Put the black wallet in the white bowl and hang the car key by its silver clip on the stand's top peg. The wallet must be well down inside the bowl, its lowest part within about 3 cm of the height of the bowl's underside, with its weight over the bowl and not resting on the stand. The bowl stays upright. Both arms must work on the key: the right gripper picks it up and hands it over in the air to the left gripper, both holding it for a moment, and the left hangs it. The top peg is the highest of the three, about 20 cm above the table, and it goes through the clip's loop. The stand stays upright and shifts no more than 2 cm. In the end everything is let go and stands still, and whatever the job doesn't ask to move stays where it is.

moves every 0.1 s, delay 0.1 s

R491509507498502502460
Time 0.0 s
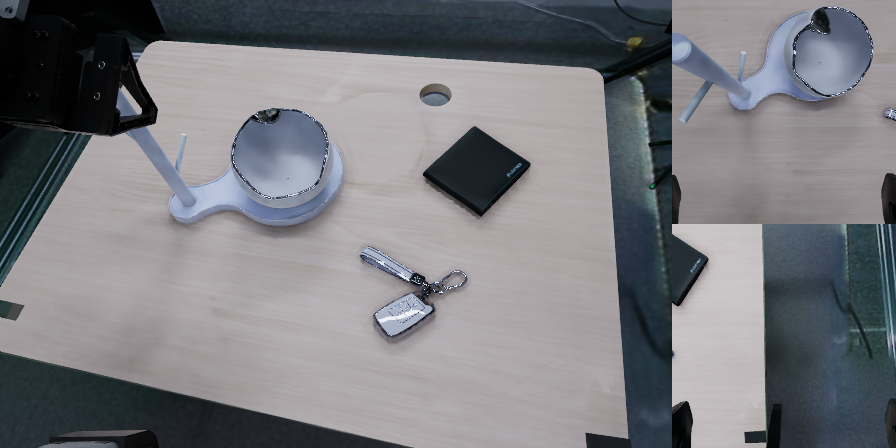C559 R575566291510589545597501476098 L442566321513589544597497477098

R482519515495504503460
R475527521494505505478
R483521518495506503500
R486519518497509502500
R484518520497510501500
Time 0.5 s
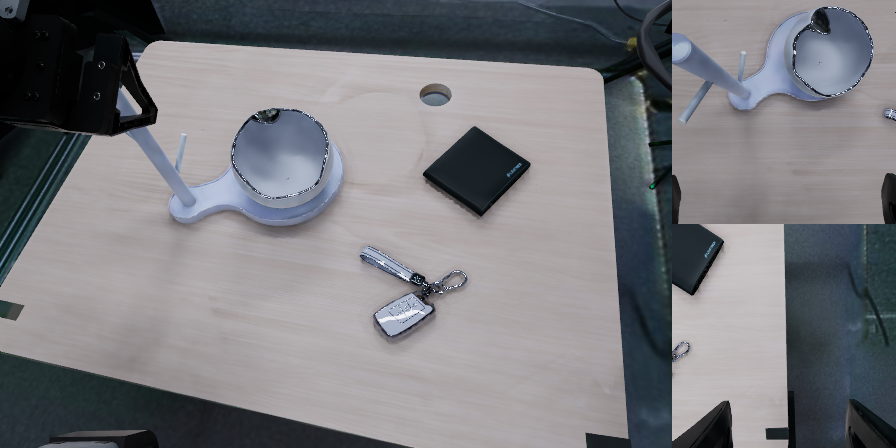C559 R568573295506592538597504475058 L442566321513589544597497477098

R476524523496510501500
R484519518497509501500
R485520518498510500500
R484519519499511499500
R475523523498511499500
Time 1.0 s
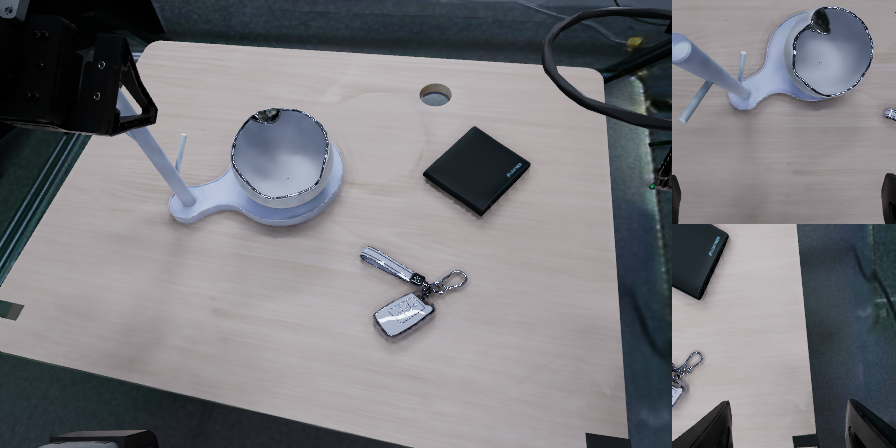C559 R559582302507594532594504467058 L442566321513589544597497477098

R482519518498509499500
R484519518499511499500
R483519518500512498500
R475524521500512498500
R481520516500509498500
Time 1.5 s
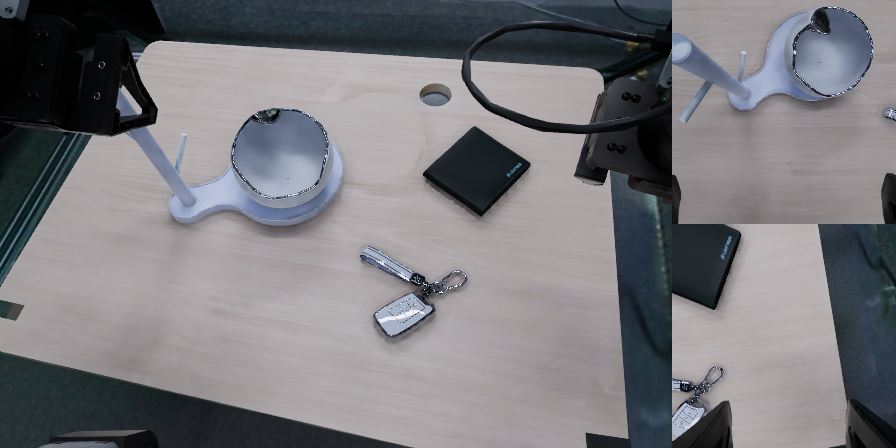C559 R548591309509596528591503459058 L442566321513589544597497477098

R483520516500510498500
R482519517501511497500
R475524521501512497500
R481519516501509497500
R482518517503510497500
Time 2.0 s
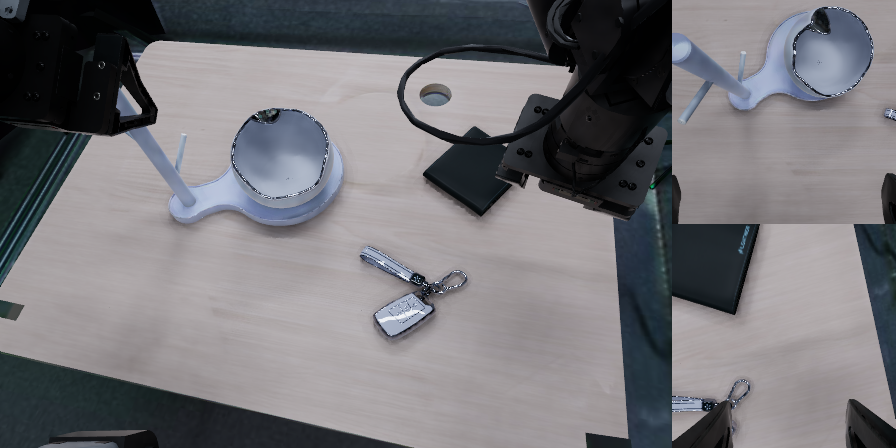C559 R538601315512596523587500451058 L442566321513589544597497477098

R481517517504511497500
R475523520504512497500
R481519515502509497500
R481519516504510497500
R480517518506511497500
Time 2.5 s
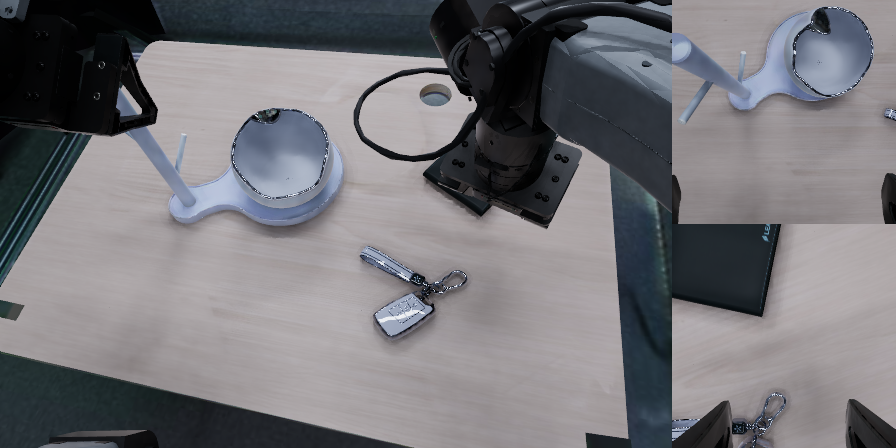C559 R530610319516596522582499443058 L442566321513589544597497477098

R474521521506512497500
R480516517505509497500
R481517517506510497500
R481517517507510497500
R476523519507511497500
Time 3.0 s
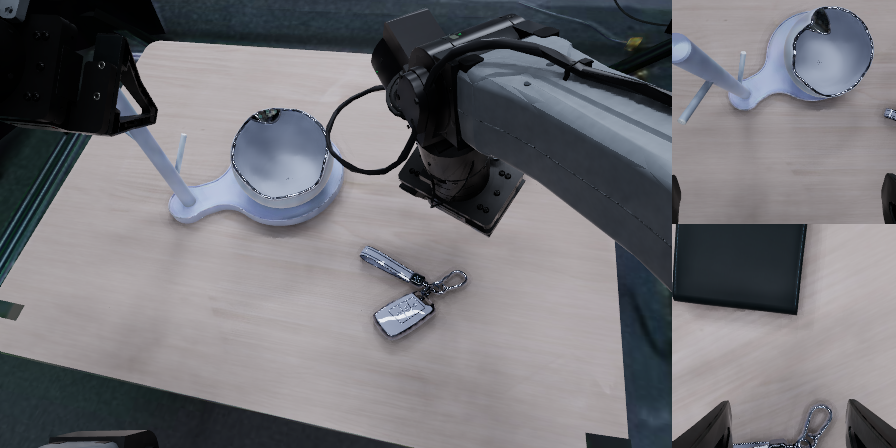C559 R522619324520595523576500435058 L442566321513589544597497477098

R481518515505508497500
R486519515505508497500
R491517516506508497500
R494513516506507497500
R499514515504505497500
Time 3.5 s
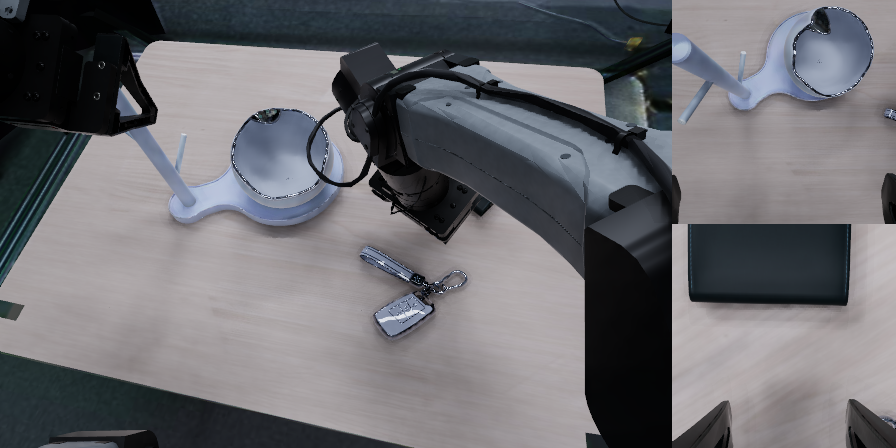C559 R515629328523594524571501429058 L442566321513589544597497477098

R505511515504503497500
R508508515504502497500
R509506513503502497500
R511507511502501497500
R512508509501501496500
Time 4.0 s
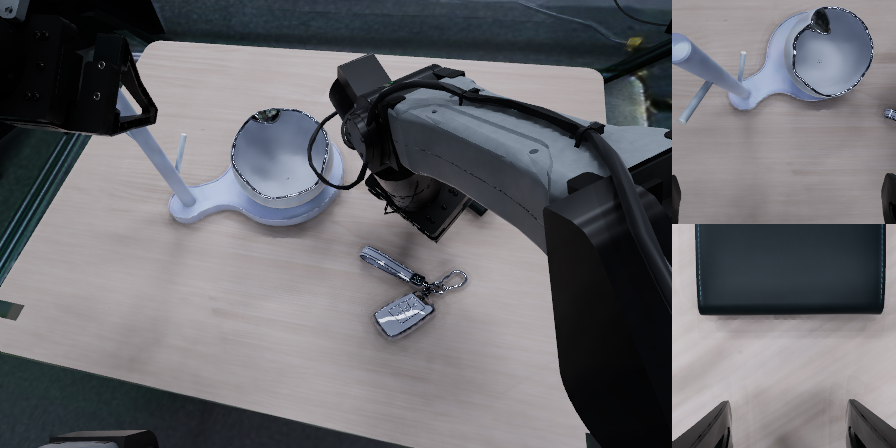C559 R515632331522594526569504428058 L442566321513589544597497477098

R511509508500500496500
R511510507499500496500
R510510506499500496500
R510509506500500496500
R508506506500499496500
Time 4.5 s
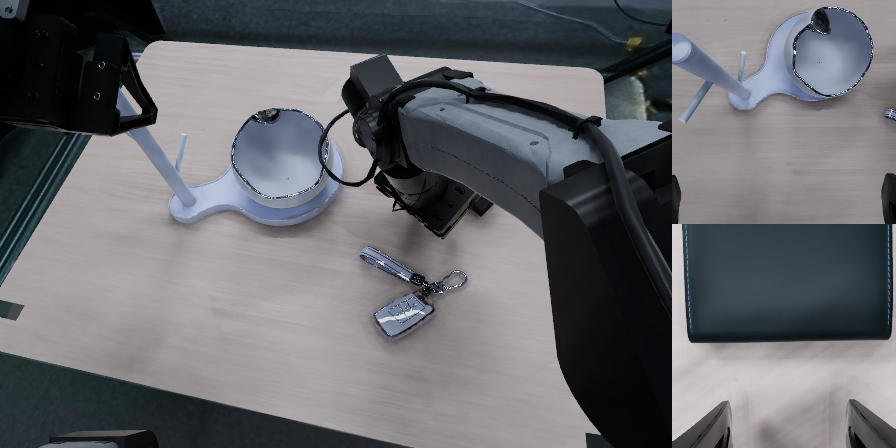C559 R518635334523594526568504427058 L442566321513589544597497477098

R507504504500499497500
R506504502499499496500
R506504501499500496500
R505504501499500496500
R505504501499500496500
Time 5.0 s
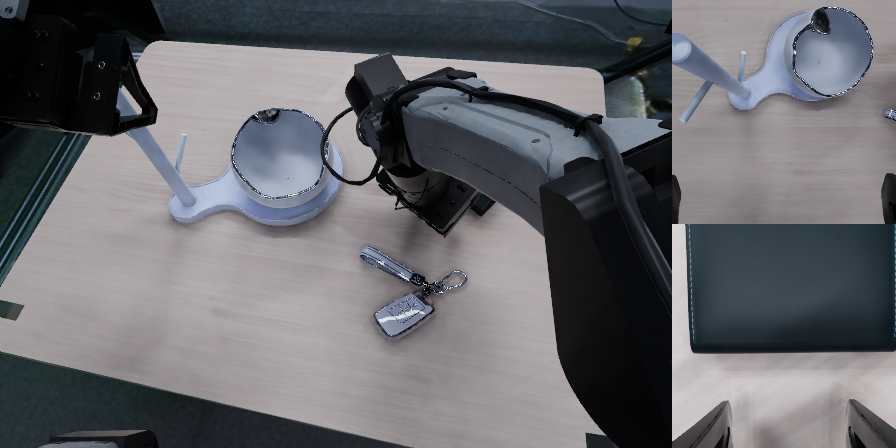C559 R518635335523594527569504428058 L442566321513589544597497477098

R505503501499500496500
R505502501500500497500
R505502501500500497500
R505502501500500497500
R506502500499500496500
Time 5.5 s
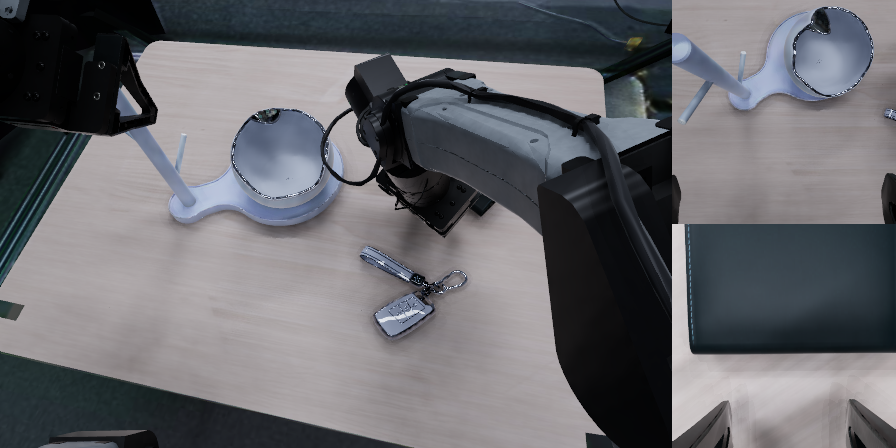C559 R518635335523594527569505428058 L442566321513589544597497477098

R506502500499500496500
R506502500499500496500
R506502500499500496500
R510501505499500496500
R514500510499500496500
R519499516499503497500
R522498519499505497500
R525499521499509497500
R526501520498511497500
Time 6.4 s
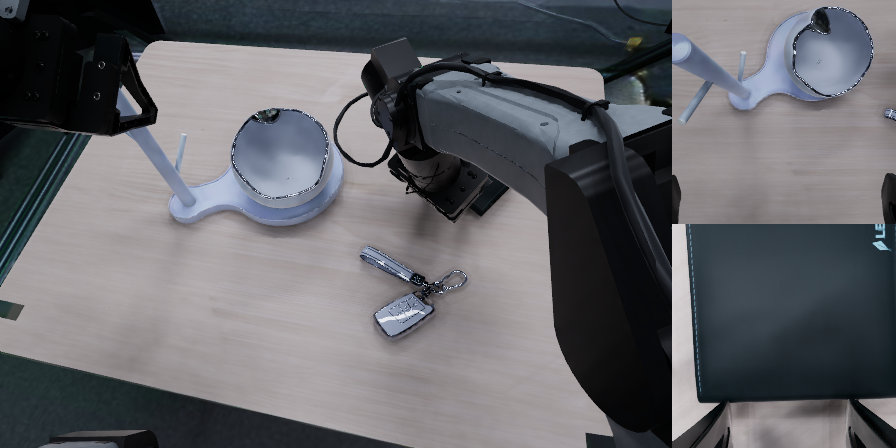C559 R523635341524593526565504424058 L442566321513589544597497477098

R531502521498514497500
R536503520498516497500
R541505518498517497500
R544506516498517496500
R545507513497515496500
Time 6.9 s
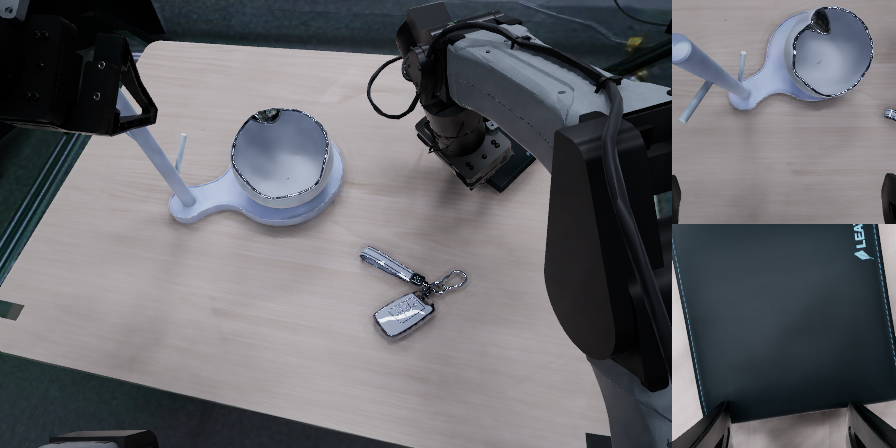C559 R533634351527594523553506416058 L442566321513589544597497477098

R546508511497514496500
R545508508497512496500
R544508506496511496500
R540508504496509496500
R537508502496507496500
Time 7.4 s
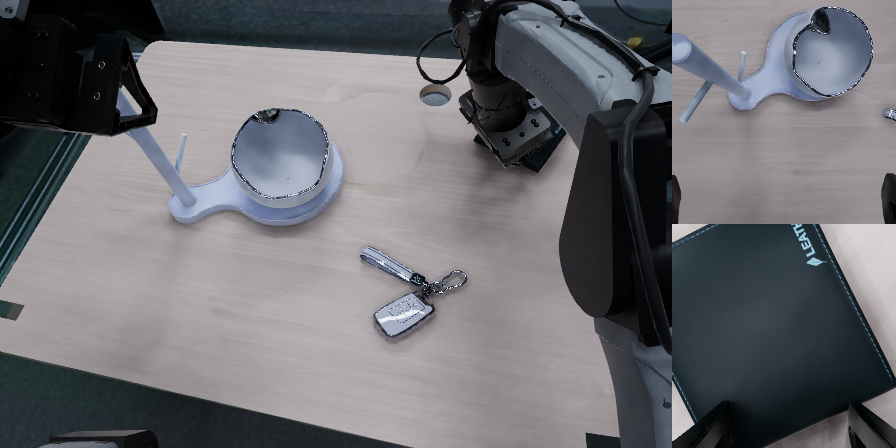C559 R548635358530594519539507408058 L442566321513589544597497477098

R533508499496506496500
R531508499495505496500
R524508498495503496500
R517508496496502496500
R509501493496501496500
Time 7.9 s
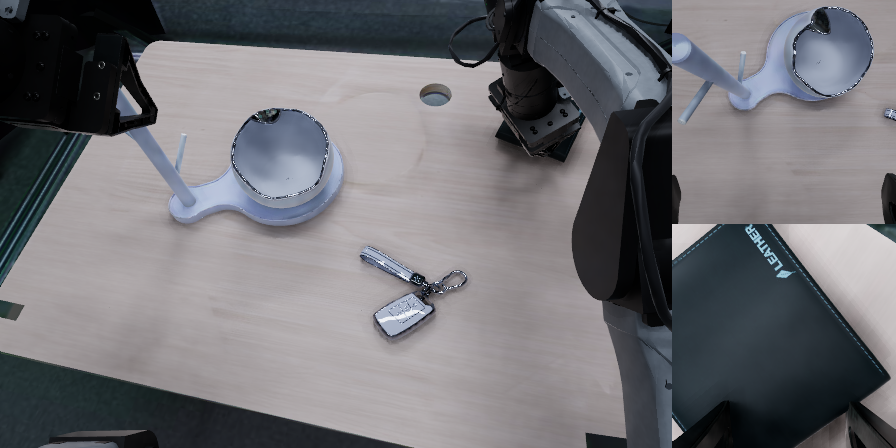C559 R556635360531594518534506406058 L442566321513589544597497477098

R505494492496501496500
R504481492496500497500
R503469494498500499500
R514475500502499506500
R525488502504498513500
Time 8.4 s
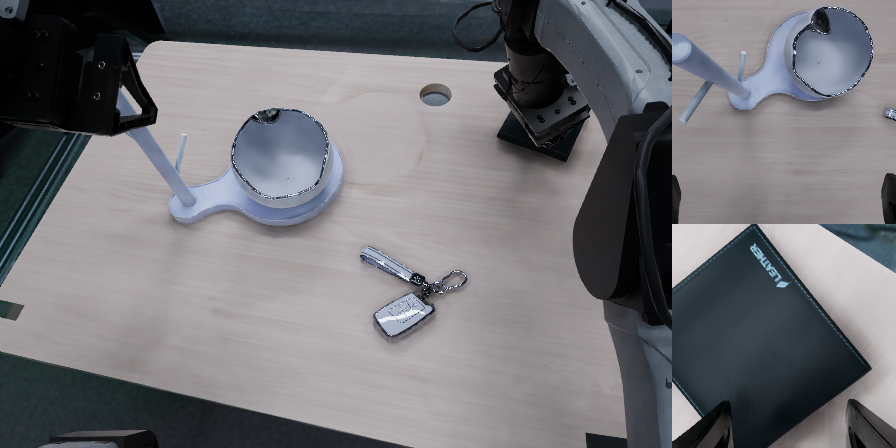C559 R556627360531593519535508406058 L442566321513589544597497477098

R534497505507497518500
R537489514514497521500
R530478524522495521500
R522472530527493520500
R517471532529491518500
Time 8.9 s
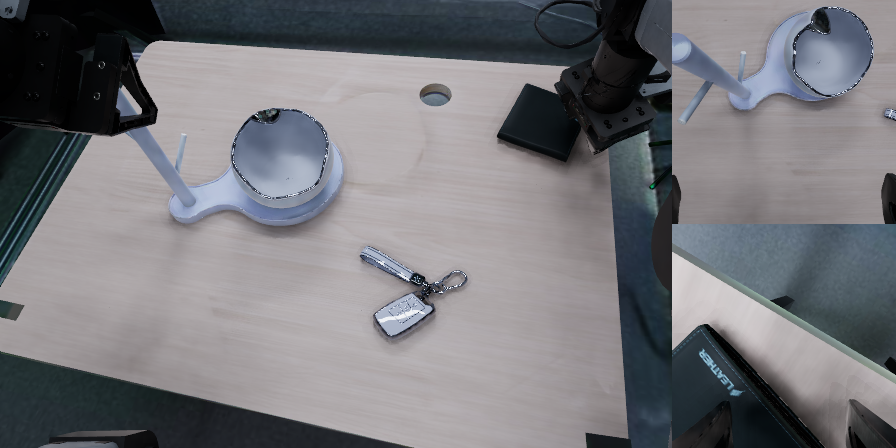C559 R573633359511597523528519406058 L442566321513589544597497477098

R515472533530491517500
R517472533531491515500
R518470532532492514500
R520467530533493513500
R520463529535493512500
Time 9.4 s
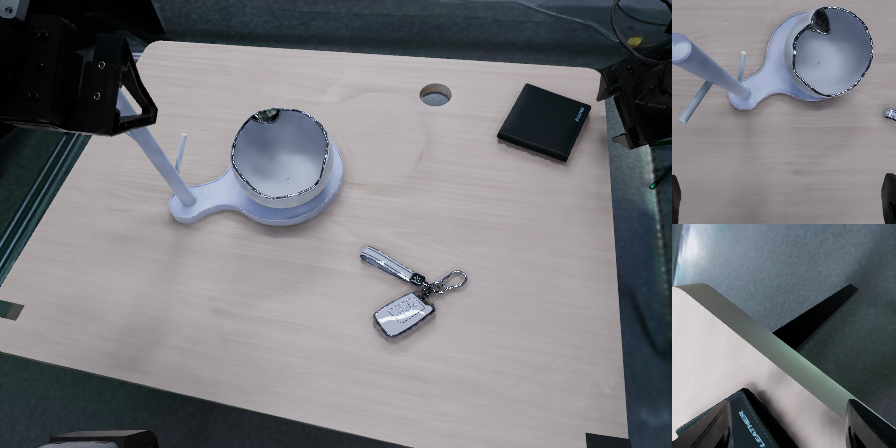C559 R584634366490586550523551417058 L442566321513589544597497477098

R518460528536492511500
R517457526536491510500
R515456523536491509500
R514457520536490509500
R511462513535490510500
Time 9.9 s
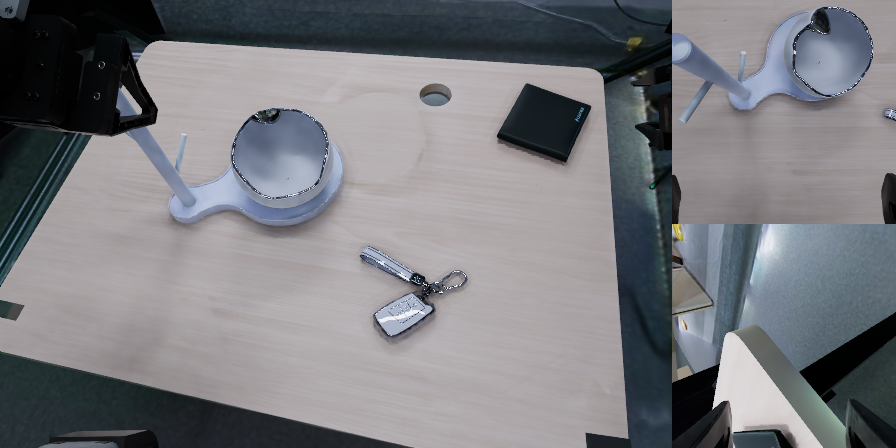C559 R594631370477563574516578439058 L442566321513589544597497477098

R510465509535489510500
R506474502533487510500
R502482496531485510500
R496494487529482510500
R490501479526480511500
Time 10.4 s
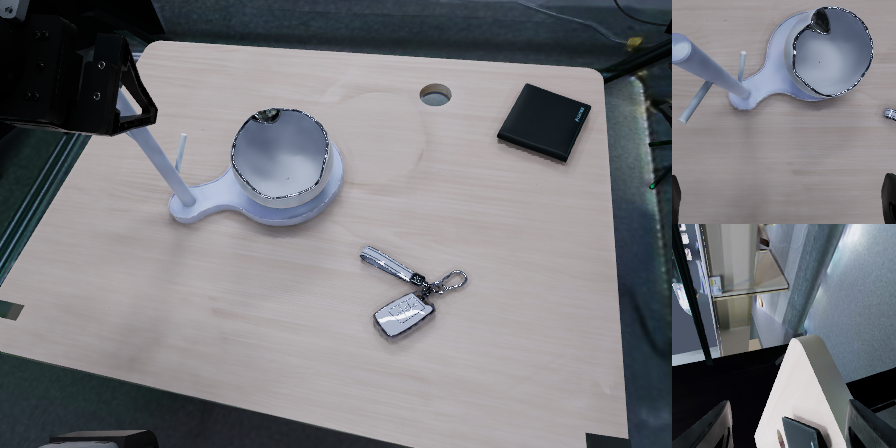C559 R600626369464531588508595470058 L442566321513589544597497477098

R483506472523478510500
R479507468521477508500
R479503472518479505500
R476503474515480503500
R475504476513482501500
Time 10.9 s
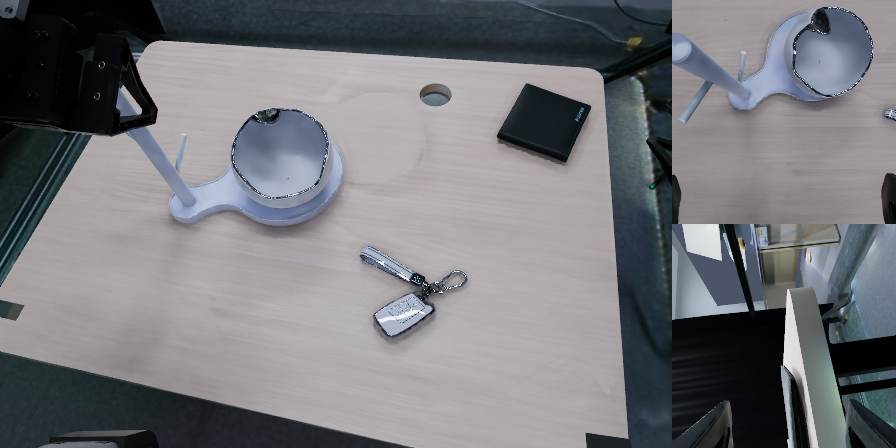C559 R596634360445508583498599489058 L442566321513589544597497477098

R478503480510485500500
R479503490507490499500
R479501498505493499500
R481499503504496499500
R482501503503496499500
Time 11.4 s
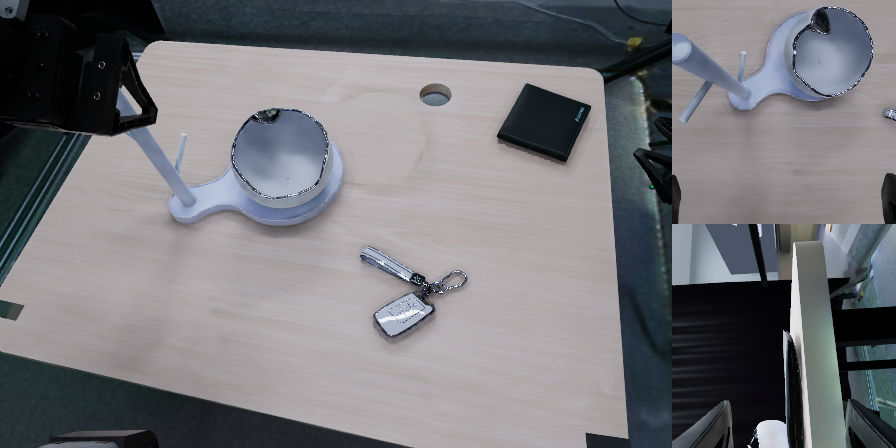C559 R592634357437501578498600497058 L442566321513589544597497477098

R482504504502497499500
R484504505501497499500
R486505505
R487505506
R487505507
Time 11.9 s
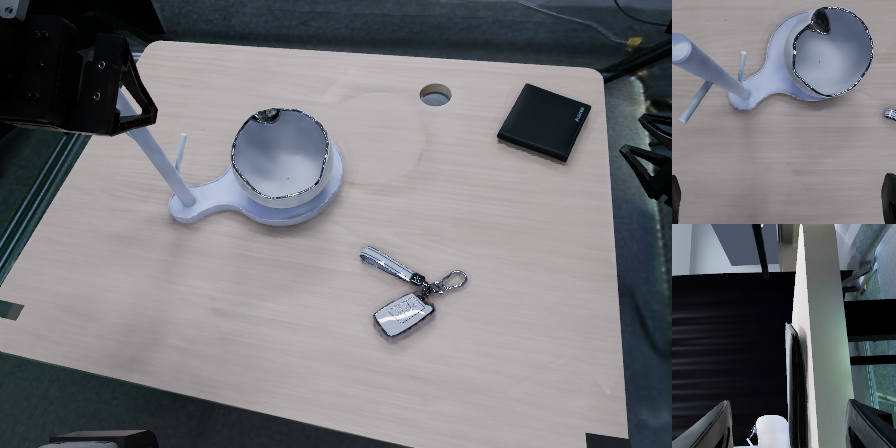C559 R587634358435501576498600497058 L442566321513589544597497477098

R488505507
R491505506
R494504504
R495504503
R496503503
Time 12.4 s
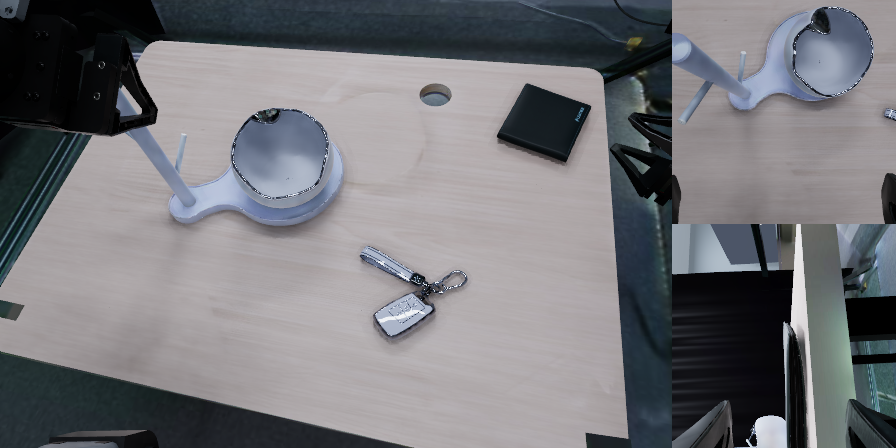C559 R585635359435501576498600497058 L442566321513589544597497477098

R496503503
R496503503
R496503502
R496503502
R496503502
R496503503
R496503503
R496502502
R496501502
R496500502
R496500502
R496500502
R496500502
R496500502
R497500502
R498500502
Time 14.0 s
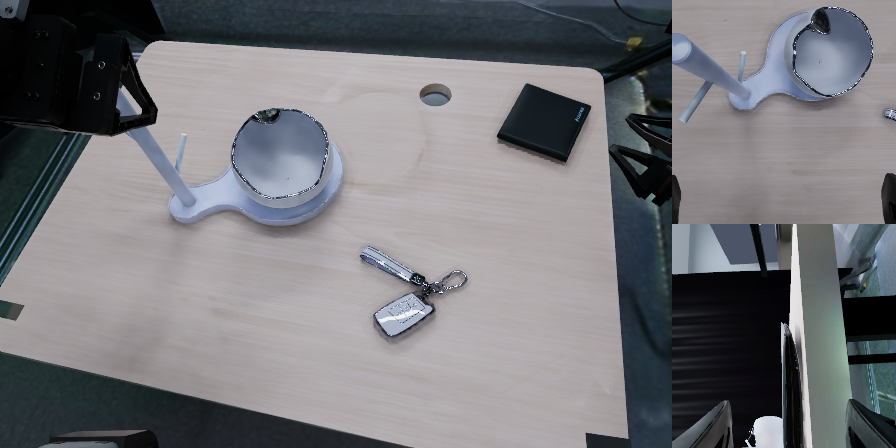C559 R584635360434501576498600497058 L442566321513589544597497477098

hold
hold
hold
R510484496501502498538
R519468492502503497538
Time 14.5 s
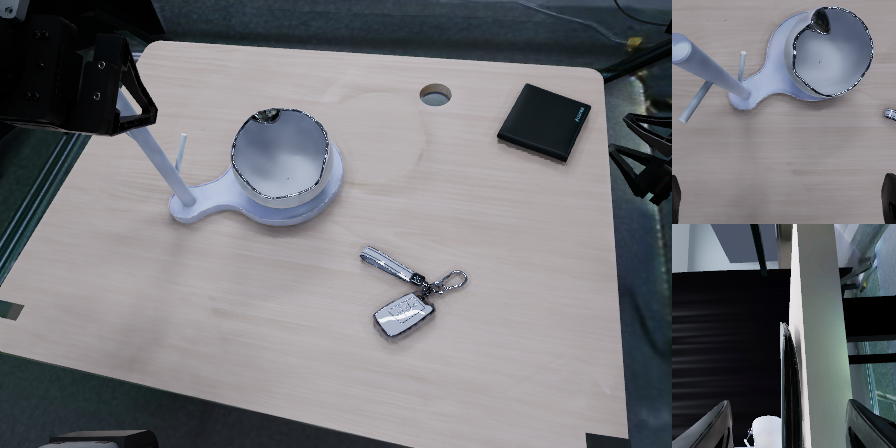C559 R584635360434501575499600497075 L442566321513589544597497477098

R517457501502508491520
R513444513503512485500
R506444522503514480500
R499455524501515477500
R490476520496514478500
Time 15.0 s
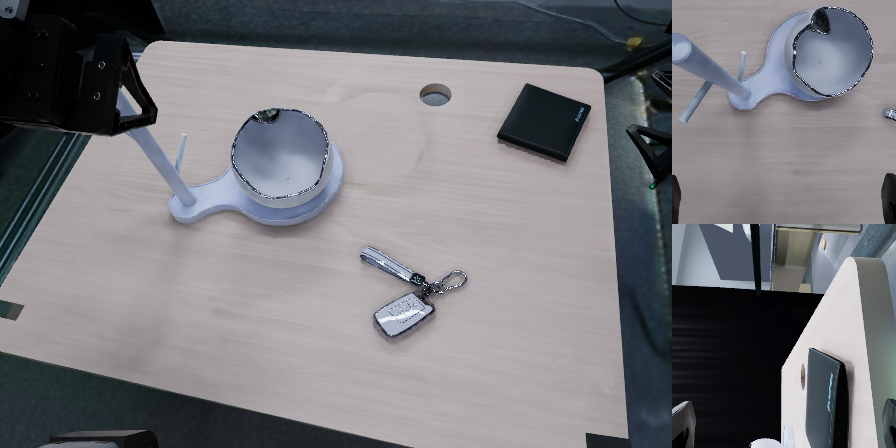C559 R588620365445508583515599500095 L442566321513589544597497477098

R487492516491514478500
R489499511489513477500
R492499508489513476500
R493498505489511475500
R492497503489510475500
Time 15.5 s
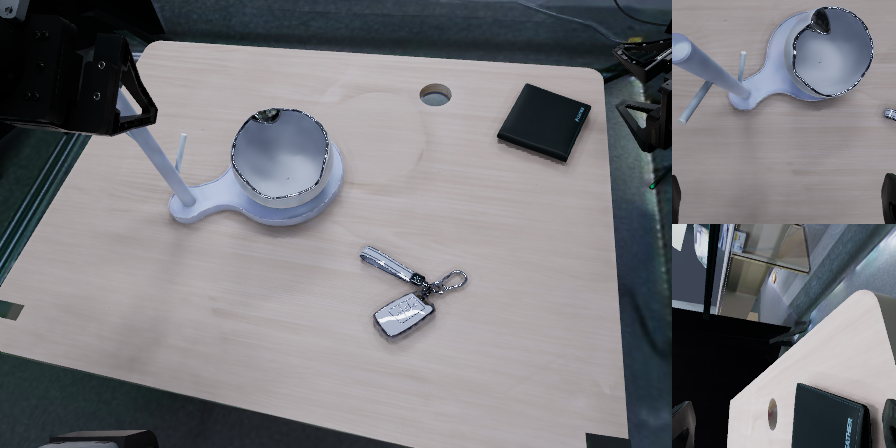C559 R581621372462531587540590485095 L442566321513589544597497477098

R492496502489509475500
R492494501489508474500
R493491501490507474500
R495488500490507474500
R495486499491506474500
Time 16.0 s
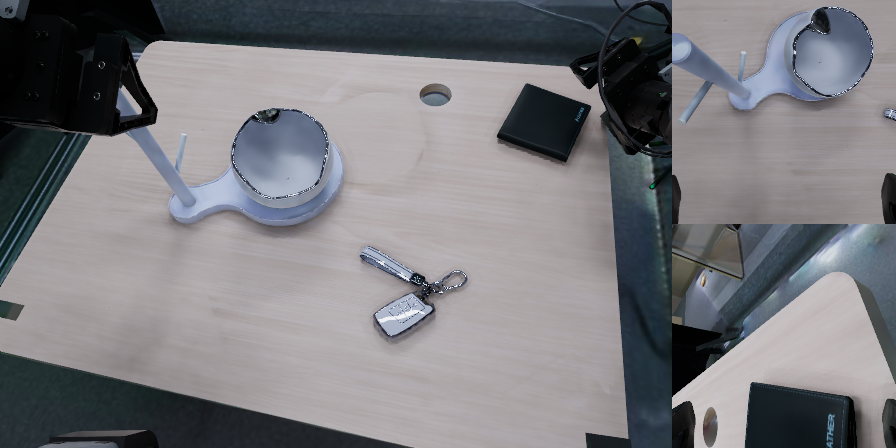C559 R574628373480555581563571468095 L442566321513589544597497477098

R496486498490506474500
R496485497491505474500
R496485496491505474500
R496484495491506474500
R496482495491506474500
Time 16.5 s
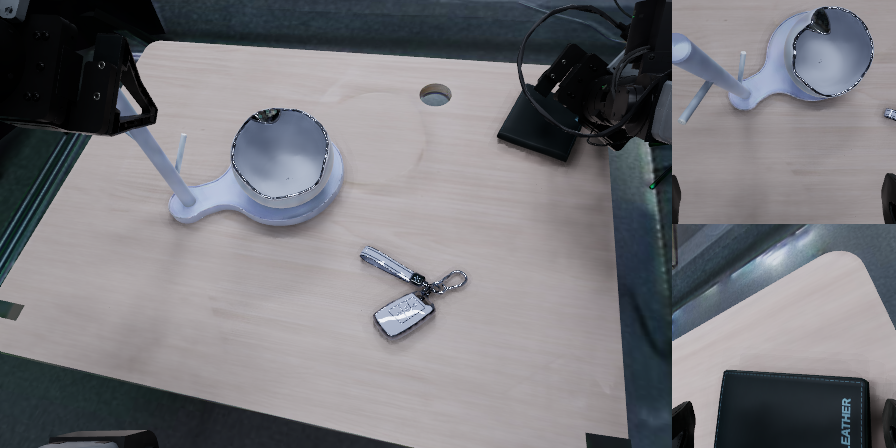C559 R568631373498568573579546459095 L442566321513589544597497477098

R496480495492506473500
R496482494492506473500
R496485492492506473500
R495487492492507473500
R495488492492507473500
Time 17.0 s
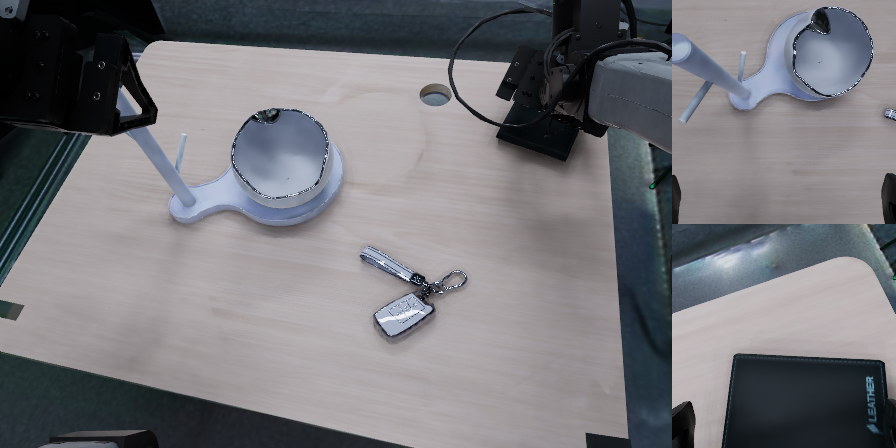C559 R561627373525572565588511454095 L442566321513589544597497477098

R494490492492508473500
R497498492493508475500
R501504492493508477500
R510510496495507484500
R516511500497506490500
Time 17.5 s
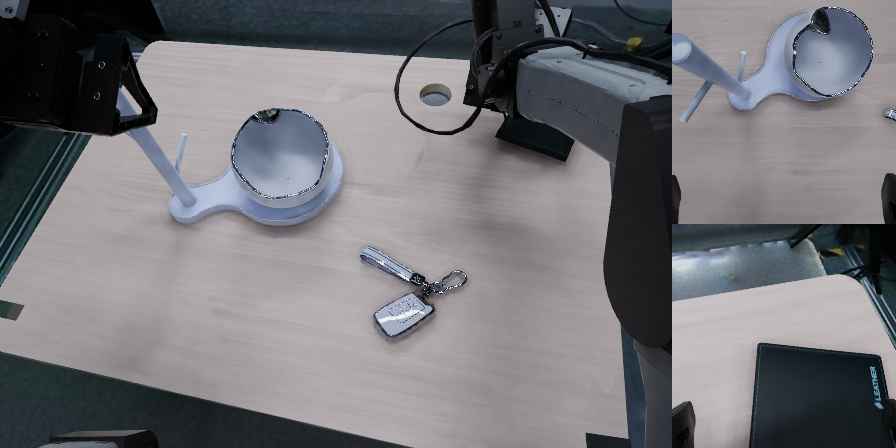C559 R555627374546566559586483452095 L442566321513589544597497477098

R518509502498505494500
R516506503500504497500
R513503504501504498500
R514502504502504499500
R514502505502504499500
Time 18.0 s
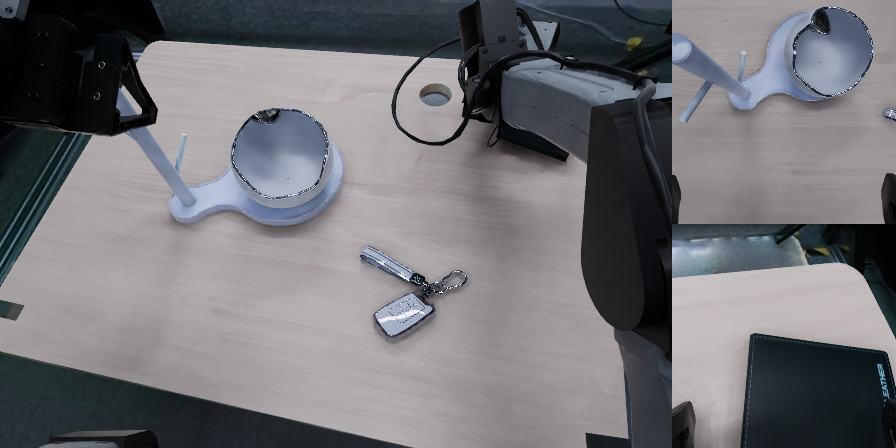C559 R556632374549566556585478452095 L442566321513589544597497477098

R514502505502503499500
R514502506502503499500
R513500504502503499500
R511498503502503500500
R510496502502503500500
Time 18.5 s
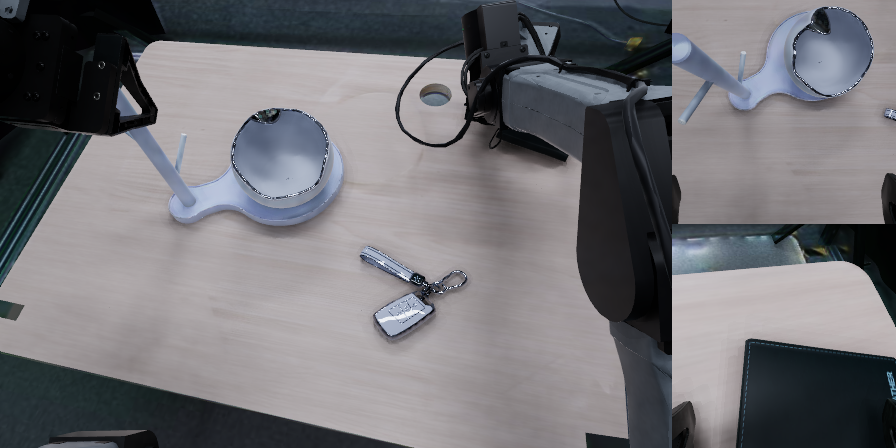C559 R558634375550566556584477452095 L442566321513589544597497477098

R510495502502503500500
R510496502502503500500
R510496501502503500500
R510497500502503500500
R510497500502503500500
R510498500502503500500
R510498500501503500500
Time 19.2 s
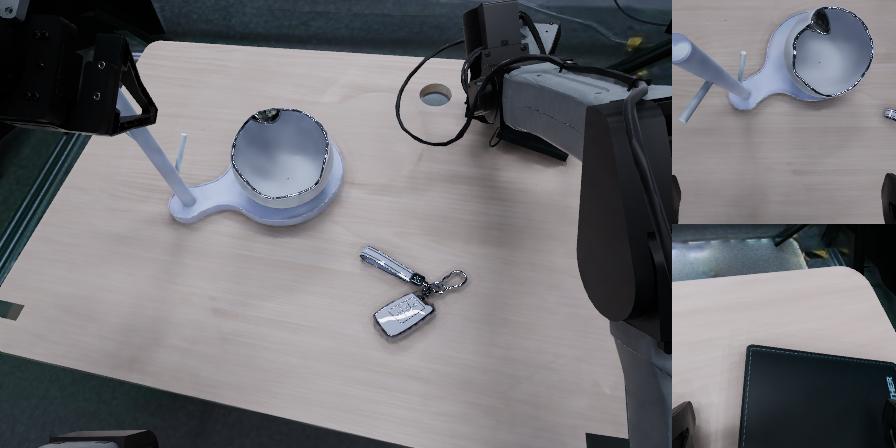C559 R558634376550565557585477452095 L442566321513589544597497477098

R510498499501504500500
R510498499501504500500
R510499499501504500500
R510498499501503500500
R516500498500504499500
R522502497500504498500
R527502495500507498500
R530503493500509498500
R530504489500514498500
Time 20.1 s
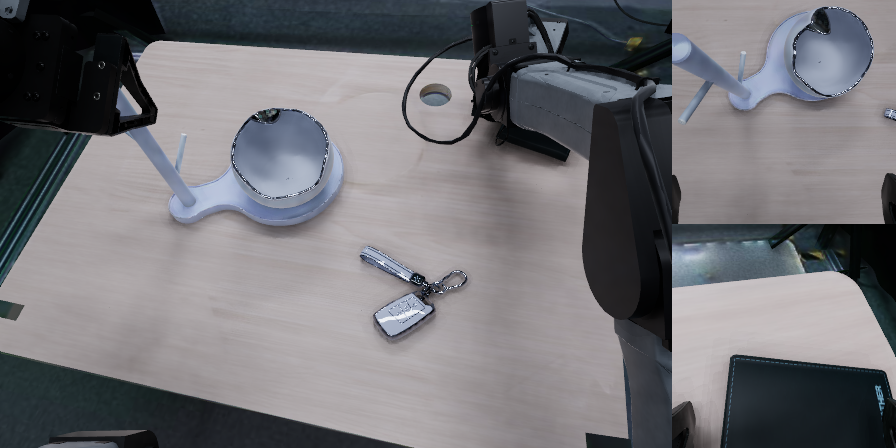C559 R562634376552564556583477449095 L442566321513589544597497477098

R528504488500517498500
R527503486500520499500
R528501484501522499500
R529501481500523499500
R531501479500524498500
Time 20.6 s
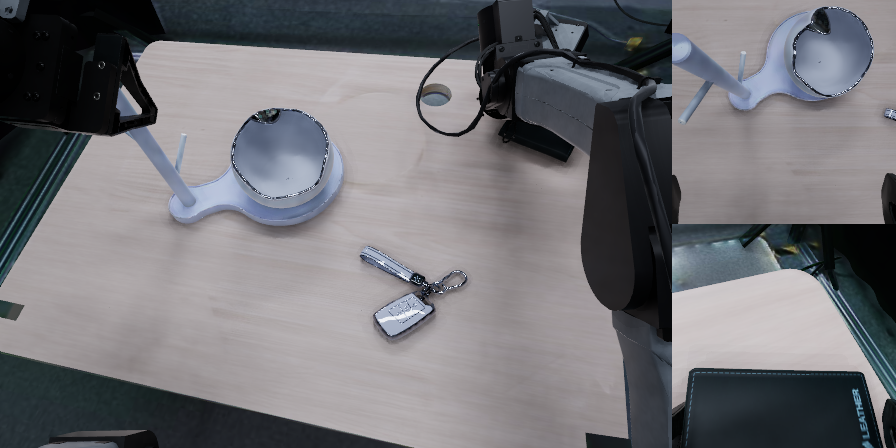C559 R567634374561563547573477436095 L442566321513589544597497477098

R531501478500524498500
R530501476499524498500
R525501478499519498500
R524501478498518497500
R522501479498517497500
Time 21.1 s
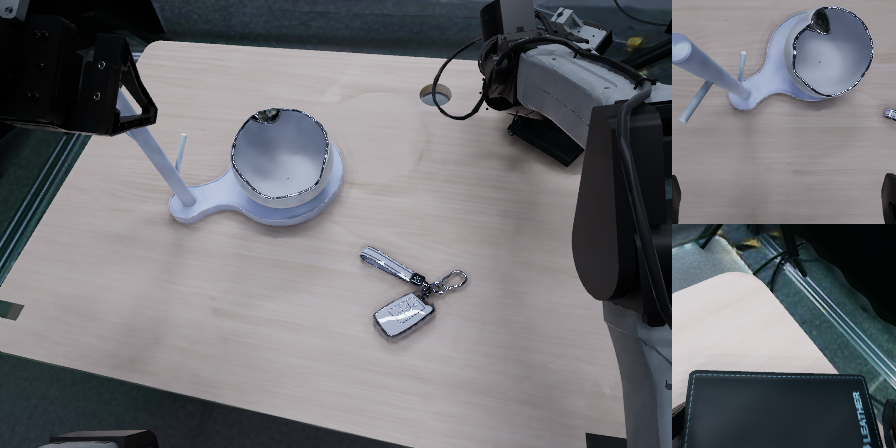C559 R573634372569563536560477423095 L442566321513589544597497477098

R522500480498517497500
R520501481498514497500
R520500480498514497500
R520500480498514497500
R521500481498515497500
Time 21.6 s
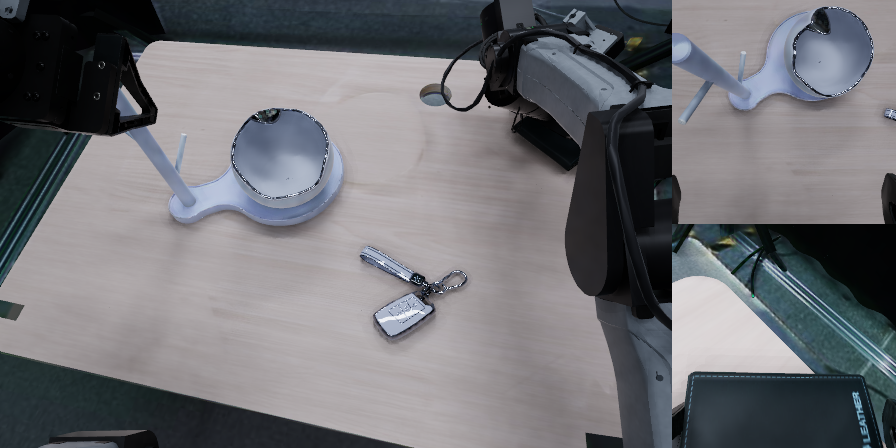C559 R575634369574562527549478416095 L442566321513589544597497477098

R519500481497514497500
R518500482497511497500
R516500483497508497500
R514499484497507497500
R513499485496506497500
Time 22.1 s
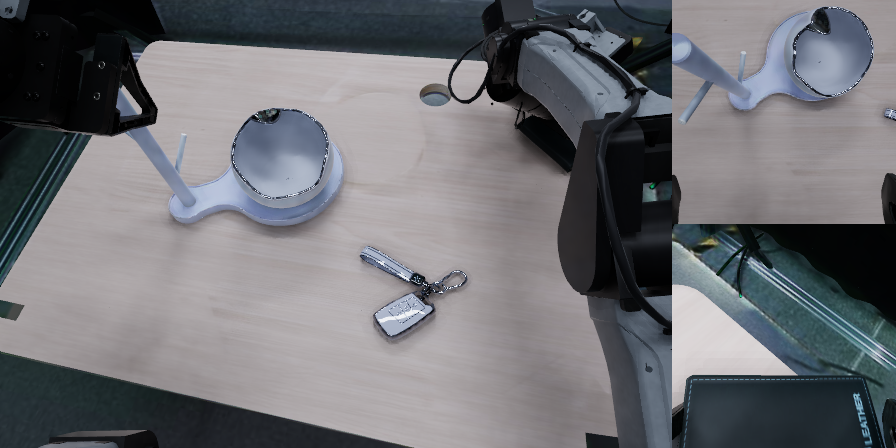C559 R577634368575562522543478412095 L442566321513589544597497477098

R513499486496505497500
R513499487497505497500
R513499488497505497500
R513499489497505497500
R512499489497505497500
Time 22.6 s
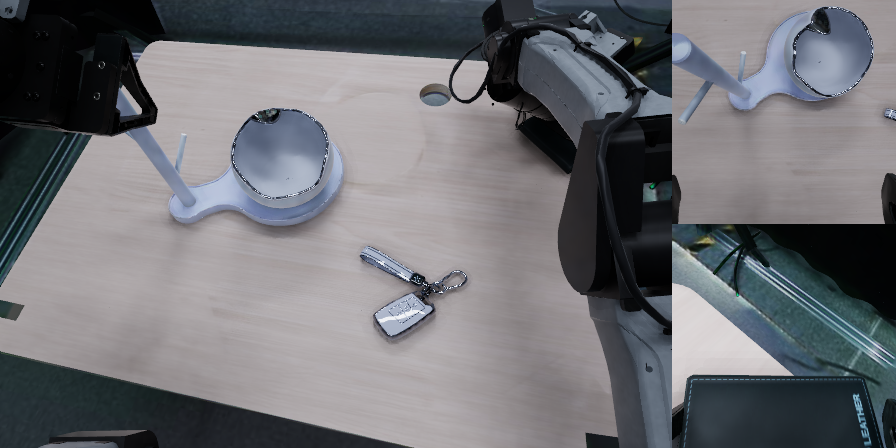C559 R577634367575562520542478412095 L442566321513589544597497477098

R512499489498504497500
R512500489498504497500
R512500489498504497500
R512499488497504498500
R511499488497504498500
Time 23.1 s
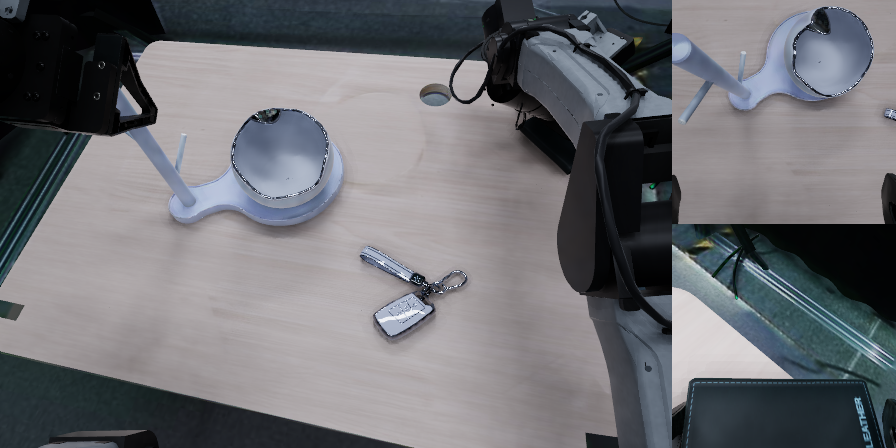C559 R578634367576561520542478412095 L442566321513589544597497477098

R511499488497504498500
R511500488497504498500
R516499484497506498500
R520499480497508498500
R524498477497510498500
R526498474496511498500
R524498476495509498500
R519497479495507498500
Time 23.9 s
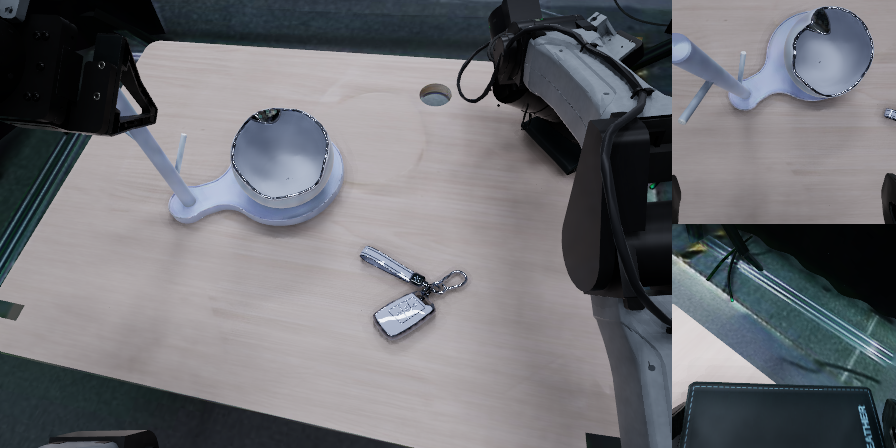C559 R581635365577561517537479409095 L442566321513589544597497477098

R509495484495503498500
R501492488495499498500
R498480487495491498500
R497468485495485498500
R499464486499484503464
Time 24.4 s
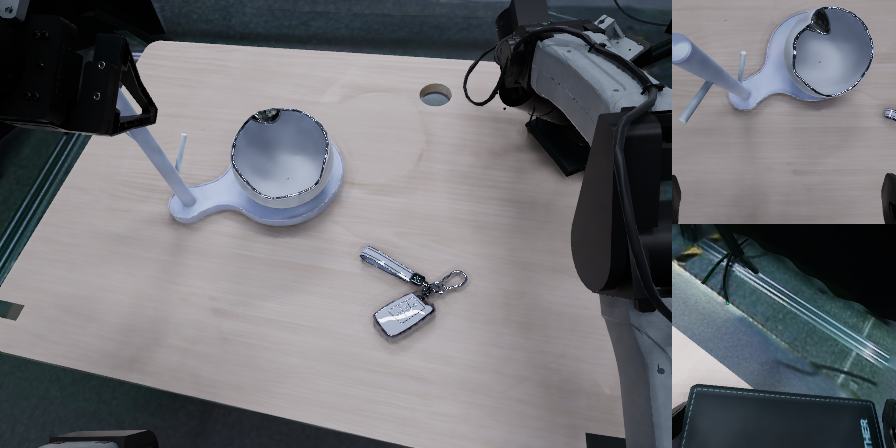C559 R582634361578560518540474412095 L442566321513589544597497477098

R501462497507486508464
R507467507516492514481
R513475508519497518500
R518483507520500521500
R518488504520501522500
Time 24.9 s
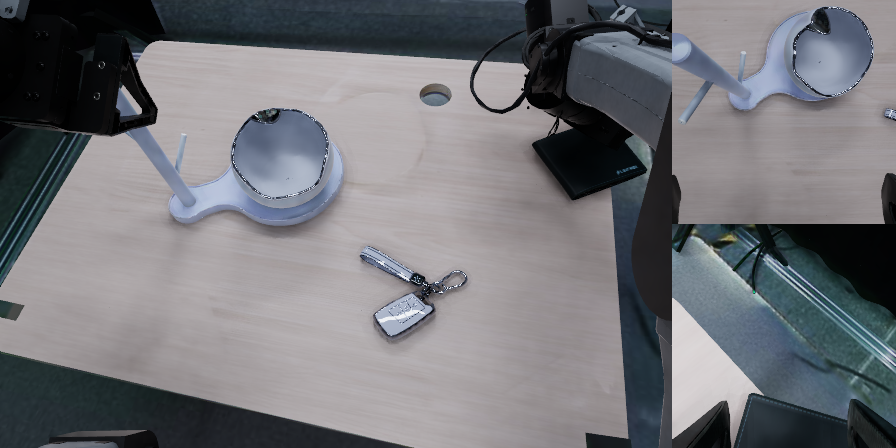C559 R583628361566568533553489416060 L442566321513589544597497477098

R513488504521500523500
R510484506522500524500
R508481508524500524500
R509479509525500524500
R509480507525500524500
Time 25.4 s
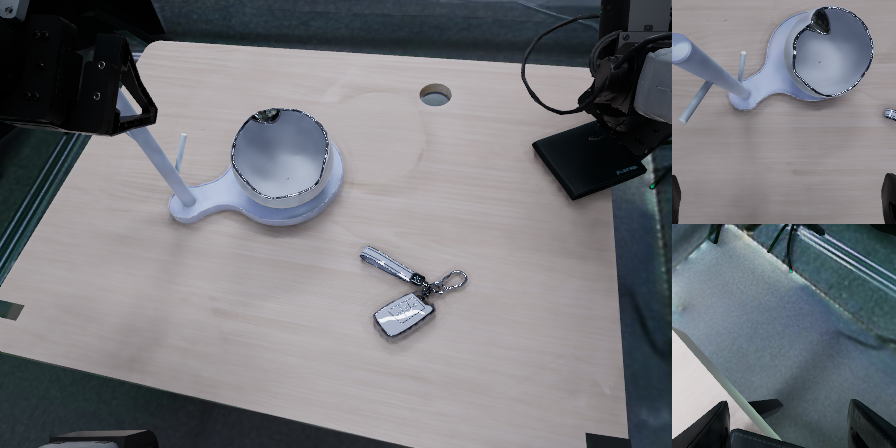C559 R588631360549575544552515416060 L442566321513589544597497477098

R509480507525499524500
R507479507525498524500
R506478508525497524500
R505476508525497524500
R505475508526496523500
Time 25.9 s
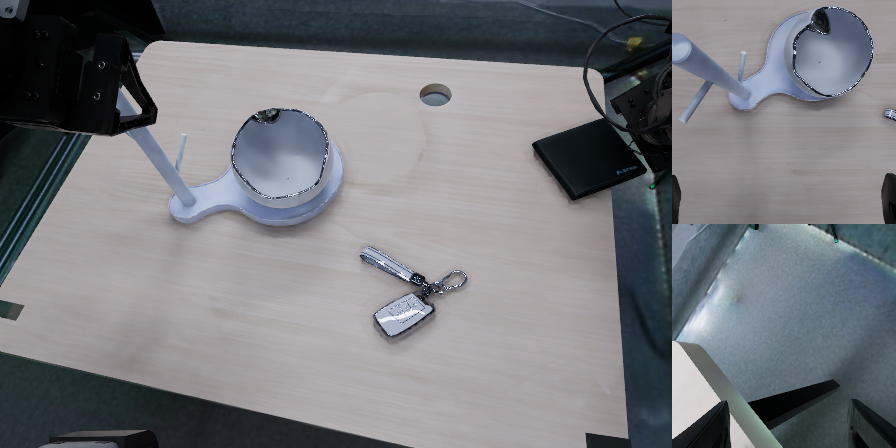C559 R593634360526574562542549423060 L442566321513589544597497477098

R504474506526495523500
R503473505526493522500
R502472505526492522500
R502472505526491521500
R500475503525489521500
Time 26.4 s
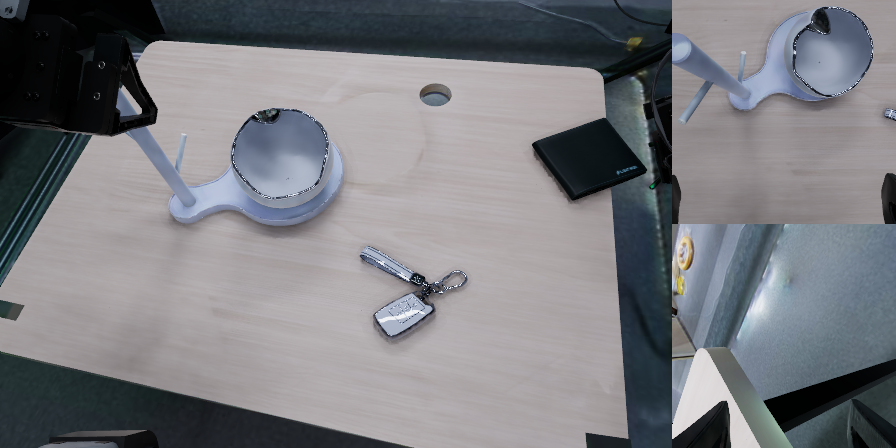C559 R596634360508563577529572437060 L442566321513589544597497477098

R498481501524488521500
R496490498522486521500
R493498494520484521500
R491499491519482520500
R491496490519481518500
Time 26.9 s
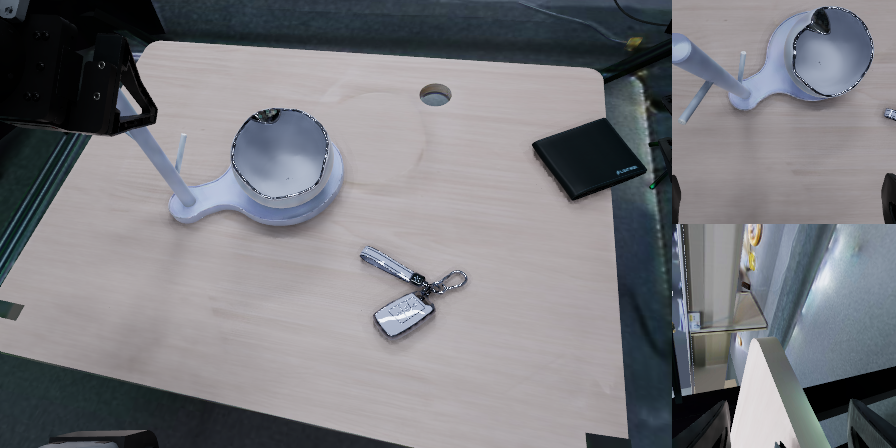C559 R598632360486541590516591461060 L442566321513589544597497477098

R490493488519480517500
R489492486519478515500
R488491485518476513500
R488489484518474511500
R487488483516473508500
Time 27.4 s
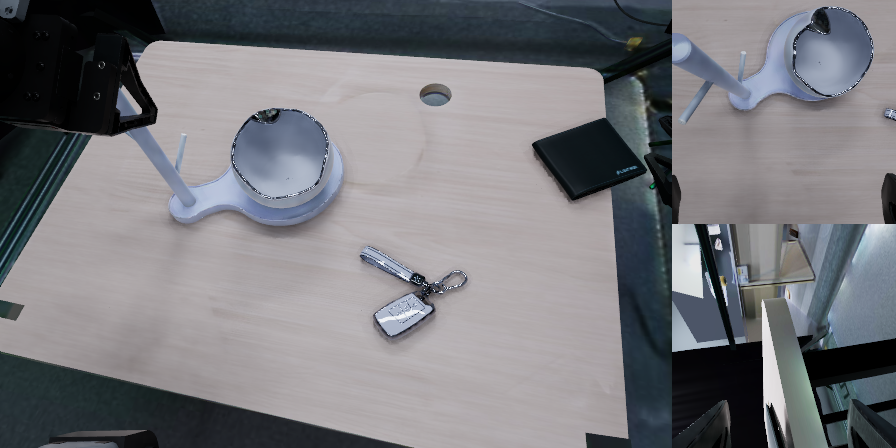C559 R596637356459517590502598483060 L442566321513589544597497477098

R487489480514471506500
R484492482511474504500
R483494485509477503500
R480495492505484502500
R482495497503489501500
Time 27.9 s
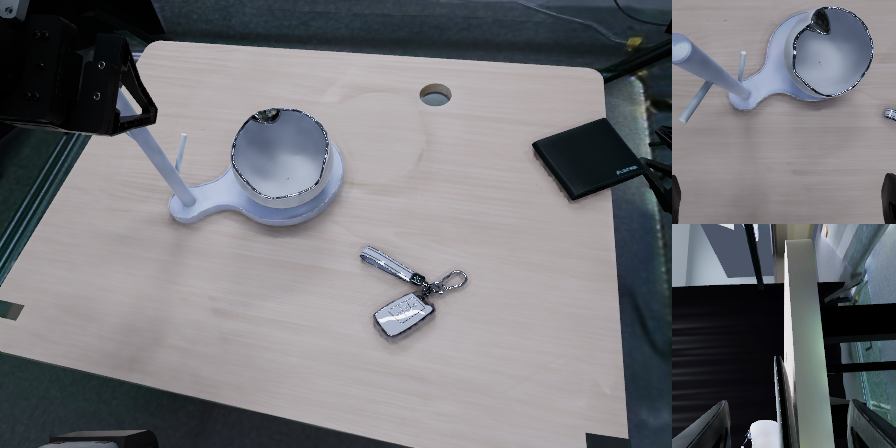C559 R592637353437502577499600497060 L442566321513589544597497477098

R482494502501493501500
R486495502501495501500
R488498502500497501500
R492500502
R493500502
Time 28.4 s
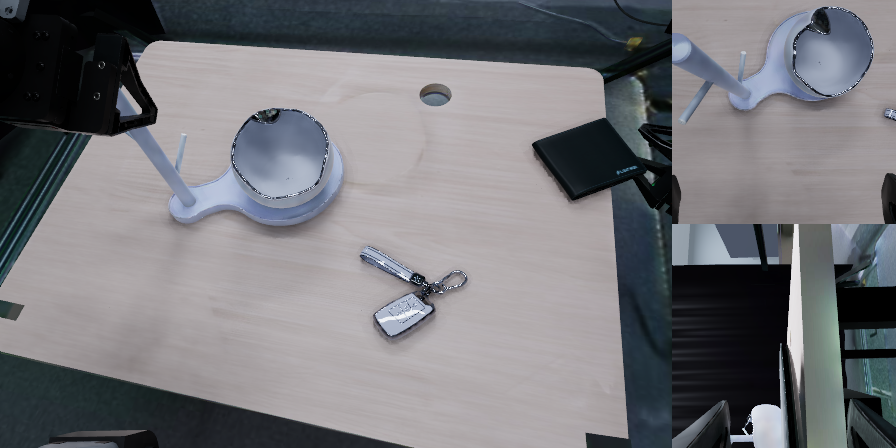C559 R587635355433500574499600499060 L442566321513589544597497477098

R492500503
R492501504
R493501504
R496501503
hold
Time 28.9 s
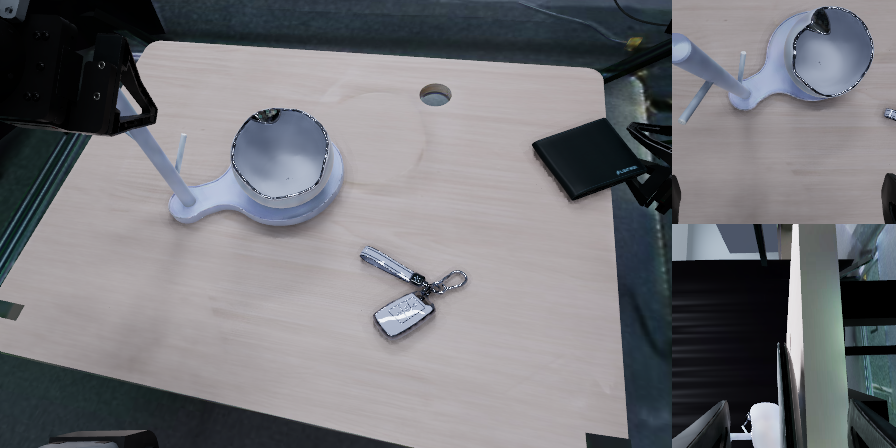C559 R584636356432501573499600499060 L442566321513589544597497477098

hold
hold
hold
R501499493
R501500487
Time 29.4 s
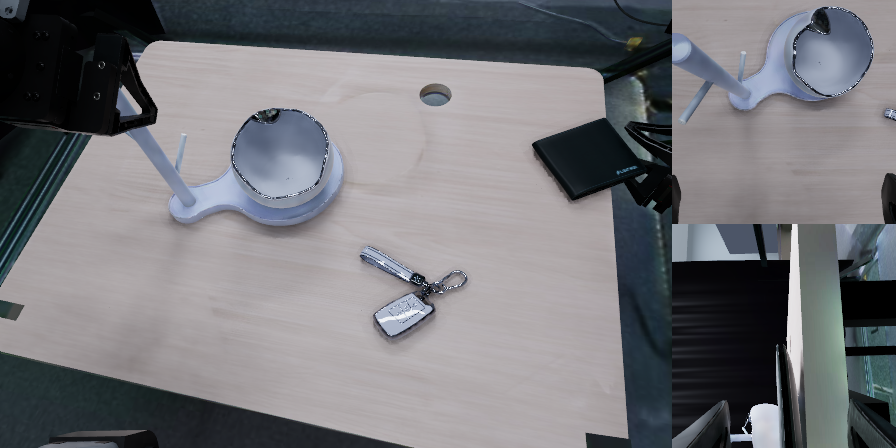C559 R584636356432500573499600499060 L442566321513589544597497477098

R500500487
R500499485
R500495486
R500493485
R502490488
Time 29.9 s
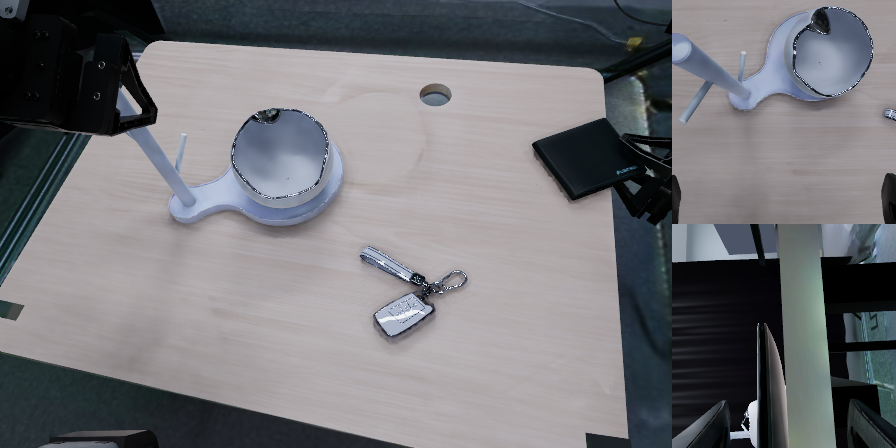C559 R582639353432501573498600496060 L442566321513589544597497477098

R502487489
R502484490503499498500
R501484488503499498500
R501482489503499498500
R502480491503499498500
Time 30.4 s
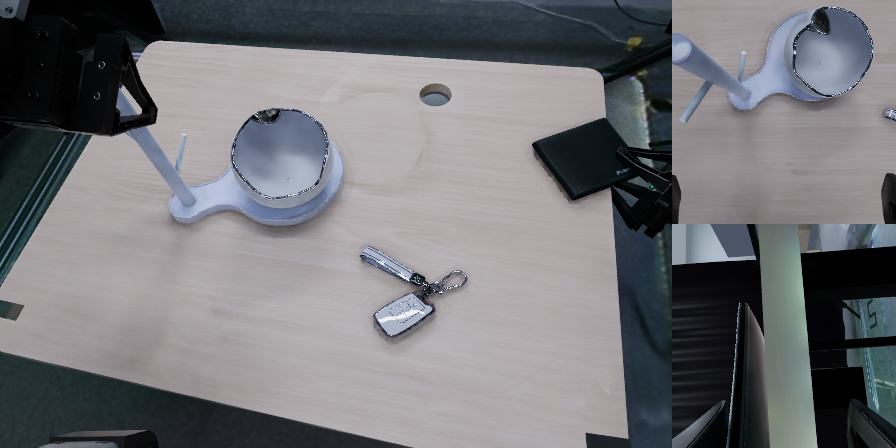C559 R581641349433501574496600495060 L442566321513589544597497477098

R503479495504499498500
R503478497504499497500
R503479497504499497500
R503480497503499498500
R503481497503499498500
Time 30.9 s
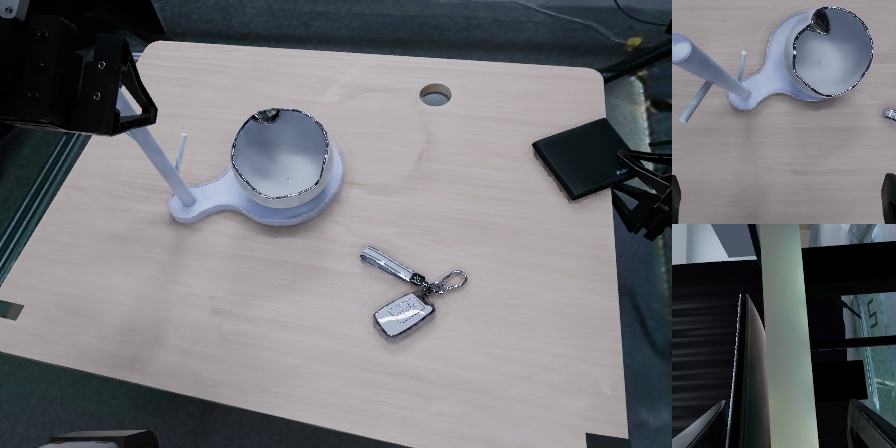C559 R580640349433501574496600495060 L442566321513589544597497477098

R503481497503499498500
R503481497503499498500
R503481497503499498500
R503481497503499498500
R503483497503499498500
R503489498
R501497498
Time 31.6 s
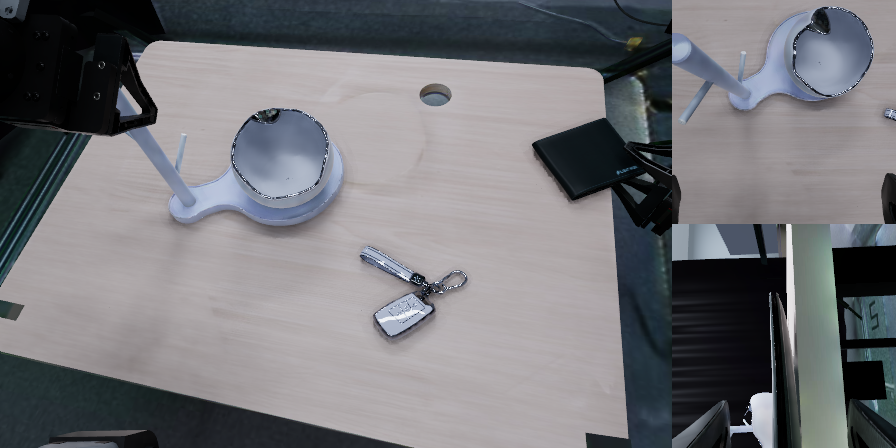C559 R581636348433500574499600498060 L442566321513589544597497477098

R499503498
R499503498
R499503499
R499503499
R499503499
R499503499
R499503499
R499503499
R499503499
R500503499499500501460
R500502499499500500460
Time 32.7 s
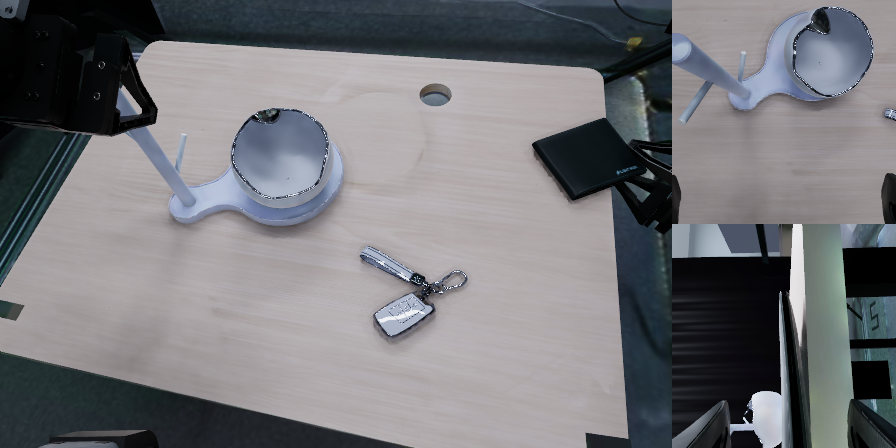C559 R581635348432500573499600499041 L442566321513589544597497477098

R500502499499500500460
R500502499499500500479
R500500500500500500490
R501499501500500500492
R501499501500500500492
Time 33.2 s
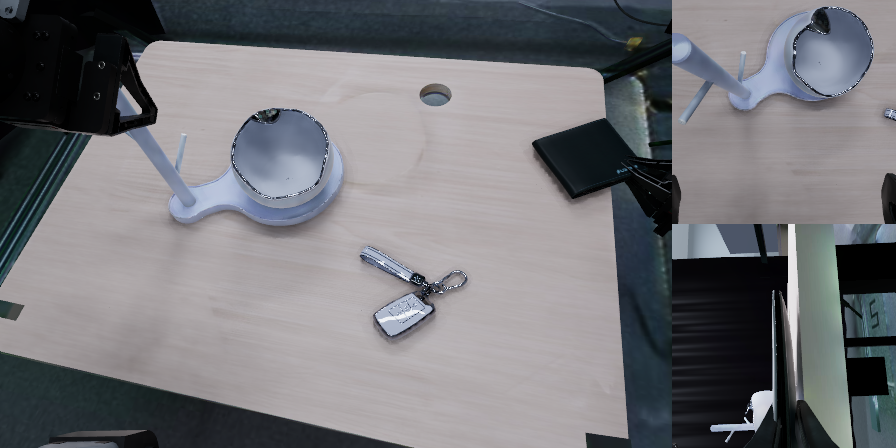C559 R581636348432500573498600498008 L442566321513589544597497477098

R501499501500500500492
R500480501
R500461501
R489450505504497496492
R480445510509494491492
R467456514512490488492
R453469515513486486492
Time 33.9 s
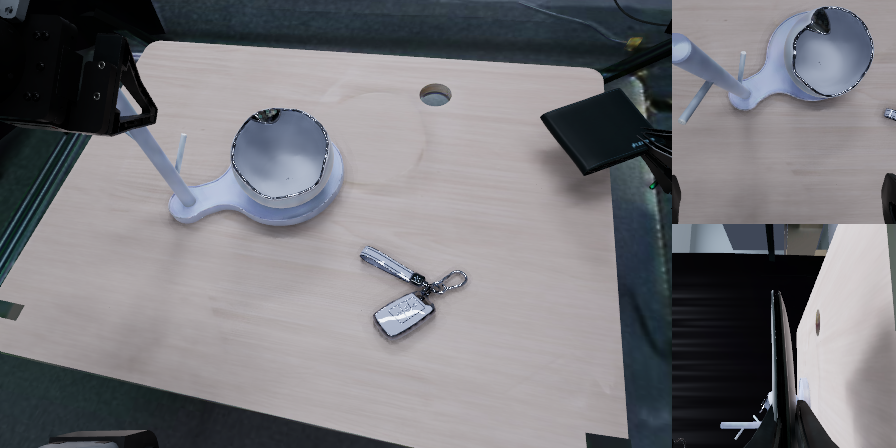C559 R579619349430500571504600504008 L442566321513589544597497477098

R446475515514485486492
R447472515516485485492
R449466513519486484492
R450462513522487484492
R453464510521488485492
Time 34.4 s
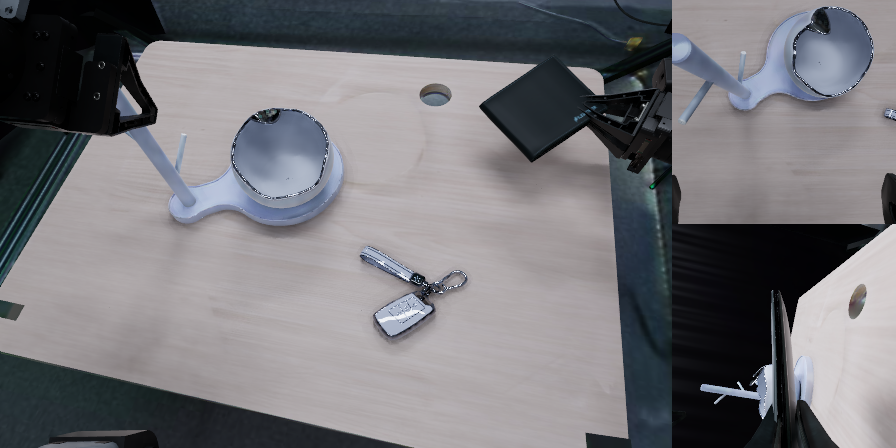C559 R558610355418502557518595523008 L442566321513589544597497477098

R455469508520489487492
R463475506516490489492
R464475505516491490492
R462474504516491490492
R462473503516491491492
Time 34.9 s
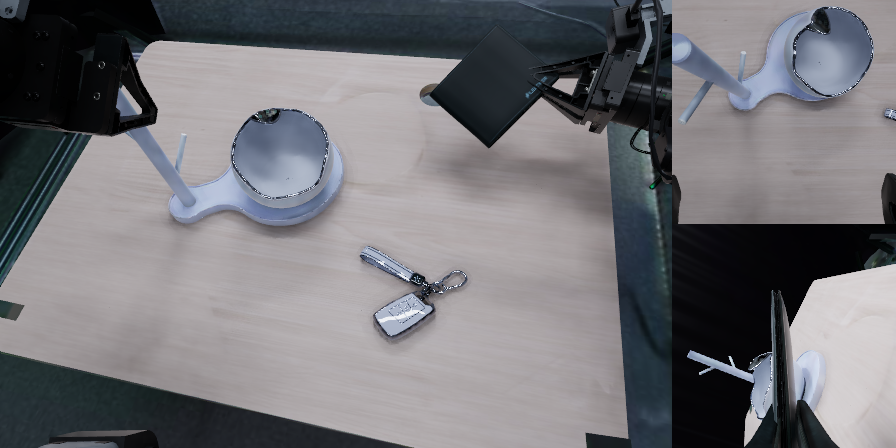C559 R542602357411504546526586544008 L442566321513589544597497477098

R459471502517491491492
R459470502518492491492
R462472501517493491492
R461471501518493491492
R460471501518493490492
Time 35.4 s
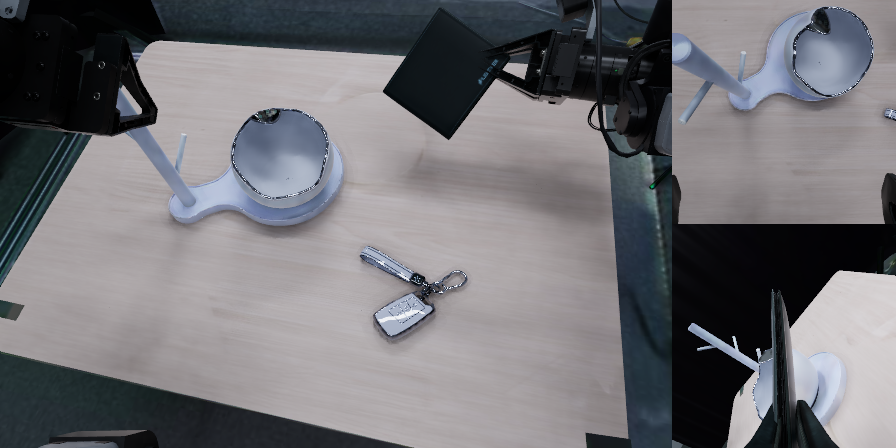C559 R527594358407505535528574562008 L442566321513589544597497477098

R462473500517493491492
R460474498517493491492
R459475496517493491492
R461477496517494491492
R460476494518494490492
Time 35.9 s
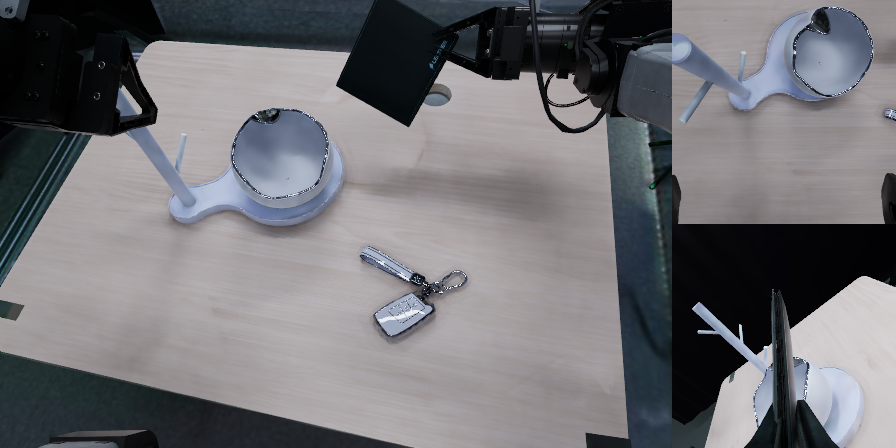C559 R512586357404509527527558577008 L442566321513589544597497477098

R459476492518494490492
R463477493517494490492
R461479491517493489492
R460481489518493488492
R466487490514494490492
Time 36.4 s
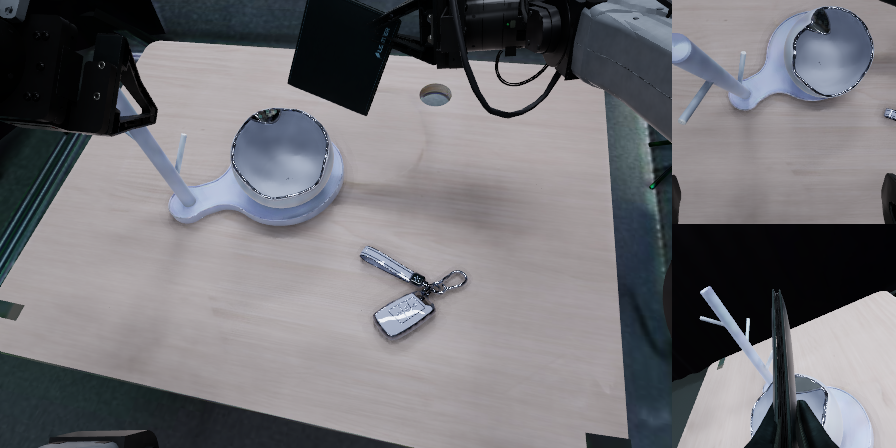C559 R498580356403515521525539588008 L442566321513589544597497477098

R464493487514493488492
R463496486515493486492
R472498489512494488492
R471506487511493486492
R472515487509493485492
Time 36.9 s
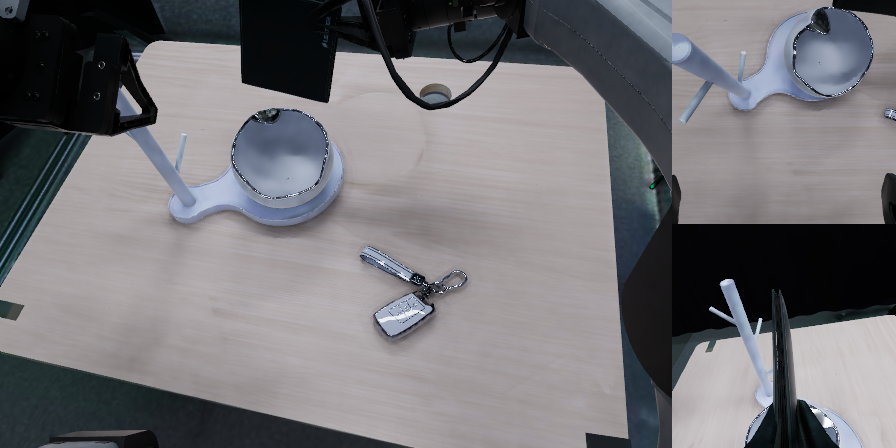C559 R483572351405525516520515597008 L442566321513589544597497477098

R478518491507494486492
R480527491505494487492
R484534493503495488492
R489533496501496490492
R491531498500497493492
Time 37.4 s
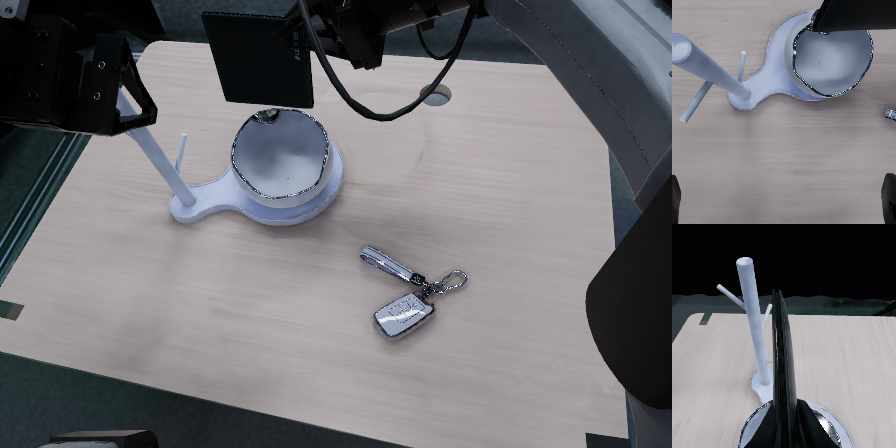C559 R477575347408537513515502599008 L442566321513589544597497477098

R494527499499498496492
R495524500499498497492
R495524500498499498492
R494520500
R494521500
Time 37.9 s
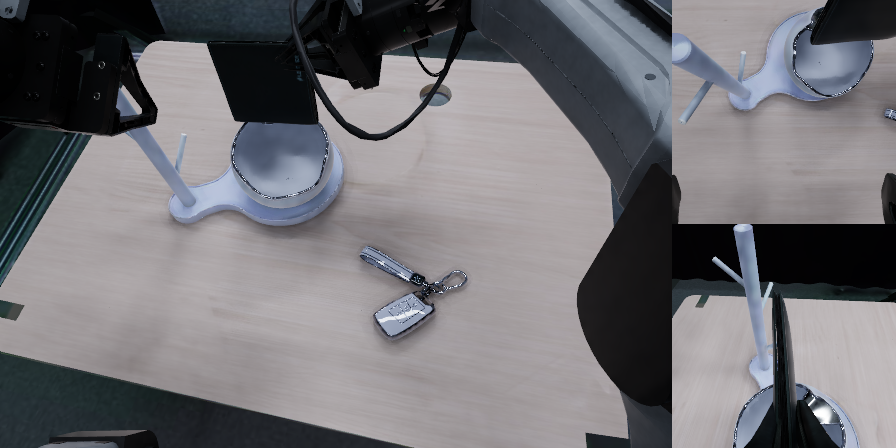C559 R477582347409540512514502599008 L442566321513589544597497477098

R494517499
R494510499
R494507499
R494504499
R494503498
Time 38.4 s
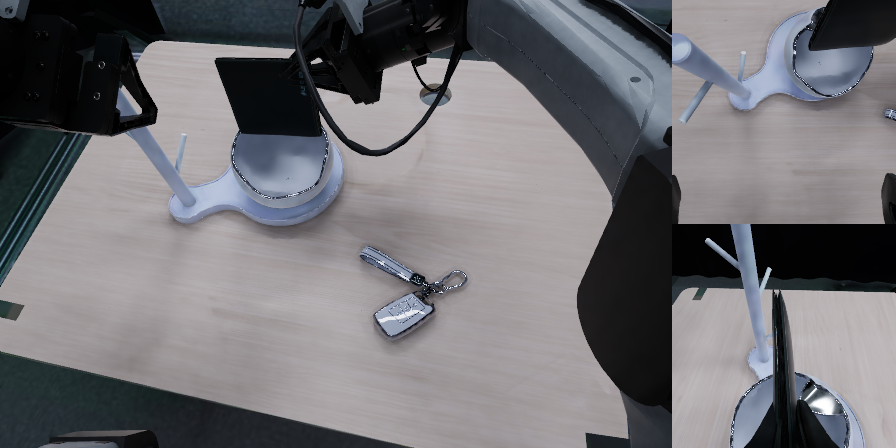C559 R477585347409540513515502599008 L442566321513589544597497477098

R494504498
R494504498
R494504497
R494504497
R494504497
R494504497
R494504497
R494504497
R495504498
R497504499
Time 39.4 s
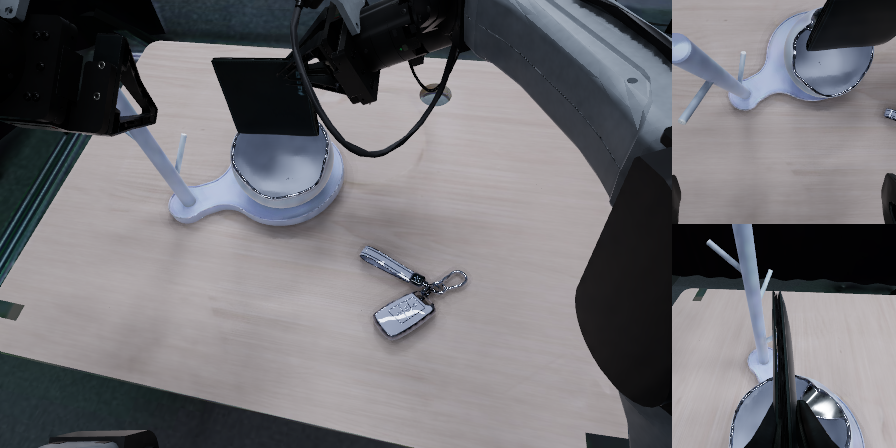C559 R475585347409540512514501599008 L442566321513589544597497477098

R499504500
R500504501
R500504501
R500504501
R500504501
R500504501
R500504501
R500504501
R500504501
R500504501
R500510501
R500517502
R500526502
R500530502
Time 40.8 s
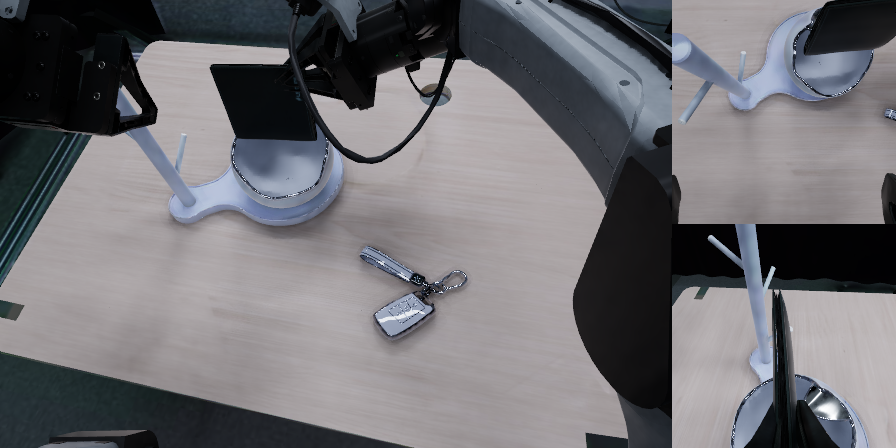C559 R475588346409540511513502599008 L442566321513589544597497477098

R500532503
R500530503
R499523504
R499521504
R499519504
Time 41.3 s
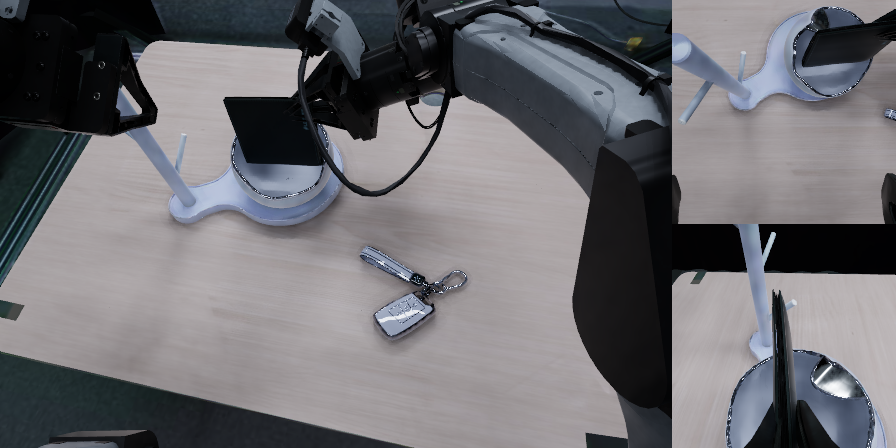C559 R475598346409541511513503599008 L442566321513589544597497477098

R500518503
R500518503
R500514503
R500514502
R500514502
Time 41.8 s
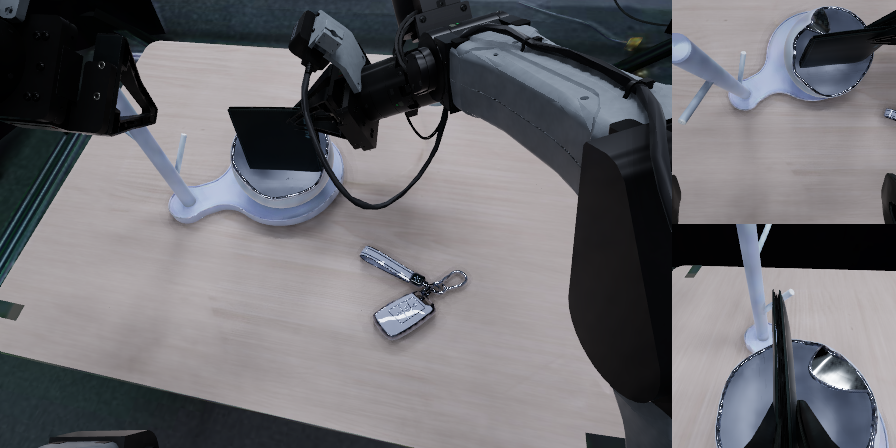C559 R475602346409540512513501599008 L442566321513589544597497477098

R500516501
R500517501
R500515501
R500511501
R500508501
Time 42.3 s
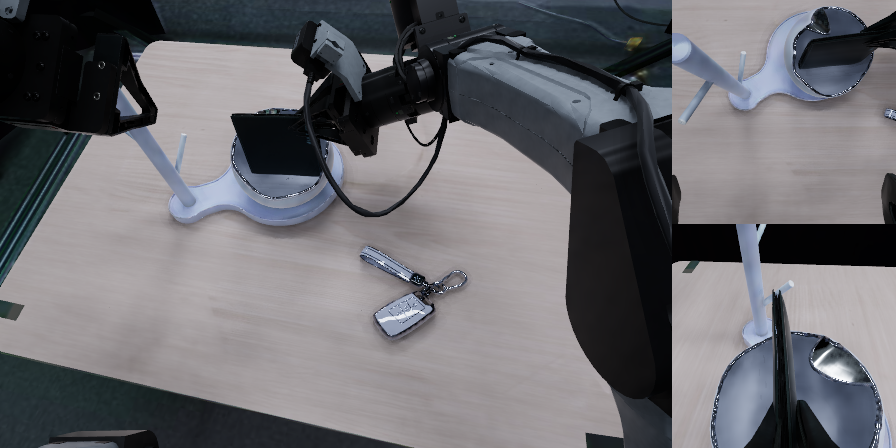C559 R475605346409540512513501599008 L442566321513589544597497477098

R500507501
R501508500
R501508500
R501508500
R501507500
R500507501
R500507501
R500507501
R500505500
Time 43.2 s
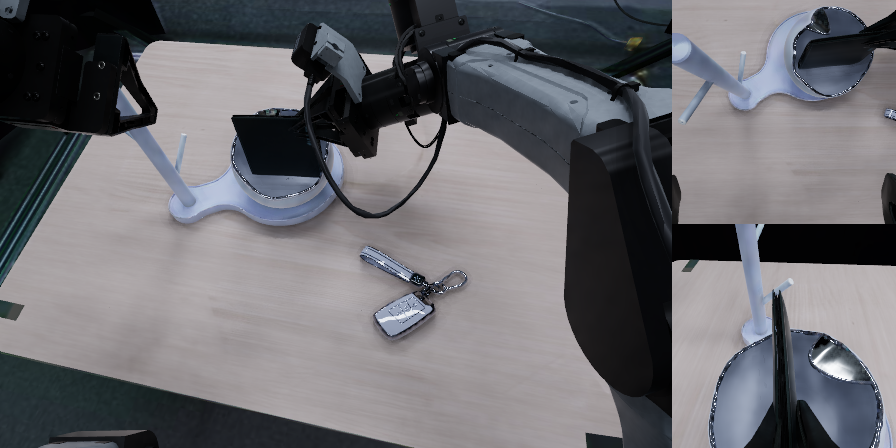C559 R475606346409540512513502599008 L442566321513589544597497477098

R501504500
R501504500
R501504500
R501504500
R501504500
R501504500
R500503500
R500502500
hold
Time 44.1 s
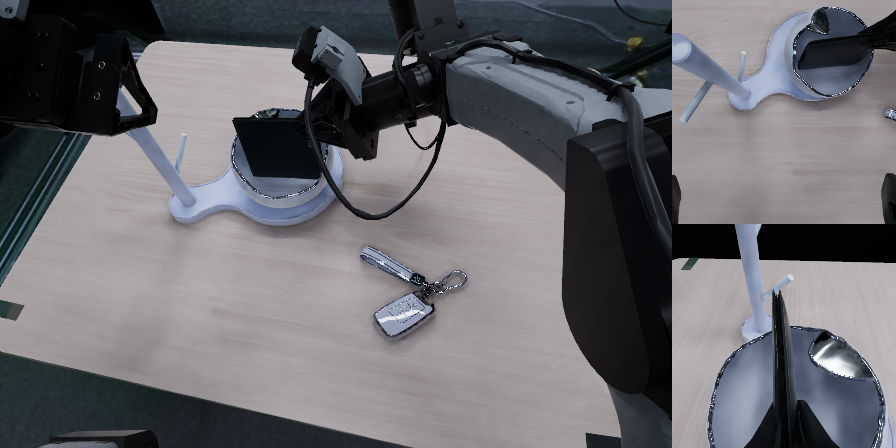C559 R475606347409540511513502599008 L442566321513589544597497477098

hold
R501501500500500500527
R500501500500500500527
R500501500500500500520
hold
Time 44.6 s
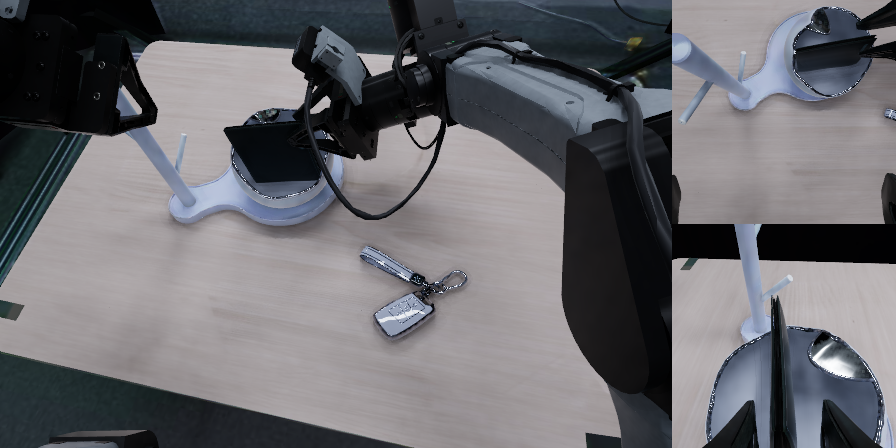C559 R475606347409540512513501599034 L442566321513589544597497477098

hold
hold
R516491497
R531481496
R539475486501498497525
R543467478503497494525
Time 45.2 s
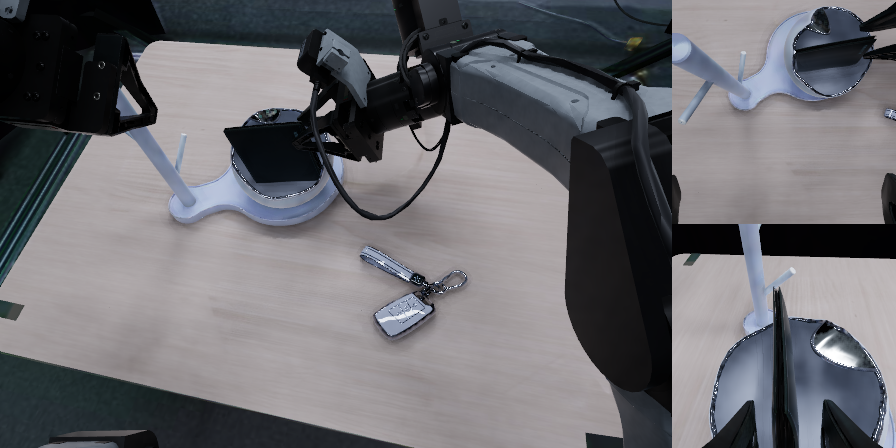C559 R480608346410543511513504599045 L442566321513589544597497477098

R532461476506496495513
R524463466508493491500
R520474459509491487500
R519484462507493486500
R521495460506492483500
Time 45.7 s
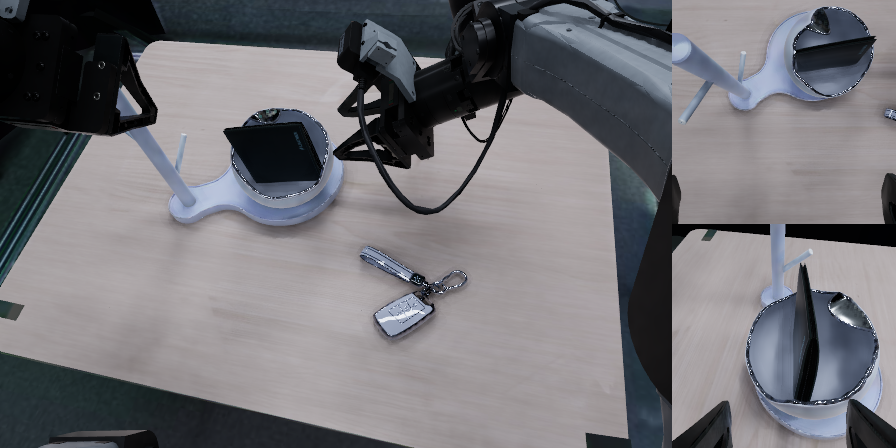C559 R491601337414551508507495600059 L442566321513589544597497477098

R523503459506491480500
R520503467505492483500
R520505465505490482500
R520507463505489480500
R522513458504486478500
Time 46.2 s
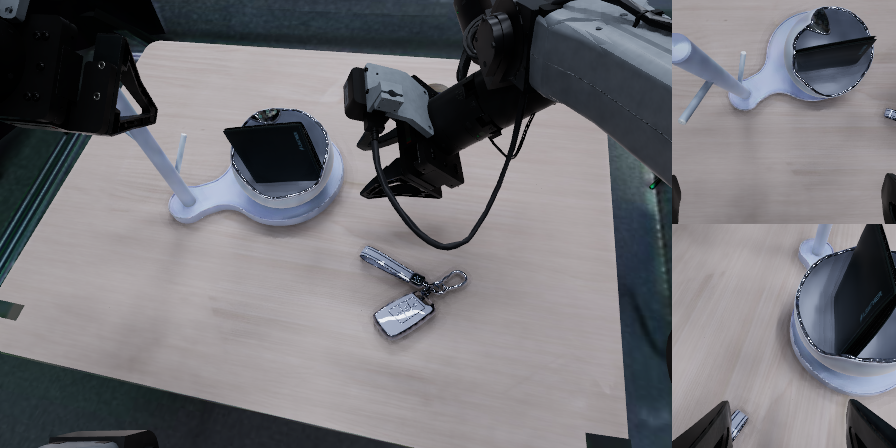C559 R496606327424565503496491599059 L442566321513589544597497477098

R522514457504485476500
R523515459504483476500
R525517461504483476500
R527516463503482476500
R527515465503482477500
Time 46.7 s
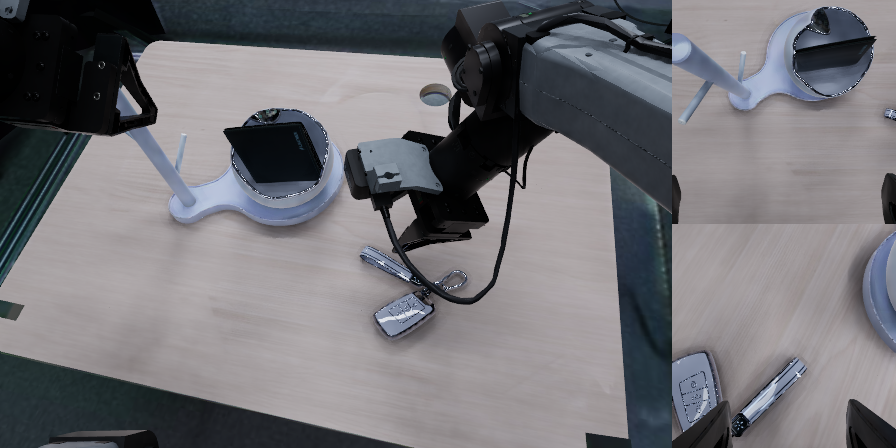C559 R502615314444583493475491596059 L442566321513589544597497477098

R521506474502487482500
R520504477502488484500
R519502480502488485500
R519502479501489486500
R516499481500491488500
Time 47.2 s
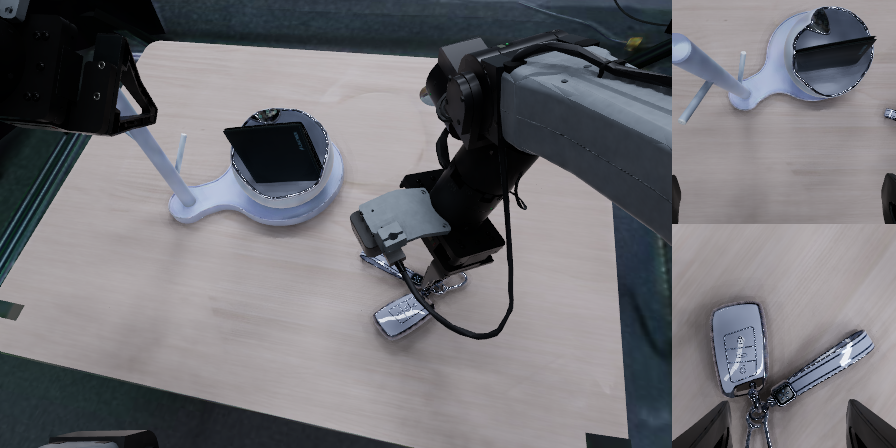C559 R509624307465593486457497590059 L442566321513589544597497477098

R511498484500494491500
R508497487500496494500
R505498488500497496500
R504497490501498497500
R503497492501498497500
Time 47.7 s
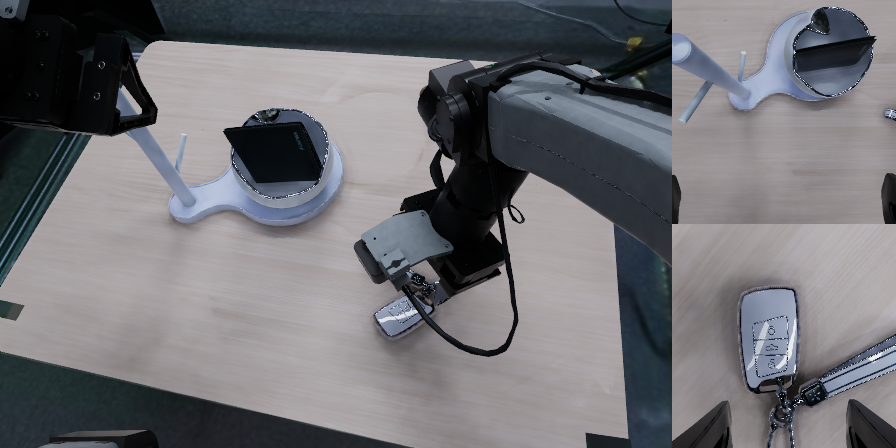C559 R511628304471594484452501588059 L442566321513589544597497477098

R502497492501498497500
R502496493501498498500
R502494493
R503492494
R503491495
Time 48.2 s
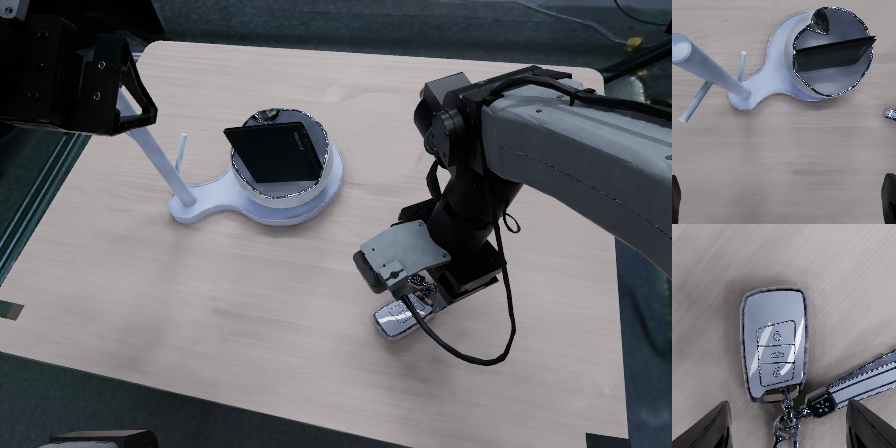C559 R510630303472595484451501587059 L442566321513589544597497477098

R503491494
R503491494
R503490493
R503490493
R504491493
R503491493
R503490493
R504490493
R504491493
R504491493
R501499491500501498500
R499506489
R499505489
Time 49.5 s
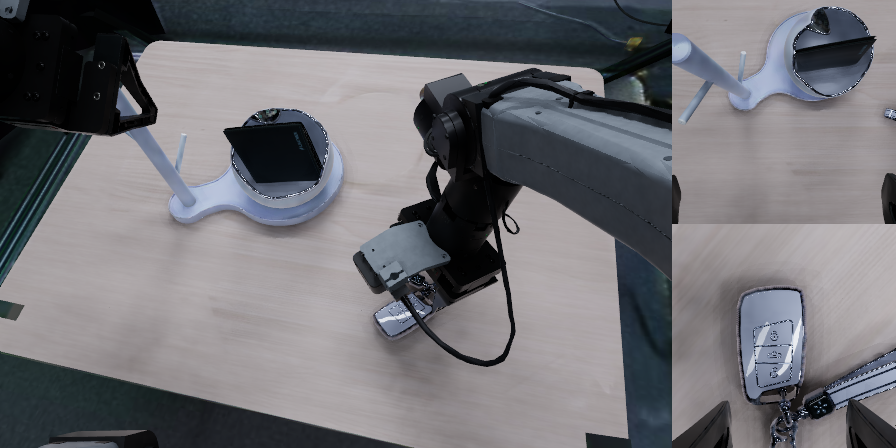C559 R510632302472595484451501587059 L442566321513589544597497477098

R498503493
R498502497501502498500
R499504496
R500501495
R500502494
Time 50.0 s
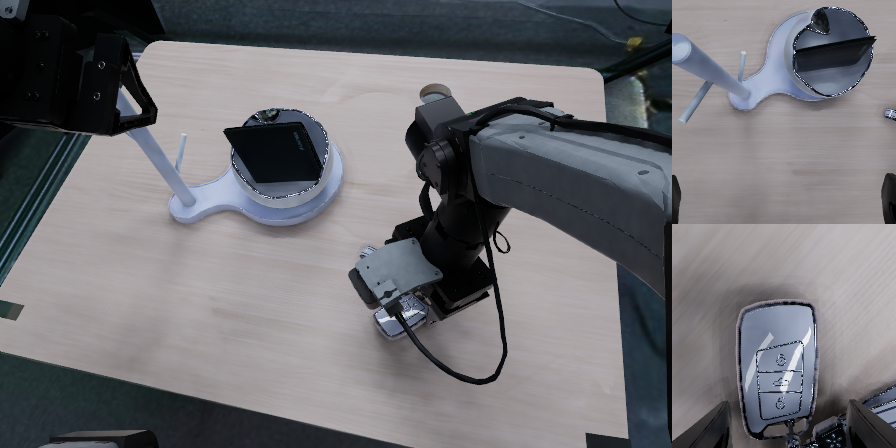C559 R508635301472595485451499587059 L442566321513589544597497477098

R501503494
R500505493499501498500
R500507492498501497500
R500509491498501497500
R500509491497501497500
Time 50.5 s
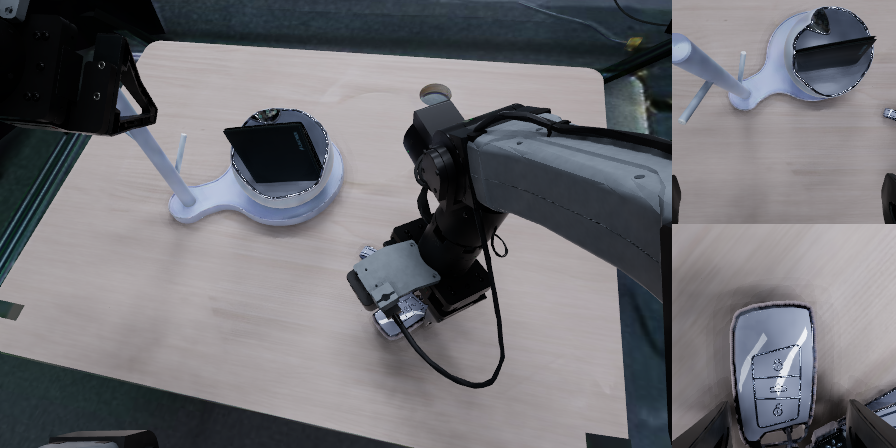C559 R508636301472595487452498588059 L442566321513589544597497477098

R501509490497501497500
R501508490497501497500
R502508490496501497500
R502508490496500497500
R502508490496500497500
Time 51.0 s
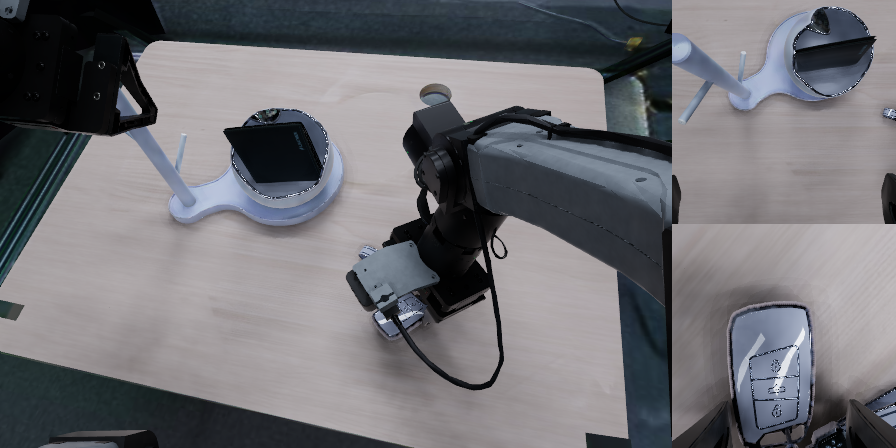C559 R508636302471595488452497588059 L442566321513589544597497477098

R502508490496500497500
R502508490496500497500
R502508489496500497500
R502508489496500497500
R502508490496500497500
R502508490496500497500
R502508490496500497500
R502508490496500497500
R502508490496500497500
R502508490496500497500
R502508489496500497500
R502508489496500497500
R502508490496500497500
R502508489496500496500
R502508490496500497500
R502508490496500497500
R502508489496500497500
R502508490496500497500
R502508489496500496500
R502508489496500496500
R502508489496500496500
R502508489496500496500
R503508489496501496500
R503508489496501496500
R503508489496501496500
R503508489495501496460
R503508489495501496460
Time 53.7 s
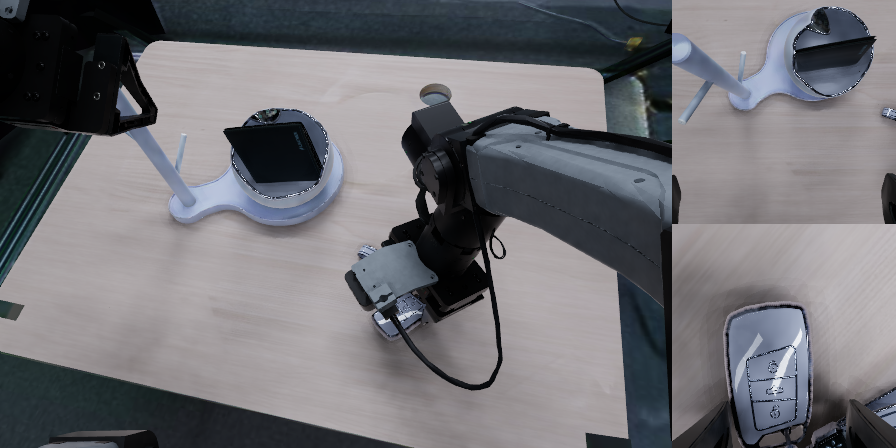C559 R507636302471595489452495587040 L442566321513589544597497477098

R504507489495501496460
R505507488495500496460
R505507488495500496460
R505507488495500496490
R508492490495500496490
R511478492495500496490
R511475493495500496490
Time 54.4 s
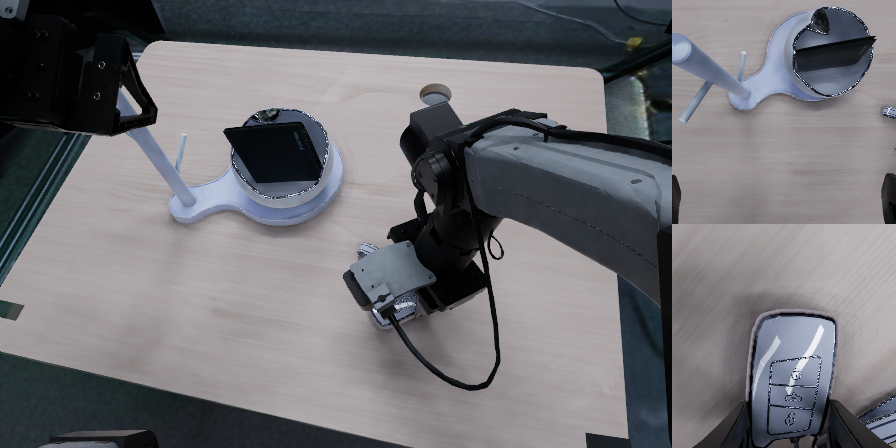C559 R507636301472595487452497588040 L442566321513589544597497477098

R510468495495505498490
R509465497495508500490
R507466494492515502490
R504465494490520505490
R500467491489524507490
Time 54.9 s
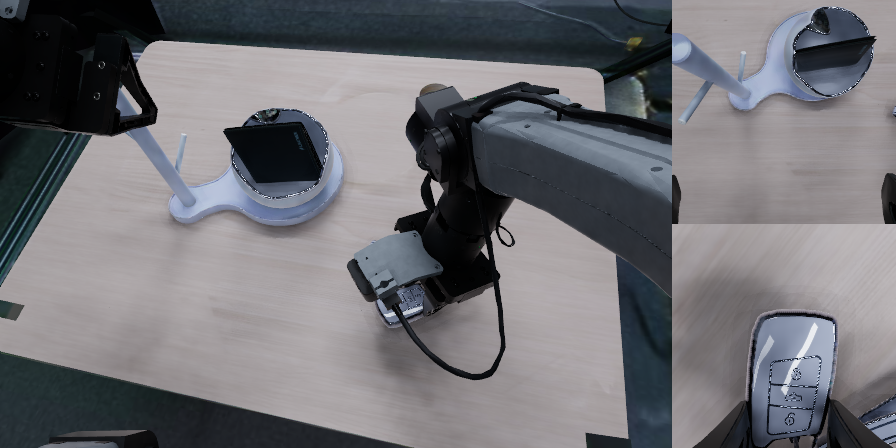C559 R510631300472594482460506591040 L442566321513589544597497477098

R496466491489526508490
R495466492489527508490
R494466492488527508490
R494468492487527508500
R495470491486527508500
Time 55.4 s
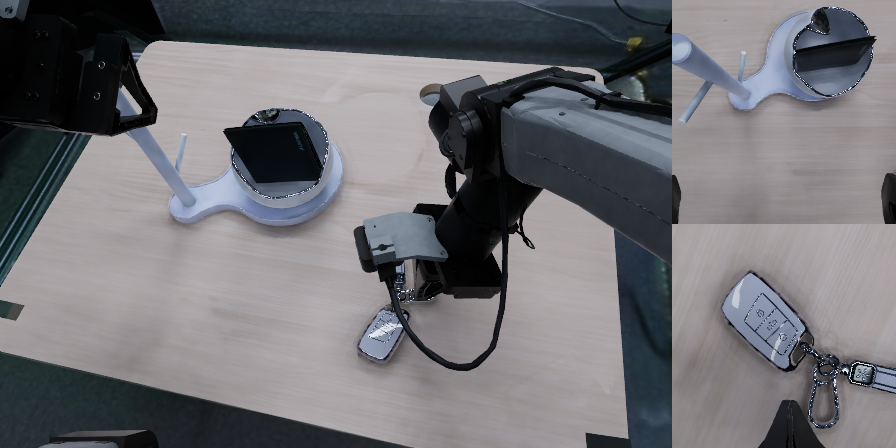C559 R509626299462590480484515598000 L442566321513589544597497477098

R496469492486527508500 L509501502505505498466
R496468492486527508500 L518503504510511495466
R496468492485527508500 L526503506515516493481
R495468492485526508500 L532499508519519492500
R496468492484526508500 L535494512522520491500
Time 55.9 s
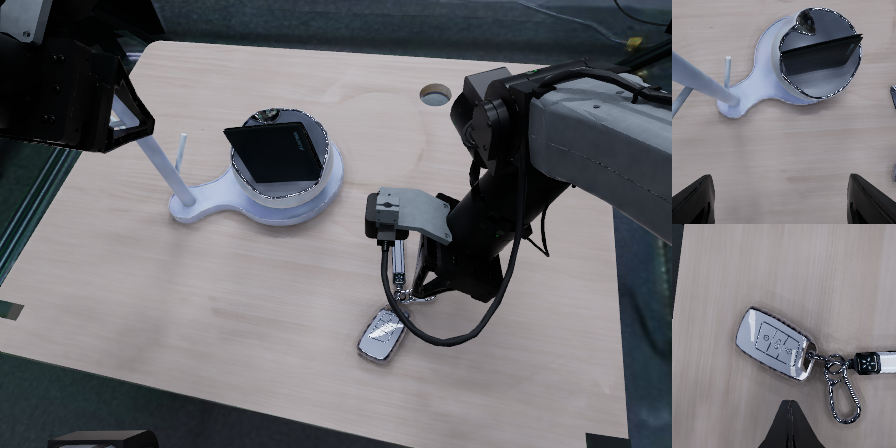C559 R508621298450584480512530595000 L445569320519586548595495470065

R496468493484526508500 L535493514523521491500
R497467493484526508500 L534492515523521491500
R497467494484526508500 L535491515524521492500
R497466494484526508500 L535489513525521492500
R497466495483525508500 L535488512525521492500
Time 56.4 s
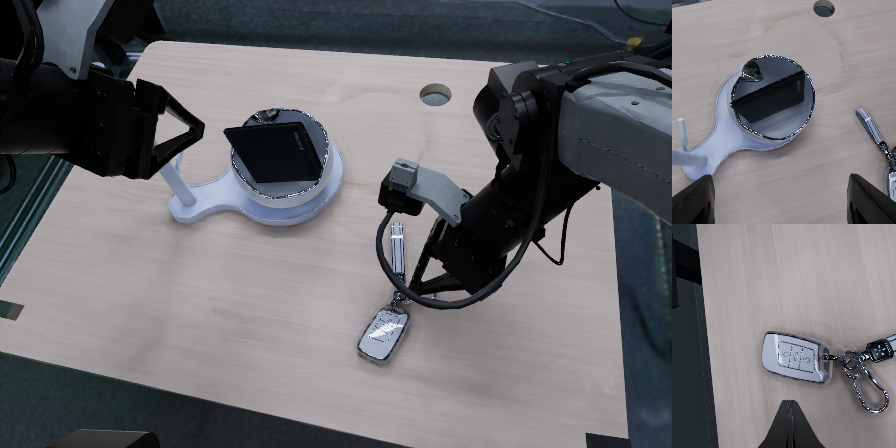C559 R507615297439577482538549579000 L457572322541570559584496446065

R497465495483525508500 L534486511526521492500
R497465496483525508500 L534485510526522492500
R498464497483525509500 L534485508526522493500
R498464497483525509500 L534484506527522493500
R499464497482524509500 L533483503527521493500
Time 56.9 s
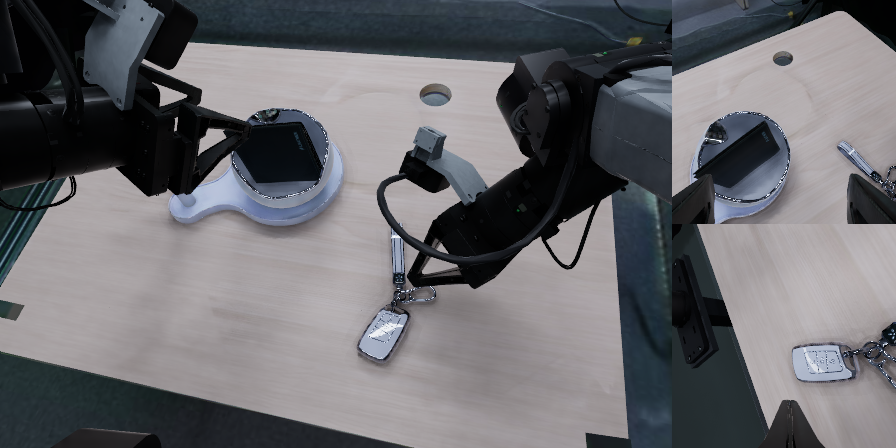C559 R506609298431571486553563556000 L467573324558554562572503430065

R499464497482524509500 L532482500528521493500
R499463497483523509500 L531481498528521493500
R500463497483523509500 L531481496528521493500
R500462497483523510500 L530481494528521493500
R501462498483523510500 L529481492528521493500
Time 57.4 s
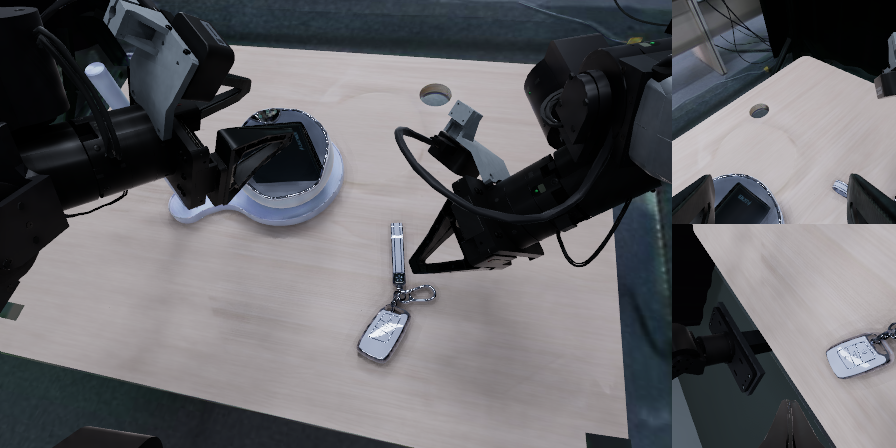C559 R506601298423563493560577522000 L478573324576532556554518418065

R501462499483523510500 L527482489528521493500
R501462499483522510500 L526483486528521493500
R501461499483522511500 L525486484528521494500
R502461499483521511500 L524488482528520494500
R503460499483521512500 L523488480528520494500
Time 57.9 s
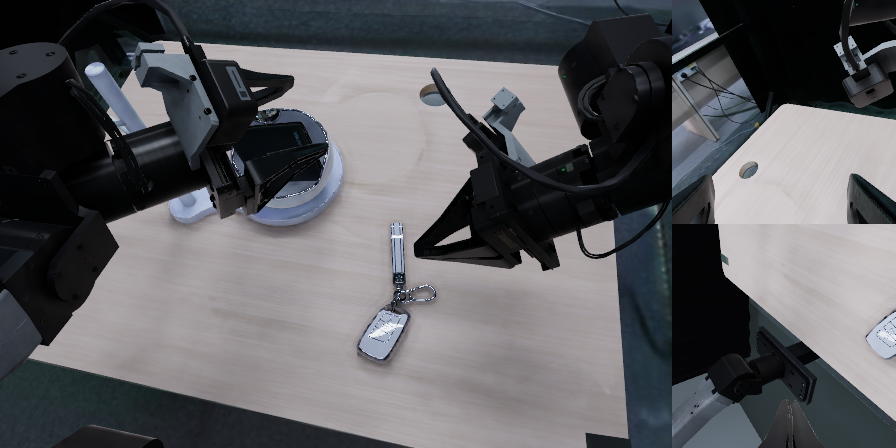C559 R507593298417556500555583488000 L487573320589512543537537414065

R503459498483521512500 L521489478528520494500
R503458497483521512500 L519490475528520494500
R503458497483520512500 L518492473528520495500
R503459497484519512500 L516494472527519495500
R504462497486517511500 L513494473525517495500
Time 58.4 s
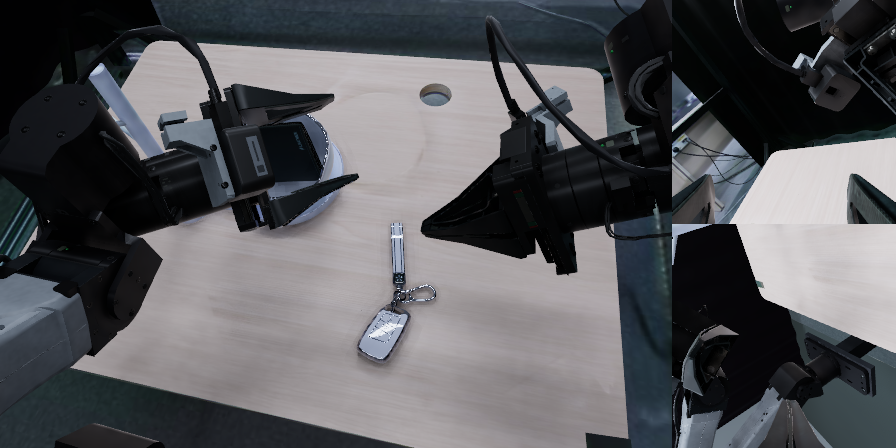C559 R508583298413548510540581457000 L494574313597498523521556420065

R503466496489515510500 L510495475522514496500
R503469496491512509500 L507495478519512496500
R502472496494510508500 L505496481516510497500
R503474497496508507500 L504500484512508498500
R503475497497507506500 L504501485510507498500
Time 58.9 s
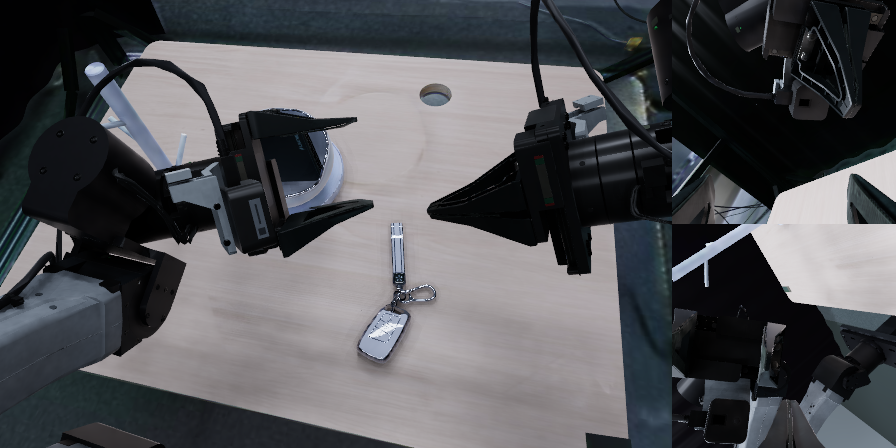C559 R509577298412543517526576441000 L496573307599491508513571430065

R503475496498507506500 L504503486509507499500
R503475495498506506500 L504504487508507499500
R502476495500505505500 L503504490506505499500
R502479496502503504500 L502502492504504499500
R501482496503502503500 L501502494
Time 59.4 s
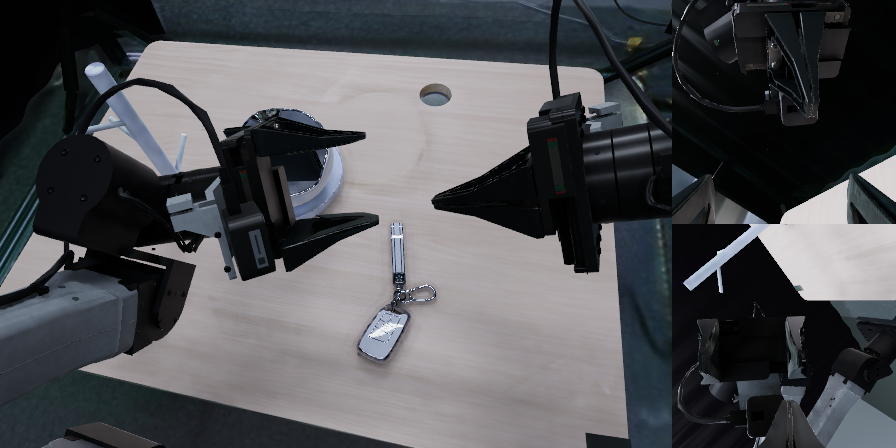C559 R510574298411542519519572433000 L497574304599489501509577437065

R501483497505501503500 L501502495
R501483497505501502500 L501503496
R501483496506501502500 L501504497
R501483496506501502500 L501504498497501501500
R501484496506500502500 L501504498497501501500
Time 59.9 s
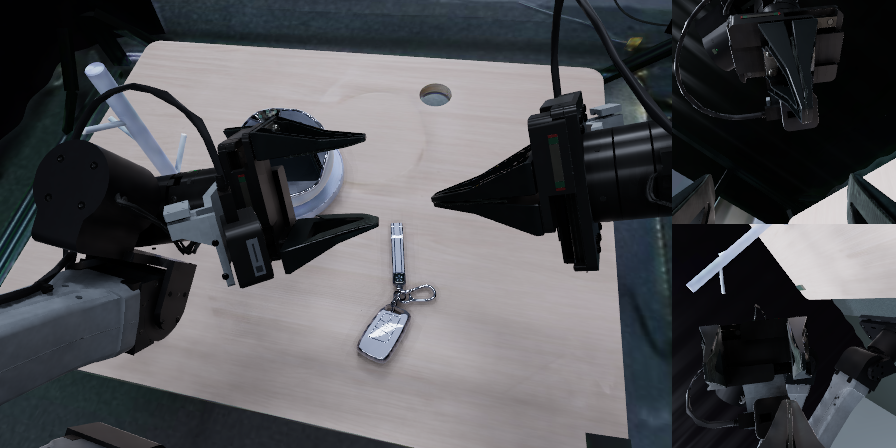C559 R510573298411541520518572433000 L497573303599488500509579439065

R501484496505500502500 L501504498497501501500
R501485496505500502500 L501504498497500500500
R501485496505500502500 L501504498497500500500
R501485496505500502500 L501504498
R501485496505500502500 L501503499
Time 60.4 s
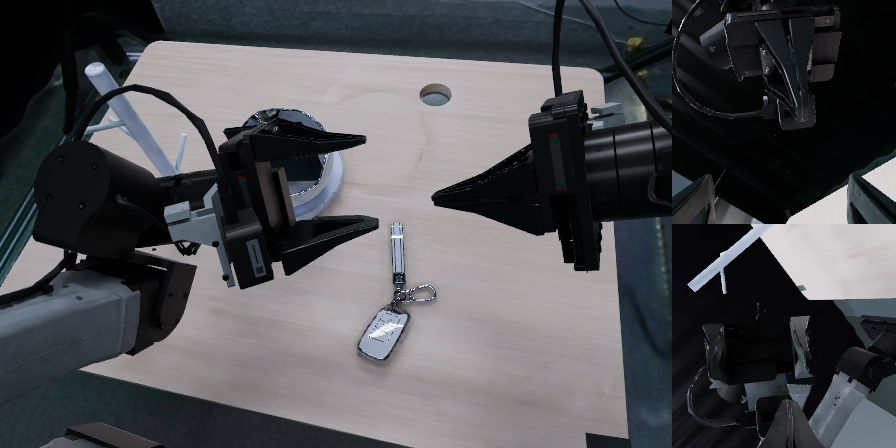C559 R510573298411541520518572433000 L497574303599488500509578438065

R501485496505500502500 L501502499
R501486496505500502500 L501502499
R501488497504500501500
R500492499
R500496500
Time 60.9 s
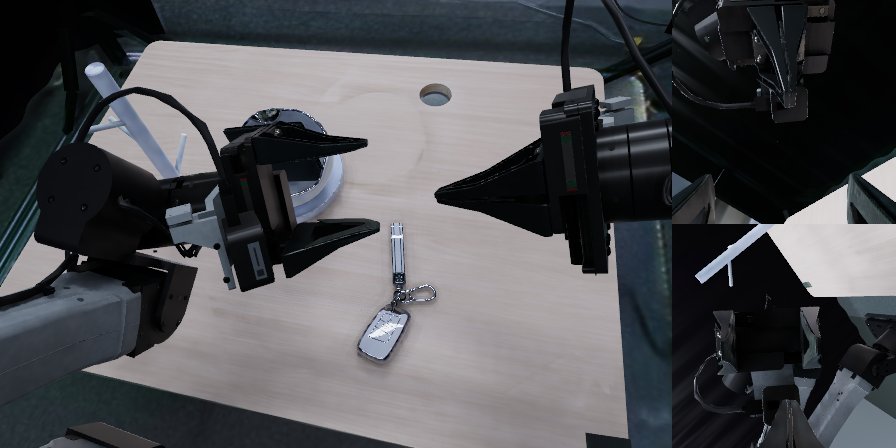C559 R510570297411539522517574435000 L498574302599488499509578438065

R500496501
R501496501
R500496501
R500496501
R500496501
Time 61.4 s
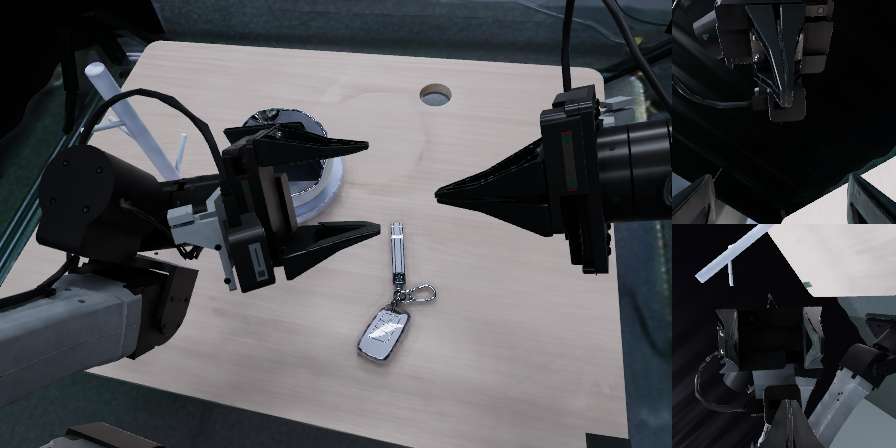C559 R510570297411539522517574435000 L498575302599488499509577437065

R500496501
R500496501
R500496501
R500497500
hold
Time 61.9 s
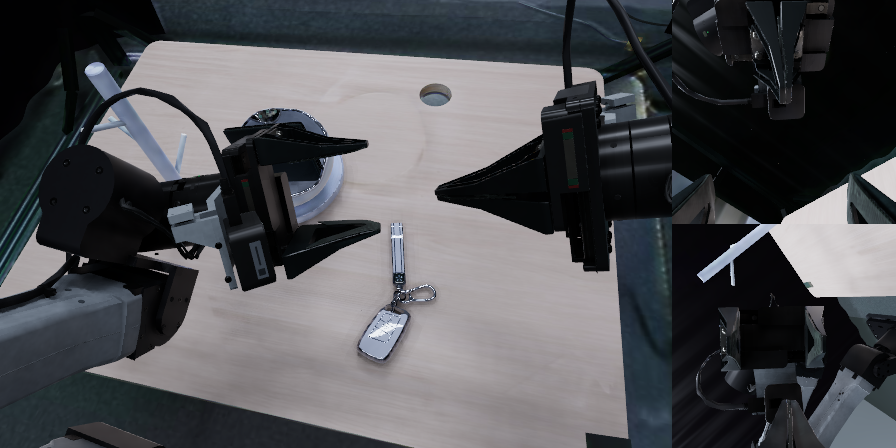C559 R510570297411539522517575436000 L498575302599488500509577437065

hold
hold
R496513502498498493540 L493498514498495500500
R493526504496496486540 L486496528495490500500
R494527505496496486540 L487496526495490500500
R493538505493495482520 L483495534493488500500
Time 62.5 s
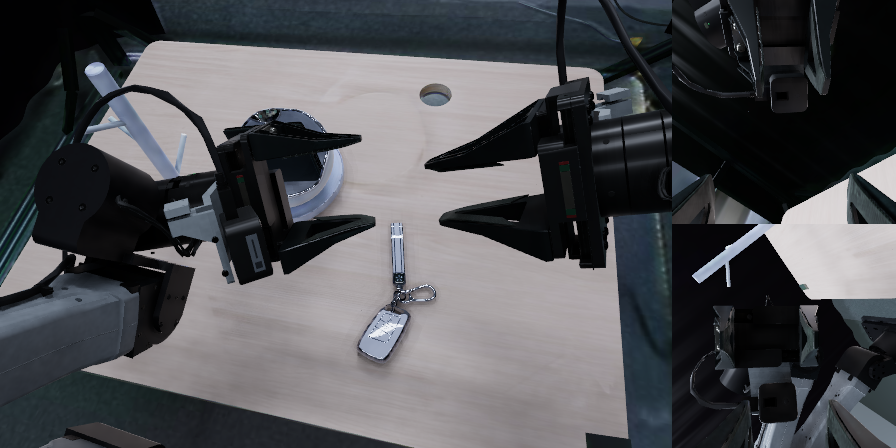C559 R508572298412544519523573436046 L495574306599488506513575436065

R495544504492494479513 L481494537492487500500
R496537504494495481500 L483494532494488500500
R498540503494494479500 L480495534493487500500
R499543502493493477500 L477496535491486500500
R499536502494494481500 L479495530493488500500
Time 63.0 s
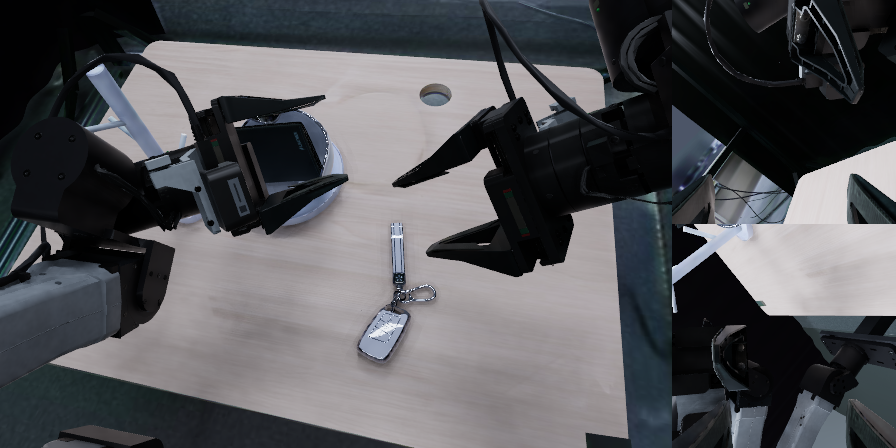C559 R505582299420560510539563433058 L490573316597489520522571433065

R500541501493493480500 L477493531493488499500
R501544499492493478500 L474494531493487499500
R501536500494493481500 L477493526495489499500
R501540499493492479500 L486495518496493499500
R503543499492491476500 L495497509498497500500
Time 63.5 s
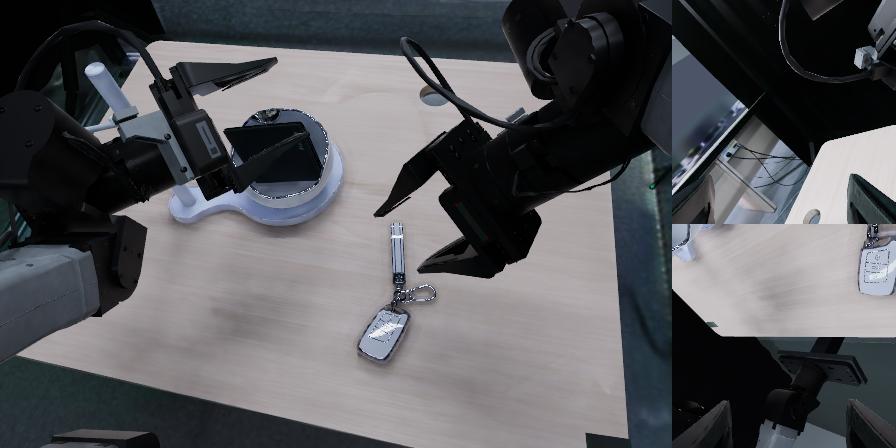C559 R503594300434575497558548434058 L481572327592491537534565432065

R503548499491490473500 L497497506
R503553498490489472500 L497496505
R506554496491489471500 L497495505
R508552496491489471500 L497494504
R509538496493491477500 L497494504
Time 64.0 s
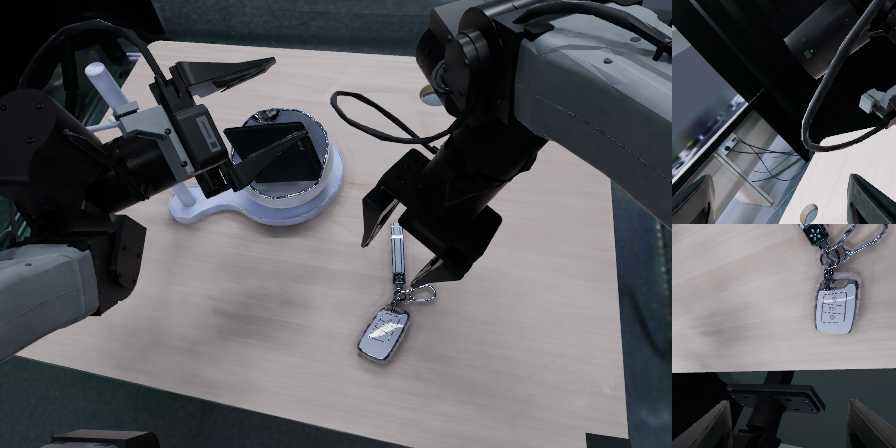C559 R500609301458589482576524439058 L481573327592491538534564431065

R510534496494492478500 L497494504
R511531495494492479500 L497494504
R509532494494492479500 L497494504
R509528493494494483500 L497494504
R510525491495496486500 L497494504
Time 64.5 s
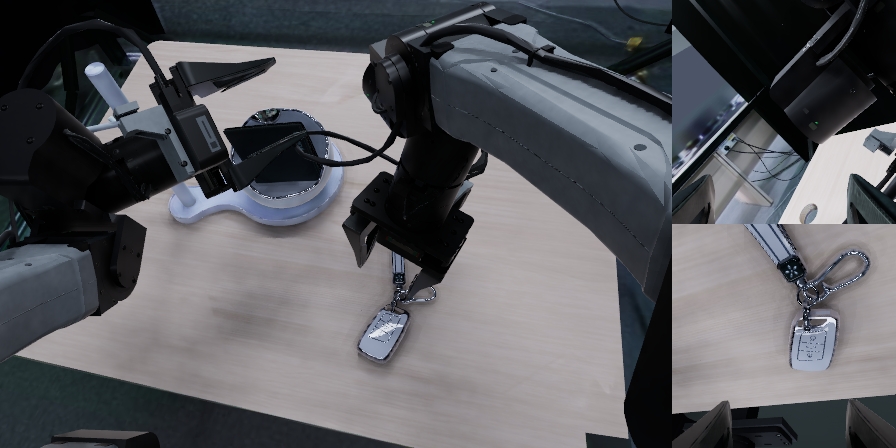C559 R500619301475594475584508446058 L481573327592491538534563431065

R510521491496498490500 L497494504
R509521491496498491500 L498495504
R507523490496498492500 L499497502
R506524489496499492500
R506525489496499492500
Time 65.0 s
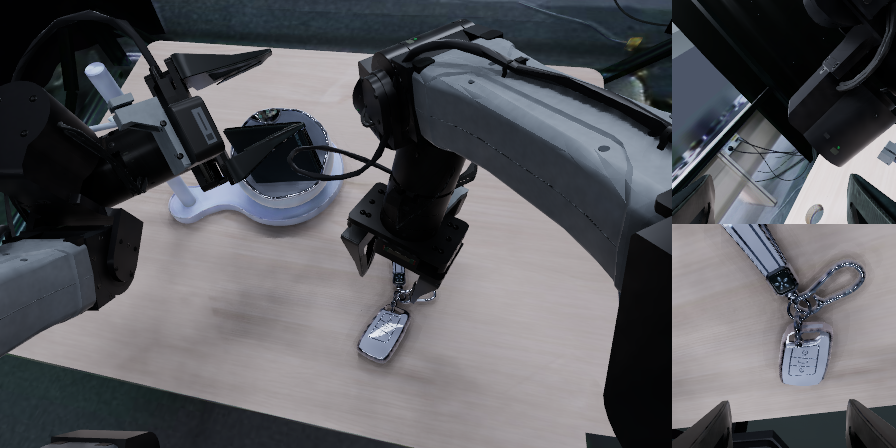C559 R500621301478594475584506447058 L480572328592491538535564432065

R506524490496499493500
R507521491496499493500
R507519492496499493500
R507517491496499493500
R507516491496499493500
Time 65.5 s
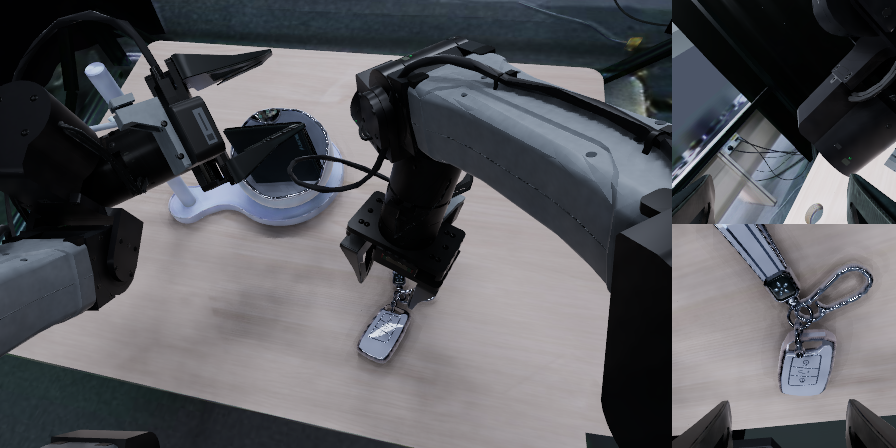C559 R500624301478594476585506447058 L480572328592491538535564432065

R508516490495499492500
R508516490495499492500
R508515490495499492500
R508515490495499492500
R508515490495499493500
R508515490495499493500
R508515490495499492500
R508515490495499492500
R508515490495499493500
R508515490495500493500
R506523488495501493500
R505530486495502493500
R504533484495502493500
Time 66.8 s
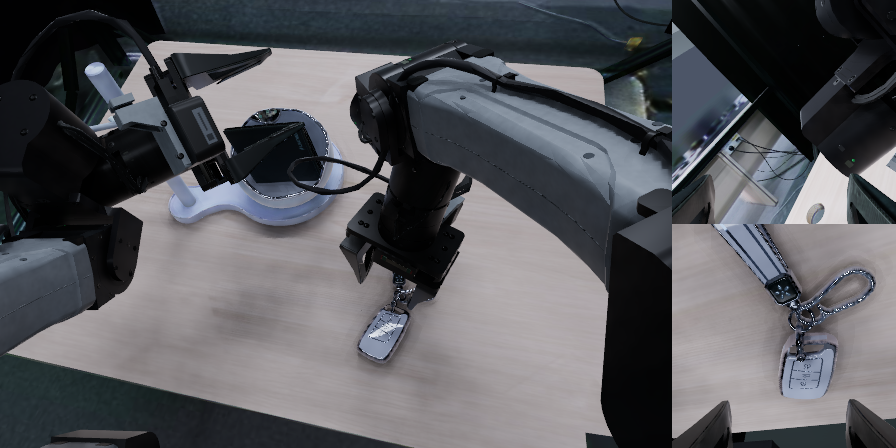C559 R500625300478594476584506447058 L480572328592491539535565432065

R503532486496501493500
R503525490497500494500
R504524491497500494500
R505524490497500493500
R506525487496500493500
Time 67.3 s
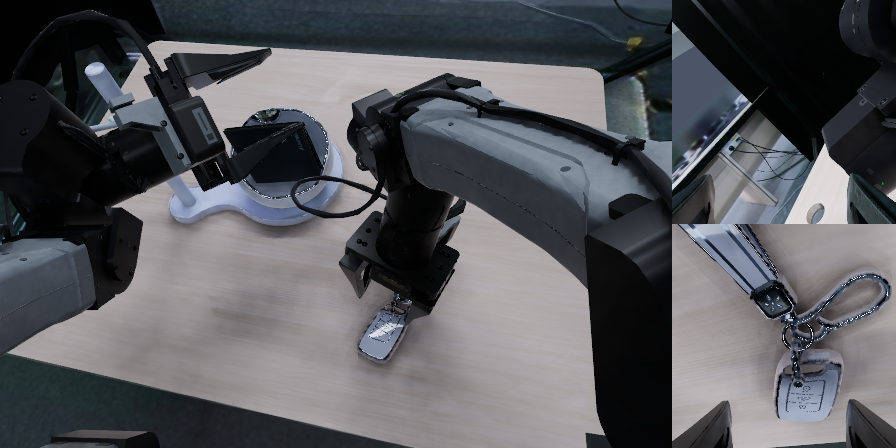C559 R499631299478595476584506445058 L480572328592491539535565432065

R507523487495500493500
R507522488495500493500
R507522489496500493500
R507524487496500493500
R507524486495500493500
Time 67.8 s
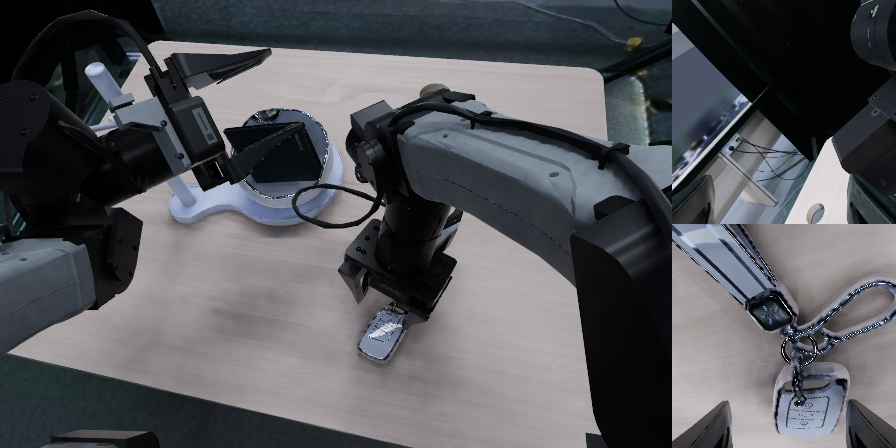C559 R498634298478595476583505445058 L480572328592491538535565432065

R507521487495499493500
R508521487495499493500
R508521487495499493500
R508521487495499493500
R508521487495499493500
R508521486495499493500
R508521486495499493500
R507520486495499493500
R507520486495499493500
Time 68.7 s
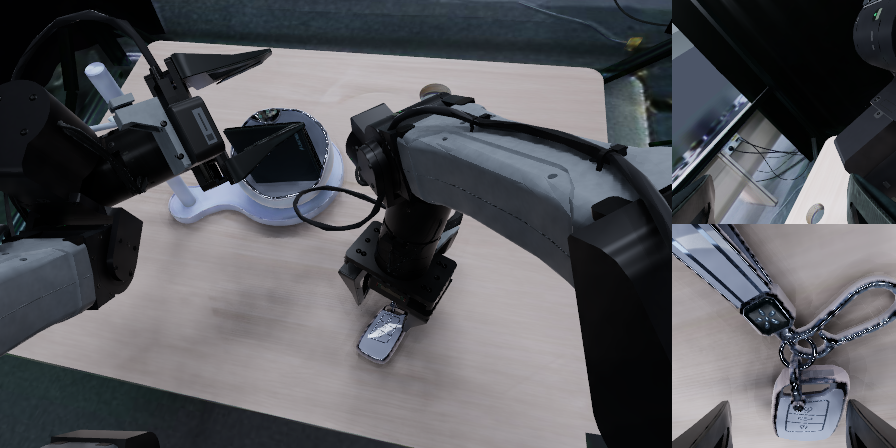C559 R498634298478595476583505444058 L480572328592491538535565432065

R507520486495499493500
R507520486495498494500
R508520486495498494500
R508520486495498494500
R500500500500500500500
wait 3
R503501498499499497515
R505501495498499494515
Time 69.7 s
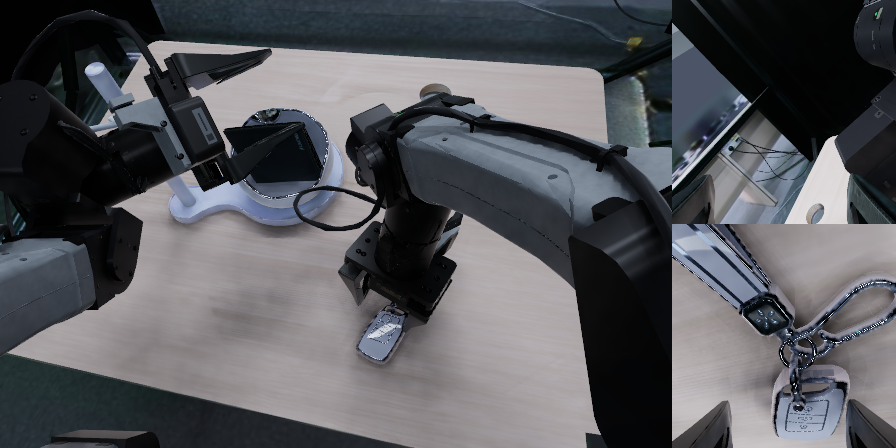C559 R498634298477594477583506444065 L480572328592491538535565432065

R507502491496498492508
R509502488494497489500
R509506489495498490500
R509511490495499492500
R509514491496500493500
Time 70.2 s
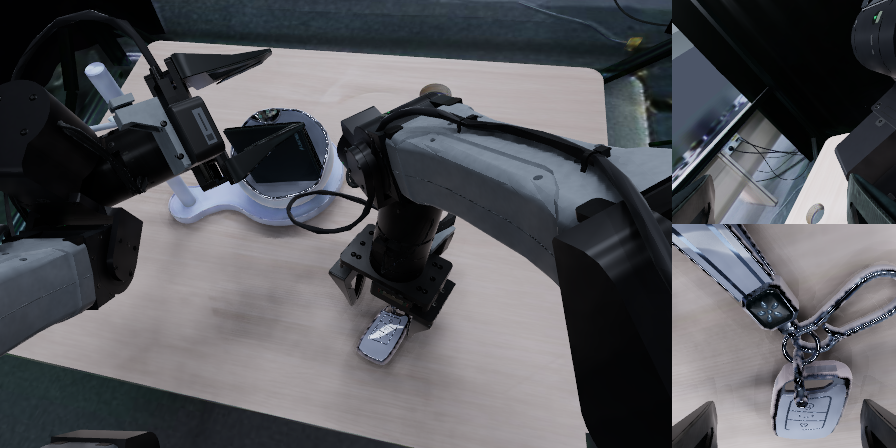C559 R498634297482595475584502446073 L480572328592491538535565432065

R508516491496500494500
R508517491497500494500
R506516492497500495500
R506515493498500495500
R505515494498500496500
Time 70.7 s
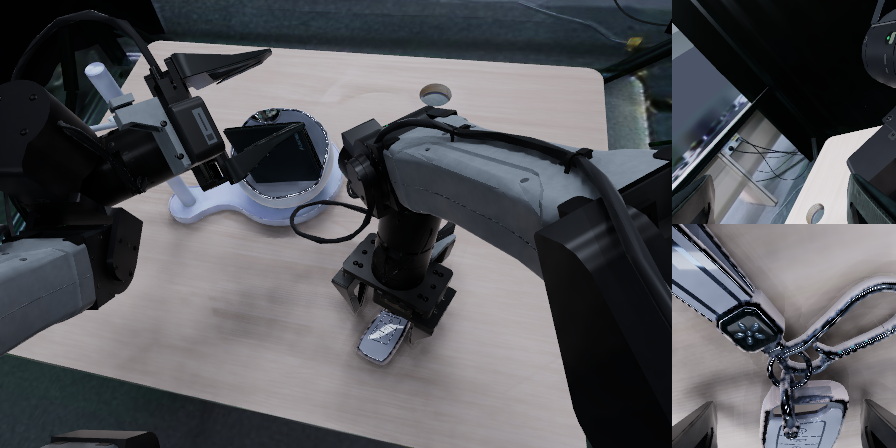C559 R498638296483595474584500446073 L480572328592491538535565432065

R506514493497500496500
R506513493497499496500
R506513492497499495500
R506513492497499495500
R506513493497500495500
R506513493497499496500
R506513493497499496500
R506513493497499496500
R506513493497499496500
R506513493497500496500
R506513493497500496500
R506513493497499496500
R506513493497499496500
R506513493497499495500
R506513493497499495500
R506513493497500496500
R506513493497499496500
R506513493497499496500
R507515492497499496483
R509516492497499496483
R509514492497499495484
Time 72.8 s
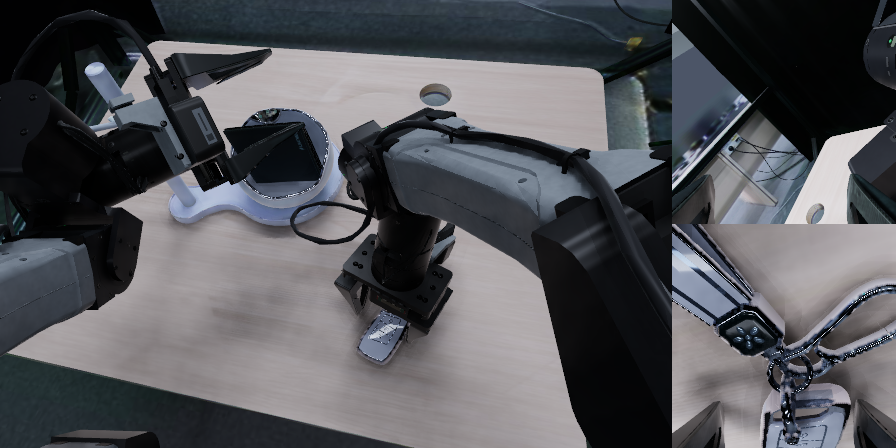C559 R499638295483595473584500445057 L480572328592491538535565432065

R509514493498499495493
R509514492497499495500
R509514493497499495500
R509514493497499495500
R509513493498499495500
R509514493498499495460
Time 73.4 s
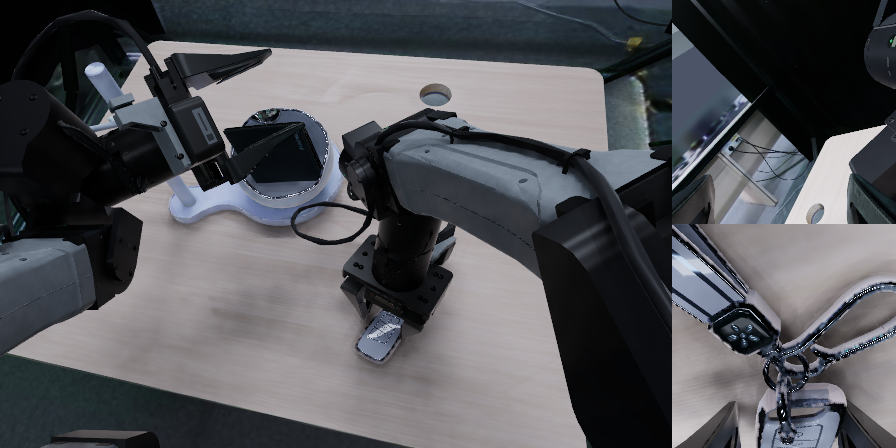C559 R499638295483595473584500445051 L480572328592491538535565432065

R509514493497499495460
R510512493498499495460
R510512494498499494460
R509512493498499495460
R509512493498499495490
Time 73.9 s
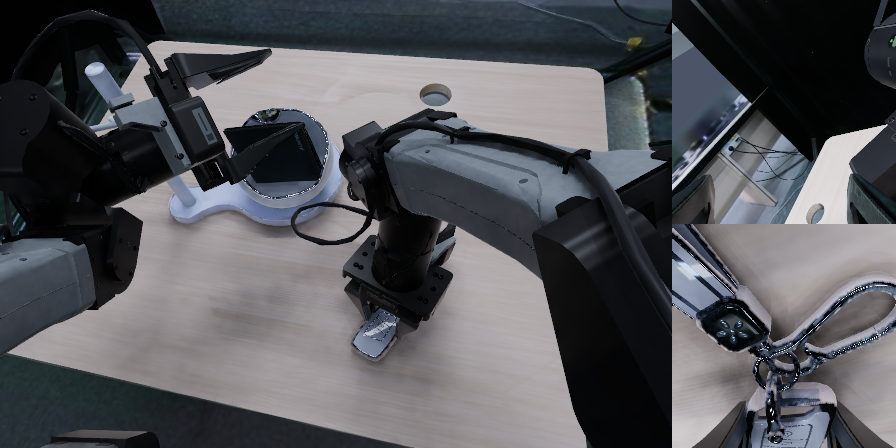C559 R498638295483595473584500445040 L480572328592491538535565432065

R509512494498499495490
R509512494498499495490
R509512493498499495490
R509512493498499495490
R509512494498499495490
R510512493498499495490
R509512493498499495490
R509512493498499495490
R510512493498499495490
R510512493498499495490
R509512493498499495490
R509512493498499495490
R508497496498499496490
R507483498499500497490
R507471501501499498490
R506460502501498500490
R512458499503490499490
R518460494503482497490
R524466489502476495490
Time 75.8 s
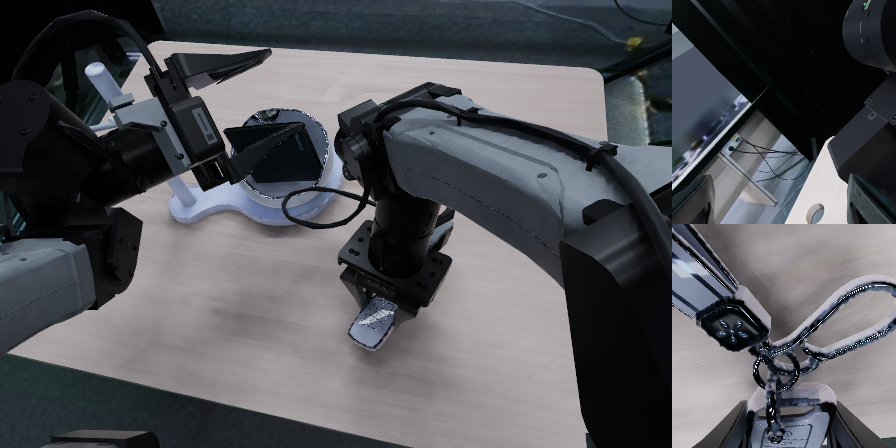C559 R498629296483595474587502451040 L480572328592491538535565432065

R527471488501473494490
R528474487501471493490
R528473487502470493490
R527473488502470493490
R527473490502470493490
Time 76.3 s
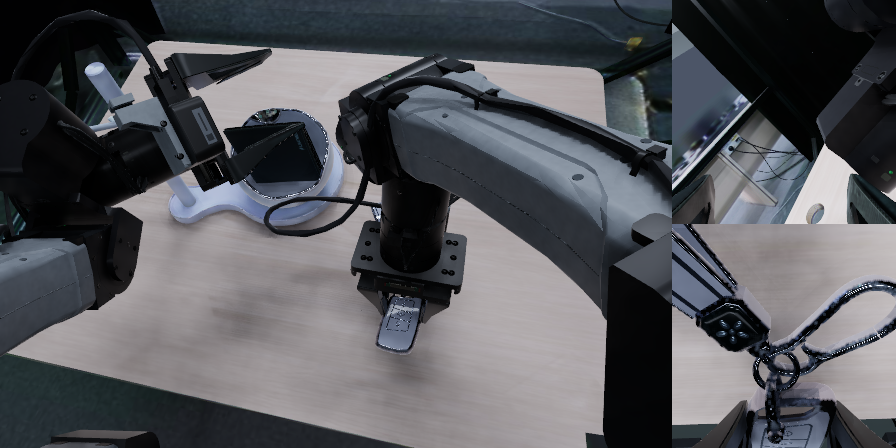C559 R504624294495596472597499478040 L480572328592491538535565432065

R524475490502470492490
R523476490502470492490
R521478490502469491490
R520478492503470491490
R519480493503470490490
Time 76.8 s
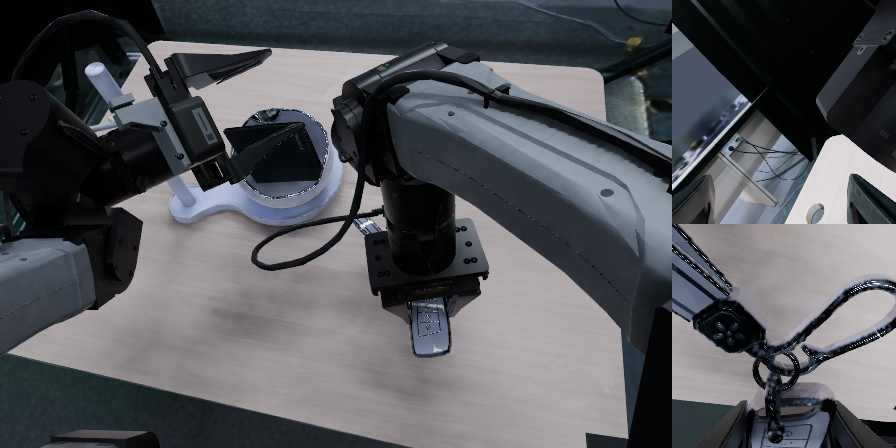C559 R510619291509596475599493511040 L480572328592491538535565432065

R519481494503470489490
R518483494503470489490
R518484494503471488490
R518485495504471488490
R517485497505471488490
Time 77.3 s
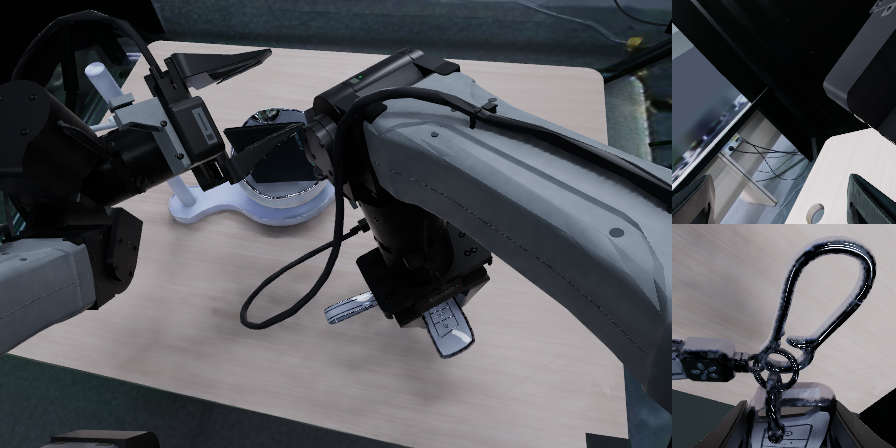C559 R513616291525596487587483546040 L480572328592491538535565432065

R515485499506471489490
R513485502507471489490
R511485504508472490490
R509485506509472490490
R508485507510472490490
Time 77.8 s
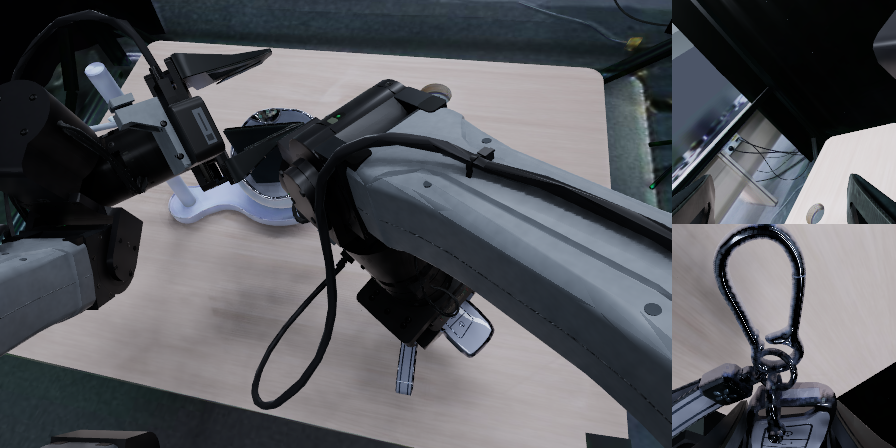C559 R515613290535594501568474569040 L480572328592491538535565432065

R507484507511472491490
R506483507511472491490
R505482508512472492490
R504481509513472492490
R504480508513473493490
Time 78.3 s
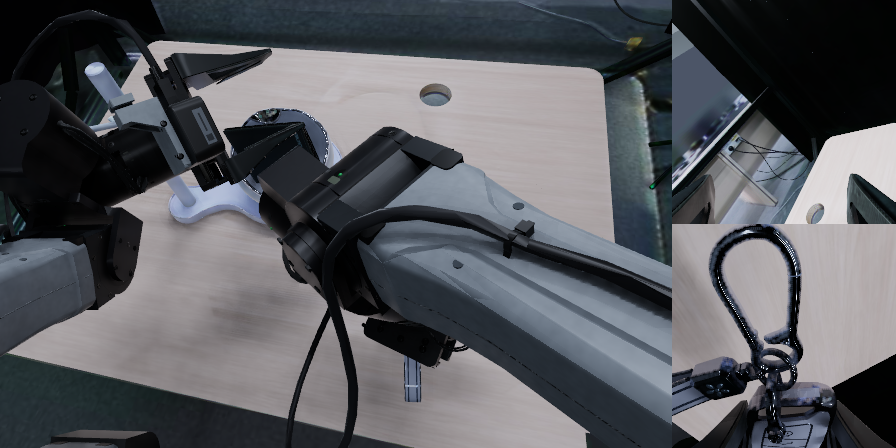C559 R515610291536590525537462585040 L480572328592491538535565432065

R503479509514473494490
R502478509514473494490
R502478508515473495490
R501478508515473495490
R501478508516474497490
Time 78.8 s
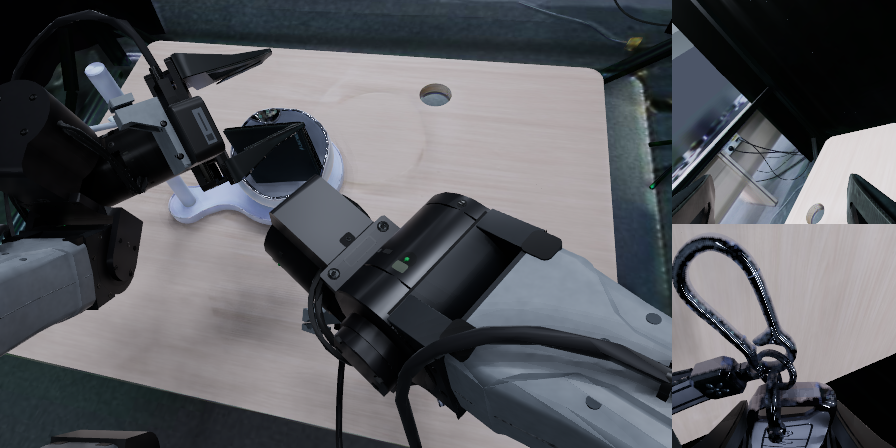C559 R516605291526585547507450586040 L480572328592491538535565432065

R500477508516474498490
R499477508517474499490
R497476509518475500490
R496476509518476502490
R493476509517476504490
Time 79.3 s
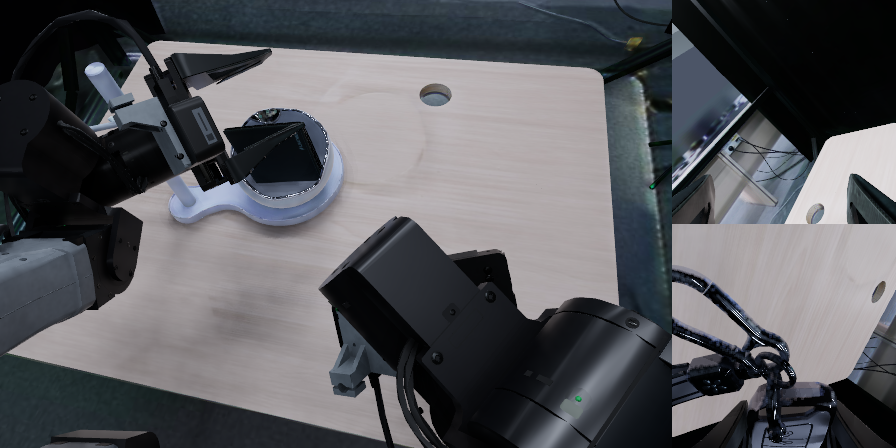C559 R516600291509576564483438577040 L480572328592491538535565432065

R491474510518477506490
R488473510518476508490
R485471510519476509490 L505498491506503501500
R483468509519476510490 L510495481513505503500
R481465508519476512490 L515494472519508504500
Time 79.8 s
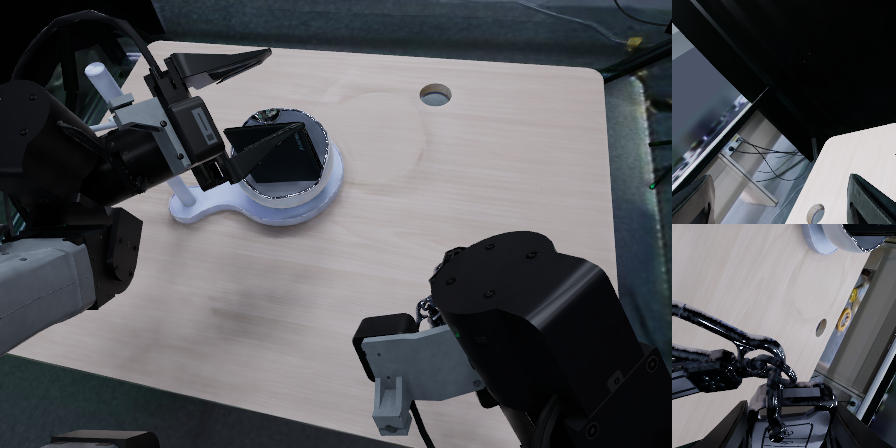C559 R515594292483563576469424556040 L480571328592490538534566434065

R480463507520476513490 L517494465523509505500
R479461505519476514490 L518495463525510505500
R477459503519476515490 L517495464525510505500
R476456501519475516490 L516496464526510504500
R477456499518475516490 L515497464525510504500
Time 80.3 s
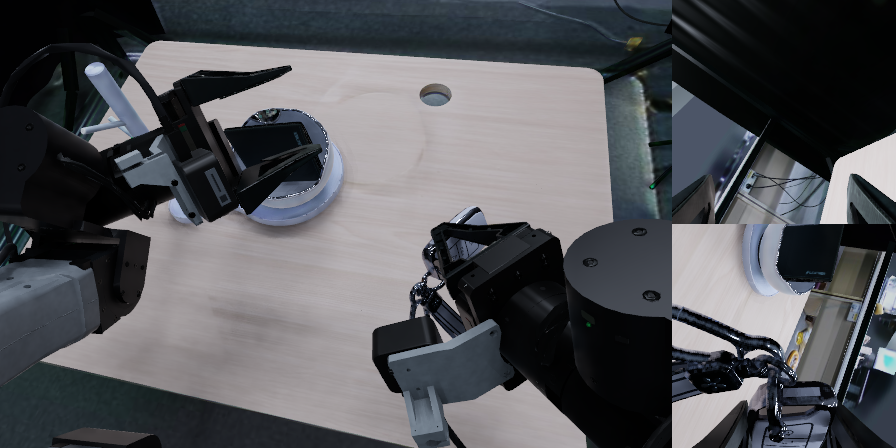C559 R511585294456546577470411535040 L486568316596486524524583450065

R479455495517474517490 L515498464525510504500
R480454493517473517490 L514497464525510503500
R484463492514479513490 L510499474519507502500
R485466490512480512490 L508502476517506502500
R488470489510481510490 L507503478515506502500
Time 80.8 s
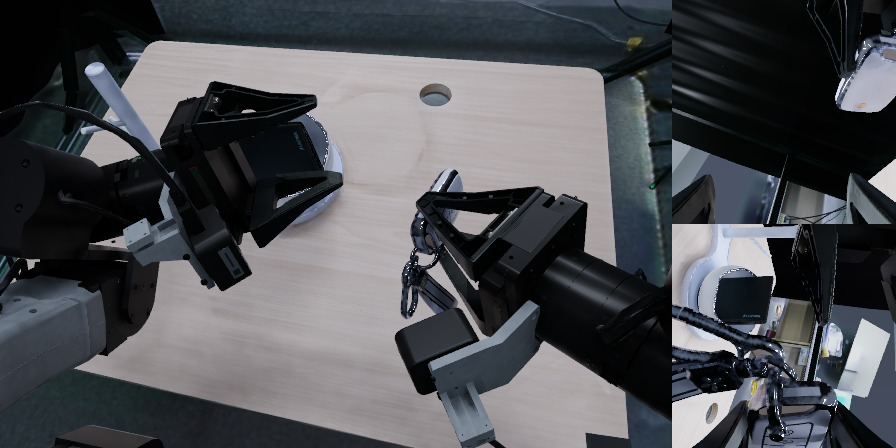C559 R506575294432527568480404518040 L490565306598485510517594471065

R491472490509482510490 L508503477515506502500
R494477493508487507490 L506503483511505501500
R494477492508487507490 L505504485510504501500
R495478492508488506490 L504505487508504501500
R498478492507489506490 L505505486508504501500
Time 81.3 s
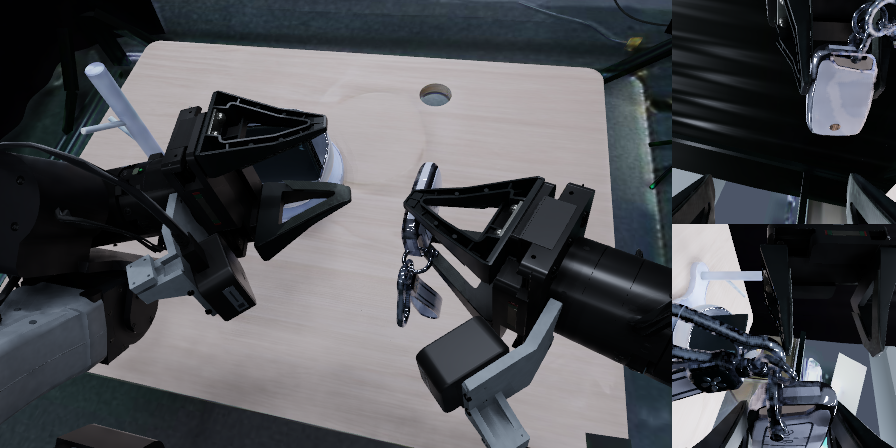C559 R505571292421519558485402512040 L492564301599485503516597484065

R499478493507490506490 L504505486508504501500
R498478492507490506490 L504505485508504501500
R498478493507490506490 L504505485507504501500
R498481494506493504490 L504505488505503501500
R499484496505495503490 L503506492503502501500
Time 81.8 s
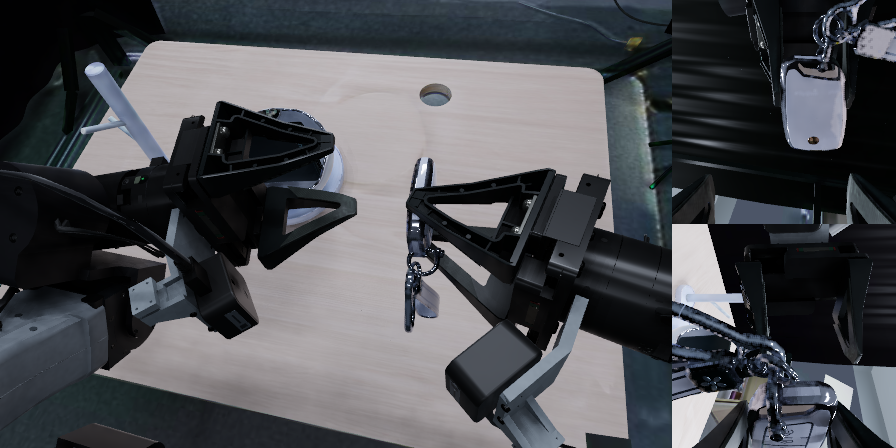C559 R504567290414512549490401507040 L493564296599485496515599494065

R500486497504498502490 L502507496
R500486499504499502490 L502508497
R501487500504500502490 L502508497
R501487500504500502490 L502508498
R501487500504500502490 L502508498497501501500
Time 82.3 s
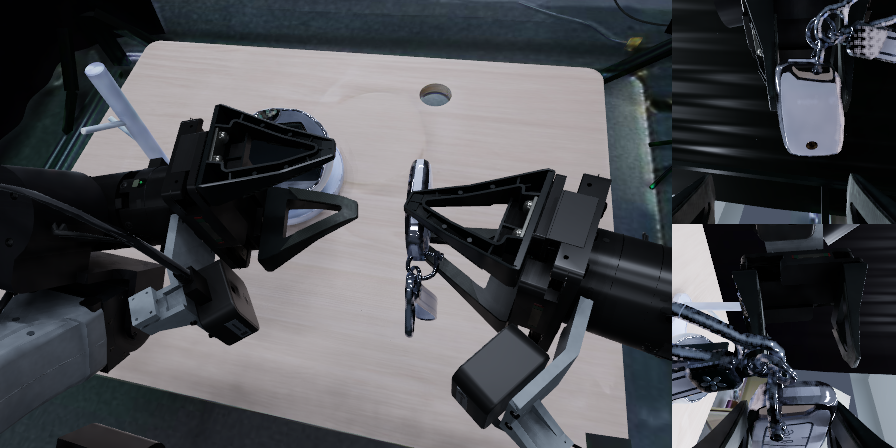C559 R504567289413512547490401506040 L493563296599485496515599497065

R501487500503500502490 L502508498497501501500
R501488500503500502490 L502508498497501501500
R501488500503500502490 L502508498497501501500
R502488501503500501490 L502508498497501501500
R502488501504500501490 L502507498
R502488501504501501490 L501505499
R501488500504501501490 L501503500
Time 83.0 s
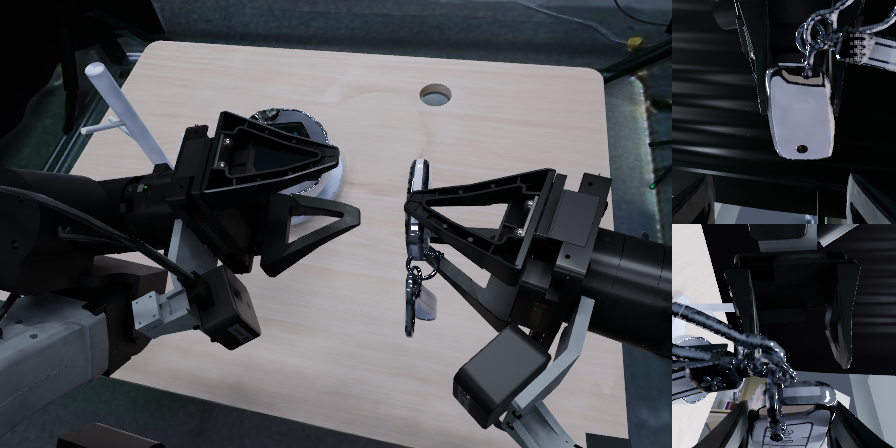C559 R504567289412511547491401506040 L494565295599486495514599495065

R501488500504501501490
R501488501504501501490
R502487501504501501490
R501492501502500501490 L512503499
R501496501501499501490 L522504498
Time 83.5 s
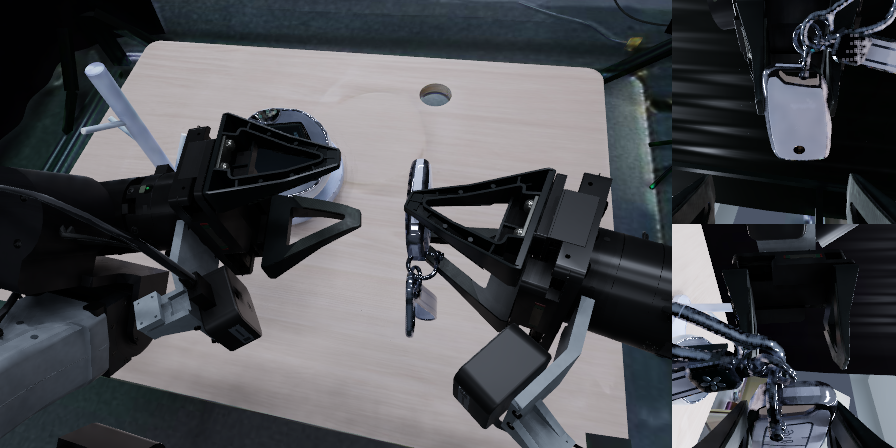C559 R504567289412511547491401507040 L494566295599486494513599494065

R500497501 L523503500
R500496500 L520500506501496499500
R500495500 L518496511501494499500
R501494500 L517493510502495498500
R501494500 L513492511502495498500
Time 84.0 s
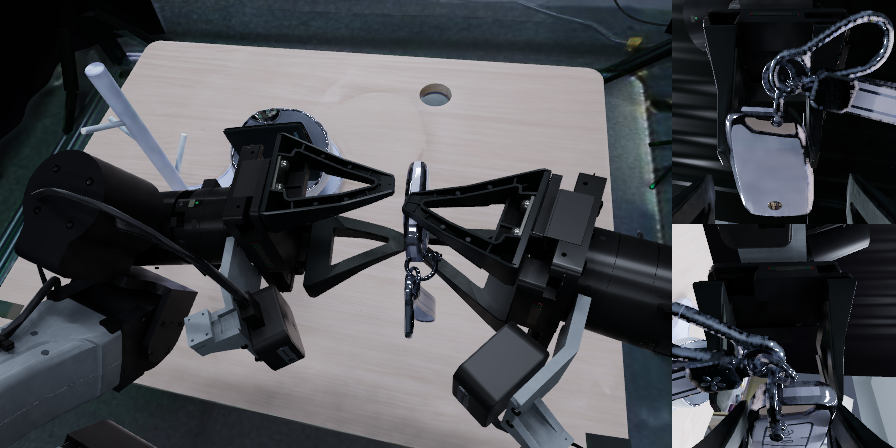C559 R504567289412512546491401508040 L503568291599487491512599492065

R501494500 L510493511502495498500
R501494500 L509491509502495498500
R501494500 L510489507503496498500
R501495500 L510489507503496498500
R501495500 L510489508502497498500
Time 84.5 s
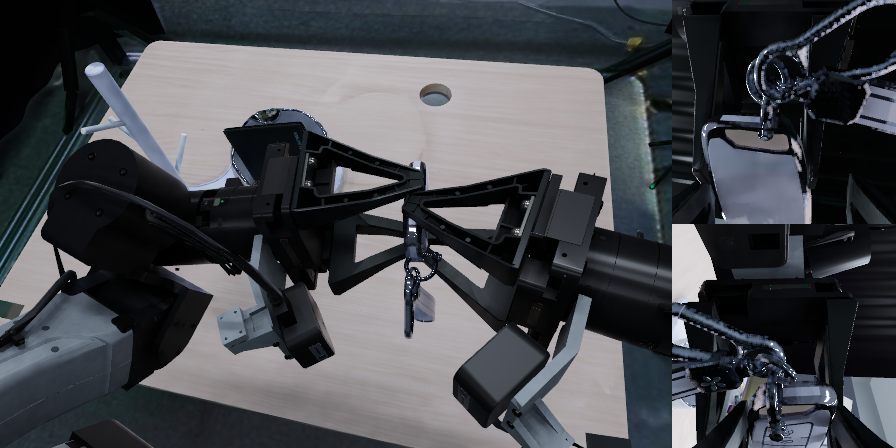C559 R504567289412512545491401507040 L507568292599487492512599492065

R501495500 L509490508502497498500
R501496500 L506491508502497499500
R501495500 L503491506502497498500
R501496500 L501491506502497498500
R501496500 L501491505502498498500
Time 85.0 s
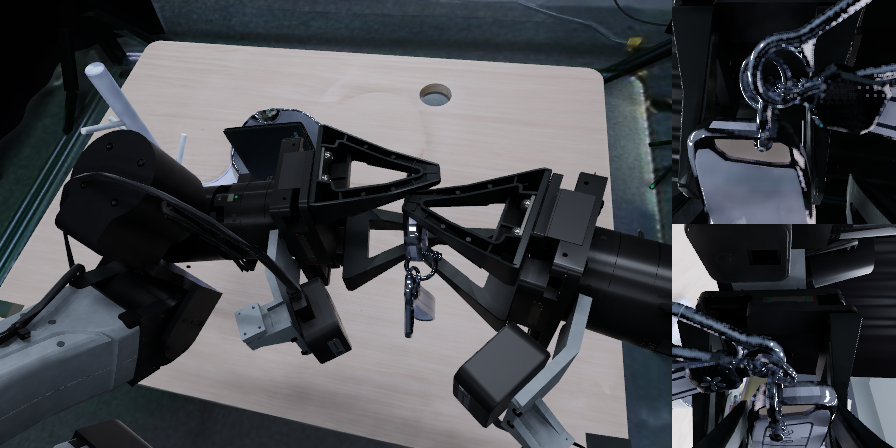C559 R504567289412511545491401507040 L509568293599488493512599492065

R501496500 L501491505502498498500
R501496500 L501491504502498498500
R501496500 L501491504502498498500
R501496500 L501491504502498498500
R500497500 L501491504502498498500
R500497500 L501492504502498498500
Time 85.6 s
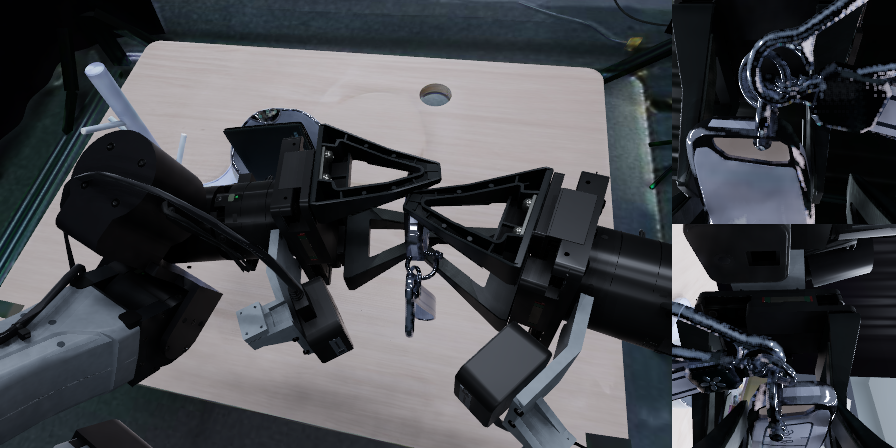C559 R504567289412511546491401507040 L509568293599487494512599492065

R500498500 L500493504
L500493503
L500493503
L500493503
L500493503
L500494503
L500494503
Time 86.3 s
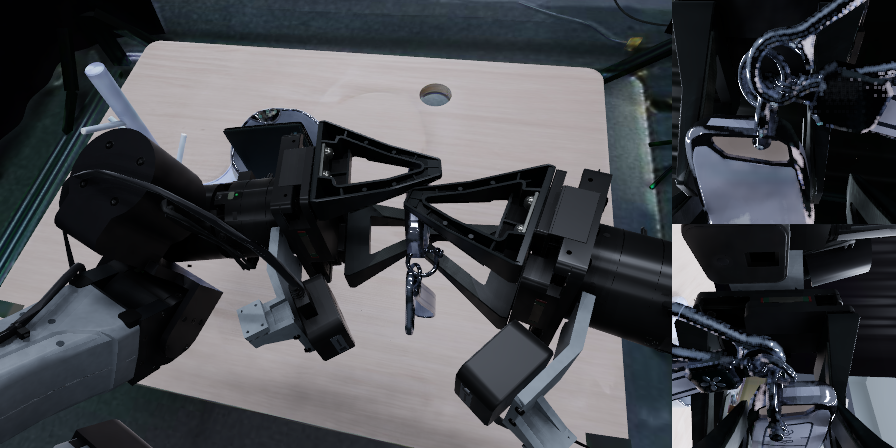C559 R504566289412510546491401505040 L509567293599487495513599493065

L500495502
L500496501
L500496501
L500496501
L500496501
L500496501
L500496501
L500497501
L500498501
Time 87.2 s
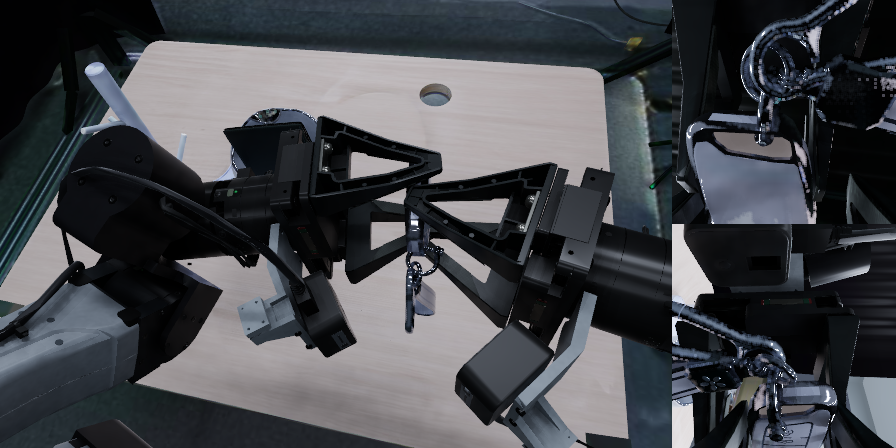C559 R504566289412510546492400505040 L509566294599486495513599493065

hold
hold
hold
hold
hold
L500497501501500500490
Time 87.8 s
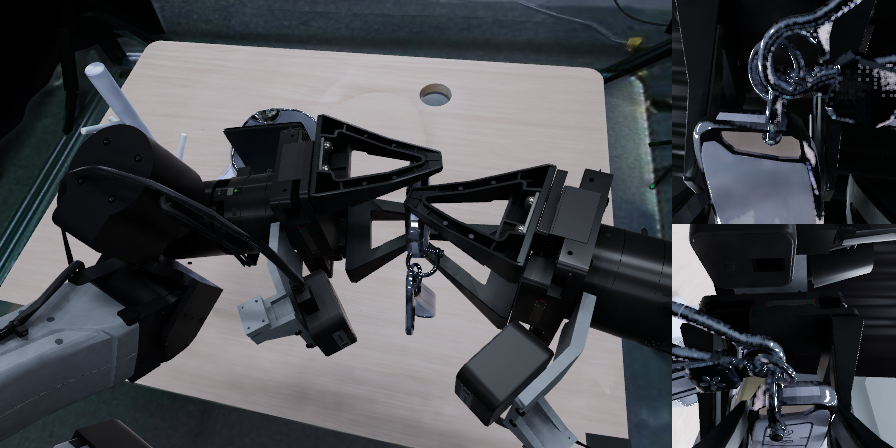C559 R504566289412510546491401505040 L509566294599486495514599494065

L499495501501500500490
L499496501500500500460
L499499500500500501460
L499500499500501501460
L499500499500501501460
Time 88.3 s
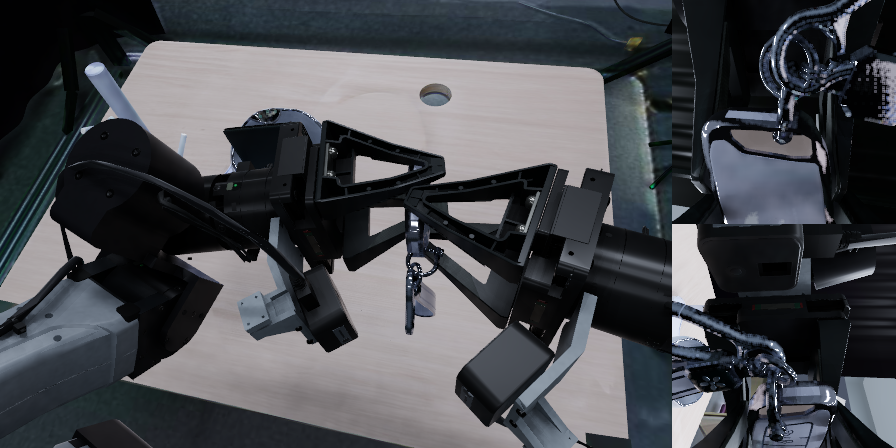C559 R504566289412510546492400505040 L510565294599486495514599494043

L499500499500501501460
hold
hold
hold
hold
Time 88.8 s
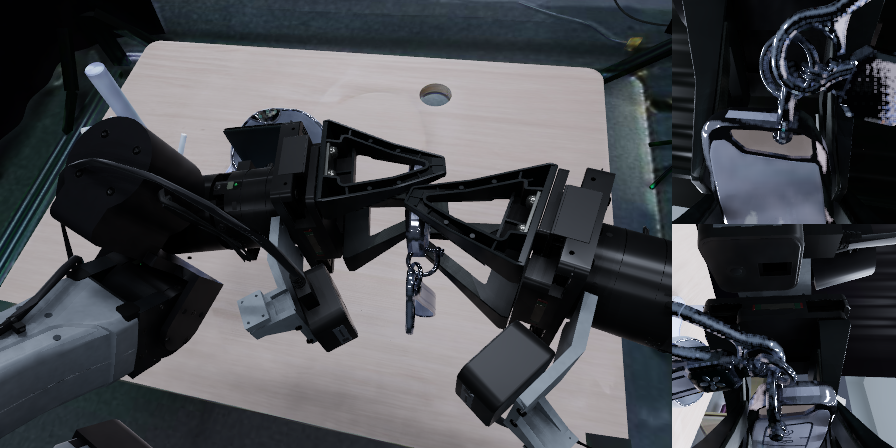C559 R504566289412510546492400505040 L510565294599486495514599494043

hold
hold
hold
hold
hold
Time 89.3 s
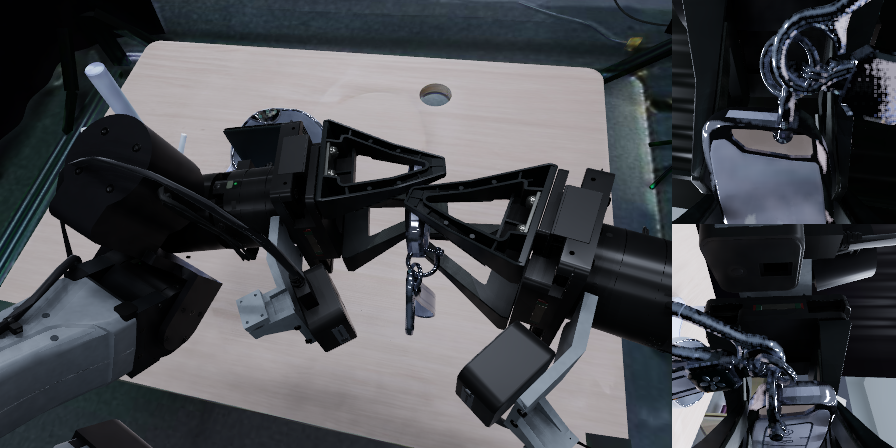C559 R504566289412510546492400505040 L510565294599487494513599494043

R500501501499501499522
R500501501499501499522
R500501500499500499521
R501497501 L501500498
R500494501 L502500498
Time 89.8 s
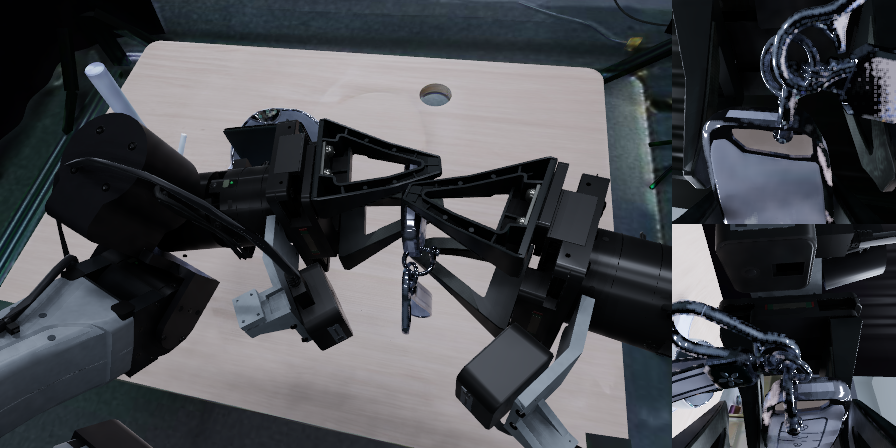C559 R504568289412512545491401509061 L509565294599487494513599495042

R500493501503500500500 L502500499
R500493501504500500500 L502500499
R513490495504500500500
R526489488504500500500
R523489488503500501500
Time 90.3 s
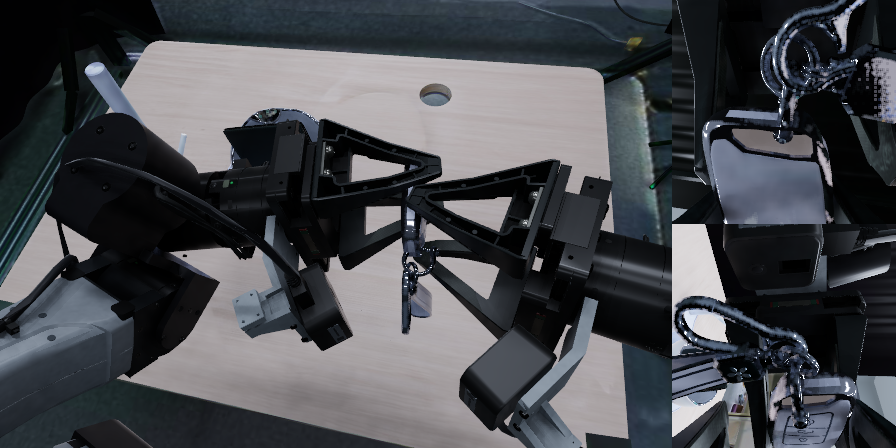C559 R506568289413513547490401509061 L509565294599487494513599495042

R523488481503496501500 L488498493494494501490
R523487476503493501500 L475496488488488502490
R519487480503494501500 L466500490483483503490
R506487482504493501500 L466512499477480506490
R493490484504491501500 L472530515470479508490
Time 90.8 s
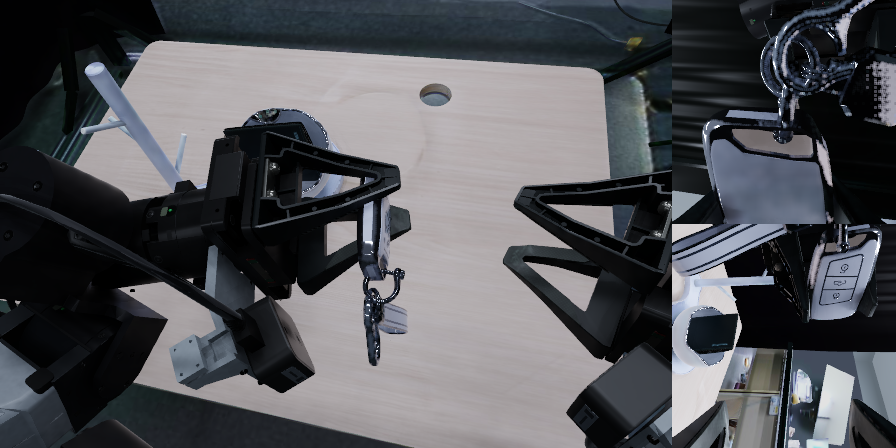C559 R519567285415512551492401510062 L499556286598483505517598497042

R494491490504493500500 L475540523466478509490
R495490493504495500500 L476542526466478507490
R496489495504496500500 L475539525468478505490
R496488495504496500500 L474536525470478504490
R497488496504496500500 L473534525471478503490
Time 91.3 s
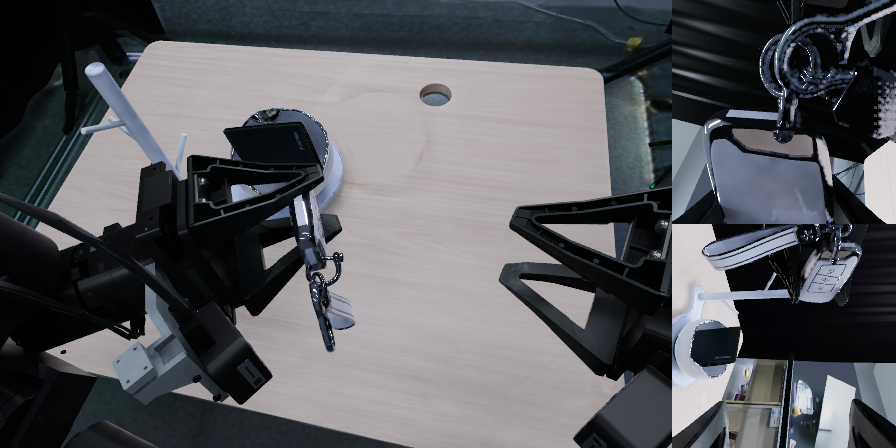C559 R518567283414512549491401510062 L490562292595493531515596476042

R497487496505497500500 L472531525472478502490
R496487496505497500500 L471526524474478500490
R497487496505497501500 L470519523477478499490
R497488497504497501500 L470514521479478498490
R497489497504497501500 L469511520480478497490
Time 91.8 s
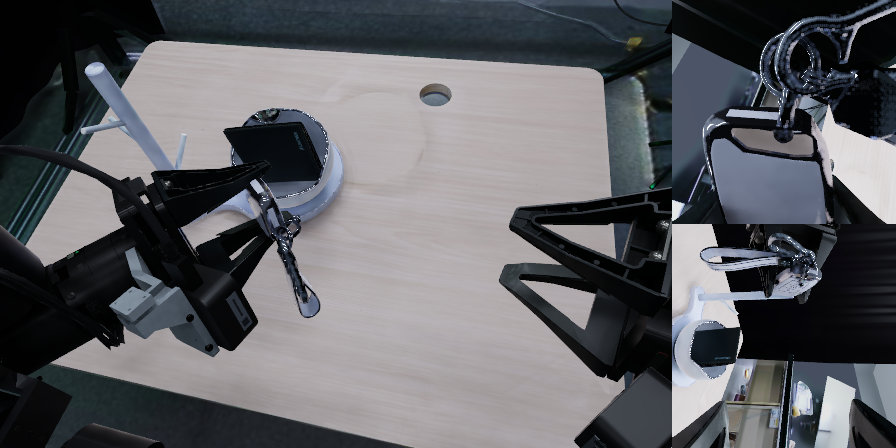C559 R518567283413512548491401510062 L478571302581508558524586454042

R497489497504497501500 L469511519480478496490
R497489497504497501500 L467510519481477496490
R497490497504497500500 L467510518482477495490
R497490497504497500500 L466509518482477495490
R497490496504497500500 L465510518482477494490
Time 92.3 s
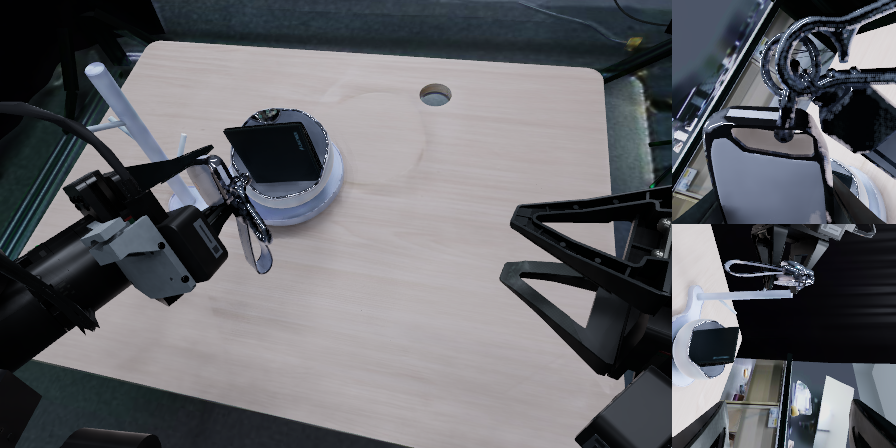C559 R518567283413512549491401509062 L465573309562519576541575448042

R497490496504497501500 L464510518482477494490
R497490497504497501500 L463510517483477493490
R497490497504497501500 L462508516484477493490
R497491497503497501500 L462507515485477492490
R497492497503497501500 L461506514486477492490
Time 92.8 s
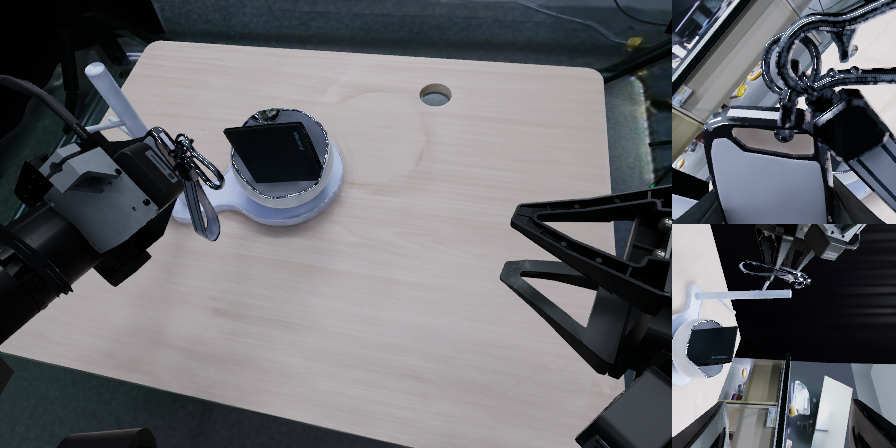C559 R518566283413512549491401508062 L451576315539532586561561450042

R497492497503497501500 L461506513487477492490
R497492497503497501500 L459505512487476492490
R497492496503497501500 L458504511488476492490
R497492496503497500500 L457504510489476492490
R497492497503497500500 L456504509489476492490
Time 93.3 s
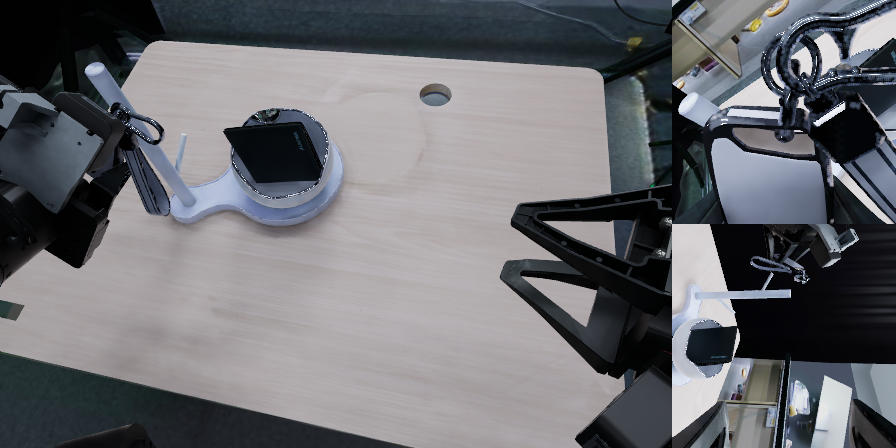C559 R518566283413512549491401508062 L437577320517543588577550460042

R497492497503497501500 L456505508490476491490
R497491497503497501500 L455504507491476491490
R497491497503497500500 L455504505492476492490
R497492497503497501500 L459503504493478493490
R497491497503497501500 L467502503495482494490
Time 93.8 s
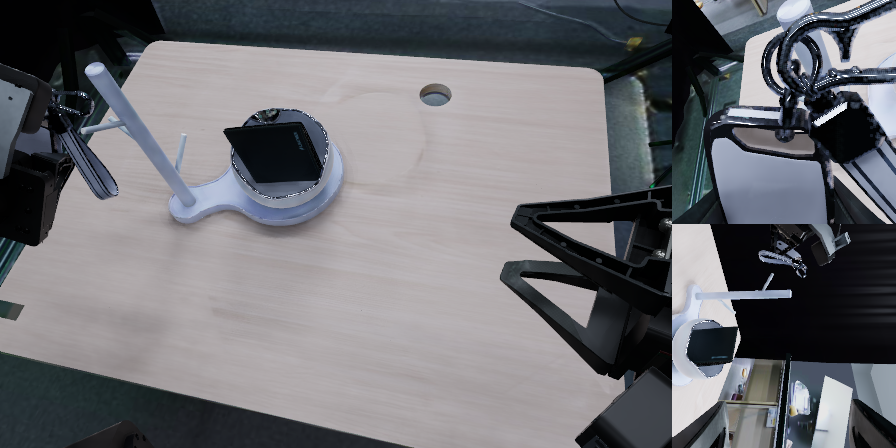C559 R518566283413512549491401509062 L420580323495555584591538480042

R497491496504497500500 L473503503496485495490
R497492497503497500500 L477504503496487495490
R497491497503497500500 L480503504497488496490
R497491497503497501500 L485500504499491497490
R497490497504497501500 L491502505500494498490
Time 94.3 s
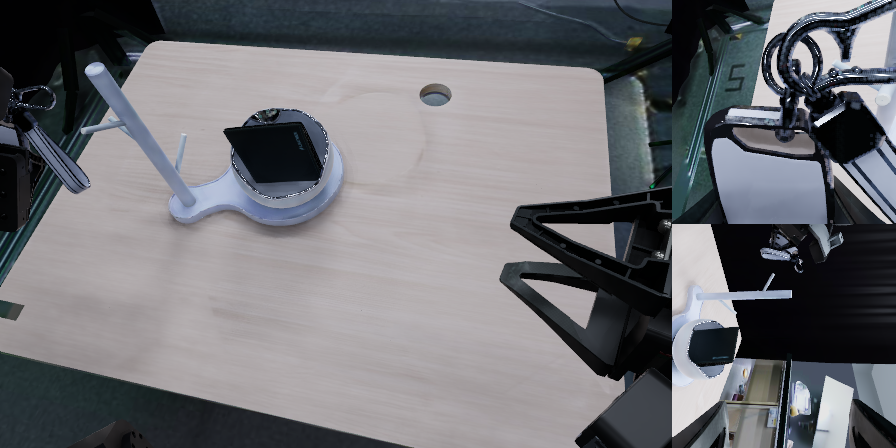C559 R518567283413512549491401509062 L410583324485562577595531494042

R497490497504497500500 L496503506501496499490
R497491497503497500500 L498504507501497500490
R497491497503497501500 L499505509
R497490497504497500500 L501508510
R497490497504497500500 L500509509
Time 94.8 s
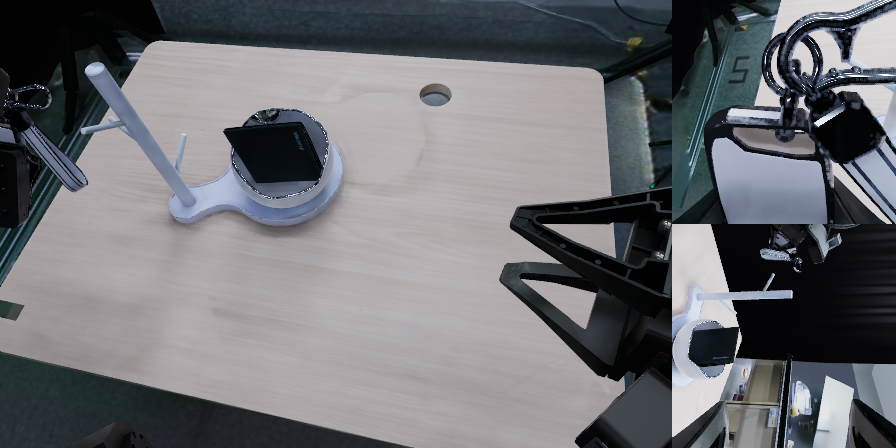C559 R518567283413512549491401509062 L409583324482563576595531497042

R497490497504497501500 L500508507
R497490497504497500500 L499504507
R497490497504497500500 L499503506
R497491497503497501500 L499503506
R497490497504497501500 L499504506
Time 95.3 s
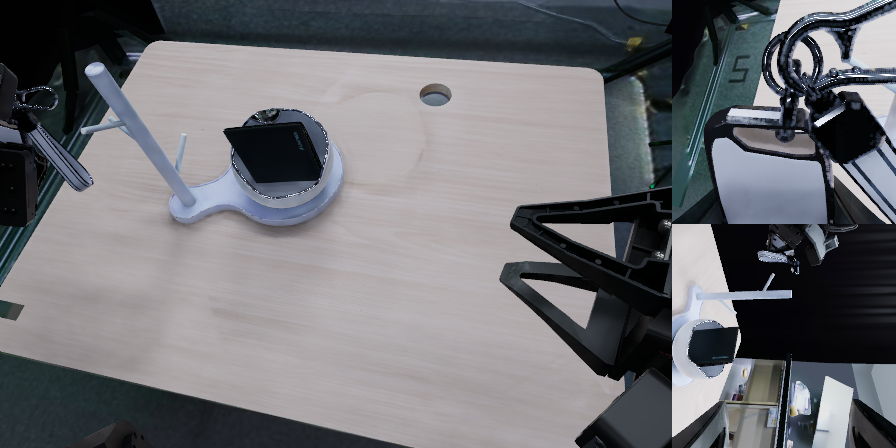C559 R518567283413512549491401509062 L409585325482563576595531498042

R497490497504497501500 L499504505
R497491497503497501500 L500504505
R497492497503497501500 L500504505
R497492497503497501500 L500504505
R497492497503497501500 L500504505
R497492497503497501500 L500504505
R497492497503497501500 L500504505
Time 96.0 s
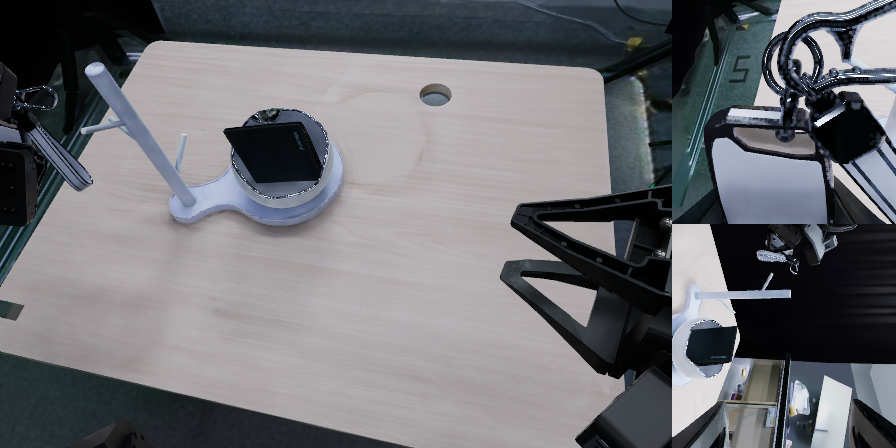C559 R518566283413512549491401508062 L409585325481562576595531498042

R497492497502497501500 L500503504
R497493497502497500500 L499501503
R497494497502497500500 L499500502
R497493497502497500500
R497492497503497500500
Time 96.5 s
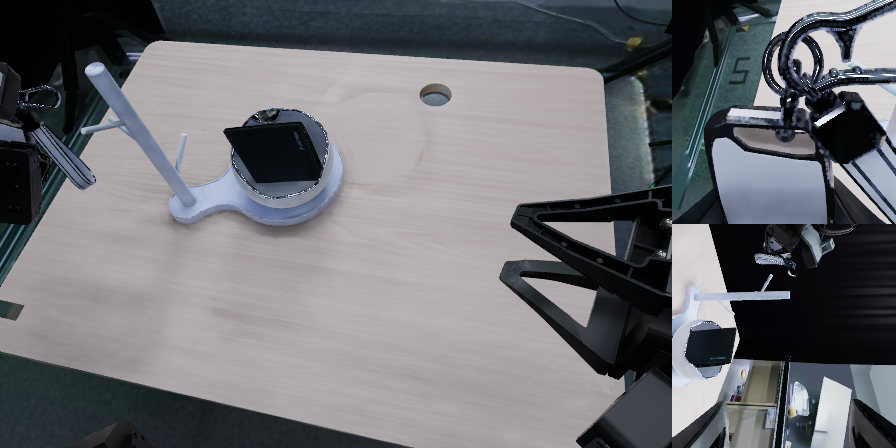C559 R518566283413511548491401508062 L409585326481562576595531498042

R497492497503497500500
R497491497503497500500
R497491497503498500500 L500506498
R497491497503498500500 L500510497
R497492497503498500500 L500514495
R498492498503498500500 L499512494
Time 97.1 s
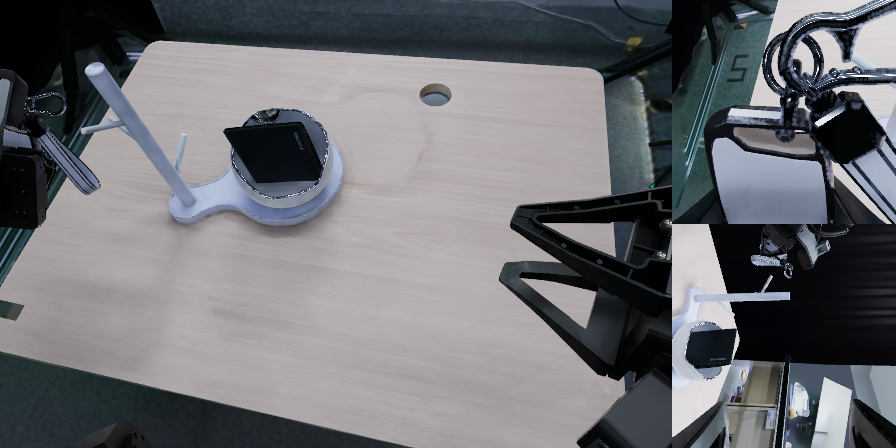C559 R518566283413511548492401508062 L409590326482564575596530498042

R498493498503498500500 L499508495
R498493498503498500500 L498506496503501501490
R498492498503498500500 L498503498503501501490
R498493498503498500500 L499502499503502501490
R498493498503498500500 L501501499503502501490
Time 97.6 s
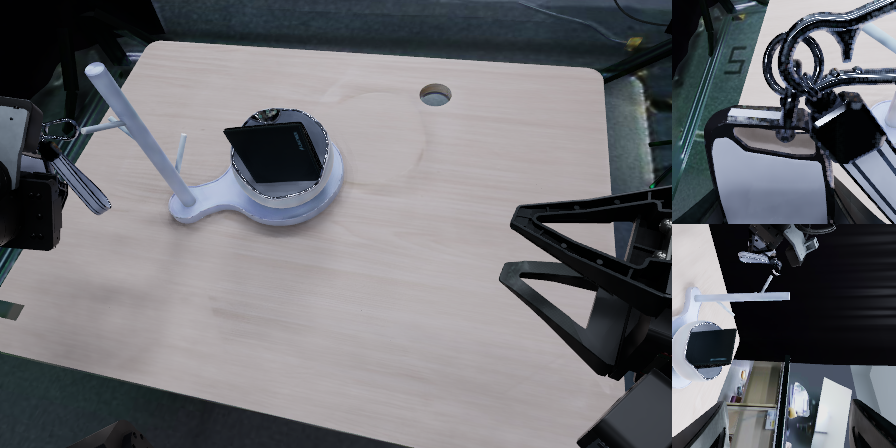C559 R518566283413511548492401508062 L409595324481564575596529499042

R498493498503498500500 L501501499503502501490
R498493498503498500500 L502501501503502501490
R498493498503498500500 L503501504502502501490
R498493498502498500500 L503499505502502501490
R498494499 L502497504
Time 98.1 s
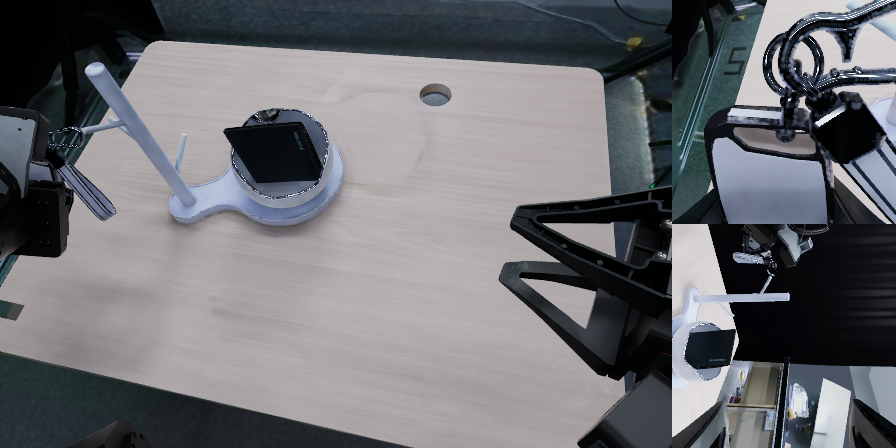C559 R518566283413511548492401508062 L409597324481563575596529499042

R498495499 L502498502
R499496499
R499496499
R499497499
R499497499
R499497500
R499497500
R499497500
R500497500
R500497500
R500497500
R500497499
R500497499 L502501503
R500497499 L504504506
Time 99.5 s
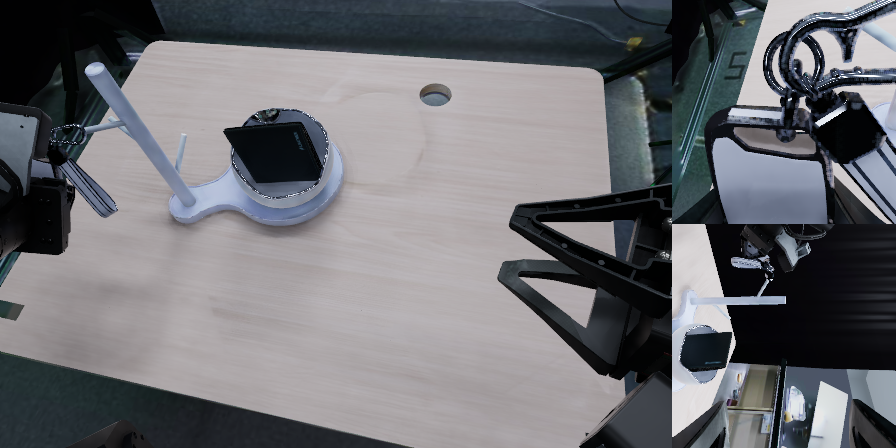C559 R518564282412510547492401506062 L410597325482562576595530498042

L505506508
L503507509
L502509511
L503509512
L503511511
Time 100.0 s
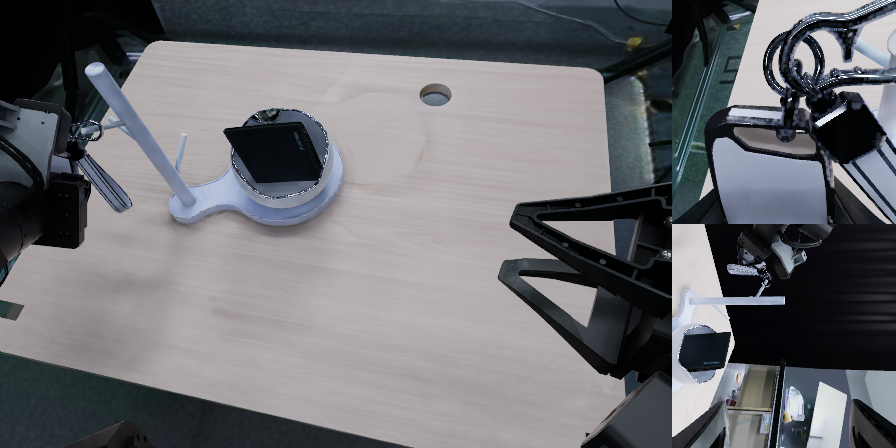C559 R518564282412510546491401506062 L413599328484562577595530496042

L502512509
L500513504501497500490
L499513500501497501490
L498512498
L498506498
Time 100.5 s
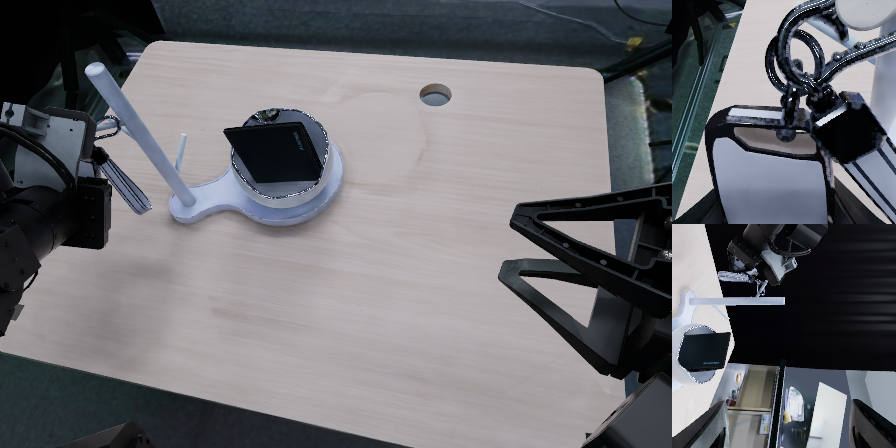C559 R517564282412510546491401506062 L416605329484563576595530496042

L499502499
L500501498
L501504497
L501506496
L500504498
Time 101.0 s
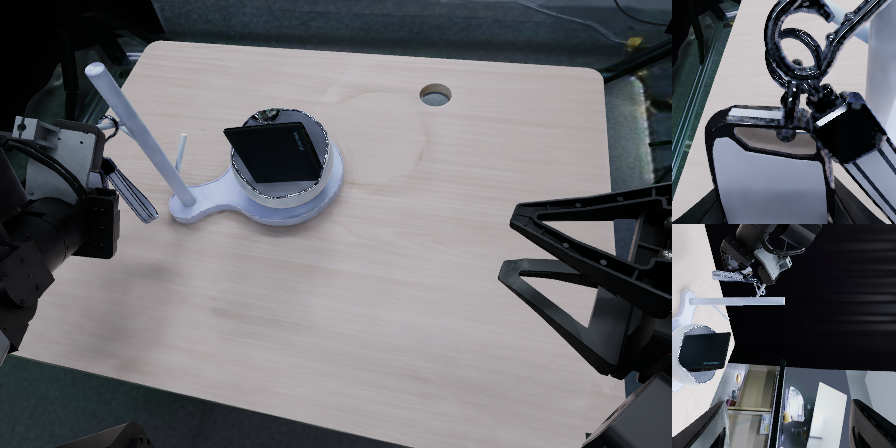C559 R517564282412510546491401506062 L416607328483562577595530497042

hold
L498499500
L497499500
L497499500
L498499500
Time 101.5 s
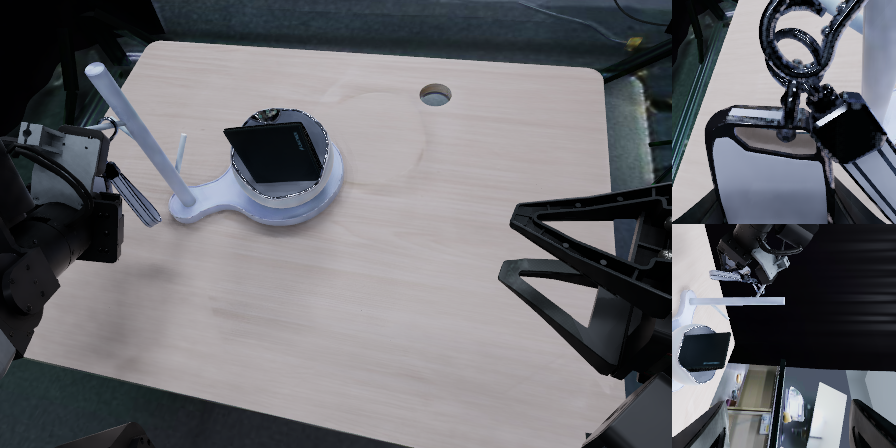C559 R517564282412510546491401506062 L417608328483562577595530497042

L498499500
L498499500
L498499500
L497499500
L498499500
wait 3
L499499500500499500519
L499499500500500500519
L499499500500500500518
hold
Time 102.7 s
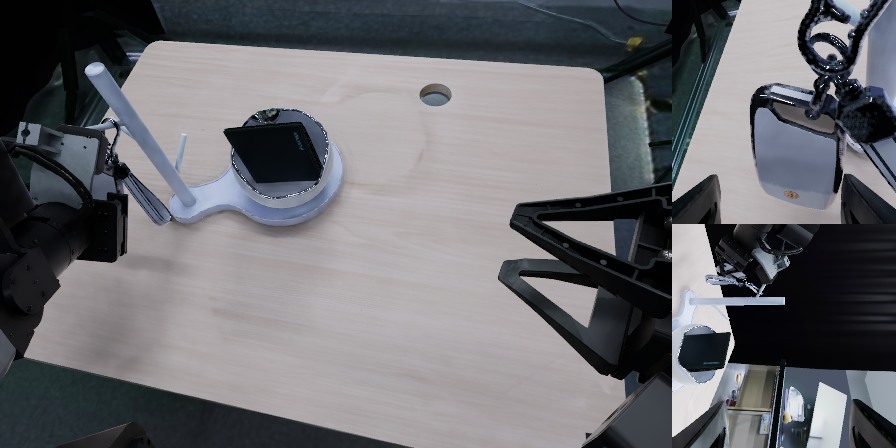C559 R517564282412510546491401506062 L416608328482561577595530498060

hold
hold
L501494491
L503487482
L502480473
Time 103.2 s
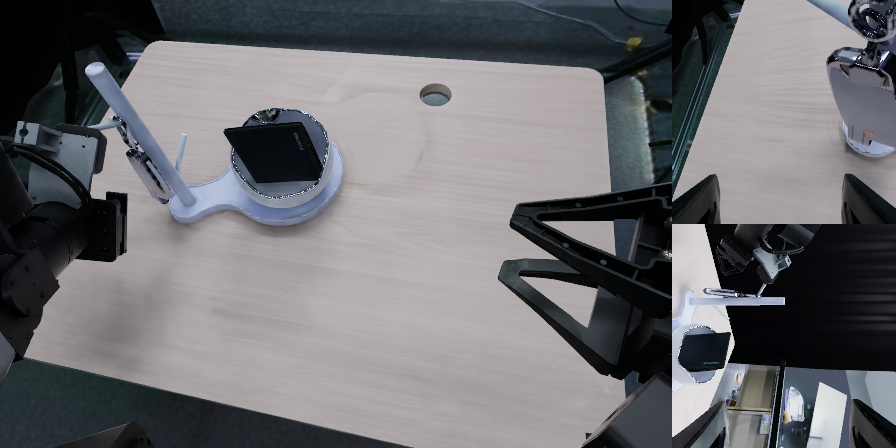C559 R517564282412510546491401506062 L416606327482560578595531499060

L500478467497500499500
L497479464495501499500
L498481462493502498500
L502492472492504498500
L507502483492505497500
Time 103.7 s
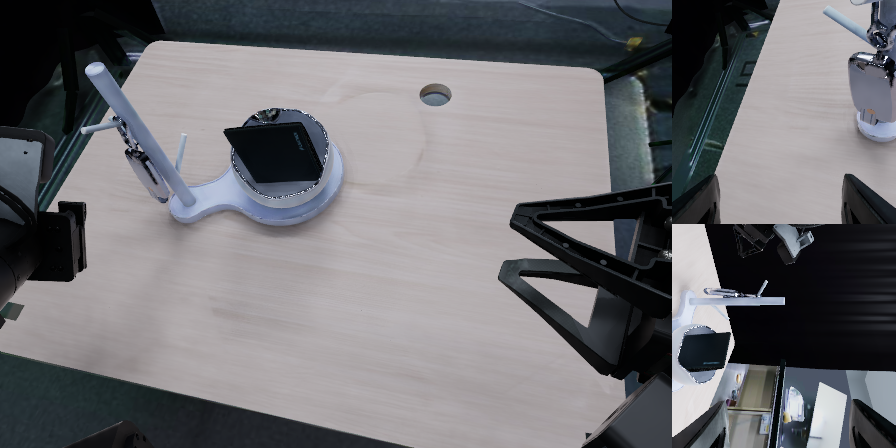C559 R517564282412510546491401506062 L413592315476555580594533505060

L510510492493506497500
L508511495494504497500
L506507497496503498500
L505506497496503498500
L504505497496503498500
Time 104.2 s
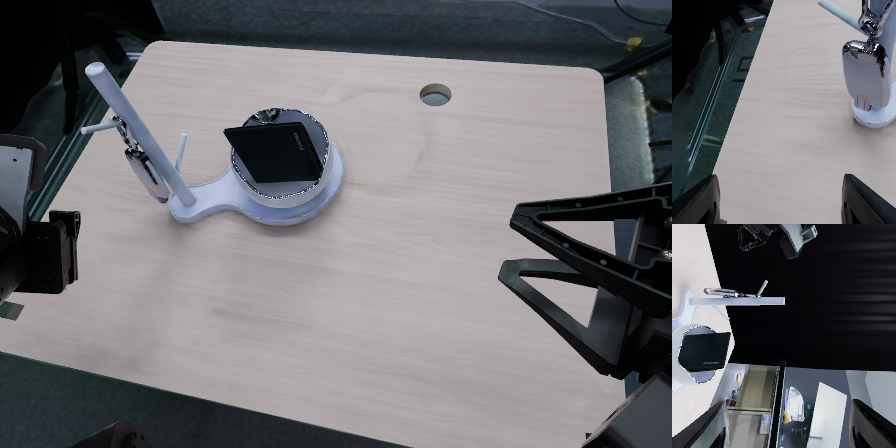C559 R517564282412510546491401506062 L414593314479558579595532502060

L504505498496503498500
L504505498497503498500
L504504498497502499500
L504504498497502499500
L503504498497502499500
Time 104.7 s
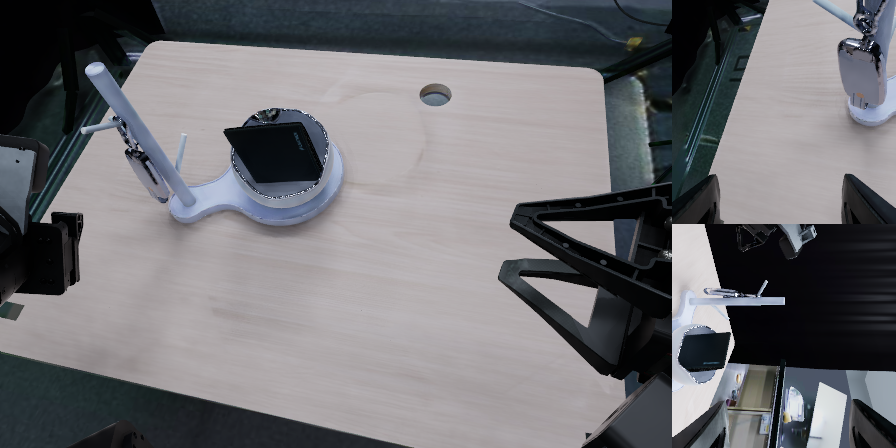C559 R517564282412510546491401506062 L414593313480559578595531501060

L502504498497502499500
L502504498497502499500
L503504498497502499500
L503504498497502499500
L503504498497502499500
L503504498497502499500
L503504498497502499500
L503504498497502499500
L503503499498502499500
L502501499
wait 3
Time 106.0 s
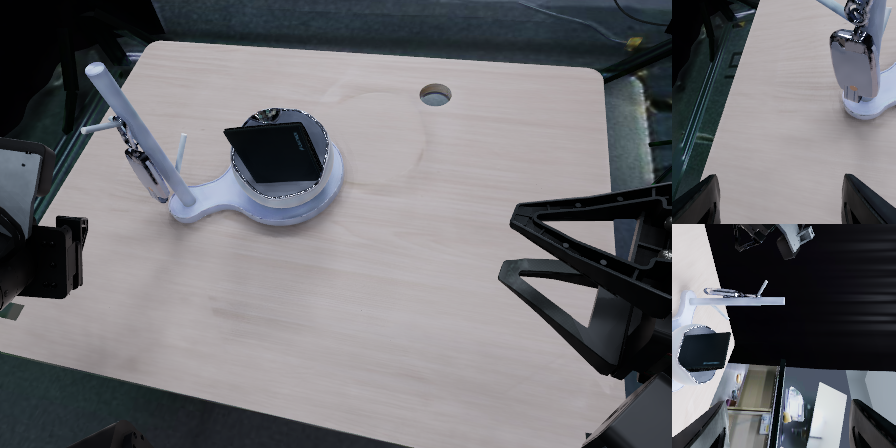C559 R517564282412510546491401506062 L415595313482561577595531498060

hold
hold
hold
hold
hold
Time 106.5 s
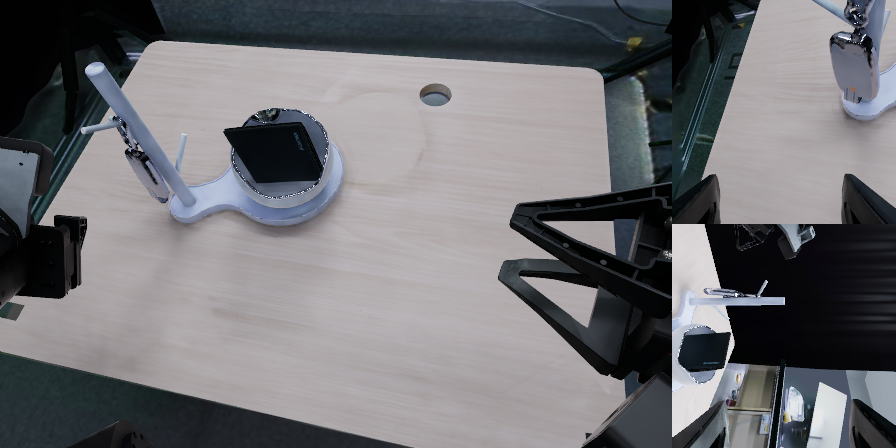C559 R517564282412510546491401506062 L415594313482560578595531498060

done
